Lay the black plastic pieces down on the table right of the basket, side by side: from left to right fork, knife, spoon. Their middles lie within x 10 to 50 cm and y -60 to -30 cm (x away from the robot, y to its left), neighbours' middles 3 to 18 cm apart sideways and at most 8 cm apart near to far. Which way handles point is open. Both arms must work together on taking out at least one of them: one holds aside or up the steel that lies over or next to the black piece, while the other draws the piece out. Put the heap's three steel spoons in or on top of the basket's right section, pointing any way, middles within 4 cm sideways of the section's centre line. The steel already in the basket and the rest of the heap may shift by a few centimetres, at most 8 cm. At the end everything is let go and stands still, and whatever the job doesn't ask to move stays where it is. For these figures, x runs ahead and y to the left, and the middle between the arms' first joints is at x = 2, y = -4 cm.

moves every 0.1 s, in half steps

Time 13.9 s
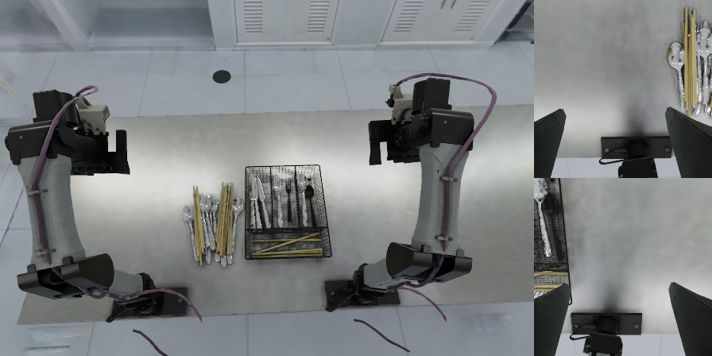C561 R577666352495588547600502506087 L403664347494589544600505503087

R483516500498500499460 L522510499498500499460
R466532500498500499460 L544522497496502499460
R440556501496502500460 L579538495494502498460
R422566497496504500476 L603542491495500496476
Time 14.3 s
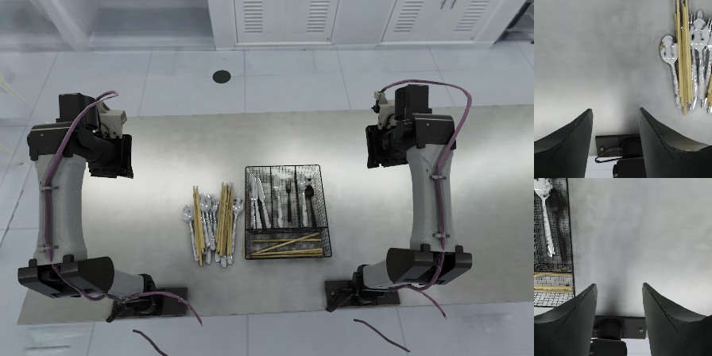C561 R570674354494590544600503509034 L412671347497592539600504498033

R411576493496506500485 L616542487495498496485
R411580493496510500500 L617544488496494494500
R413582494494512498500 L617548490496492494500
R414582496494514498500 L617550488496490494500
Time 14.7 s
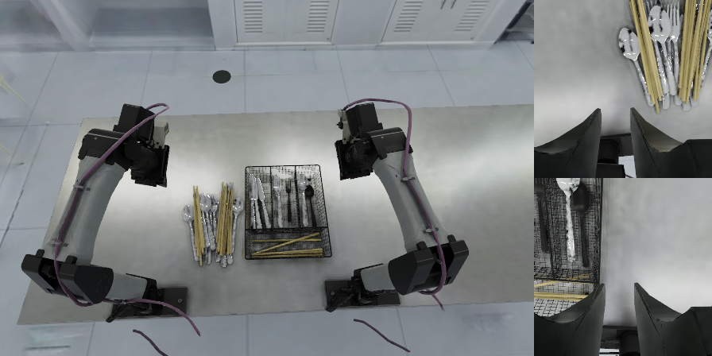C561 R553689353493592539599503512025 L433680345501594534600502491025

R422584499496514499500 L619552490495490496500
R429590502494514498500 L620558493491490497500
R444596501492514497500 L619564495489490496500
R455596501494512498500 L619566495489490496500
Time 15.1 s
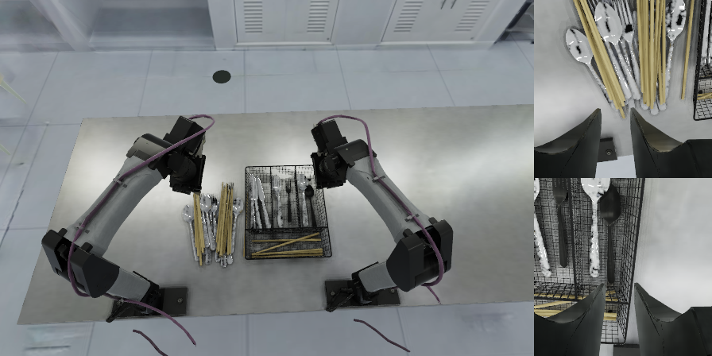C561 R540705353493593537599503510025 L454690344503596529599500489025

R475592499496510499500 L613566495491490497500
R485588499499508497500 L608568495491492497500
R496574499499508497500 L591578495492492497500
R500560496497506497500 L574584495492492497500
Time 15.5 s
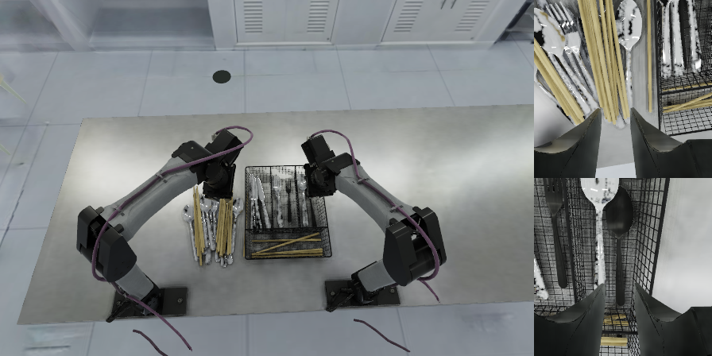C561 R537719353494593536600504507025 L472702344505597525599498488025

R501534498 L547588494494492498500
R500516500 L528590493496494499500
R499504504 L514576492496494500500
R499502504 L505562491
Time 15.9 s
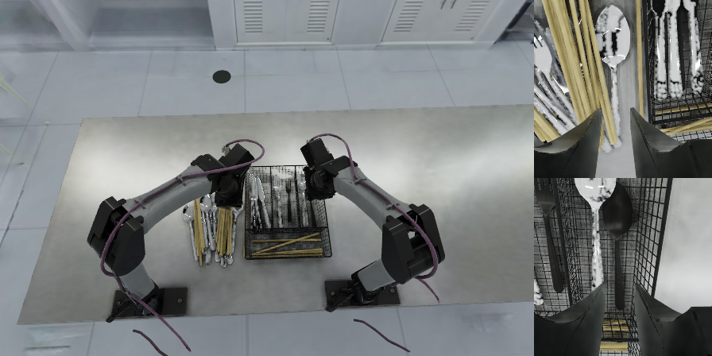C561 R538721352495593535600503507025 L476716343505597523599497490025

R499504504 L505536493
R499504504 L505516493
R499502504 L507506498
R499504504 L509504499
R499504504 L509504499
R499504504 L507504498
R499504504 L507504498
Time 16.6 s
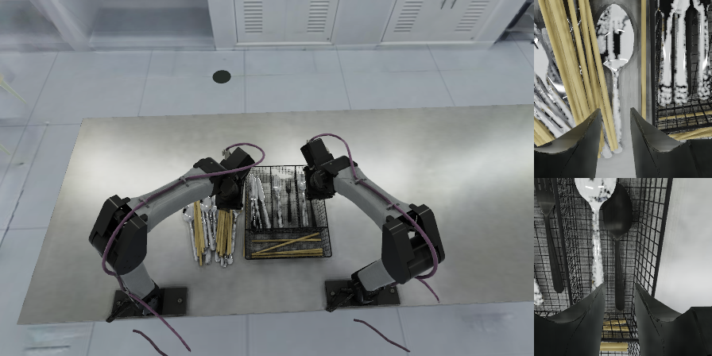C561 R537721352495593535600503506025 L476719343504597522600498491025

R499504504 L507504498
L507504498
L507504498
L505504498
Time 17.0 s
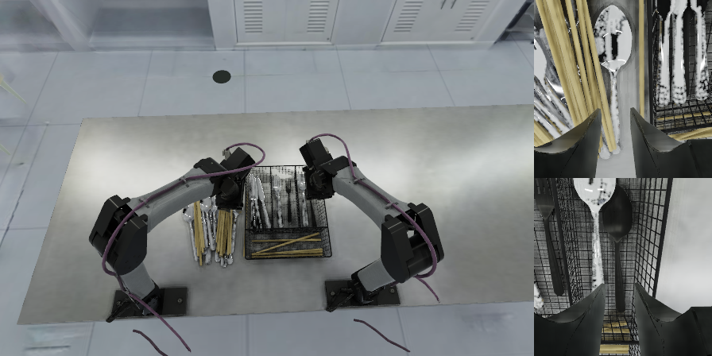C561 R537722353496593536600503506025 L476719343505597523600497491025

L505504498
L503504499
hold
hold
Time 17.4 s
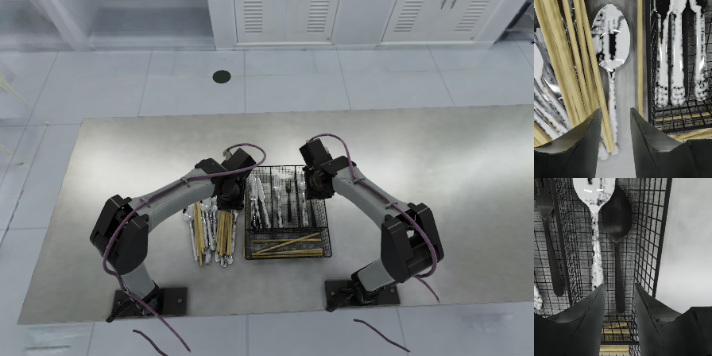C561 R537722353496593536600502505025 L477719343504597523600497492025

hold
R497512501500500500491 L500514500500502500494
R496526505500500500491 L501528498500502500494
R497538501498500499495 L500536496
R501542498 L500538496
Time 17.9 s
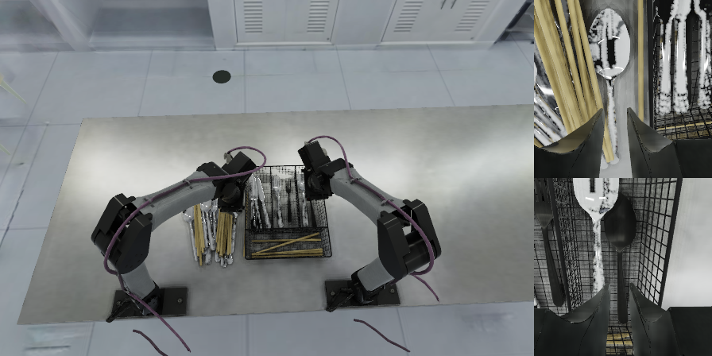C561 R537726354495593537600503506016 L477724343505597523600497492019

R501536496 L499534497
R501532496 L499530497
R501518496 L499516497
R501508496 L499506497
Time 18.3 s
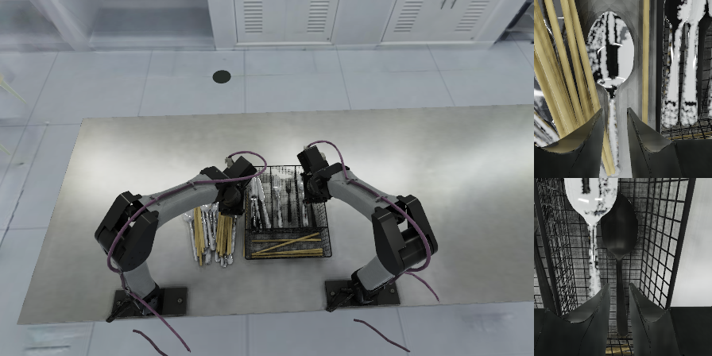C561 R537731354496593536600502506016 L477729342504597522600497492019

hold
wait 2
R500506500 L500506500
R500512500 L500512500
R501518498 L500516500
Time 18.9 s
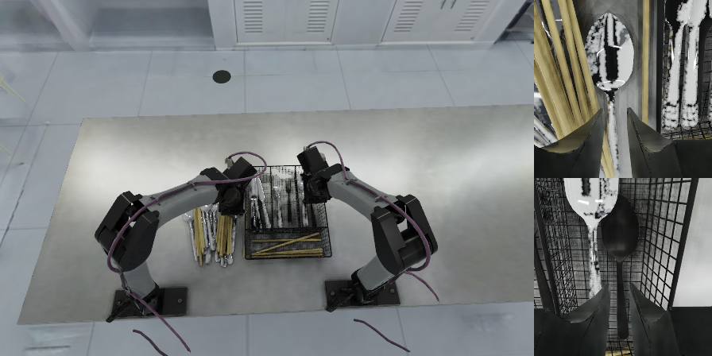C561 R537732354495593537600503505016 L477730343505597523600497492019

R501520498 L498518499
R501520498 L498518499
R501520498 L498518499
R501514498 L498512499
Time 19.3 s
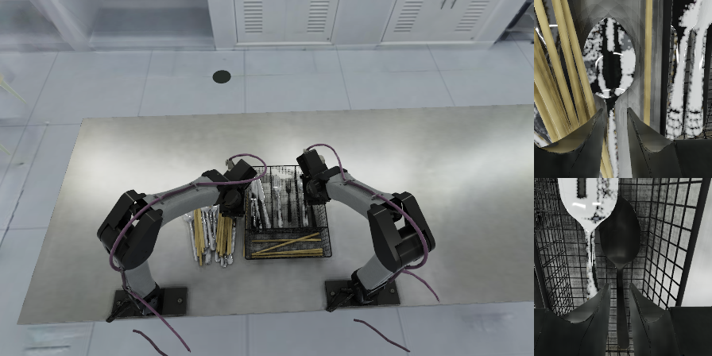C561 R537735354496593536600503505016 L477732343505597523600497492019

R501508498 L498508499
R501502498
hold
R502500501500500500485 L498502499500500500481
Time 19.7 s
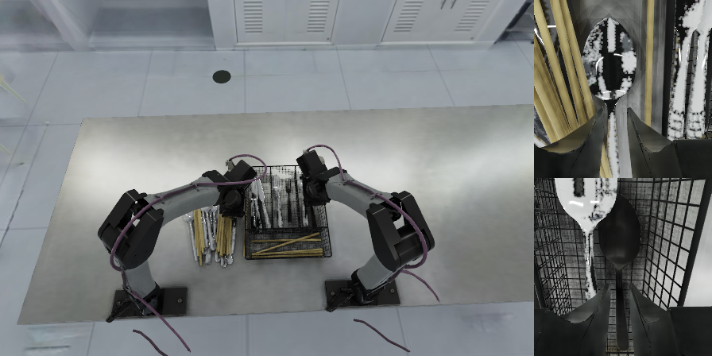C561 R537736353496593536600502505012 L477733343505597523600497492013

R500500500500500500485 L498502499500500500481
R500500500500500500495 L498500499500500500493
R500500500502500501495 L498500499500500500493
R502500501502500501495 L498500499499500502493
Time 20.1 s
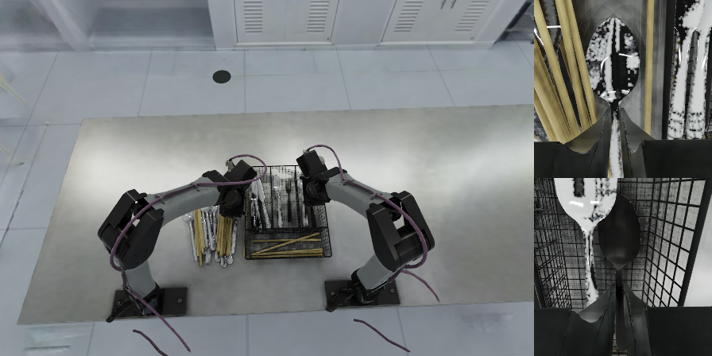C561 R537736353496593536600502505007 L477733343505597523600497492007

R500500500
R500500500
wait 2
R505480504 L504484506
R508460507 L510466512
R507422509 L508436514502500490493
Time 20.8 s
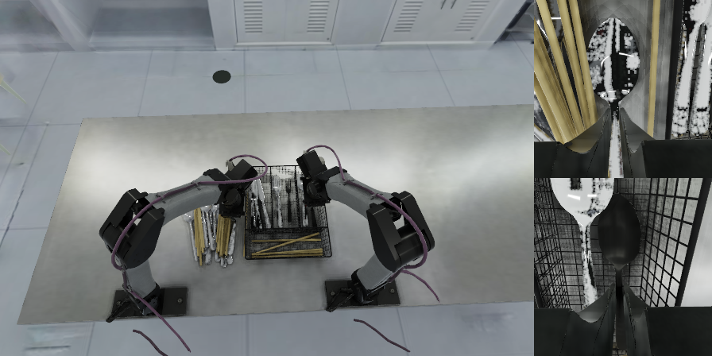C561 R538735352497594533600501505007 L476732342502598520600499491007

R501388515506498502495 L506412517506500479493
R499362527512498507495 L508384514504500472493
R502358529514498507495 L513354517507500464493
R541384528514500507495 L555360537513498460493
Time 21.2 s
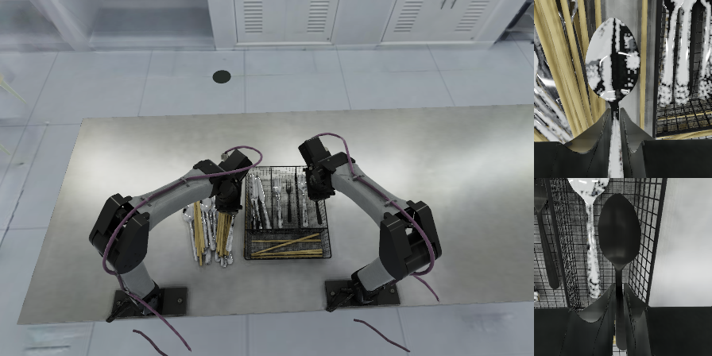C561 R539719352499595532600500505007 L477719342510598519599492492007

R578412526512500507495 L585380542513496460493
R610442519509498505495 L613422546509494465493
R615460517508492507495 L627460543504490472493
R617472513506488507495 L637488540500490477493
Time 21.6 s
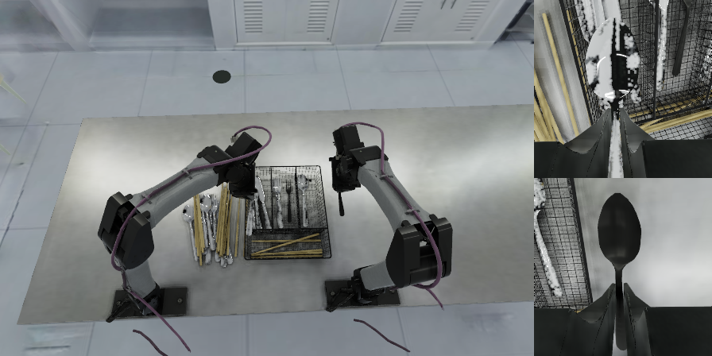C561 R559712355501594535600500498007 L493710350523594525597478494007

R617482507504486506495 L642490544503488475493
R616490502502484505495 L641480550506486472493
R616492502502484505495 L640474554506486472493
R615494506505484504495 L638476553505486474493
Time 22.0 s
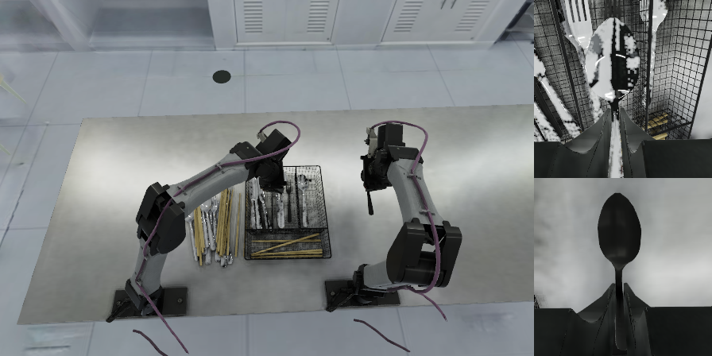C561 R581712355501594534600501495007 L516711358532591528595468497007

R614494510505482504495 L636478552506486477493
R611500517507482505495 L611504541504488484493
R608502525509484503495 L590526533503488491493
R584524527511484504495 L554548526502490501493
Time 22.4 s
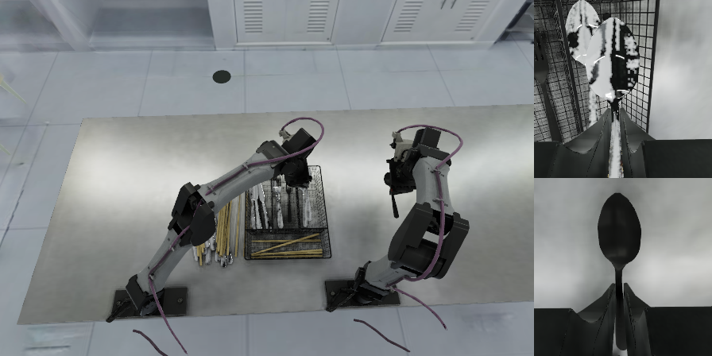C561 R600717355500595532600502496007 L535716364536588530592462501007

R565542526511484504495 L534560523504492508493
R536556518509486503495 L519556518504494508493
R514572503504488506495 L515548516506496507493
R498578495499490508495 L512532515506498502493
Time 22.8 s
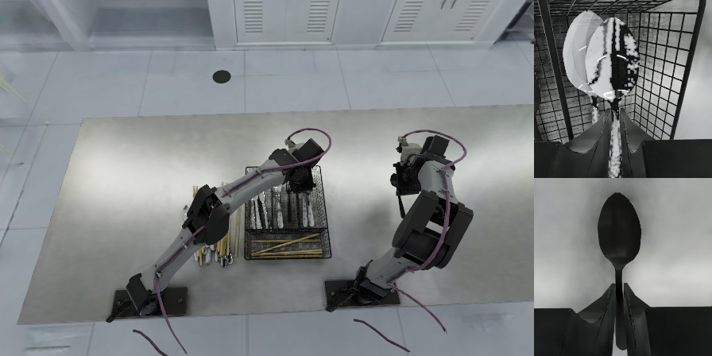C561 R608727358500593536600500500007 L537730364529591529595469503007

R495574496499492508495 L513518516507498498493
R494556498501494509495 L510500514506498496493
R495542496502496507495 L505500510
R496522499502496507495 L502502507
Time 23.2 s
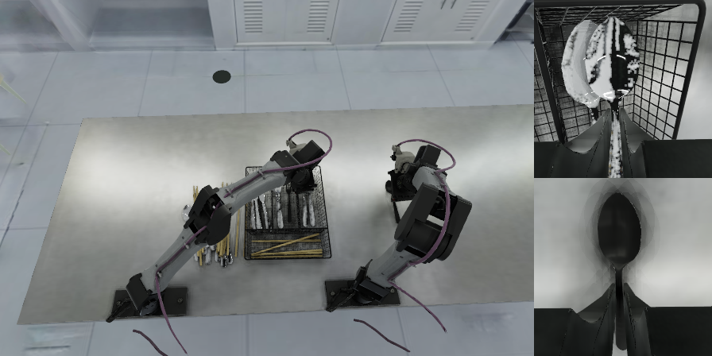C561 R607736357499594535600500501007 L538731365530590531595468502007

R496510499502496507495 L502502507
R497502501502496507495 L502502507503498499514
R497502501502496507495 L502502507503498499510
R497502501502498505495 L500502504503498499508
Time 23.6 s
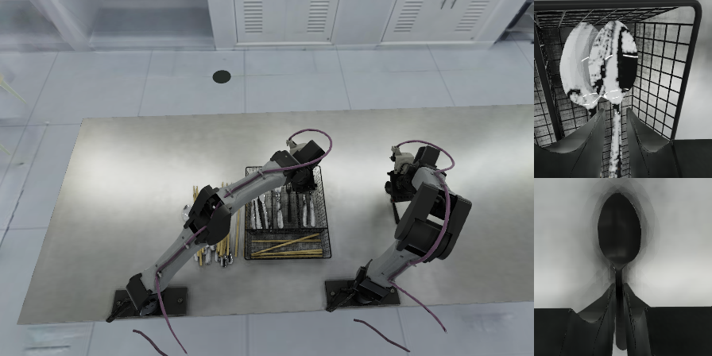C561 R607737357499594535600501501007 L539731366530590532595467502018

R497502501504498506495 L499504504
R497502501502498507495
R496502499502496507495 L499494504
R496500499502496507514 L498494506
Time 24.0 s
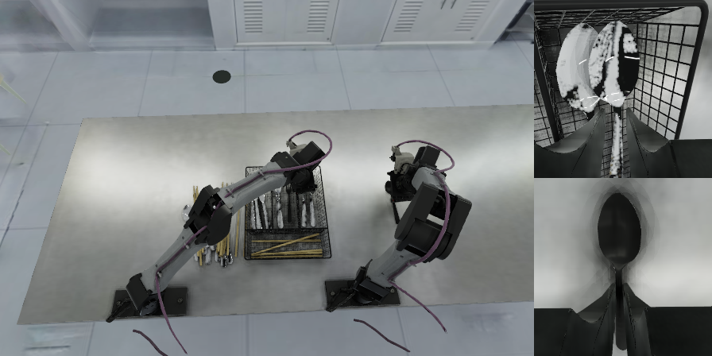C561 R607737357499594535600500501008 L539732365530590532595467502018

R496500499502498507512 L498494506
R496500499502498507509 L498494506
R496500499502498507500 L498494506
R496500499502496507500 L499494504
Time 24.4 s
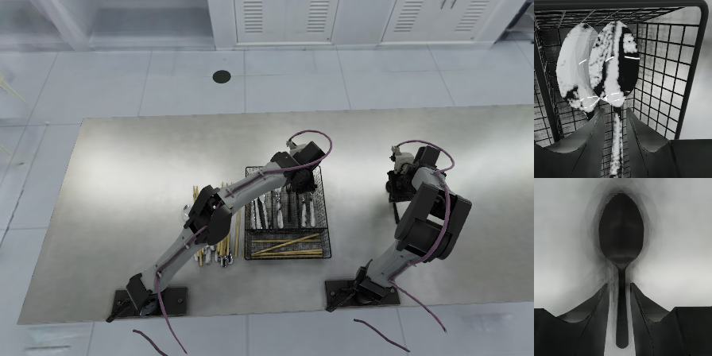C561 R607737357499593536600501501018 L539732366530590532595467502018

R496500499502496507500 L499494504
R496500500502498505500 L502472507
R496500500502498505500 L503450510
R499480504 L499412508
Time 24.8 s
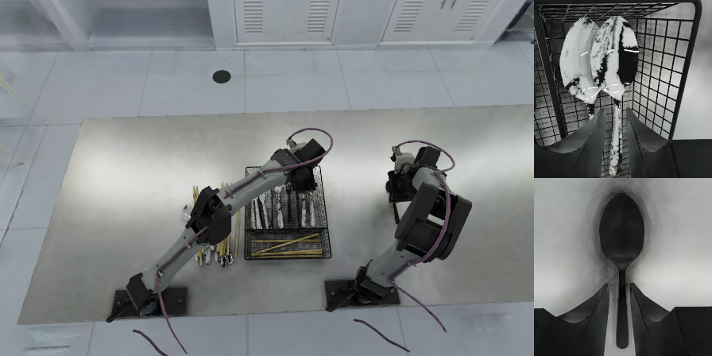C561 R607737357498594535600501501018 L538728365528591530595470503018

R502460511 L493390506504500495500
R505420515 L467388498503498497506
R512382526511498500500 L446396495504498500506
R505360527514498497500 L413430487500496506500
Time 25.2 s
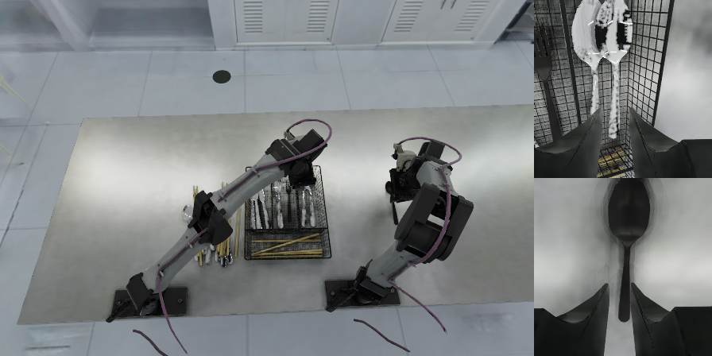C561 R605729354494596528600506501018 L533717362525593528596473504023

R498346529519498494500 L383428482502492507500
R458372527517498494507 L362422488504490506500
R420402522515500493507 L359430491506490507500
R388438514511502493500 L361450489505492508500
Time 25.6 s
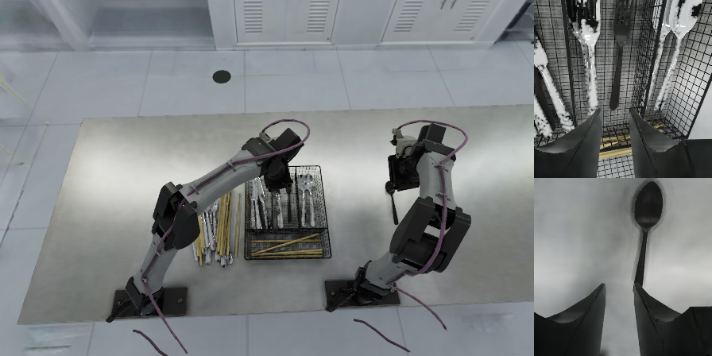C561 R597713357495594533600503505025 L512712357516595526598480510023

R382458508509508493500 L363466486502492511500
R381478494504512495500 L365468484502492511500
R381488493502514494500 L365466484504492512500
R383488493502516494500 L365464484504494512500
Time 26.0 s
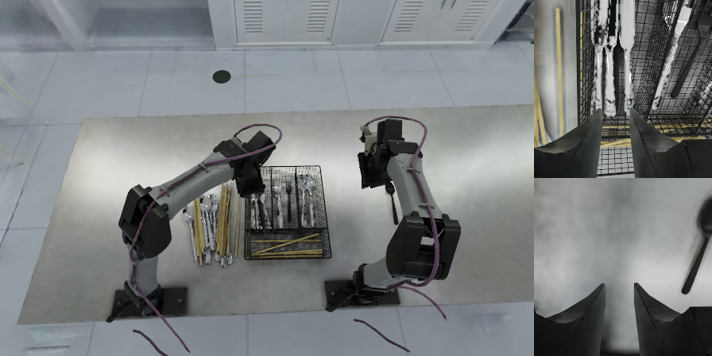C561 R574711357497594533600501508025 L490711352506597524598490515023

R384484496505518493500 L364466482504494512500
R384484496505520493500 L361470479501494513500
R384484496505520493500 L360474476501494515500
R384482502505520493500 L365484478501496515500
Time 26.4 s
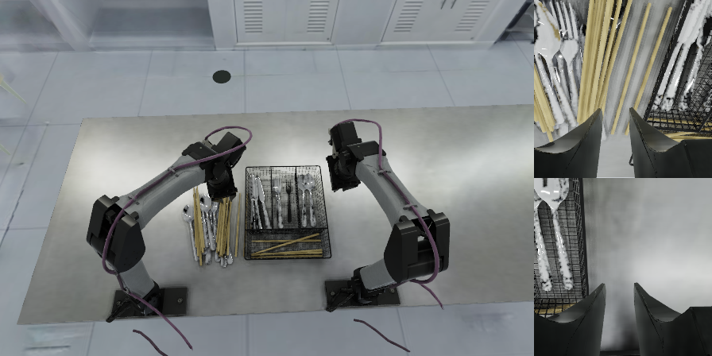C561 R553712355501595531600497507025 L468710348497598522598498521023

R383480512507520494500 L372496478501496515500
R381480516508520495500 L404524482500498511500
R381480516510518495500 L438546490502500507500
R384486515510518497500 L469546497
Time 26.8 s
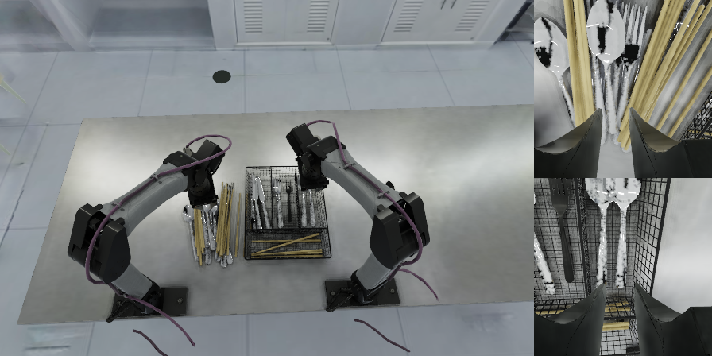C561 R532712354505595530600493505025 L455717344491598520597505523023

R386494515510516497500 L481536499
R417520516509516499500 L488514504
R450542516509514499500 L487500506
R479542516509512499500 L489494507
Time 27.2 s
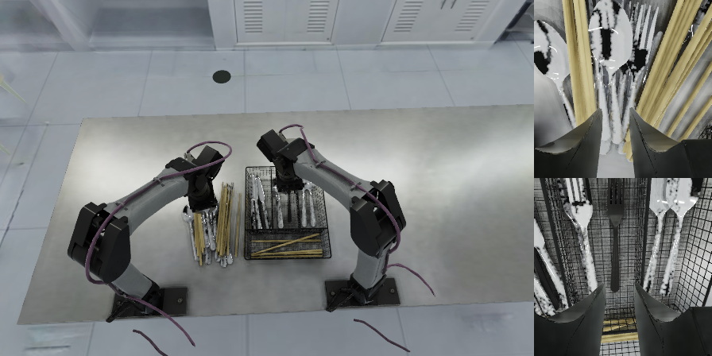C561 R518717356506595532600493501025 L454721343490598519597505522023

R499542508505508498500 L490492509
R504528501503504497500 L491492507
R504514500 L491492507
R504502501 L491492507
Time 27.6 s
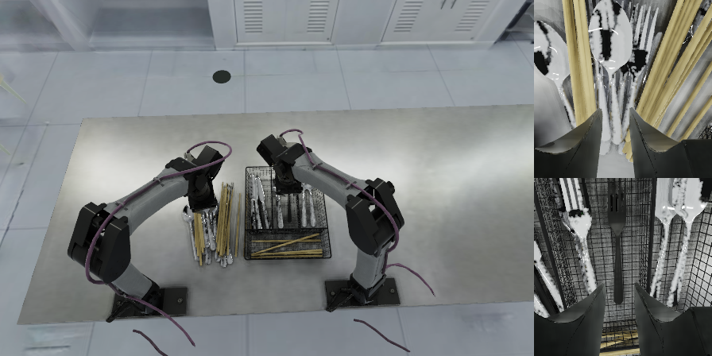C561 R518722356507594532600493499025 L454721344490598519597505522023

L491492507
R503498503 L491492507
R503498503 L492492505
R503498503 L494492504
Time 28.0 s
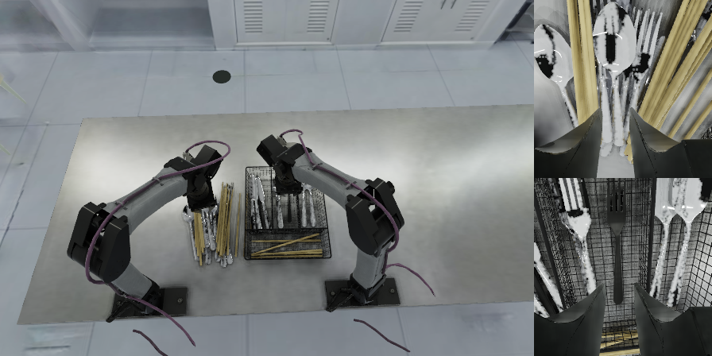C561 R518722356507594532600493499025 L453721344490598520597506522023

R501498503 L497492501
R501498503 L499492502
R501498503 L499492502
L499490502
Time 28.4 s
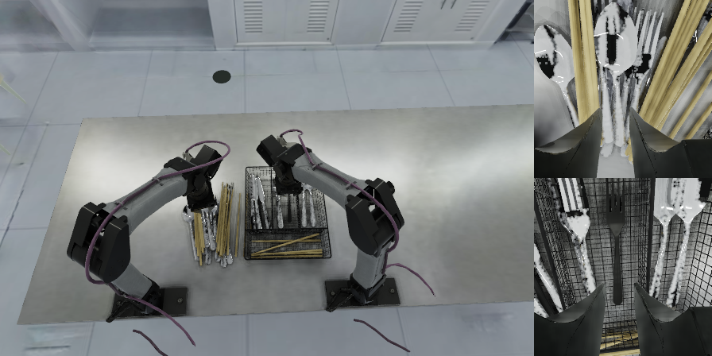C561 R518722356508594533600492498025 L453721344490598520597506522023

L499490502
L499490502
L499492502
L499492502
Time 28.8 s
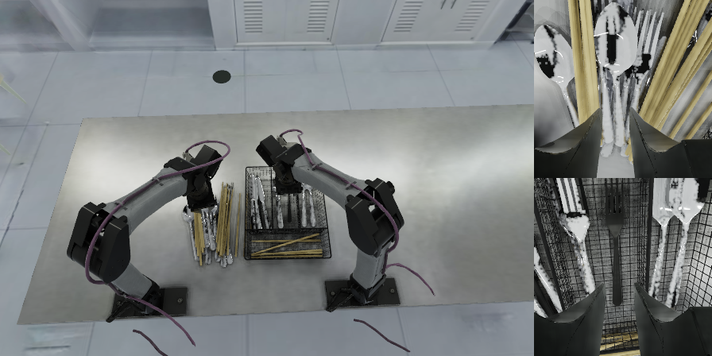C561 R518722356508594533600492498025 L453721344490597520597506522023

L499492502
L499490502
L499490502
L501492503
L501494503
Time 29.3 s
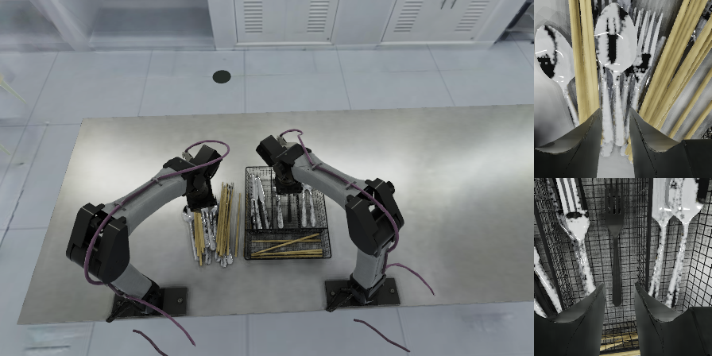C561 R518722357508594534600492498025 L452720344490597520597505522023

L499494502
L499494502
L499494502
L501494503
L501494503
R500514504500500500492 L499512502503500499489
R500528506500500500492 L499528502503500499489
R503538503499500497495 L497538497500500500494
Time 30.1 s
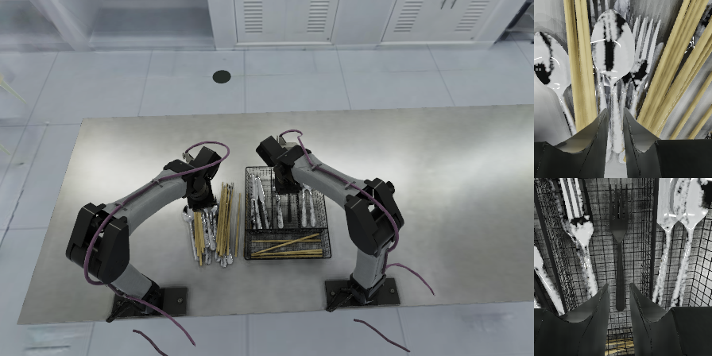C561 R517724358507593535600493498017 L453723345491597522597504522013

R506546500 L496538494
R506544500495500496500 L497526497
R507540498 L498516495
R506526500 L499510497
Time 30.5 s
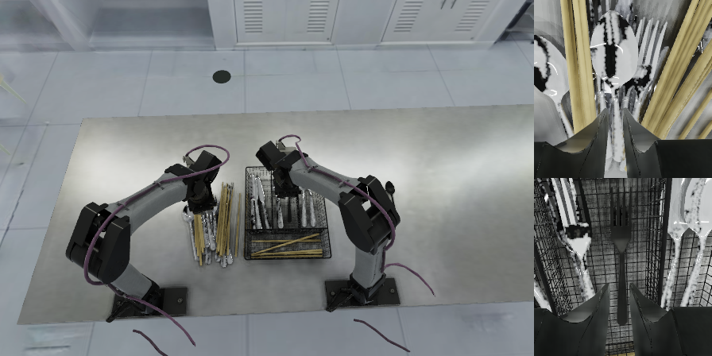C561 R517730357508594534600492498017 L452726345491597523597503522012

R507516498 L499510497
R506510500 L499510497
R506508500 L499510497
R506506502 L499510497
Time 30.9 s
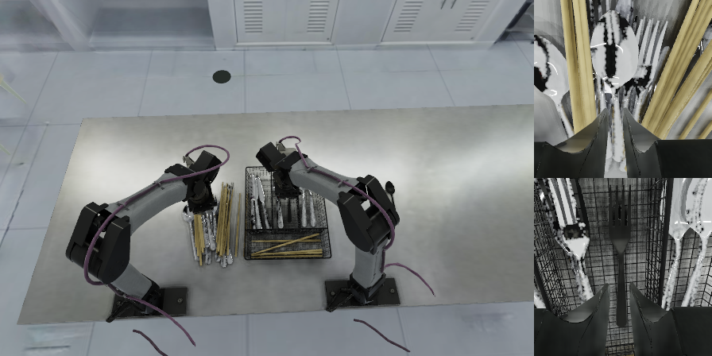C561 R518730357508594534600492498017 L452726345491597523597503522012

R504506501 L499510497
R504506501 L499510497
R504506501 L498508499
R506506502 L498506499
R506506502 L500504500
R504506501
R502504501
R502504501
R502504501
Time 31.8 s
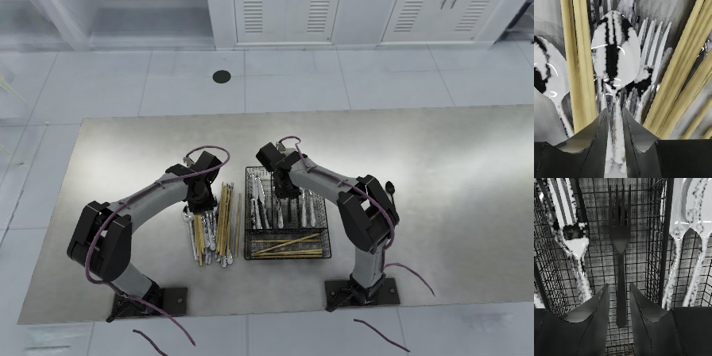C561 R518731357508594534600492498017 L452727344491597522597504522012

R504504501
R502504501
hold
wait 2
R502508501 L500508500
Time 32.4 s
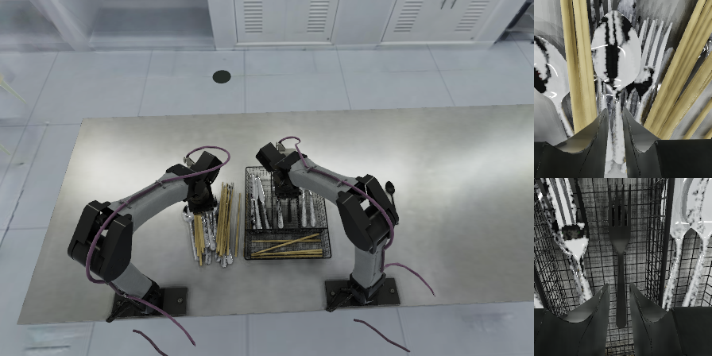C561 R518731357509594534600492498017 L452727344491597522597504522012

R502514501 L502514501
R502520501 L501522498
R503524497 L498528495
R506524496 L496520492
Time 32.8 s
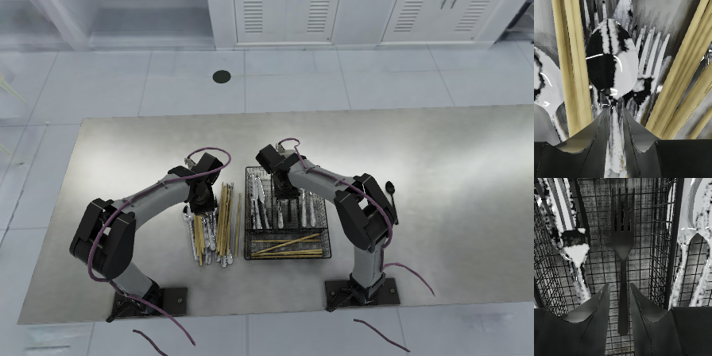C561 R517734358508594534600492498017 L453730345491597522597504522012

R505522498 L496512492
R505514498 L498506495
R503508497 L498506495
R503504499 L498506495498500499487
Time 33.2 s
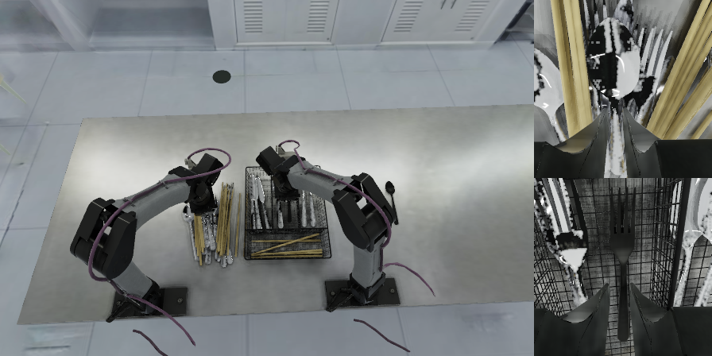C561 R518735357508594534600492498017 L453730345491597522597504522010

R503504499 L498506495497500501487
R503504499 L498506495497500501494
R503504499 L498506495497500501494
R503504499 L498506495497500501494
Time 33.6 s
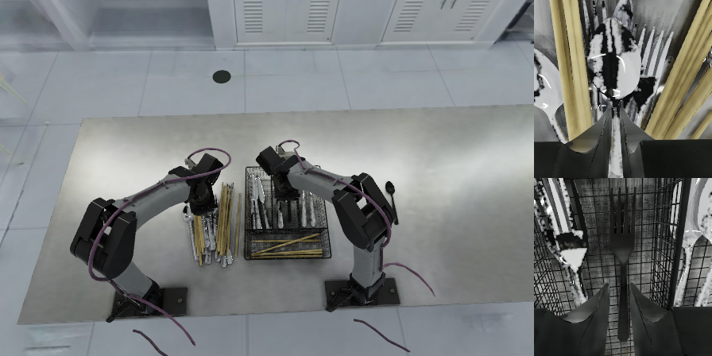C561 R517736357508594534600492498017 L453730345491597522597504522007

R503504499498500499484 L498506495
R503504499498500499484 L498506495
R503502499500500500495 L498504495
R503502499500500500495 L498504495
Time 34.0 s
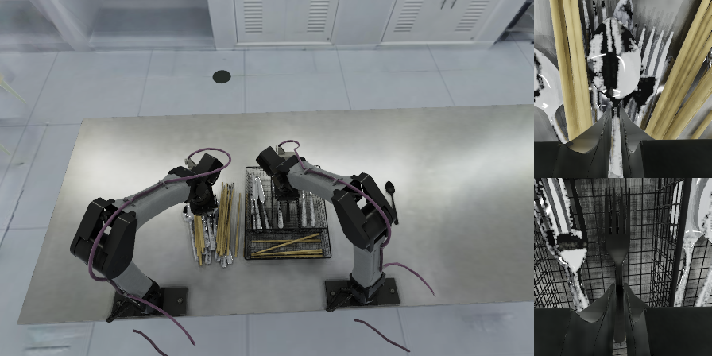C561 R518736357509594534600492498006 L453730345491597522597504522007

R503502499498500499495 L498504495
L498504495
L498504495
L498504495
L498504495
L498504495
L498504495
L498504495
L498504495
R497482508 L501482503
R491462514 L505460510
R487426517 L508422514
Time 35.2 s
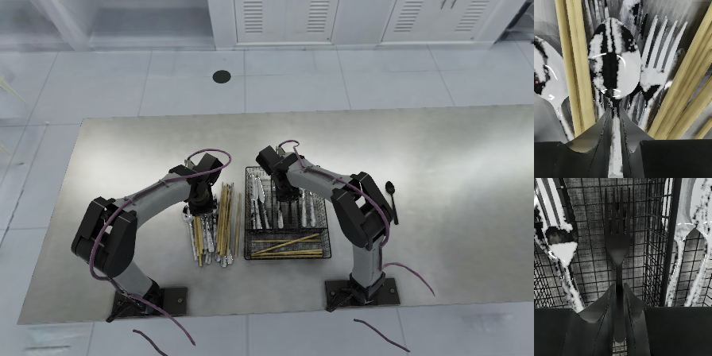C561 R519734356512595529599487499006 L451729343488598517597508522007

R481396523508500507495 L514386524508500495494
R485374522513500511495 L539366538517502487494
R492364521514500514495 L561360544522504480494
R532378518515500516495 L600392545525506473494
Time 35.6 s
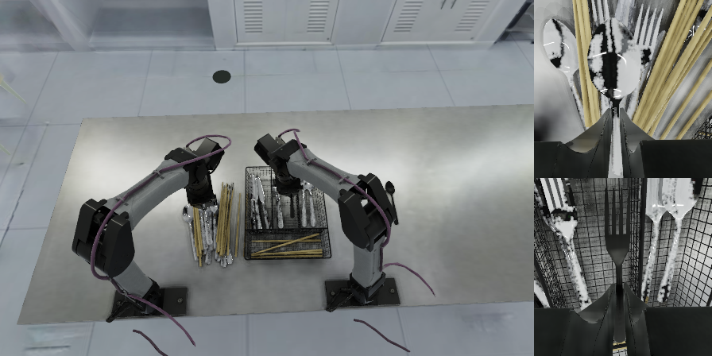C561 R520721356514595527599486499006 L454714346488598517597508521007

R563398519518498520495 L635428543523508468494
R598430511513496517495 L655460536516508468494
R615462493508494514495 L662474536512506466494
R616482492504490512495 L662472536513504464494
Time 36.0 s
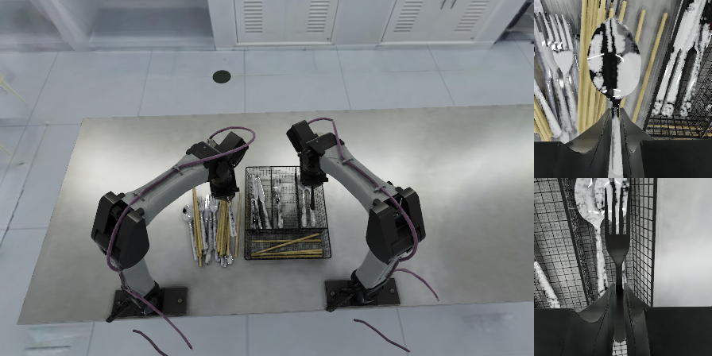C561 R538713358509595531600492495006 L475712351500597523599497515007

R615484489504488512495 L665464537515504461494
R613482493505484515495 L665462537515506461494
R611482494508484514495 L665462533512506462494
R604494496508482514495 L665462531511508464494
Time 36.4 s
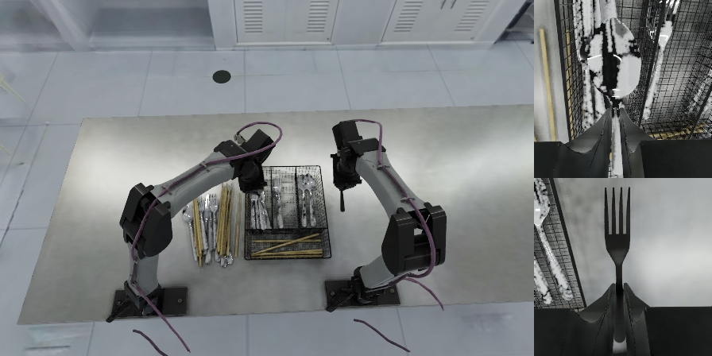C561 R561714357505595530600496494006 L498713357514595527598483511007

R593508496508482512495 L666462529510508461494
R570532496508482512495 L666460529510508461494
R548548496507482509495 L665458527510508461494
R520556497507484509495 L651474524510508467494
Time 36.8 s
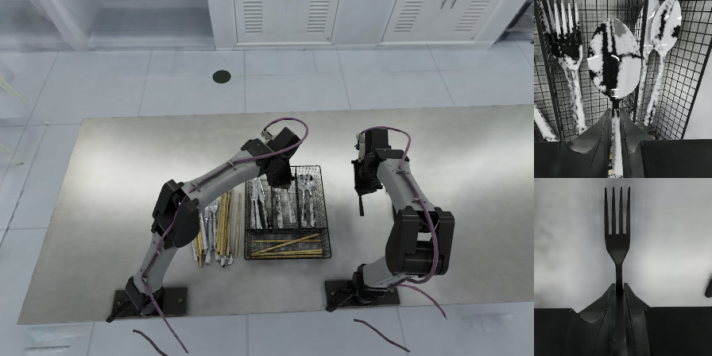C561 R575722356501595531600500498006 L521715363527591531595470505007

R504562500506488507495 L636492518508508473494
R492566497504490506495 L600516511506506485494
R491568497502494505495 L570532507504502495494
R491552497502496505495 L550532503504502500494
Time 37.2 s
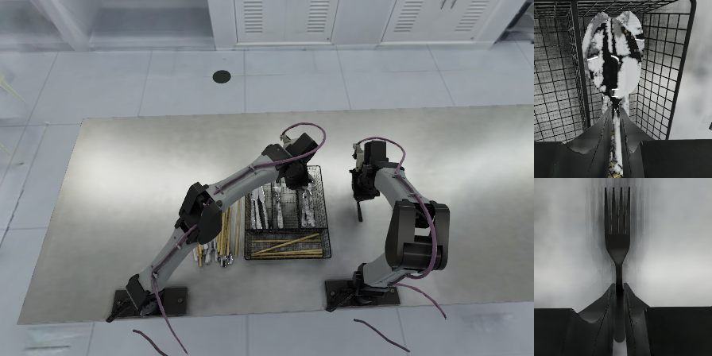C561 R576734356499595532600501502006 L533725365530591530595468503007

R492538499 L542528503504500500494
R493518502 L533512504508500496494
R493506502 L527502501507500492494
R492504499 L522502499507500494494
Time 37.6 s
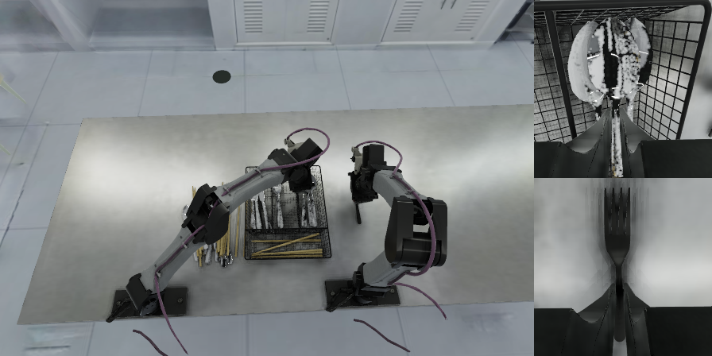C561 R576737356499595532600501502006 L537730365530590530595468502007

R492506499 L514500497
R492504499502500505514 L505496498
R492506499502500505512 L505496498
R492504499500500504509 L505496498
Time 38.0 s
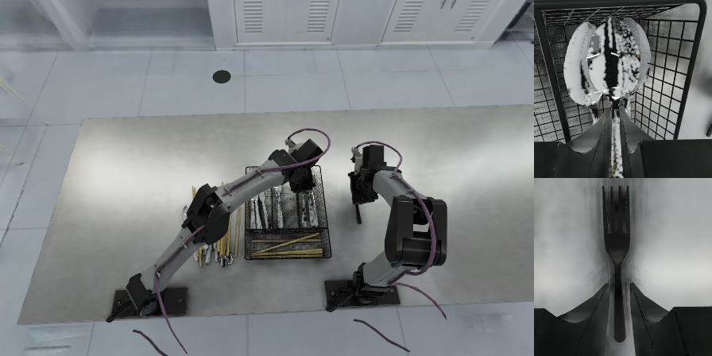C561 R576737356499595532600500502018 L537730365531590530594467501007

R491500501 L505496498
R490500503 L505496498
R490500503 L505496498
R490500503 L505496498504498500514
R492500504 L505496498504498501511
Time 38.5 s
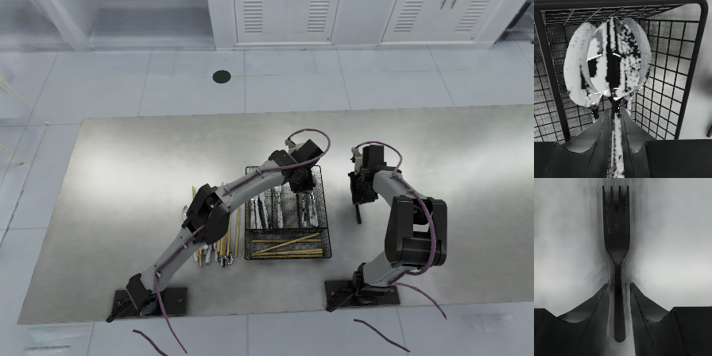C561 R576737356499595532600500502018 L537731365531590530594467502012

R490500503 L505494498504498501508
R490500503 L507490498
R490500503 L507490498
R491500501 L507490498
R493480508 L507490498
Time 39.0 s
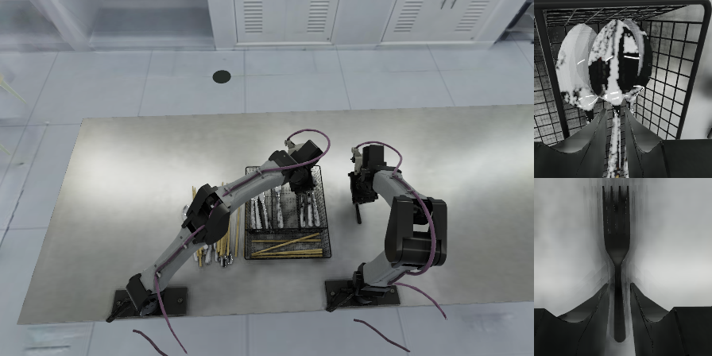C561 R576737356499595532600500502018 L537731365531590530594467502014

R493460514 L507490498
R493422519505498504500 L510468502
R494386534514500503500 L511444504
R493364536520500503500 L506408502506500496500
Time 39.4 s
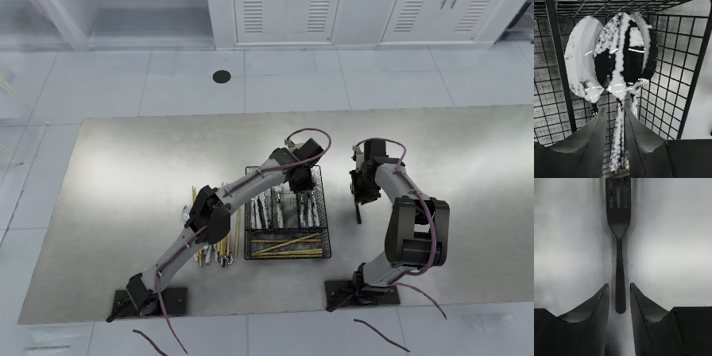C561 R576730353498597523600501502018 L536729364526592528596472504016

R494354534522500504500 L504376501510500491500
R495372532522500504500 L475362493510500491508
R493396530522500504500 L455366490512498492508
R492430523518500502500 L413396475507496498500
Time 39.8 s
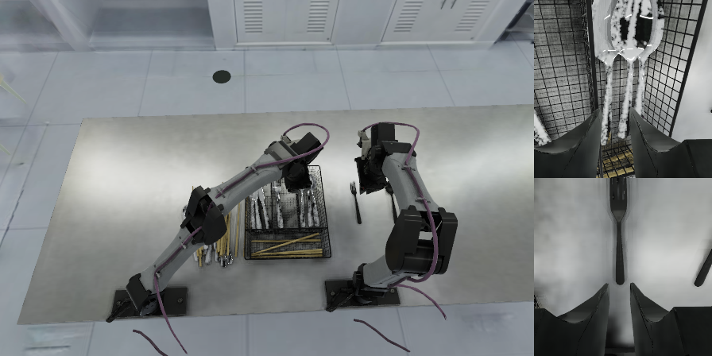C561 R576715355498597526600501502018 L529720360522594525597476504024

R493450519518500504500 L394398480510492497500
R494458517516500504500 L379406481511492498500
R492460516516500504500 L377420480511492500500
R494460517516500504500 L379436477508492503500
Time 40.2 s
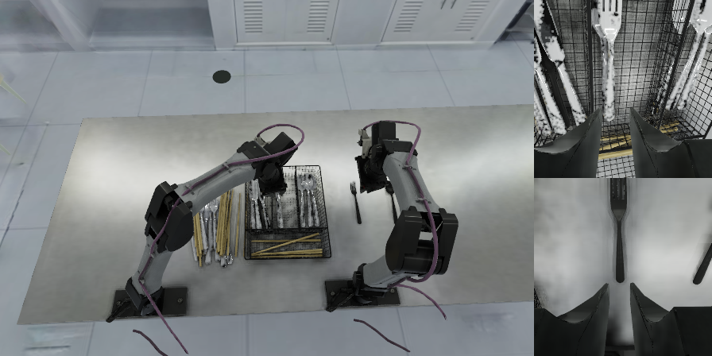C561 R576714355498597526600501502018 L507714354515596524598483510024

R494462517518500504500 L380442477508492503500
R494462517518500504500 L382444480510492502500
R494462517516500504500 L382444480510492502500
R494462517516500502500 L382444480512494502500
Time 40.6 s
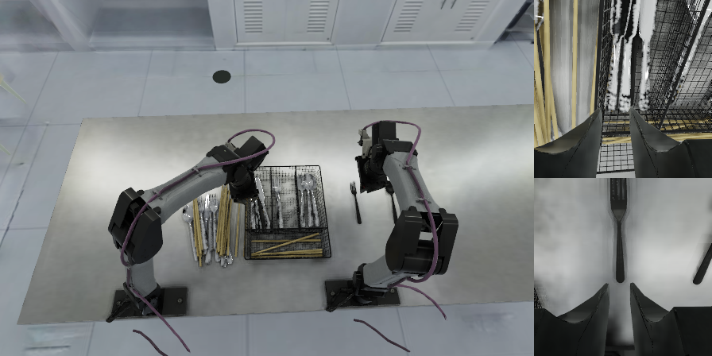C561 R576714355498597526600502502018 L485713348506597522598490516024

R494462517516500502500 L382448480511494504500
R494462517516500502500 L379454477509494505500
R494462517516500504500 L376458473508494507500
R494462517516500504500 L374462473507496509500
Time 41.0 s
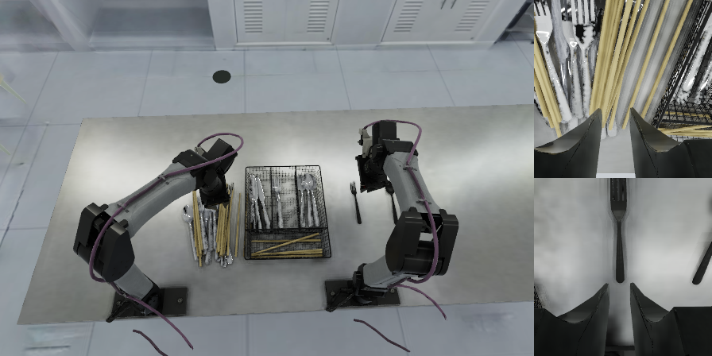C561 R576713355498596527600501502018 L463711342498598520598497521024

R493466514514500503500 L374464473507496509500
R493472512512500502500 L379474475507498509500
R493474512512500502500 L383484476507498509500
R494474511512498502500 L418514485508500507500
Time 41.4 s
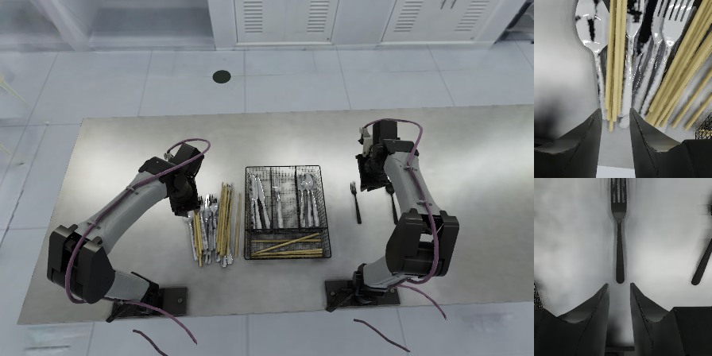C561 R576712355498596528600501502018 L443712337491598517596504526024

R494474511512498502500 L450538492509504503500
R494476511512500502500 L480540503511506500500
R494476511509500503500 L492528505509504499500
R494478511509500503500 L500502513511502498500
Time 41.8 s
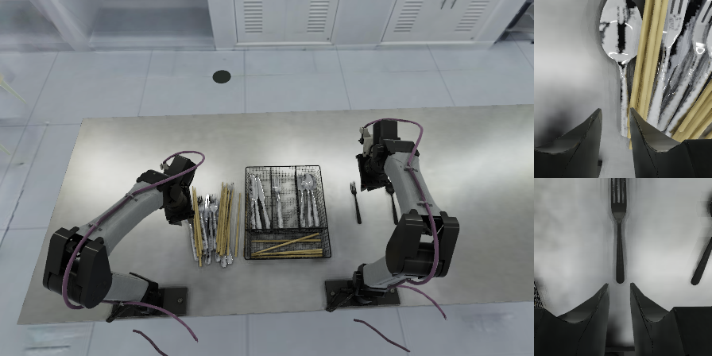C561 R576712355498596529600501502018 L438721334489598516597507524024

R493478512509500503500 L503488514512500496500
R494478511509500503500 L505482517512500496500
R494478511509500503500 L505480517512500496500
R494478511509498503500 L505480517512500496500
R494478511510500502500 L505480517512500496500
R494478511510500502500 L505480517512500496500
R494478511509500503500 L505480517512500496500
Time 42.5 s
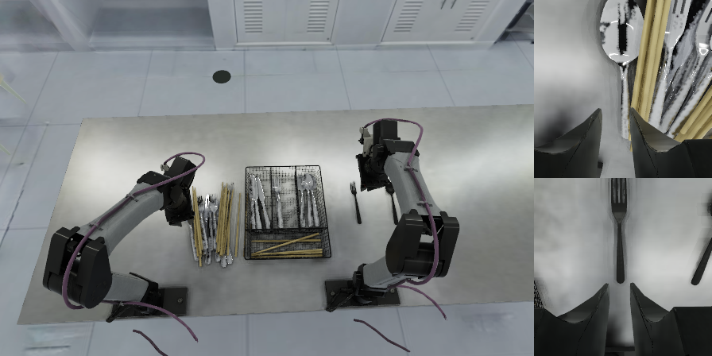C561 R576712355498596529600502502018 L438722334489598516597507524024

R494478511510500502500 L505480517512500496500
R494478511510498502500 L503480514510500497500
R494478511510500502500 L502482511510500497500
R494478511510500502500 L503488510507500498500
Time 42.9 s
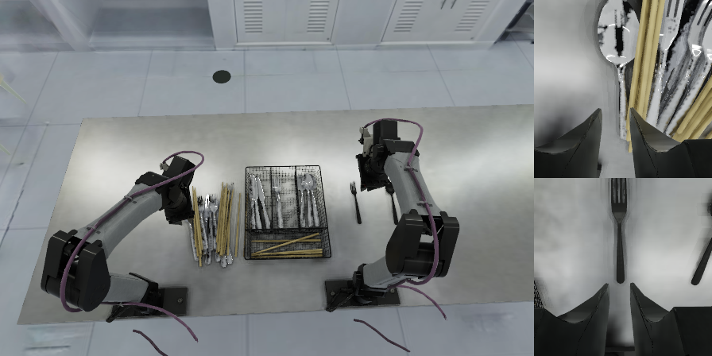C561 R576712355498596529600502502018 L438721335490598519597505524024

R494478511510500502500 L501490509
R494478511510498502500 L502492507
R494478511510500502500 L502492507
R494480511509500503500 L502492507
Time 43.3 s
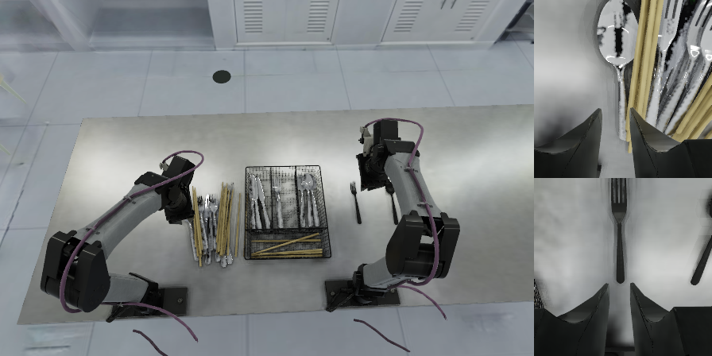C561 R576712356498596529600502502018 L438721335490598520597505524024

R494482511508500503500 L502492507
R494482511508498503500 L502492507
R494482511508500503500 L502492507
R494484511508500503500 L502494505
R495484509508500503500 L502494505
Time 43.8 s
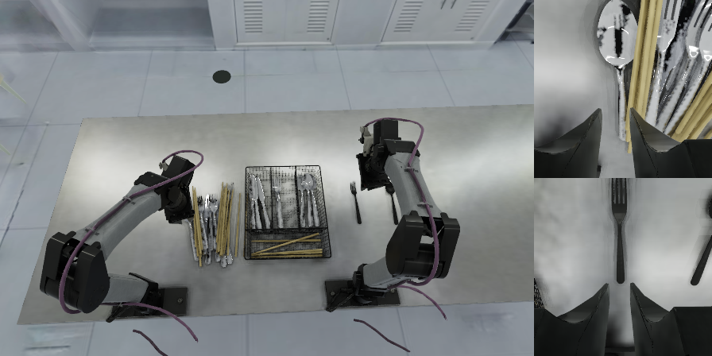C561 R576711356498595530600502502018 L438720336490597521597504524024

R495484509508500503500 L500494504
R495484509508500503500 L500496504
R495484509508500503500 L502496505
R495484509508500503500 L502496505
R495486509508500503500 L501496503
R497490508 L501496503
R498494506 L503496503
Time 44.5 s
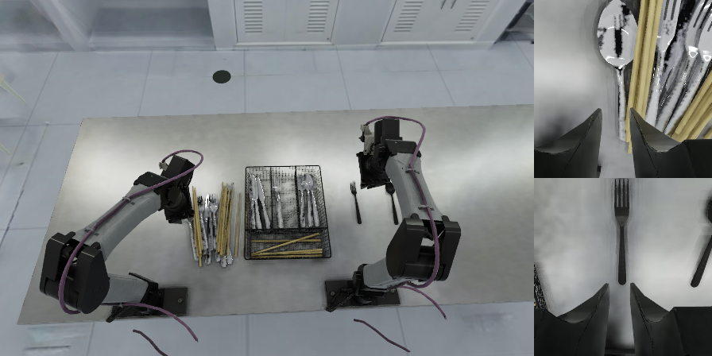C561 R575710356497595532600503503018 L438720336490597521597504524024

R499498504 L502496505
R499498504 L500496504
L501496503
L503496503
L500510504500500500494
L500524504500500500494
L498536499
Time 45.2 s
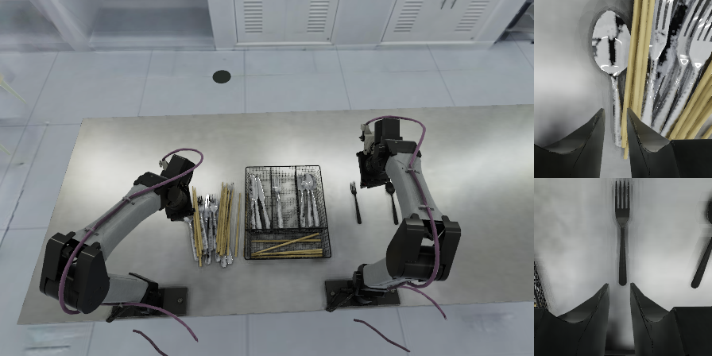C561 R575710357497594533600503503018 L439721338492597525597502524019

L493550489493500502500
L492550486490500503500
L493550485490500503500
L495538483490500503500
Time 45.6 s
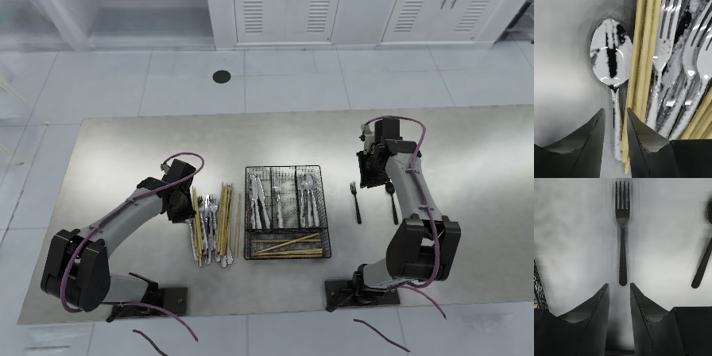C561 R575710357497594533600503502018 L438726338492596525597502525019

L495528483490500503500
L497522486490500503500
L497520486490500503500
L497520486490500503500
L496520488490500503500
L496520488490500503500
L497520486490500503500
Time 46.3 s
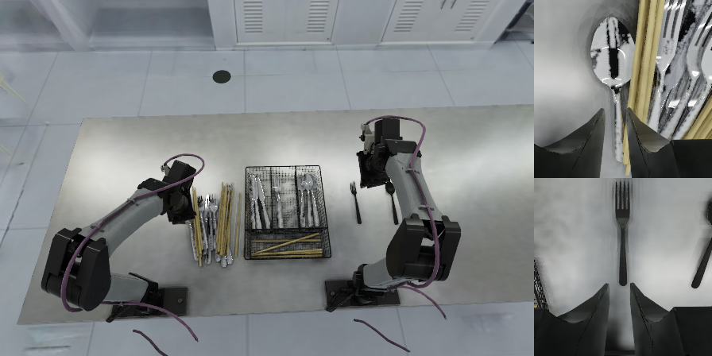C561 R575709357497594533600503502018 L438726338492597525597502525019

L496518488492500504500
L496518488492500504500
L496518488490500503500
L499518487490500503500
L498518489490500503500
L498518489493500502500
L498518489493500502500
L499516487493500502500
L497516486490500503500
L497516486490500503500
L497516486493500502500
L499516487493500502500
L497516486490500503500
L498516489493500502500
L498516489493500502500
L498516489493500502500
L499516487493500502500
L499520487493500502500
L499524487493500502500
L497524486490500503500
L497522486490500503500
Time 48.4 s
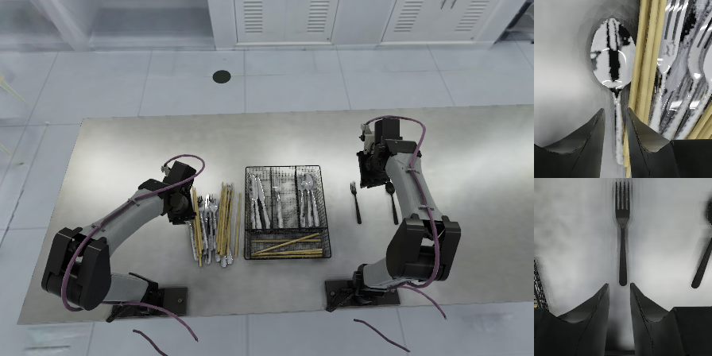C561 R575709357496594533600503502018 L438727338492596525597502525019

L499520487490500503500
L499520487490500503500
L498518489493500502500
L498518489493500502500
L499518487493500502500
L497518486490500503500
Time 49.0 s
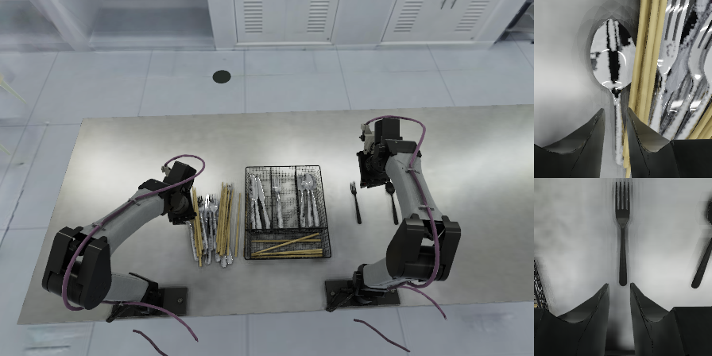C561 R575709357496594533600503502018 L438728338491596525597502525019

L497518486490500503500
L499518487493500502500
L499516487493500502500
L497518486490500503500
L497516486490500503500
L498516489493500502500
L498516489493500502500
L499516487490500503500
L499516487490500503500
L498516489493500502500
L498516489493500502500
L499516487493500502500
L499516487492500504500
L497516486490500503500
L498516489493500502500
L499516487493500502500
L499516487491500501500
L496526482489500502500
L496536477486502503500
L496536477486502503500
L497530480486500503500
L500522483489500502500
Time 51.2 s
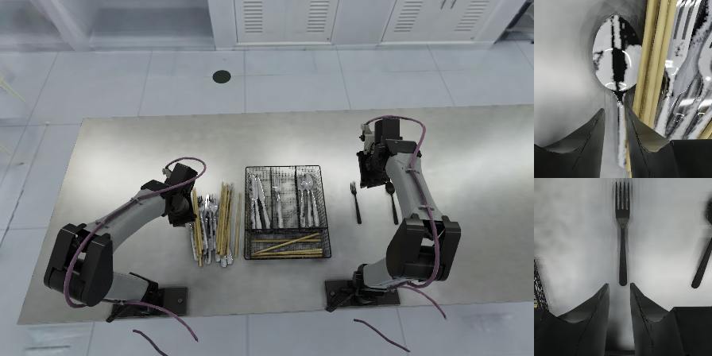C561 R575709357496594533600503502018 L438730337490597522597504525019

L499518485491500501500
L499516485491500501500
L499518485491500501500
L499516485491500501500
L499516485491500501500
L499518485491500501500
L499518485491500501500
L499516485491500501500
L499516485491502501500
L499516485491500501500
L499518485491500501500
L499518485491500501500
L499516485491502501500
L499516485491500501500
L499518485491500501500
L499516485491500501500
L499516485491500501500
L499516485491500501500
L499516485491500501500
L499516485491502501500
L499516485491500501500
L500516487491500501500
L500516487493500502500
L500514487493500502500
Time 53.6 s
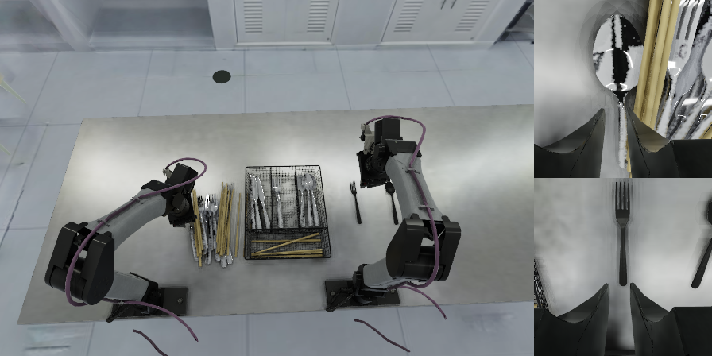C561 R575709357496594533600503502018 L438731336490597521597505525018

L500512487493500502500
L500512487494500500500
L500520487494500500500
L500526487494500500500
L500530487494500500500
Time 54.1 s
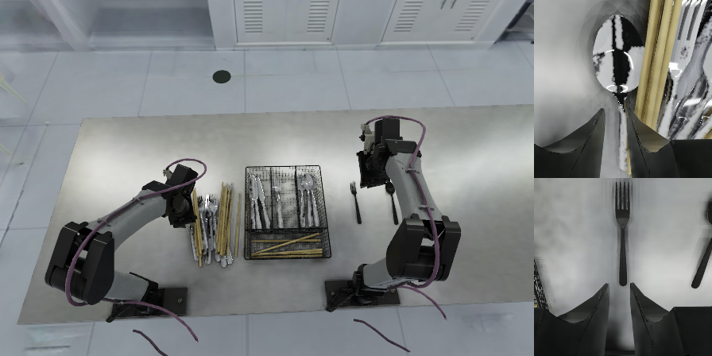C561 R575709357496594533600503502018 L438731336490597522597504525018

L500532487493500502500
L500532483491500501500
L498524482490500503500
L500514489494500500500
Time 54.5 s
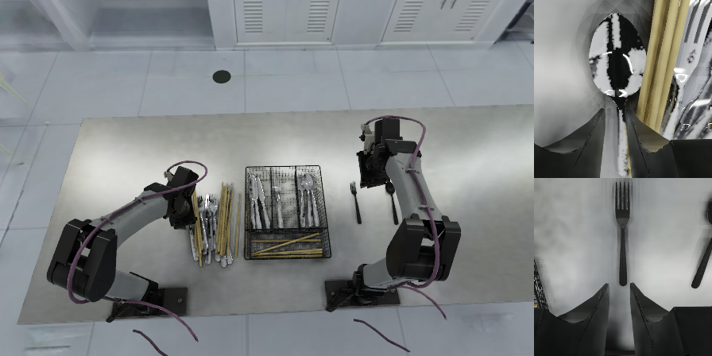C561 R575709357496594533600503502018 L437734336490597521597505524018

L502514490
L502514490494500500482
L502514490494500500482
L500514489494500500493
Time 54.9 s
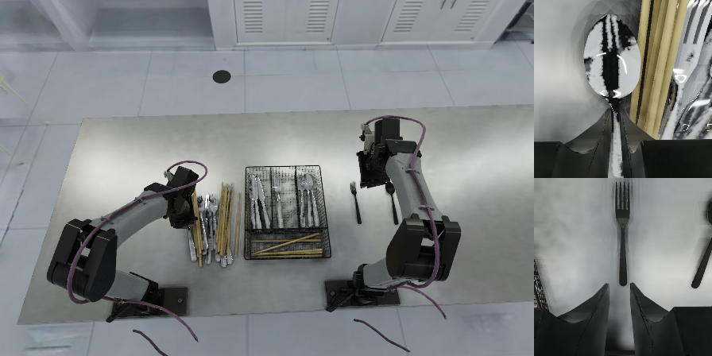C561 R575709357496594533600503502018 L437734336490597521597505524007

L502514490494500500494
L502514490494500500494
L502514490494500500494
L500514489494500500494
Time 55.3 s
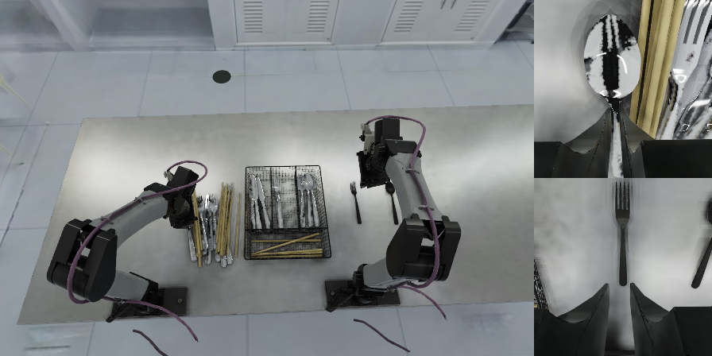C561 R575709357496594533600503502018 L437734336490597521597505525007

L502514490494500500494
L502514490494500500494
L500514489494500500494
L500512489494500500494
L502512490494500500494
L502514490494500500494
L502512490494500500494
L500514489494500500494
L502514490494500500494
L502512490494500500494
L500512489494500500494
L502512490494500500494
L502514490494500500494
L502512490494500500494
L500514489494500500494
L502512490494500500494
L502514490494500500494
L502512490
L500512489494500500494
L502512490494500500494
L502512490494500500494
L502514490494500500494
L502512490494500500494
L490500492494500500494
L480486497494500500494
L475462499
L481440506
L496410516506504496494
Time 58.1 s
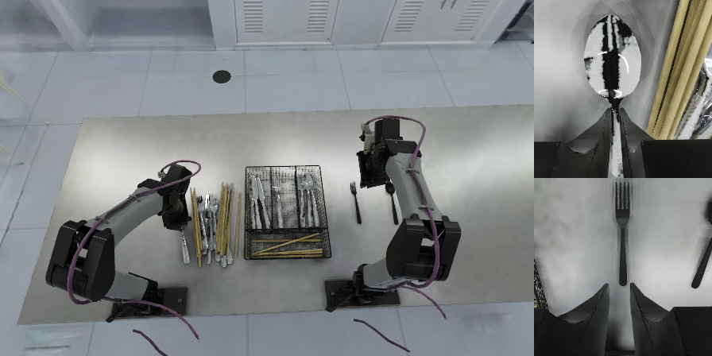C561 R575709357496594533600503502018 L432730334487598514596509526007

L504390523511504493494
L525384526512504492494
L538384529510504491494
L581418534510506484494
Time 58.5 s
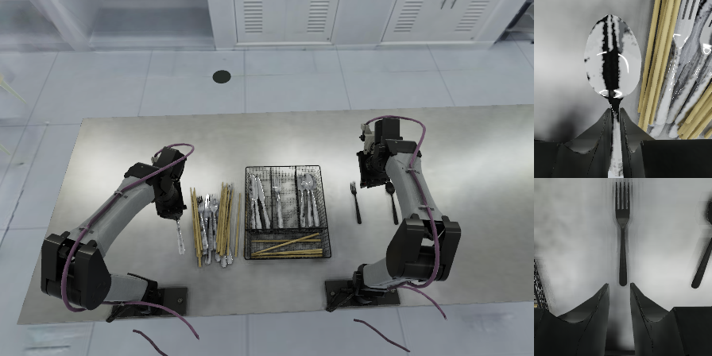C561 R575709357496594533600503502018 L434713337489598518597507524007

L618452539512508479494
L638486531504506478494
L644496532502504477494
L647494535505502474494
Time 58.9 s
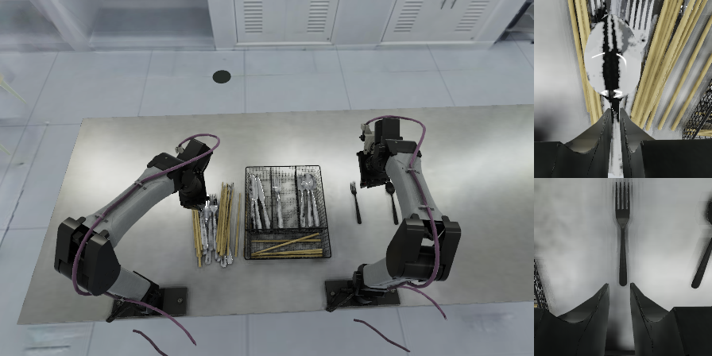C561 R575709357496594533600503502018 L454710343498598522598498517007

L649492536505502474494
L648492533505502474494
L648494531503502474494
L649494529503502475494
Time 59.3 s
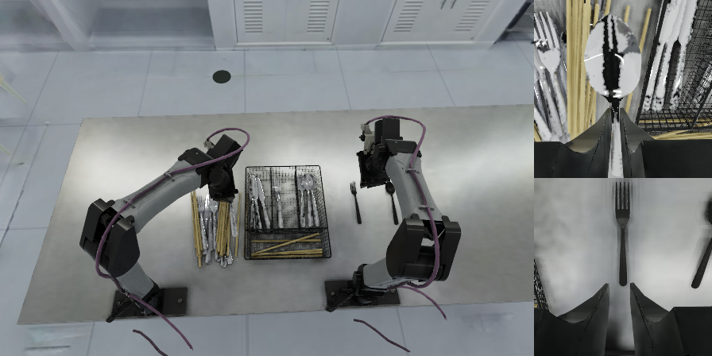C561 R575709357496594533600503502018 L476711350509596526598487514007

L649494529503504475494
L649494529503504475494
L650494527503506475494
L650494527503506475494
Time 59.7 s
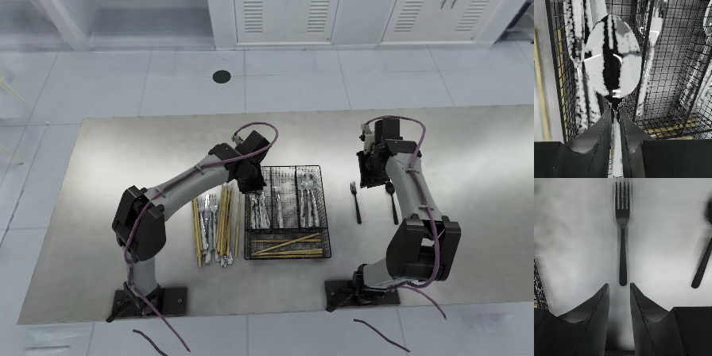C561 R575709357496594533600503502018 L499712356520594529597476510007

L651496524503506475494
L649496523501508475494
L649496523501508475494
L636512518501508481494
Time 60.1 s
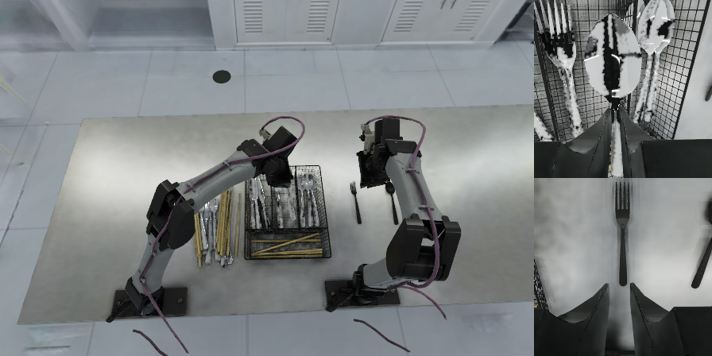C561 R575709357496594533600503502018 L521712363532589532594465505007

L622530511500506487494
L587556500496504499494
L558572494495504507494
L537574492496502511494
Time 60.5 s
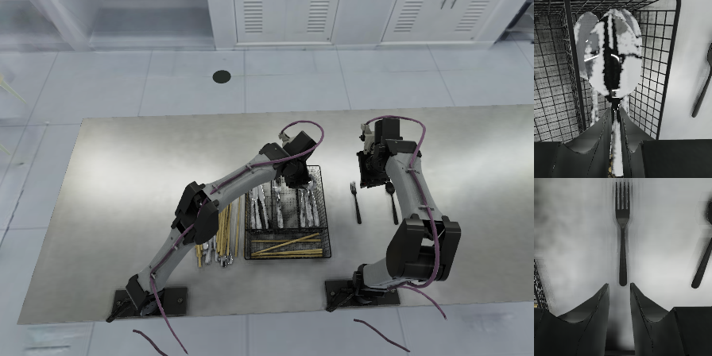C561 R575709357496594533600503502018 L534722365533590530593465503007

L528568493498500510494
L520552492
L516540491
L514524492
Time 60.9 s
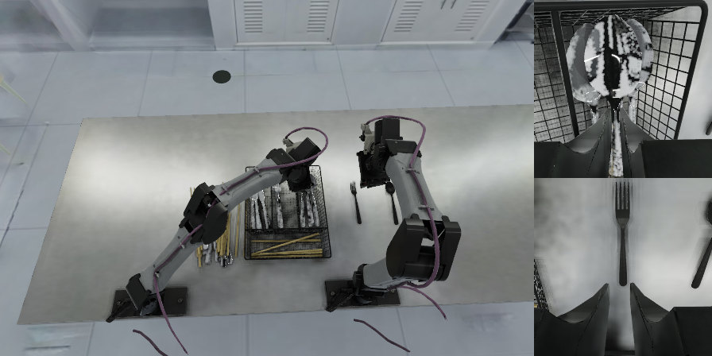C561 R575709357496594533600503502018 L536729366531590530594467503007

L506522485
L503520486
L503518486
L503518486499502504514
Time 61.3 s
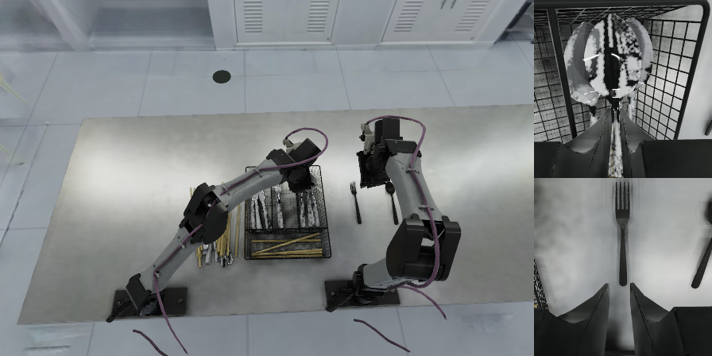C561 R575709357496594533600503502018 L536730366531590530594466503008

L502518488499502504509
L503518486499502504506
L500516487498502506500
L500516487
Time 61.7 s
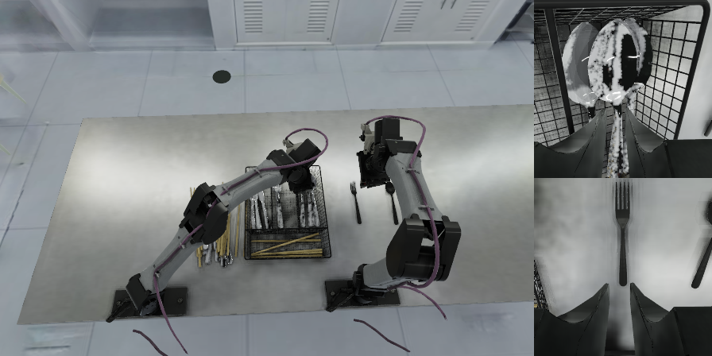C561 R575709357496594533600503502018 L537730366532590530594466504016

L502514488
L502514488
L502514488
L502514488
L503492491
L507468494
L498430493
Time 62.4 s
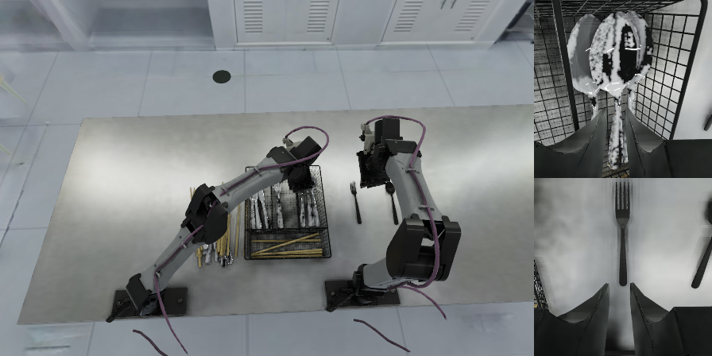C561 R575709357496594533600503502018 L535726365529591528595468504016

L488404491
L451408482500498506500
L424410476500496511500
L390424474498494516500
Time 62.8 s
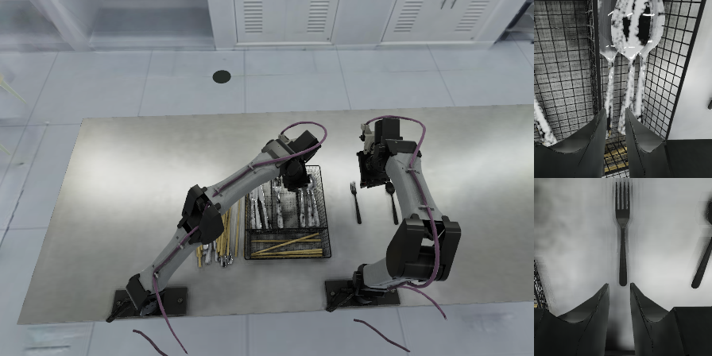C561 R575709357496594533600503502018 L527718360522594524597475506016

L368434477499490521500
L359458478497490525500
L360480474494490528500
L393516478496494522500
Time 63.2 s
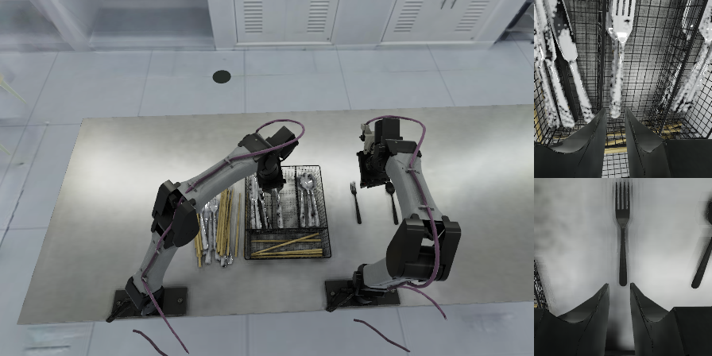C561 R575709357496594533600503502018 L505714356508597521599489513016

L425542483499496515500
L461546490502500507500
L479538492
L492510499
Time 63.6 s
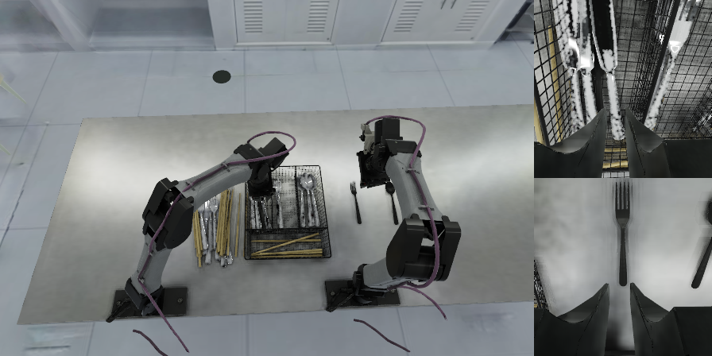C561 R575709357496594533600503502018 L499724354503598519599495514016

L496490500
L495482502
L497482503
L497482503
L497480503
L497482503
L497482503
L497482503
L495482502
L495480502
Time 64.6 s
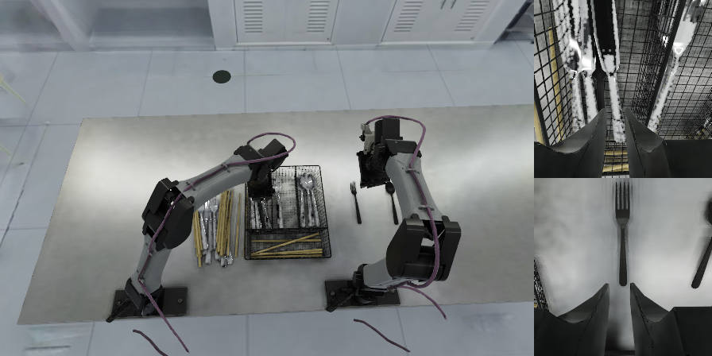C561 R575709357496594533600503502018 L499724354502598519599495513016

L497482503
L499482504
L499484502
L499484502
L497484501
L497484501
L499484502
L499482504
L499482504
L499482504
L499482502
L499482504
L499484502
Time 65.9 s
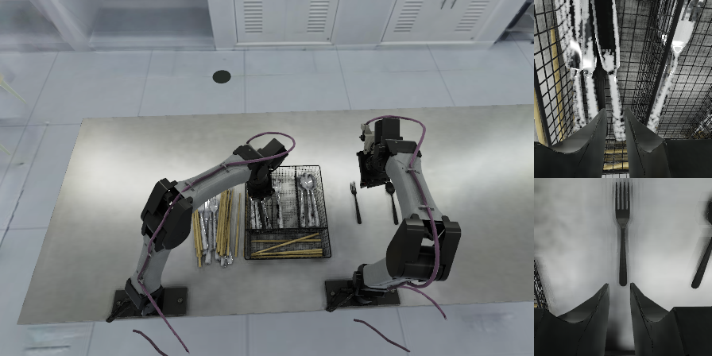C561 R575709357496594533600503502018 L498724354503598520599495513016

L499488502
L499490502
L499490502
L499504502
L500520500
L496532499
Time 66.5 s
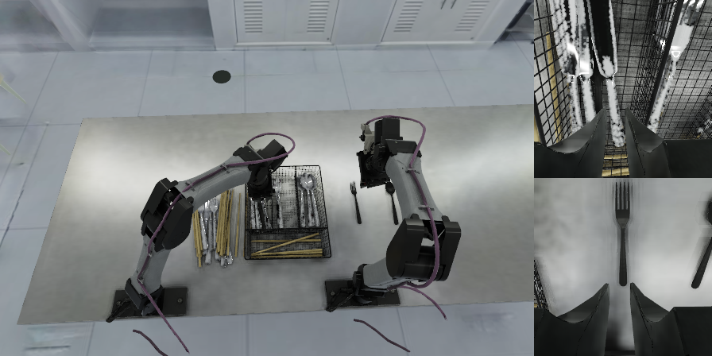C561 R575709357496594533600503502018 L499726354504598521599493513016

L495536496
L497534497
L495532496
L495524496
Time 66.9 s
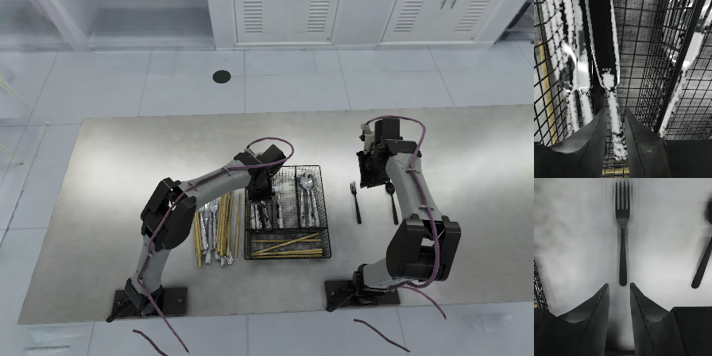C561 R575709357496594533600503502018 L499730354504598522599493513016

L495516496
L499510497
L499510497
L499510497
L499510497
L499510497
L499508497
L497508497
L499508497
L499508497
L499508497
L499508497
L499508497
L499508497
L499508497
L499508497
L500506500
L501506498
L501506498
L501506498
L501506498
L501506498
L501506498
L501506498
L501510498
L499514497
L499514497
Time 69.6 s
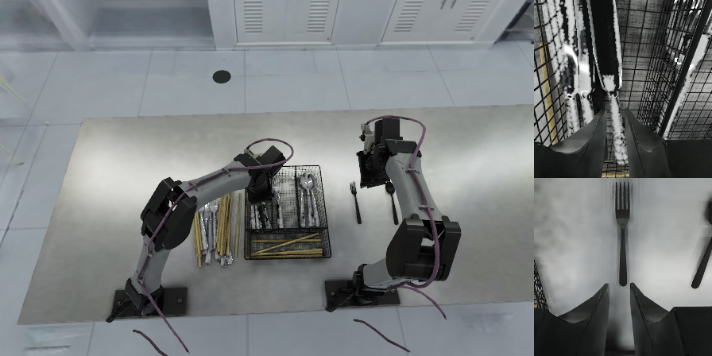C561 R575709357496594533600503502018 L498732354504597522599493513016

L497514497
L499510497
L499510497
L499510497
L499508497
L499508497
L499510497
L499510497
L499508497
L499508497
L499510497
L499510497
L499508497
L499508497
L499508497
L499508497
L499510497
L499508497
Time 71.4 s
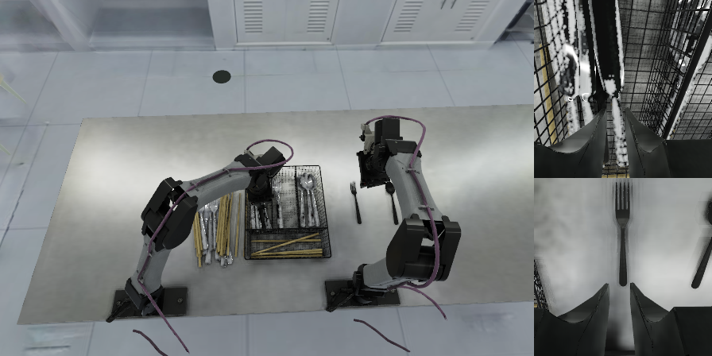C561 R575709357496594533600503502018 L498732354504598522599493513016

L499506497
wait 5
L501500503502498501500
L502496507504498500500
L499496508
L500496506
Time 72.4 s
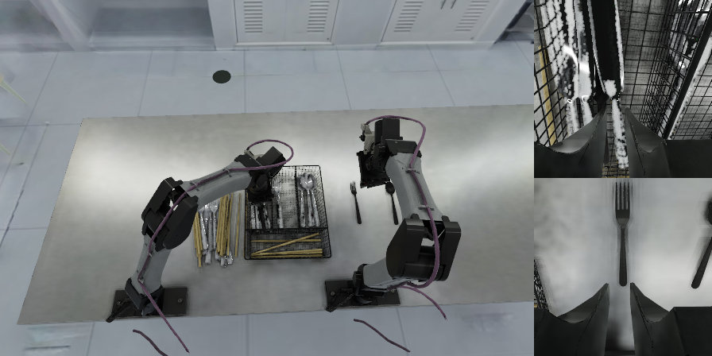C561 R575709357496594533600503502018 L498733354504597522599493513016

L499496504
L499496504
L499496504
L499496504
L499496504
L499496504
L499496504
L499496504
L499496504
L499496504
L499496504
L499494504502500501485
L499494504502498501485
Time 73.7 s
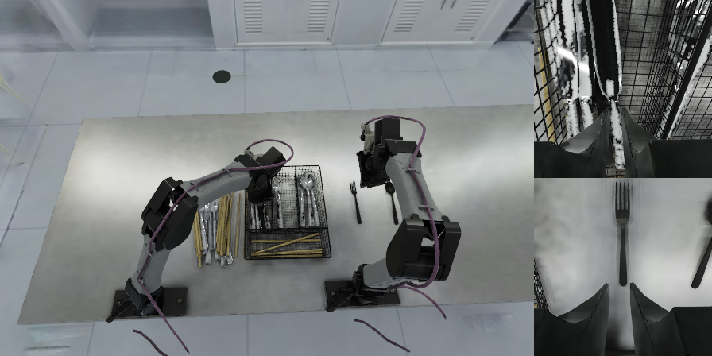C561 R575709357496594533600503502018 L498733355504597523599493513010

L499494502500500500490
L499494502500500500491
L499494502500500500491
L499494502
L499496502
L499496502
L499498502
L500500500
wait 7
L501488503513504500491
L504476506523506500491
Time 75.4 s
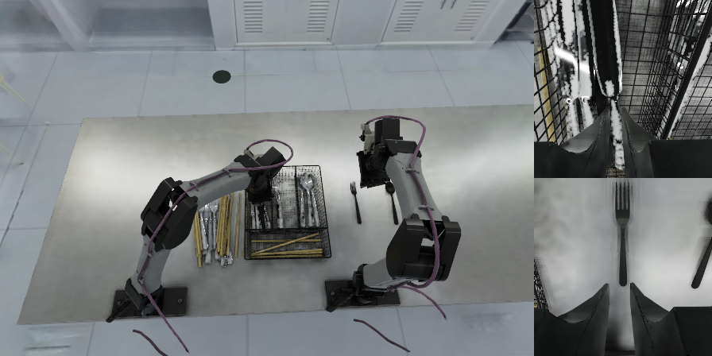C561 R575709357496594533600503502018 L498733355505597524599492513010

L501458513536508500491
L499438519544510503491
L492416523535508504491
L484400522524504505491
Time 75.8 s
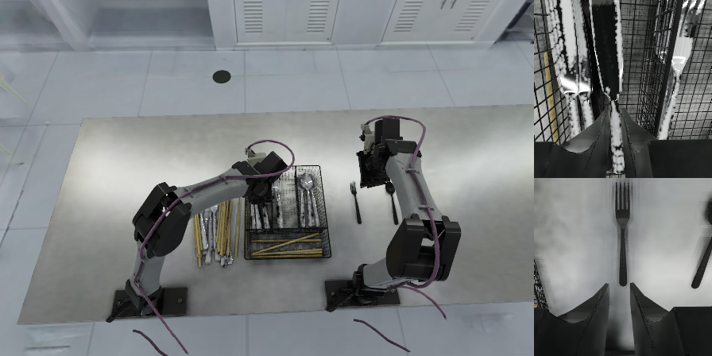C561 R575709357496594533600503502018 L498729356503593537599493508010

L485396518507504492491
L495390519497506480491
R477498498500498500483 L503406520496510460491
R453498495503498499483 L507424515498514448491
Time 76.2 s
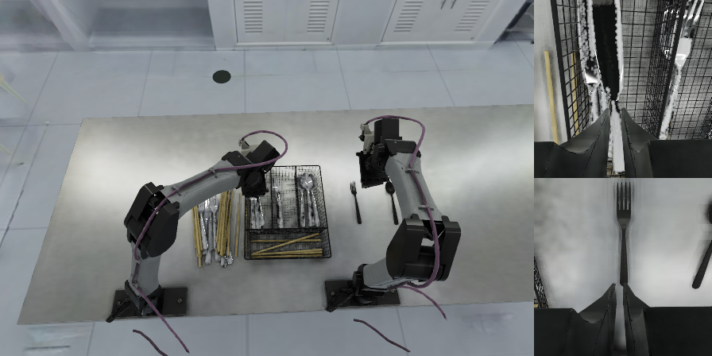C561 R573709357496594533600503503003 L494720359509593536599488508010

R413496494504498500495 L508444501498518442491
R387496488 L504460484493522444491
R375502482503506499500 L505468481491524443491
R375504482503510499500 L508466479491526443491
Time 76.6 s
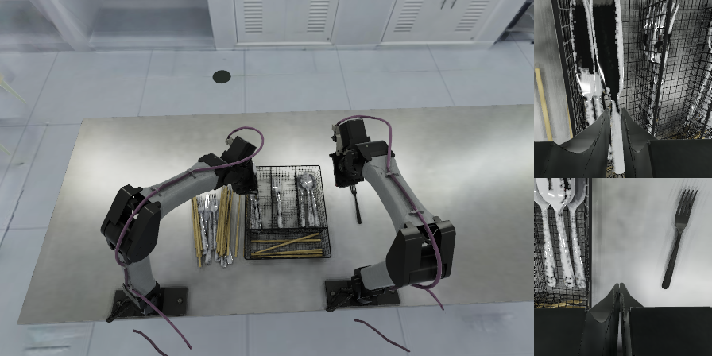C561 R552708356492593535599504512000 L492720360533588534593463503010

R378504485505514498500 L509460480492526442491
R378502491507514498500 L509454480492528440491
R374500501508516496500 L509452480495528438491
R372496506510514497500 L508450477495528438491
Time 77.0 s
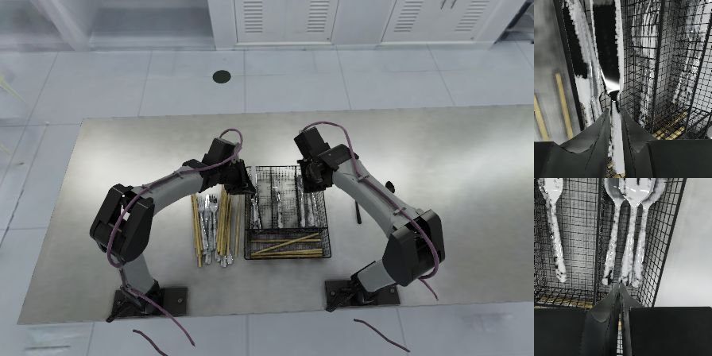C561 R529708352491592537599504514000 L491720361557577528581441498010

R370496505510514497500 L509450476495528438491
R373498502510514497500 L507448475495528438491
R375506503510514497500 L501452473494528440491
R380512503510514497500 L494458470491528443491
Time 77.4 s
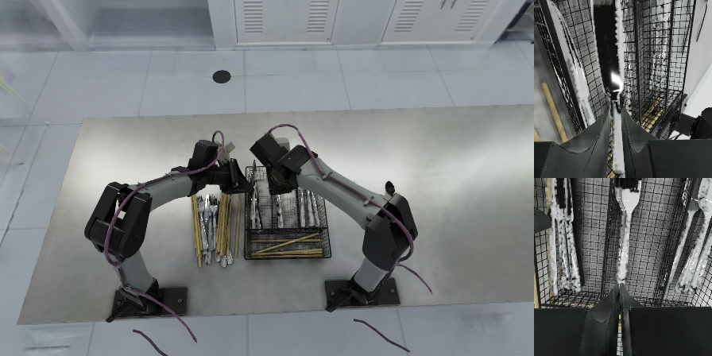C561 R506708351491591540599504515000 L489717361578558524561422491010

R406540506510512497500 L486470469489522460491
R431564507508512496500 L478482468488518474491
R467582509506512496500 L486484474492514482491
R491592507503510492500 L496480482497512486491
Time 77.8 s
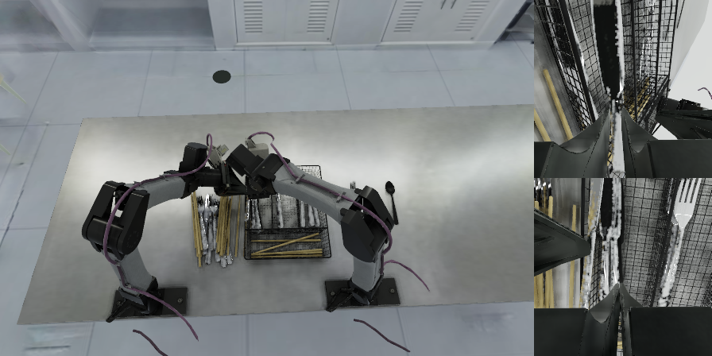C561 R492715352488589544599507513000 L485717359584551519553415493010

R511596500500508489500 L503478486498512489491
R516594497498506489500 L504478489500510489491
R517582495498504489500 L505484491502510490491
R517572495498504489500 L503490491501510492491
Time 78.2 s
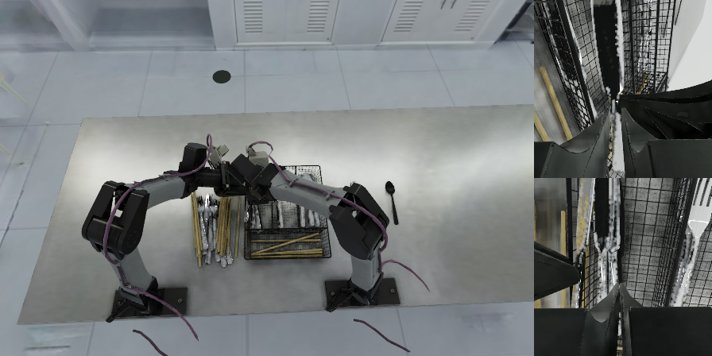C561 R492726352489589545599506511000 L485717359585550518552415493010

R517552495500504489500 L503494491501508492491
R517540495500504489500 L503498491501508492491
R517530495500504489500 L503496491499508491491
R514526497499504491500 L503492491499508491491
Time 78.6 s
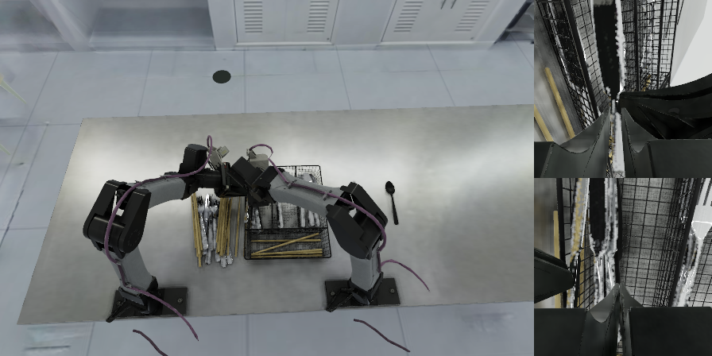C561 R493728352490589544599506511000 L485718358585550518552415492010

R514528497499504491500 L505488493499508491491
R514526497499504491500 L505486493499508491491
R514526497499504491500 L505484493499508491491
R514526497499504491500 L505484493499508491491
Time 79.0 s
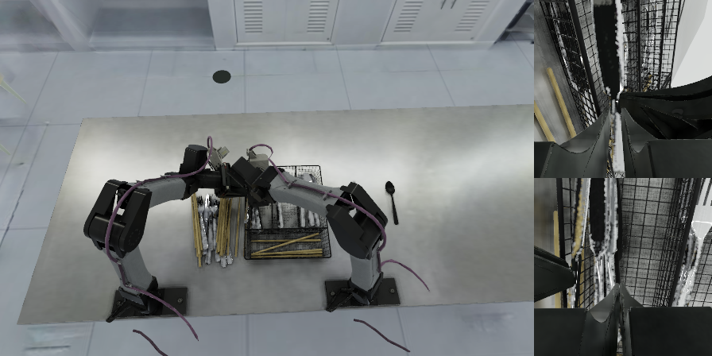C561 R493728352490589544599506511000 L485719358585550518552415492010

R514526497499504491500 L505482493499508491491
R514526497499504491500 L505482493499508491491
R512524496499502491500 L505482493502508490491
R507516498500502494500 L505482493502508490491
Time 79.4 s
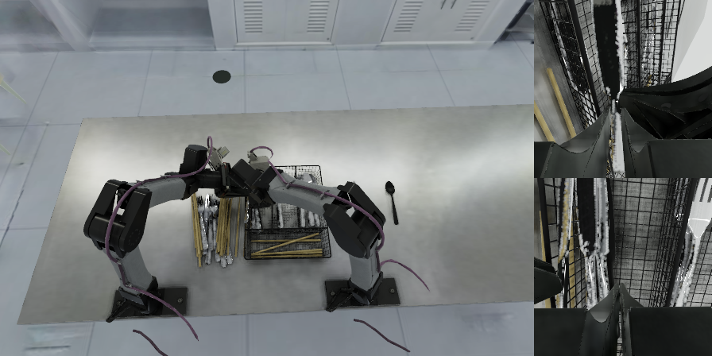C561 R494731352493590544599503510000 L485719359585550518552415492010

R503506499 L505482493499508491491
L503484491499508491491
L503484491499508491491
L503484491499508491491
L503484491499508491491
L503484491499508491491
L503484491499508491491
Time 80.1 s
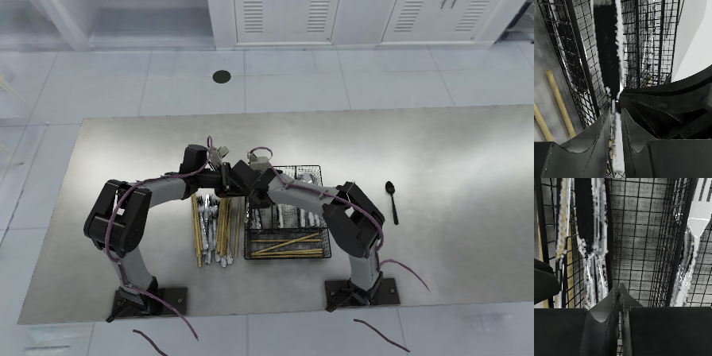C561 R494731352494589544600502509000 L485719359585550518552415492010

L503484491499508491491
L503486492498508493491
L501488496500506494491
L503492499
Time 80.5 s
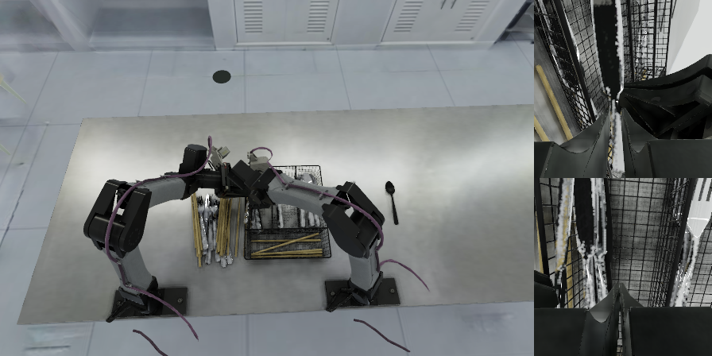C561 R494731352494589544600502509000 L486717357587547515549413491010

L502494501
L501496503
L501496503
L501496503
R497500509500502504500 L501496503
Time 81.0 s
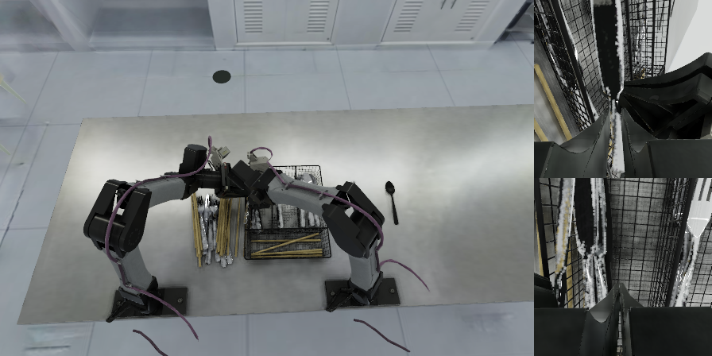C561 R494731352494589544600502509000 L486717357587547514548413491010

R491500518498504510500 L500496504
R488500526497506514500 L500496504
R488498527496506516500 L500496504
R488502527497504514500 L500496504
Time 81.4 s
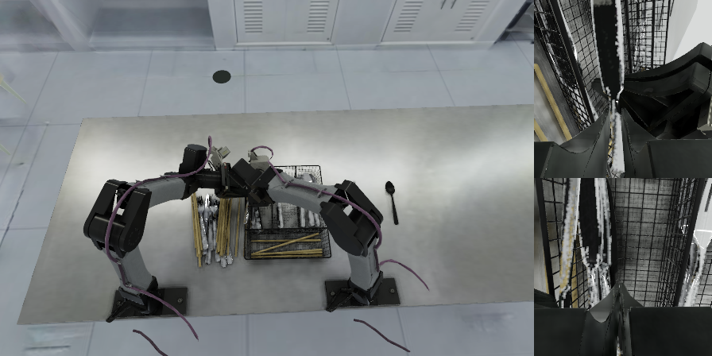C561 R493733354492589545600506507000 L486717357587547514548413491010

R488504521498502512500 L500496504
R489502513497500509500 L500496504
R493498508495500507500 L500496504
R495494507497500508500 L500498504
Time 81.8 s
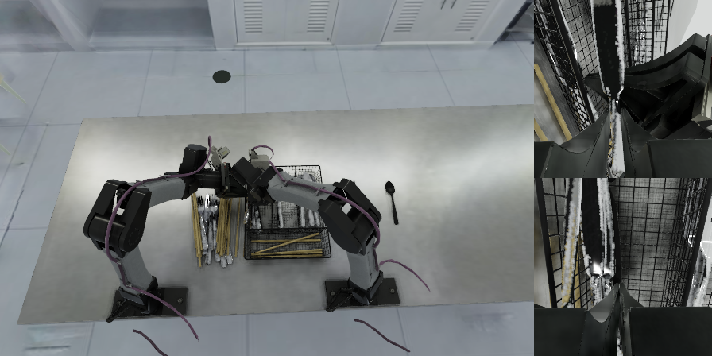C561 R492734356490589545599507507000 L486717357587547514548413491010

R495494509497500508500 L500498504
R497494509498500506500 L500496504
R497492508498500506500 L500496504
R497492508498500506500 L501496503
R497494508498500506500 L501496503
R495494507498500506500 L501496503
R497494508498500506500 L501496503
R497492508498500506500 L501496503
R497494508498500506500 L501496503
R495494507498500506500 L501496503
R495494507498500506500 L501496503
R497492508498500506500 L501496503
R497494508498500506500 L501496503
R497492508498500506500 L501496503
R497494508498500506500 L501496503
R497494508498500506500 L501496503
R497492508498500506500
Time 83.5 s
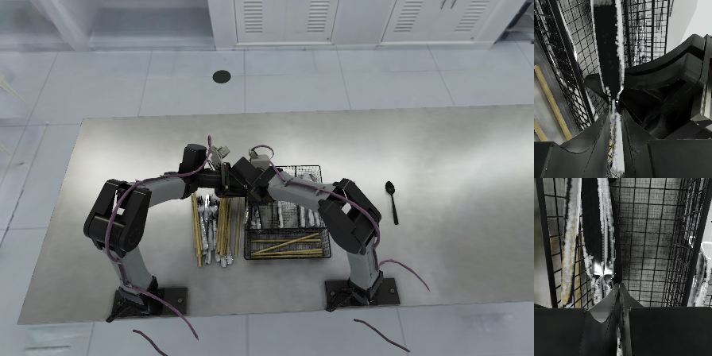C561 R492734356490589545599508507000 L486717357587547514548413490010

R497492508498500506500
R497494508498500506500
R497492508498500506500
R495494507498500506500
R497494508498500506500
R497500508498500506500
R497510508498500506500
R498512506498500506500
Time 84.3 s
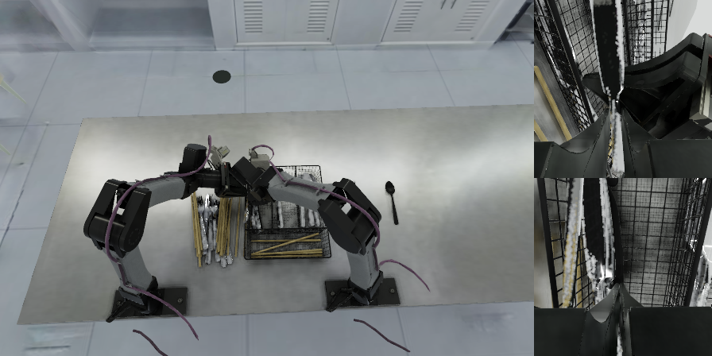C561 R492735356489588546599509507000 L486717357587546514548413490010

R499514502
R499512502
R499510502
R506510500496500500500
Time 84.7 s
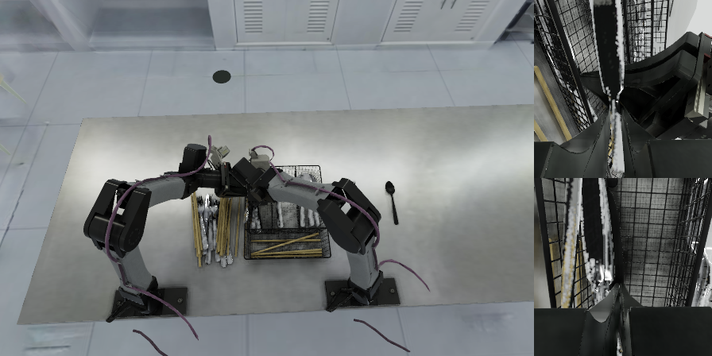C561 R492735357489588546599509507000 L486717357587546514548413490010

R513508500494500498500
R519508501496500494500
R523506502496500492500
R527506501495500490500
R533504504496500488500
R530504505497500490500
R526502505497500490500
R526502505496500492500
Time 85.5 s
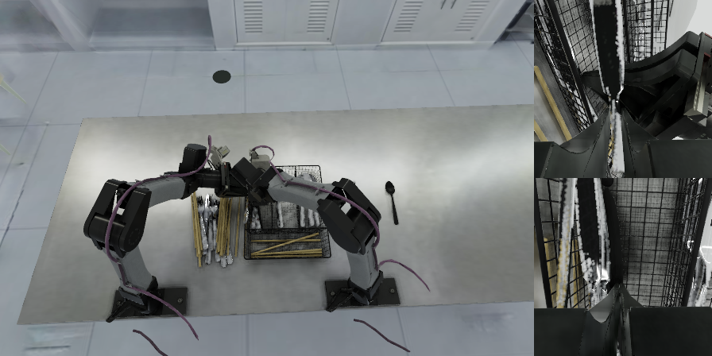C561 R492735356490588546599508506000 L486717357587546514548413490010

R526500505496500492500
R523500506498500493500
R521498506498500493500
R500500500500500500500
hold
R504502500
R506502500
R508502501
R508502501
R508500501
R508502501
R508502501
R508502501
R508502501
R508502501
R506502500
R504502500
R503500497
R503500497
R504500500
R504502500
R503500497
R503500497
R504500500
R504500500
R505500498
R503500497
R503502497
R505500498
R504500500
R505502498
R503500497
R511500498500500496500
R518500498498500493500
R517500500498500493500
R521498501501500492500
R525498501500500489500
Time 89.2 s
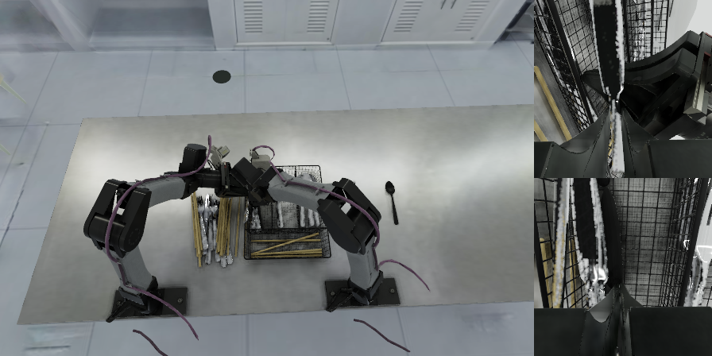C561 R493735356492588546600506506000 L486717357587546514548413490010

R525496501500500489500
R527494501500500489500
R526492503499498491500
R524492505501498492500
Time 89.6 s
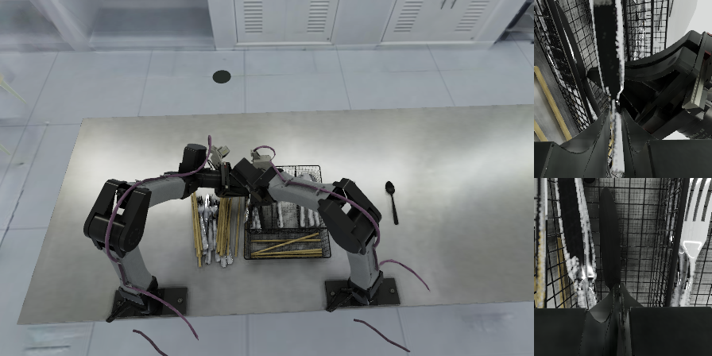C561 R496735356495589546600503506000 L486717357587546514548413490010

R519490505500498494500
R518490504
R515490506
R513490505
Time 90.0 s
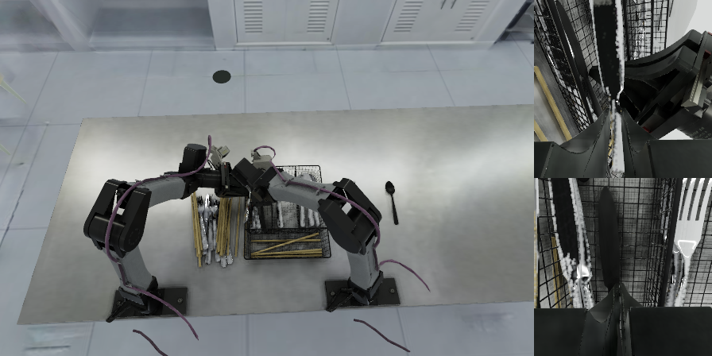C561 R497735356496589546600501506000 L486717357587546514548413490010

R511490506
R511490506
R500500500
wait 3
R504500500
hold
hold
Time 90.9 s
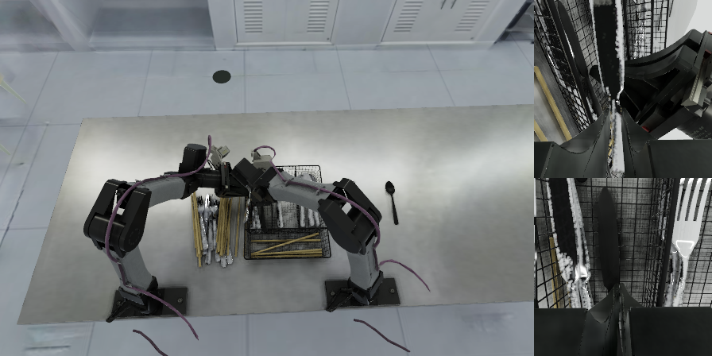C561 R497735356497589546600500506000 L486717357587546514548413490010

hold
hold
hold
hold
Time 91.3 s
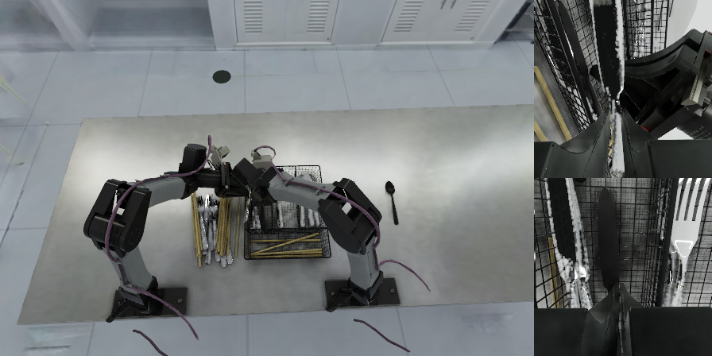C561 R497735356497589546600500506000 L486717357587546514548413490010

hold
hold
R494486504
R491474507
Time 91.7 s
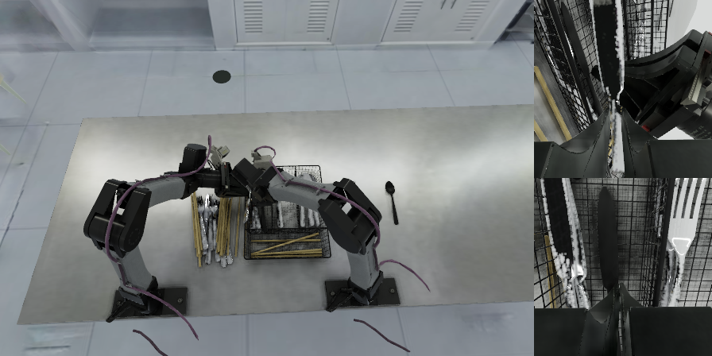C561 R498735355499590544600498506000 L486717357587546514548413490010

R485458501501498498500
R475440499505498498500
R471436498507498498500
R470442493511498500500
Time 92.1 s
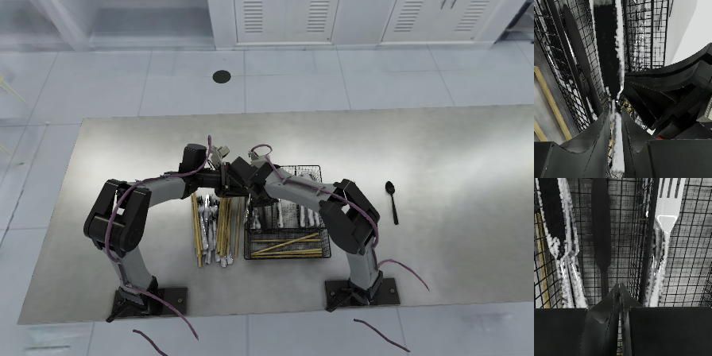C561 R499730352506591541599490509000 L486717357587546514548413490010

R474458501509500503500
R478468509510502508500
R477478515509504510515
R477488515509504510515
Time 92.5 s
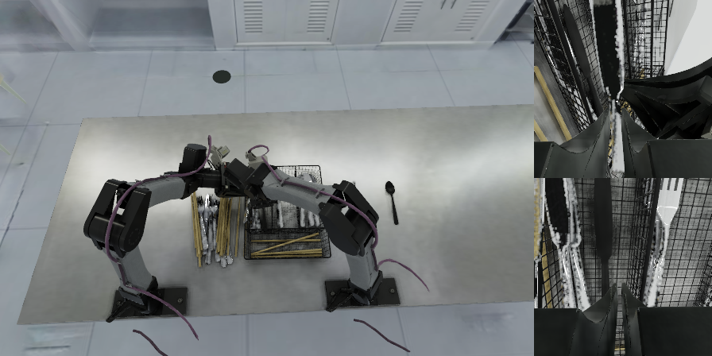C561 R499729351507591542599488510009 L486717357587546514548413490010

R477496515509504510512
R479504511507504509500
R485504507506504507500
R488502504504502506500
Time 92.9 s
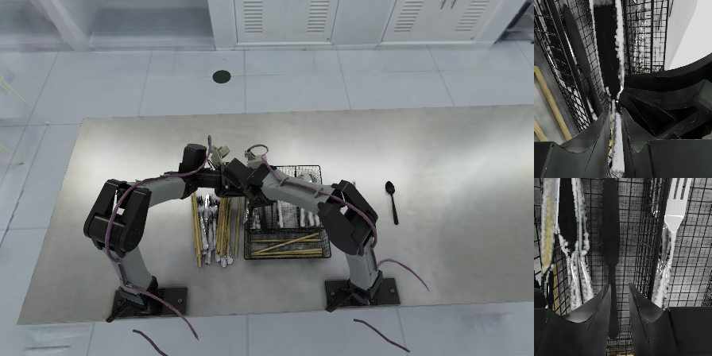C561 R498729352505590544599490509016 L486717357587546514548413490010

R490500503504502506500
R491498501502502505500
R491498501
R490496503502502505500
R490496503502502505500
R490496503502502505500
R490496503502502505500
R490496503502502505500
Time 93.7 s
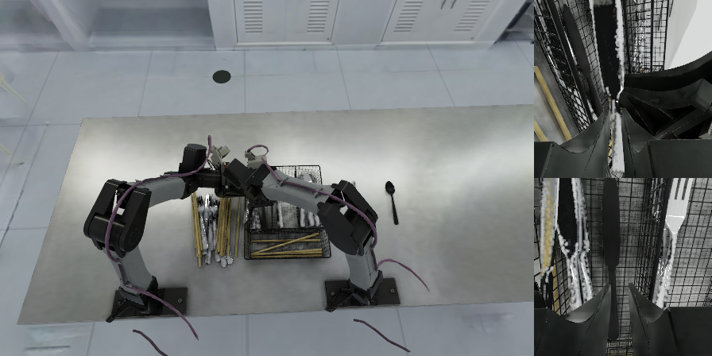C561 R498730352505590544599490509016 L486717357587546514548413490010

R491496501502502505500
R493496502
R494496500
R496496499
R496496499
R496496499
R496496499
R496496499
R496496499
R496498499
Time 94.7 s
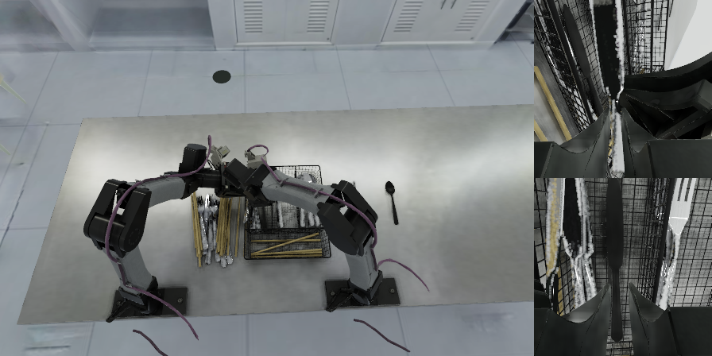C561 R497730352504589544599491508016 L486717357587546514548413490010

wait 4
R498506499
R498516499500500504500
R501514498
R504508495
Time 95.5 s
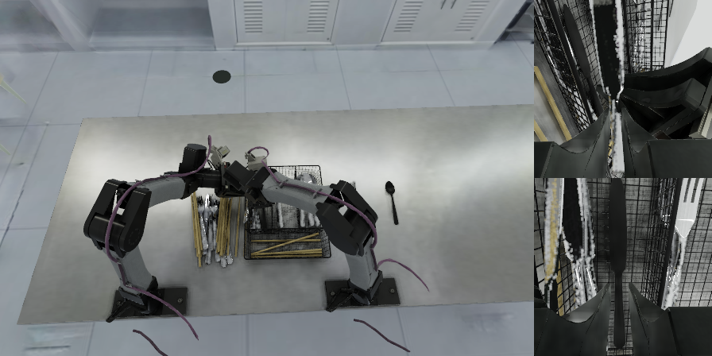C561 R496732352503589545599493508016 L486717357587546514548413490009

hold
hold
hold
R498504499
R498512499
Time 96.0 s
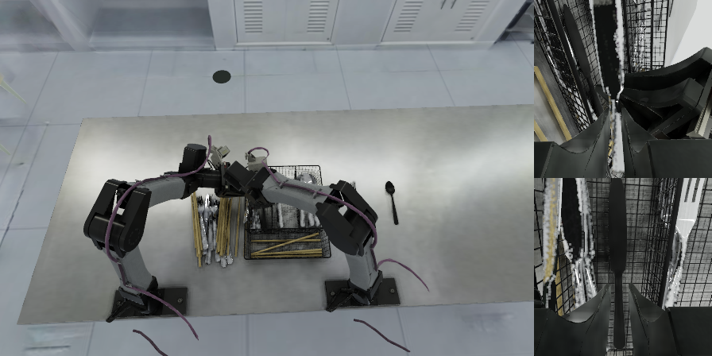C561 R496732353503589546599493508016 L486717357587546514548413490009

R499516497
R501522498
R501528498
R501530496
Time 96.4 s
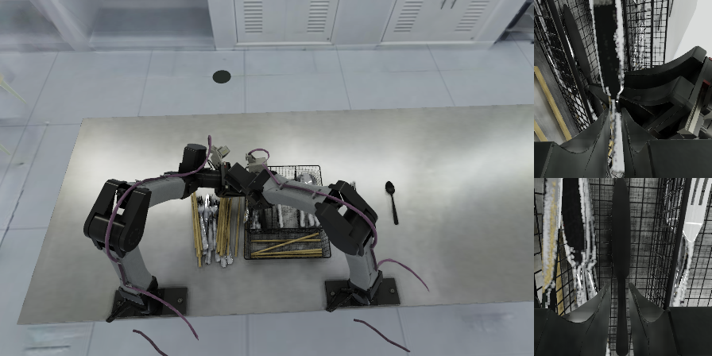C561 R496734353501588547600495508016 L486717357587546514548413490009

R504528495
R504528495
R501526496
R501526496
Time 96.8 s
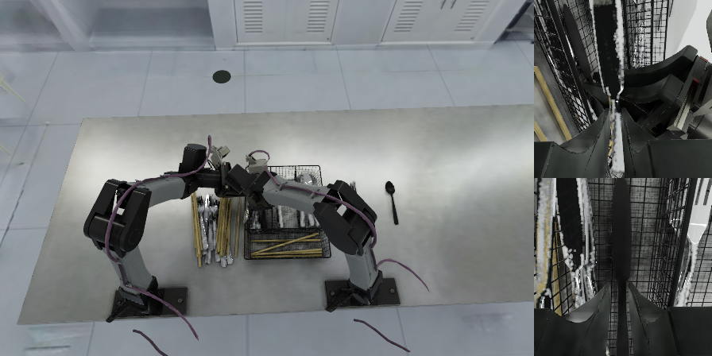C561 R496736353501588547600495508016 L486717357587546514548413490009

R502524494
R505524493495500496500
R505524493495500496485
R505524493495500496485
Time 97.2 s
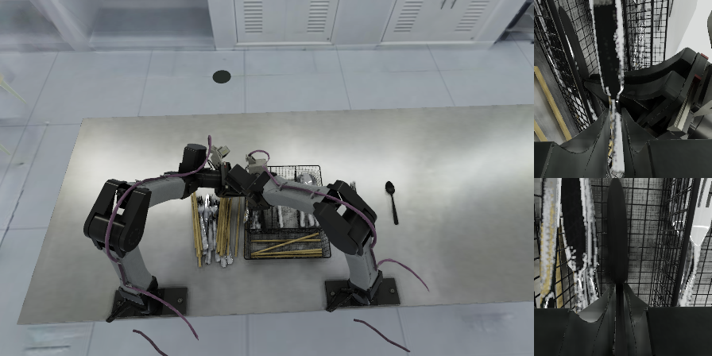C561 R495736353500588547600496507007 L486717357587546514548413490009

R507524492493500495495
R507524492493500495495
R507524492493500495495
R507524492493500495495
R507524492493500495495
R507524492493500495495
R507522494493500495495
R500500500500500500495
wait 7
R498480506
R493460512
R491422514
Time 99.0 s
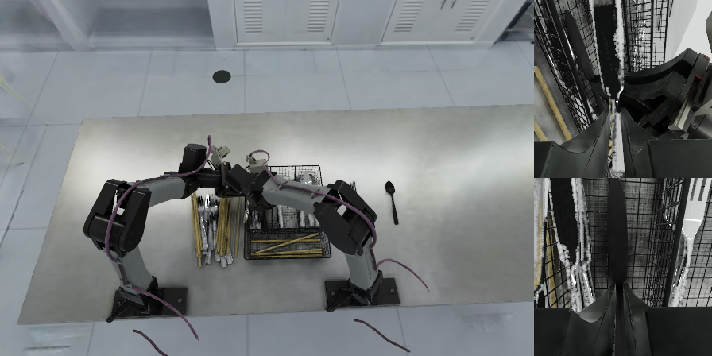C561 R497734352503589545599492508007 L486717357587546514548413490009

R483390517504500506495
R487370517507500509495
R491354518510500512495
R529366519512500515495
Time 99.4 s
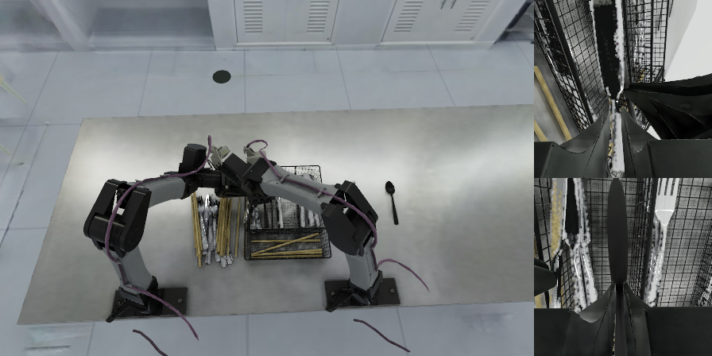C561 R498722352506590542599490508007 L486717357587546514548413490009

R565384522513500517495
R606418520510500514495
R630454512505498508495
R634474507502496505495 L504500501500494511491
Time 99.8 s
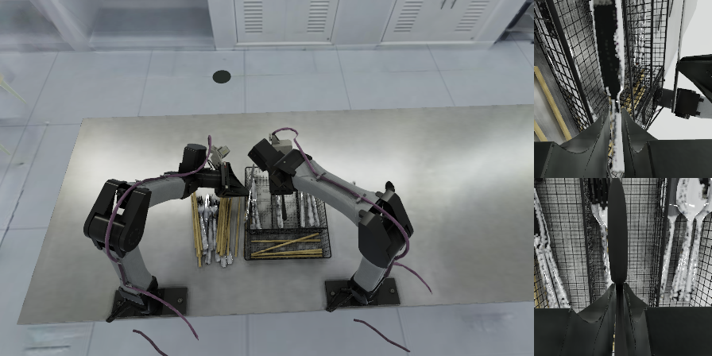C561 R515712354502589545600496503007 L486717357587547514548413491009

R632480502500494504495 L508500501502490522491
R629478503502492505495 L511496506507486532491
R626478504504490506495 L519486511515484540491
R626480504505488504495 L520486516520484544491
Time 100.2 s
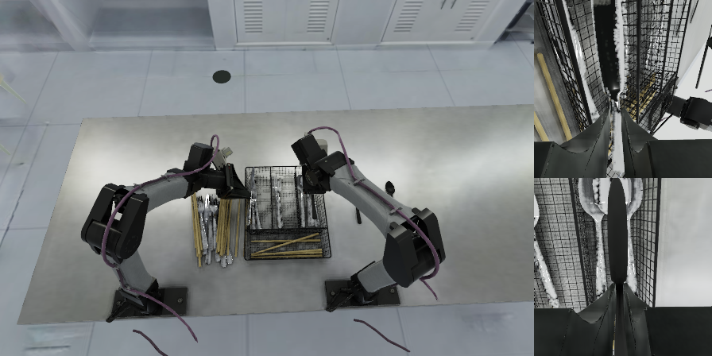C561 R538713355502590544600498499007 L488717356578561517562422496009

R627482502503488503495 L515490518519480546491
R625484501503486503495 L509496521519480547491
R623484503505486504495 L507496522519478547491
R623484503505484504495 L507494522519476547491
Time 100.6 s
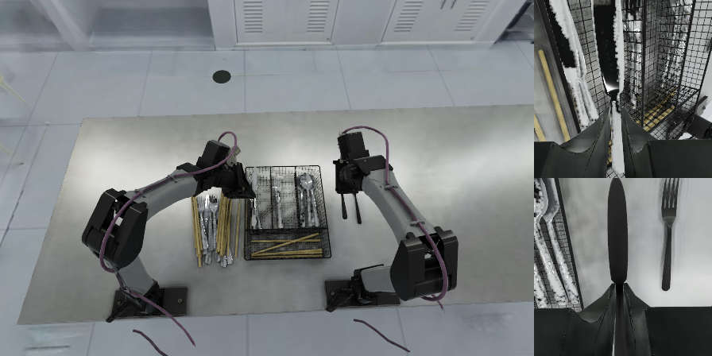C561 R561713355502591542600499496007 L491717356560576524579439496009

R622484504507482505495 L507492522519476547491
R616490504507482505495 L504490523519474547491
R611496505508480503495 L504494525519474547491
R590522505508480503495 L502502522516474549491
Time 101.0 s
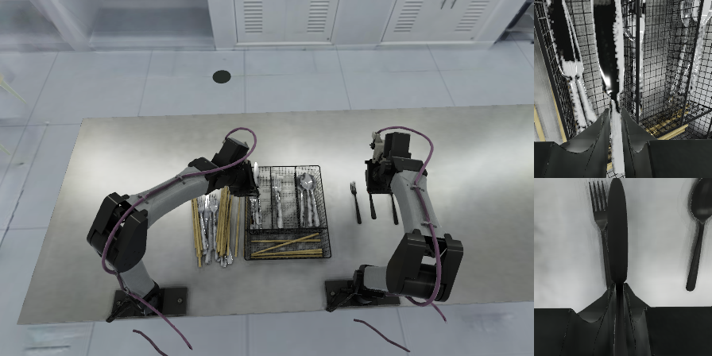C561 R583714355501590543600502495007 L494713356540585534591458499009

R572550507506482502495 L502514522513472552491
R540570502501482503495 L501524520512472554491
R520576499501486503495 L501522522515472552491
R504570500502488501495 L501540520517476540491
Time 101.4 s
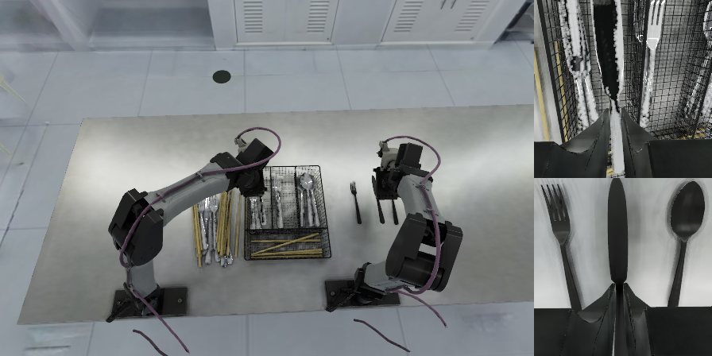C561 R590727355498590543600502499007 L497714356516591539598480506009

R501566498502492501495 L502556518519480528491
R501550498502494501495 L495570509509486521491
R501538498502494501495 L490578498498490516492
R501516503 L483584489484492515500
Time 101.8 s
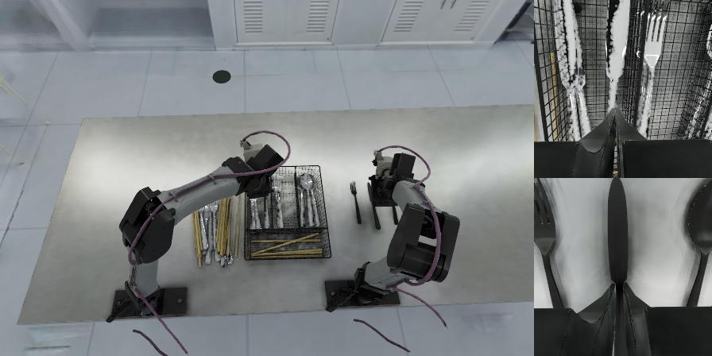C561 R590736355498590543600502501007 L499719358510589544598484510000

R503502503 L481588487475494516500
L483580487470496512500
R500500500500500500495 L500500500500500500500
L500500500500500500500
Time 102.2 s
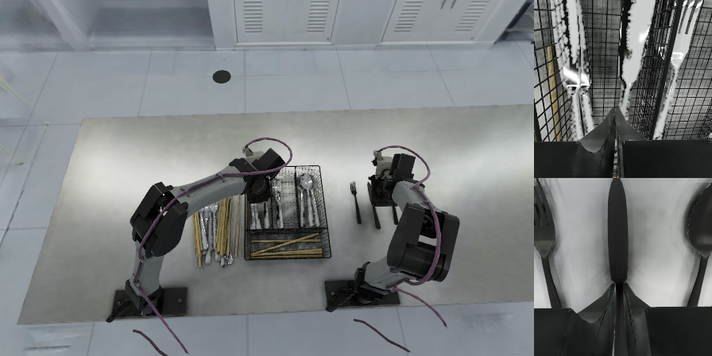C561 R590737355498590544600502501007 L499727356507594534599489511000

L498496499
L492504497
L492504497
L492504497
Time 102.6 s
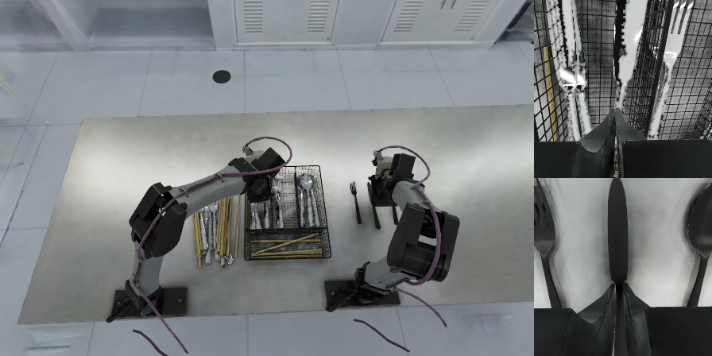C561 R590737355498590544600502501007 L499726356508593535599488511000

R500500500500500500514 L496486500
R500500500500500500512 L500468506
R500500500500500500509 L498434510
R501496503 L497412508
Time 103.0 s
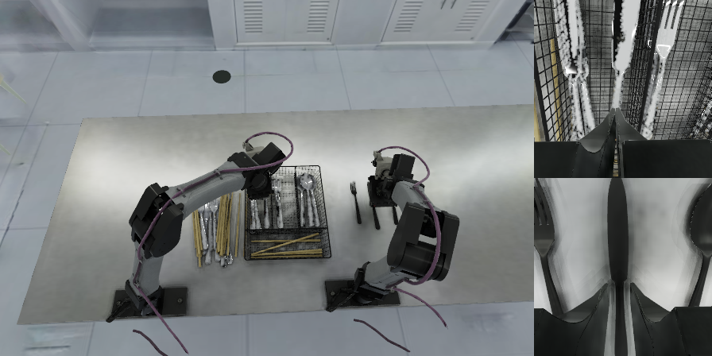C561 R590737355497590543600502501018 L499720355506594533599490511000

R504476508 L467410496502502505500
R505456515 L448404491504502506500
R506416517 L418416485505504508500
R509380529510500495500 L399432484507506509500
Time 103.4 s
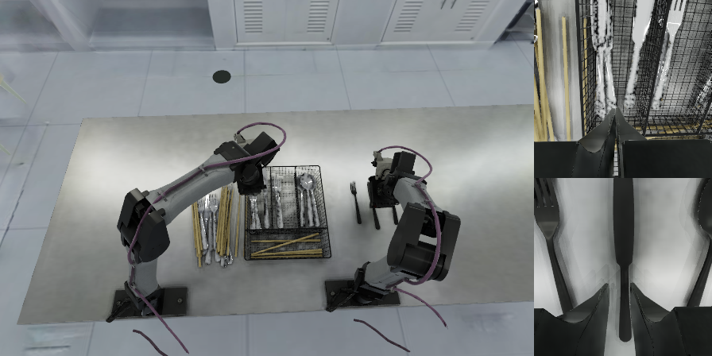C561 R589734351495593536600505501018 L491706352504594532599492510000

R513352528517500494500 L380452477503508516500
R516342521522500493500 L369472467498508523500
R519350501520500492500 L377484470498508523500
R523360485519500494500 L381486469498510523500
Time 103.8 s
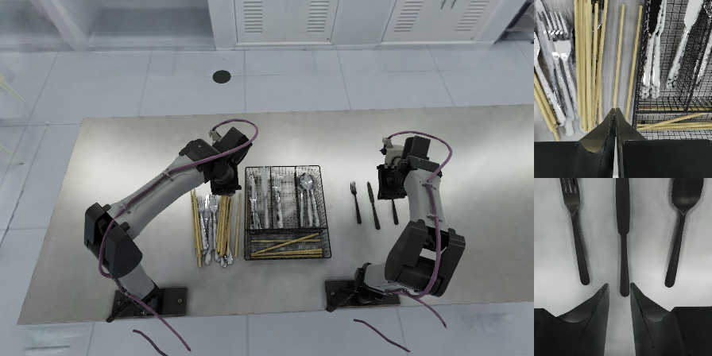C561 R590714349496593536600505499018 L473698347500595532600497507000

R521384482517498494500 L402490477499508521500
R519404488519496494500 L421494482499508519500
R511432500517494495500 L448504490498506516500
R508450507515494495500 L464512493497504514500
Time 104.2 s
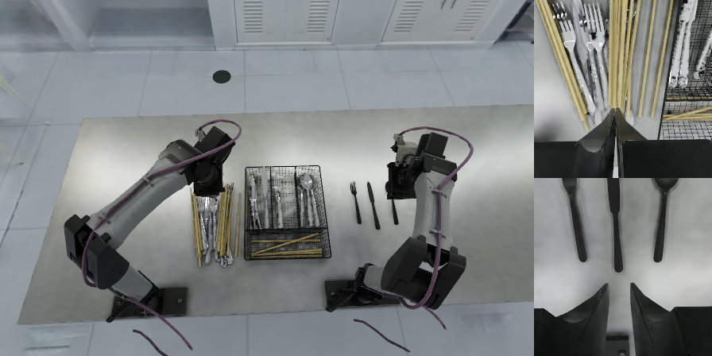C561 R592705346497592538600504498018 L464695345498595532600501504000

R504460512514494497500 L474514497498500512500
R504462512514496497500 L475514497498500512500
R504462512514496497500 L477514498498498510500
R504462512514496497500 L477514498498498510500
R504462512514496497500 L477514498498498510500
R504462512514496497500 L477514498498498510500
R505462510514496497500 L477514498498498510500
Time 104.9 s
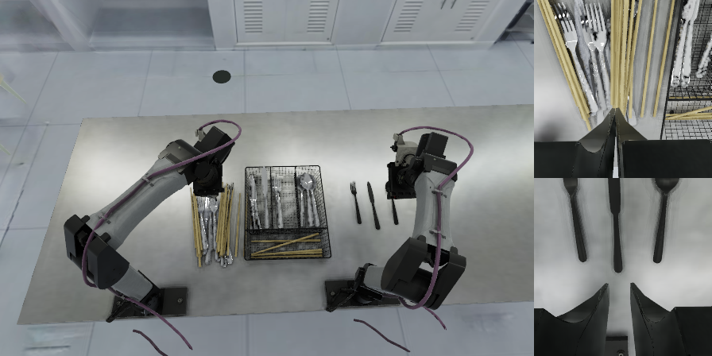C561 R592705346497592539600504500018 L464695345498595532600502503000

R505462510514496497500 L477514498498498510500
R503468510511498498500 L477514498498498510500
R502472507510498497500 L481510499501498509500
R502474507508498496500 L487504500500498506500
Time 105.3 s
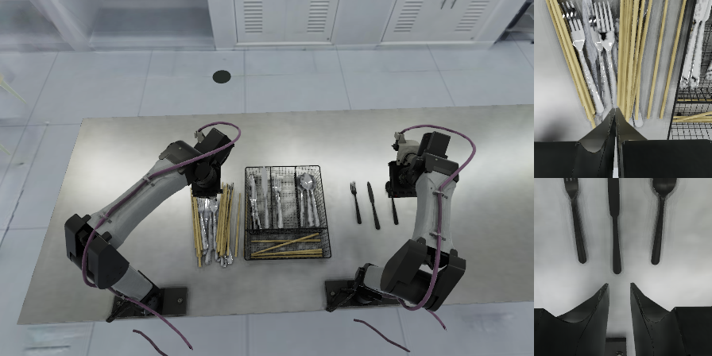C561 R592704346497591540600503500018 L462697344494595531600505503000

R502474507507498498500 L494500500
R502474507507498498500
R502476507508498496500
R502478507507498498500
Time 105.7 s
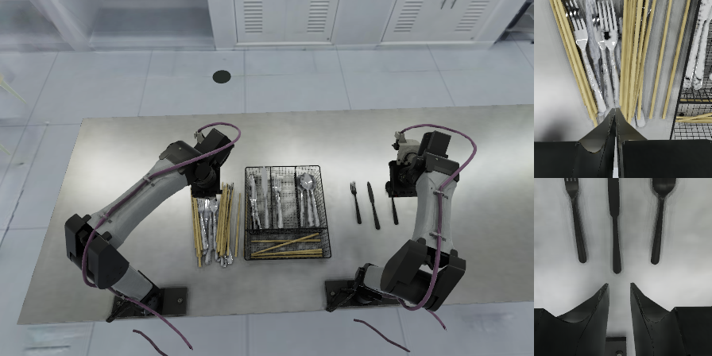C561 R592703346497591541600503500018 L461697344493595531600506503000

R502480507507498498500
R502478507507498498500
R502478507507498498500
R502478507507498498500
R502478507507498498500
R502478507507498498500
R500484504507498498500
R501490503
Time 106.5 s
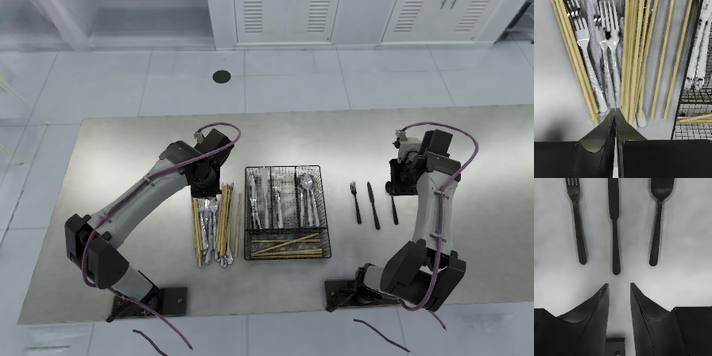C561 R593701347497591542600503501018 L461697344493595531600507504000

R500492500
R502496501
R502496501
R502496501
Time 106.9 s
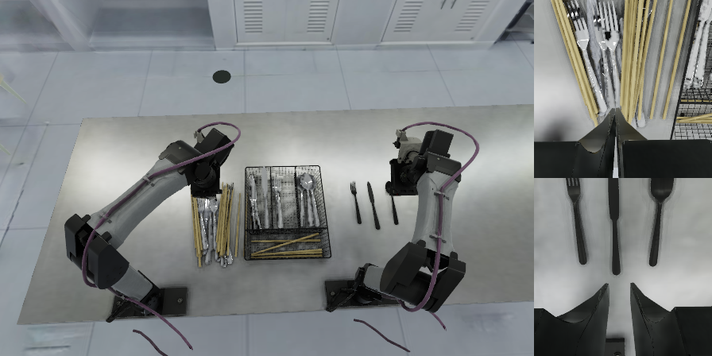C561 R593701347497590543600503501018 L461696344493595531600506504000

R500496500
R500496500
L500502500500502500520
L500502500500500500520
L500502500500500500515
hold
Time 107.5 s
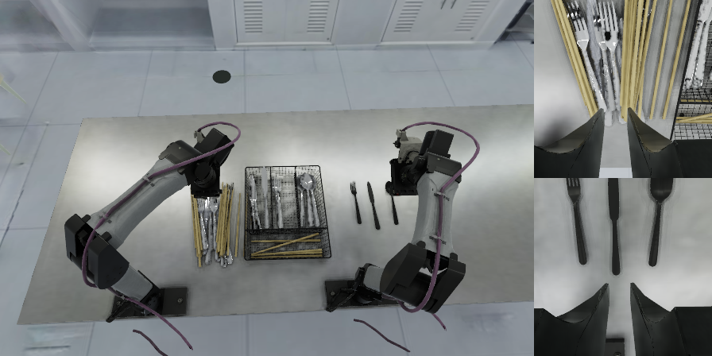C561 R593701347497590543600503501018 L461696344493595531600506504020

hold
hold
hold
hold
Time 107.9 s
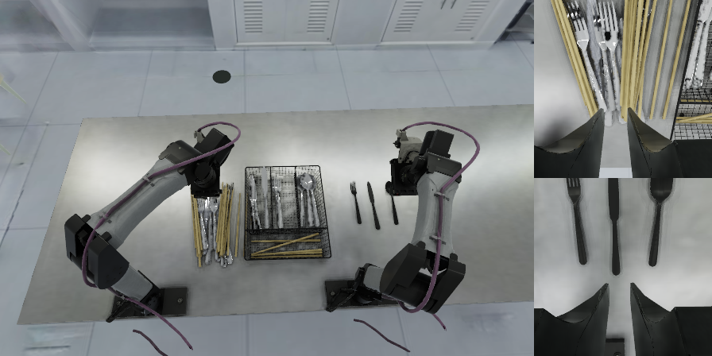C561 R593701347497590543600503501018 L461696344493595531600506504020

hold
hold
hold
hold
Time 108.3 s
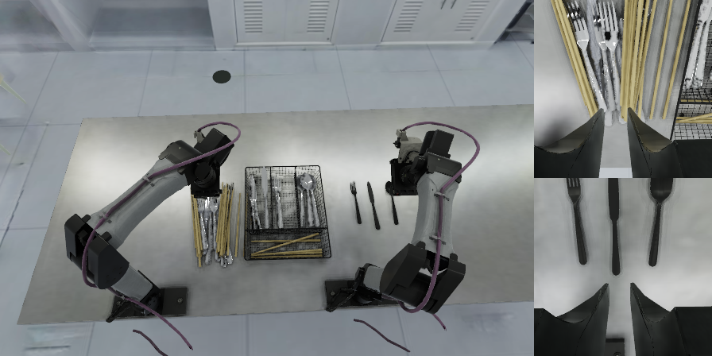C561 R593701347497590543600503501018 L461696344493595531600506504020

hold
hold
hold
hold
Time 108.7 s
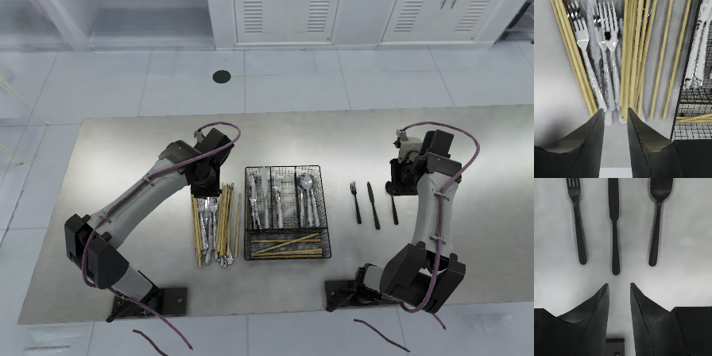C561 R593701347497590543600503501018 L461696344493595531600506504020

done
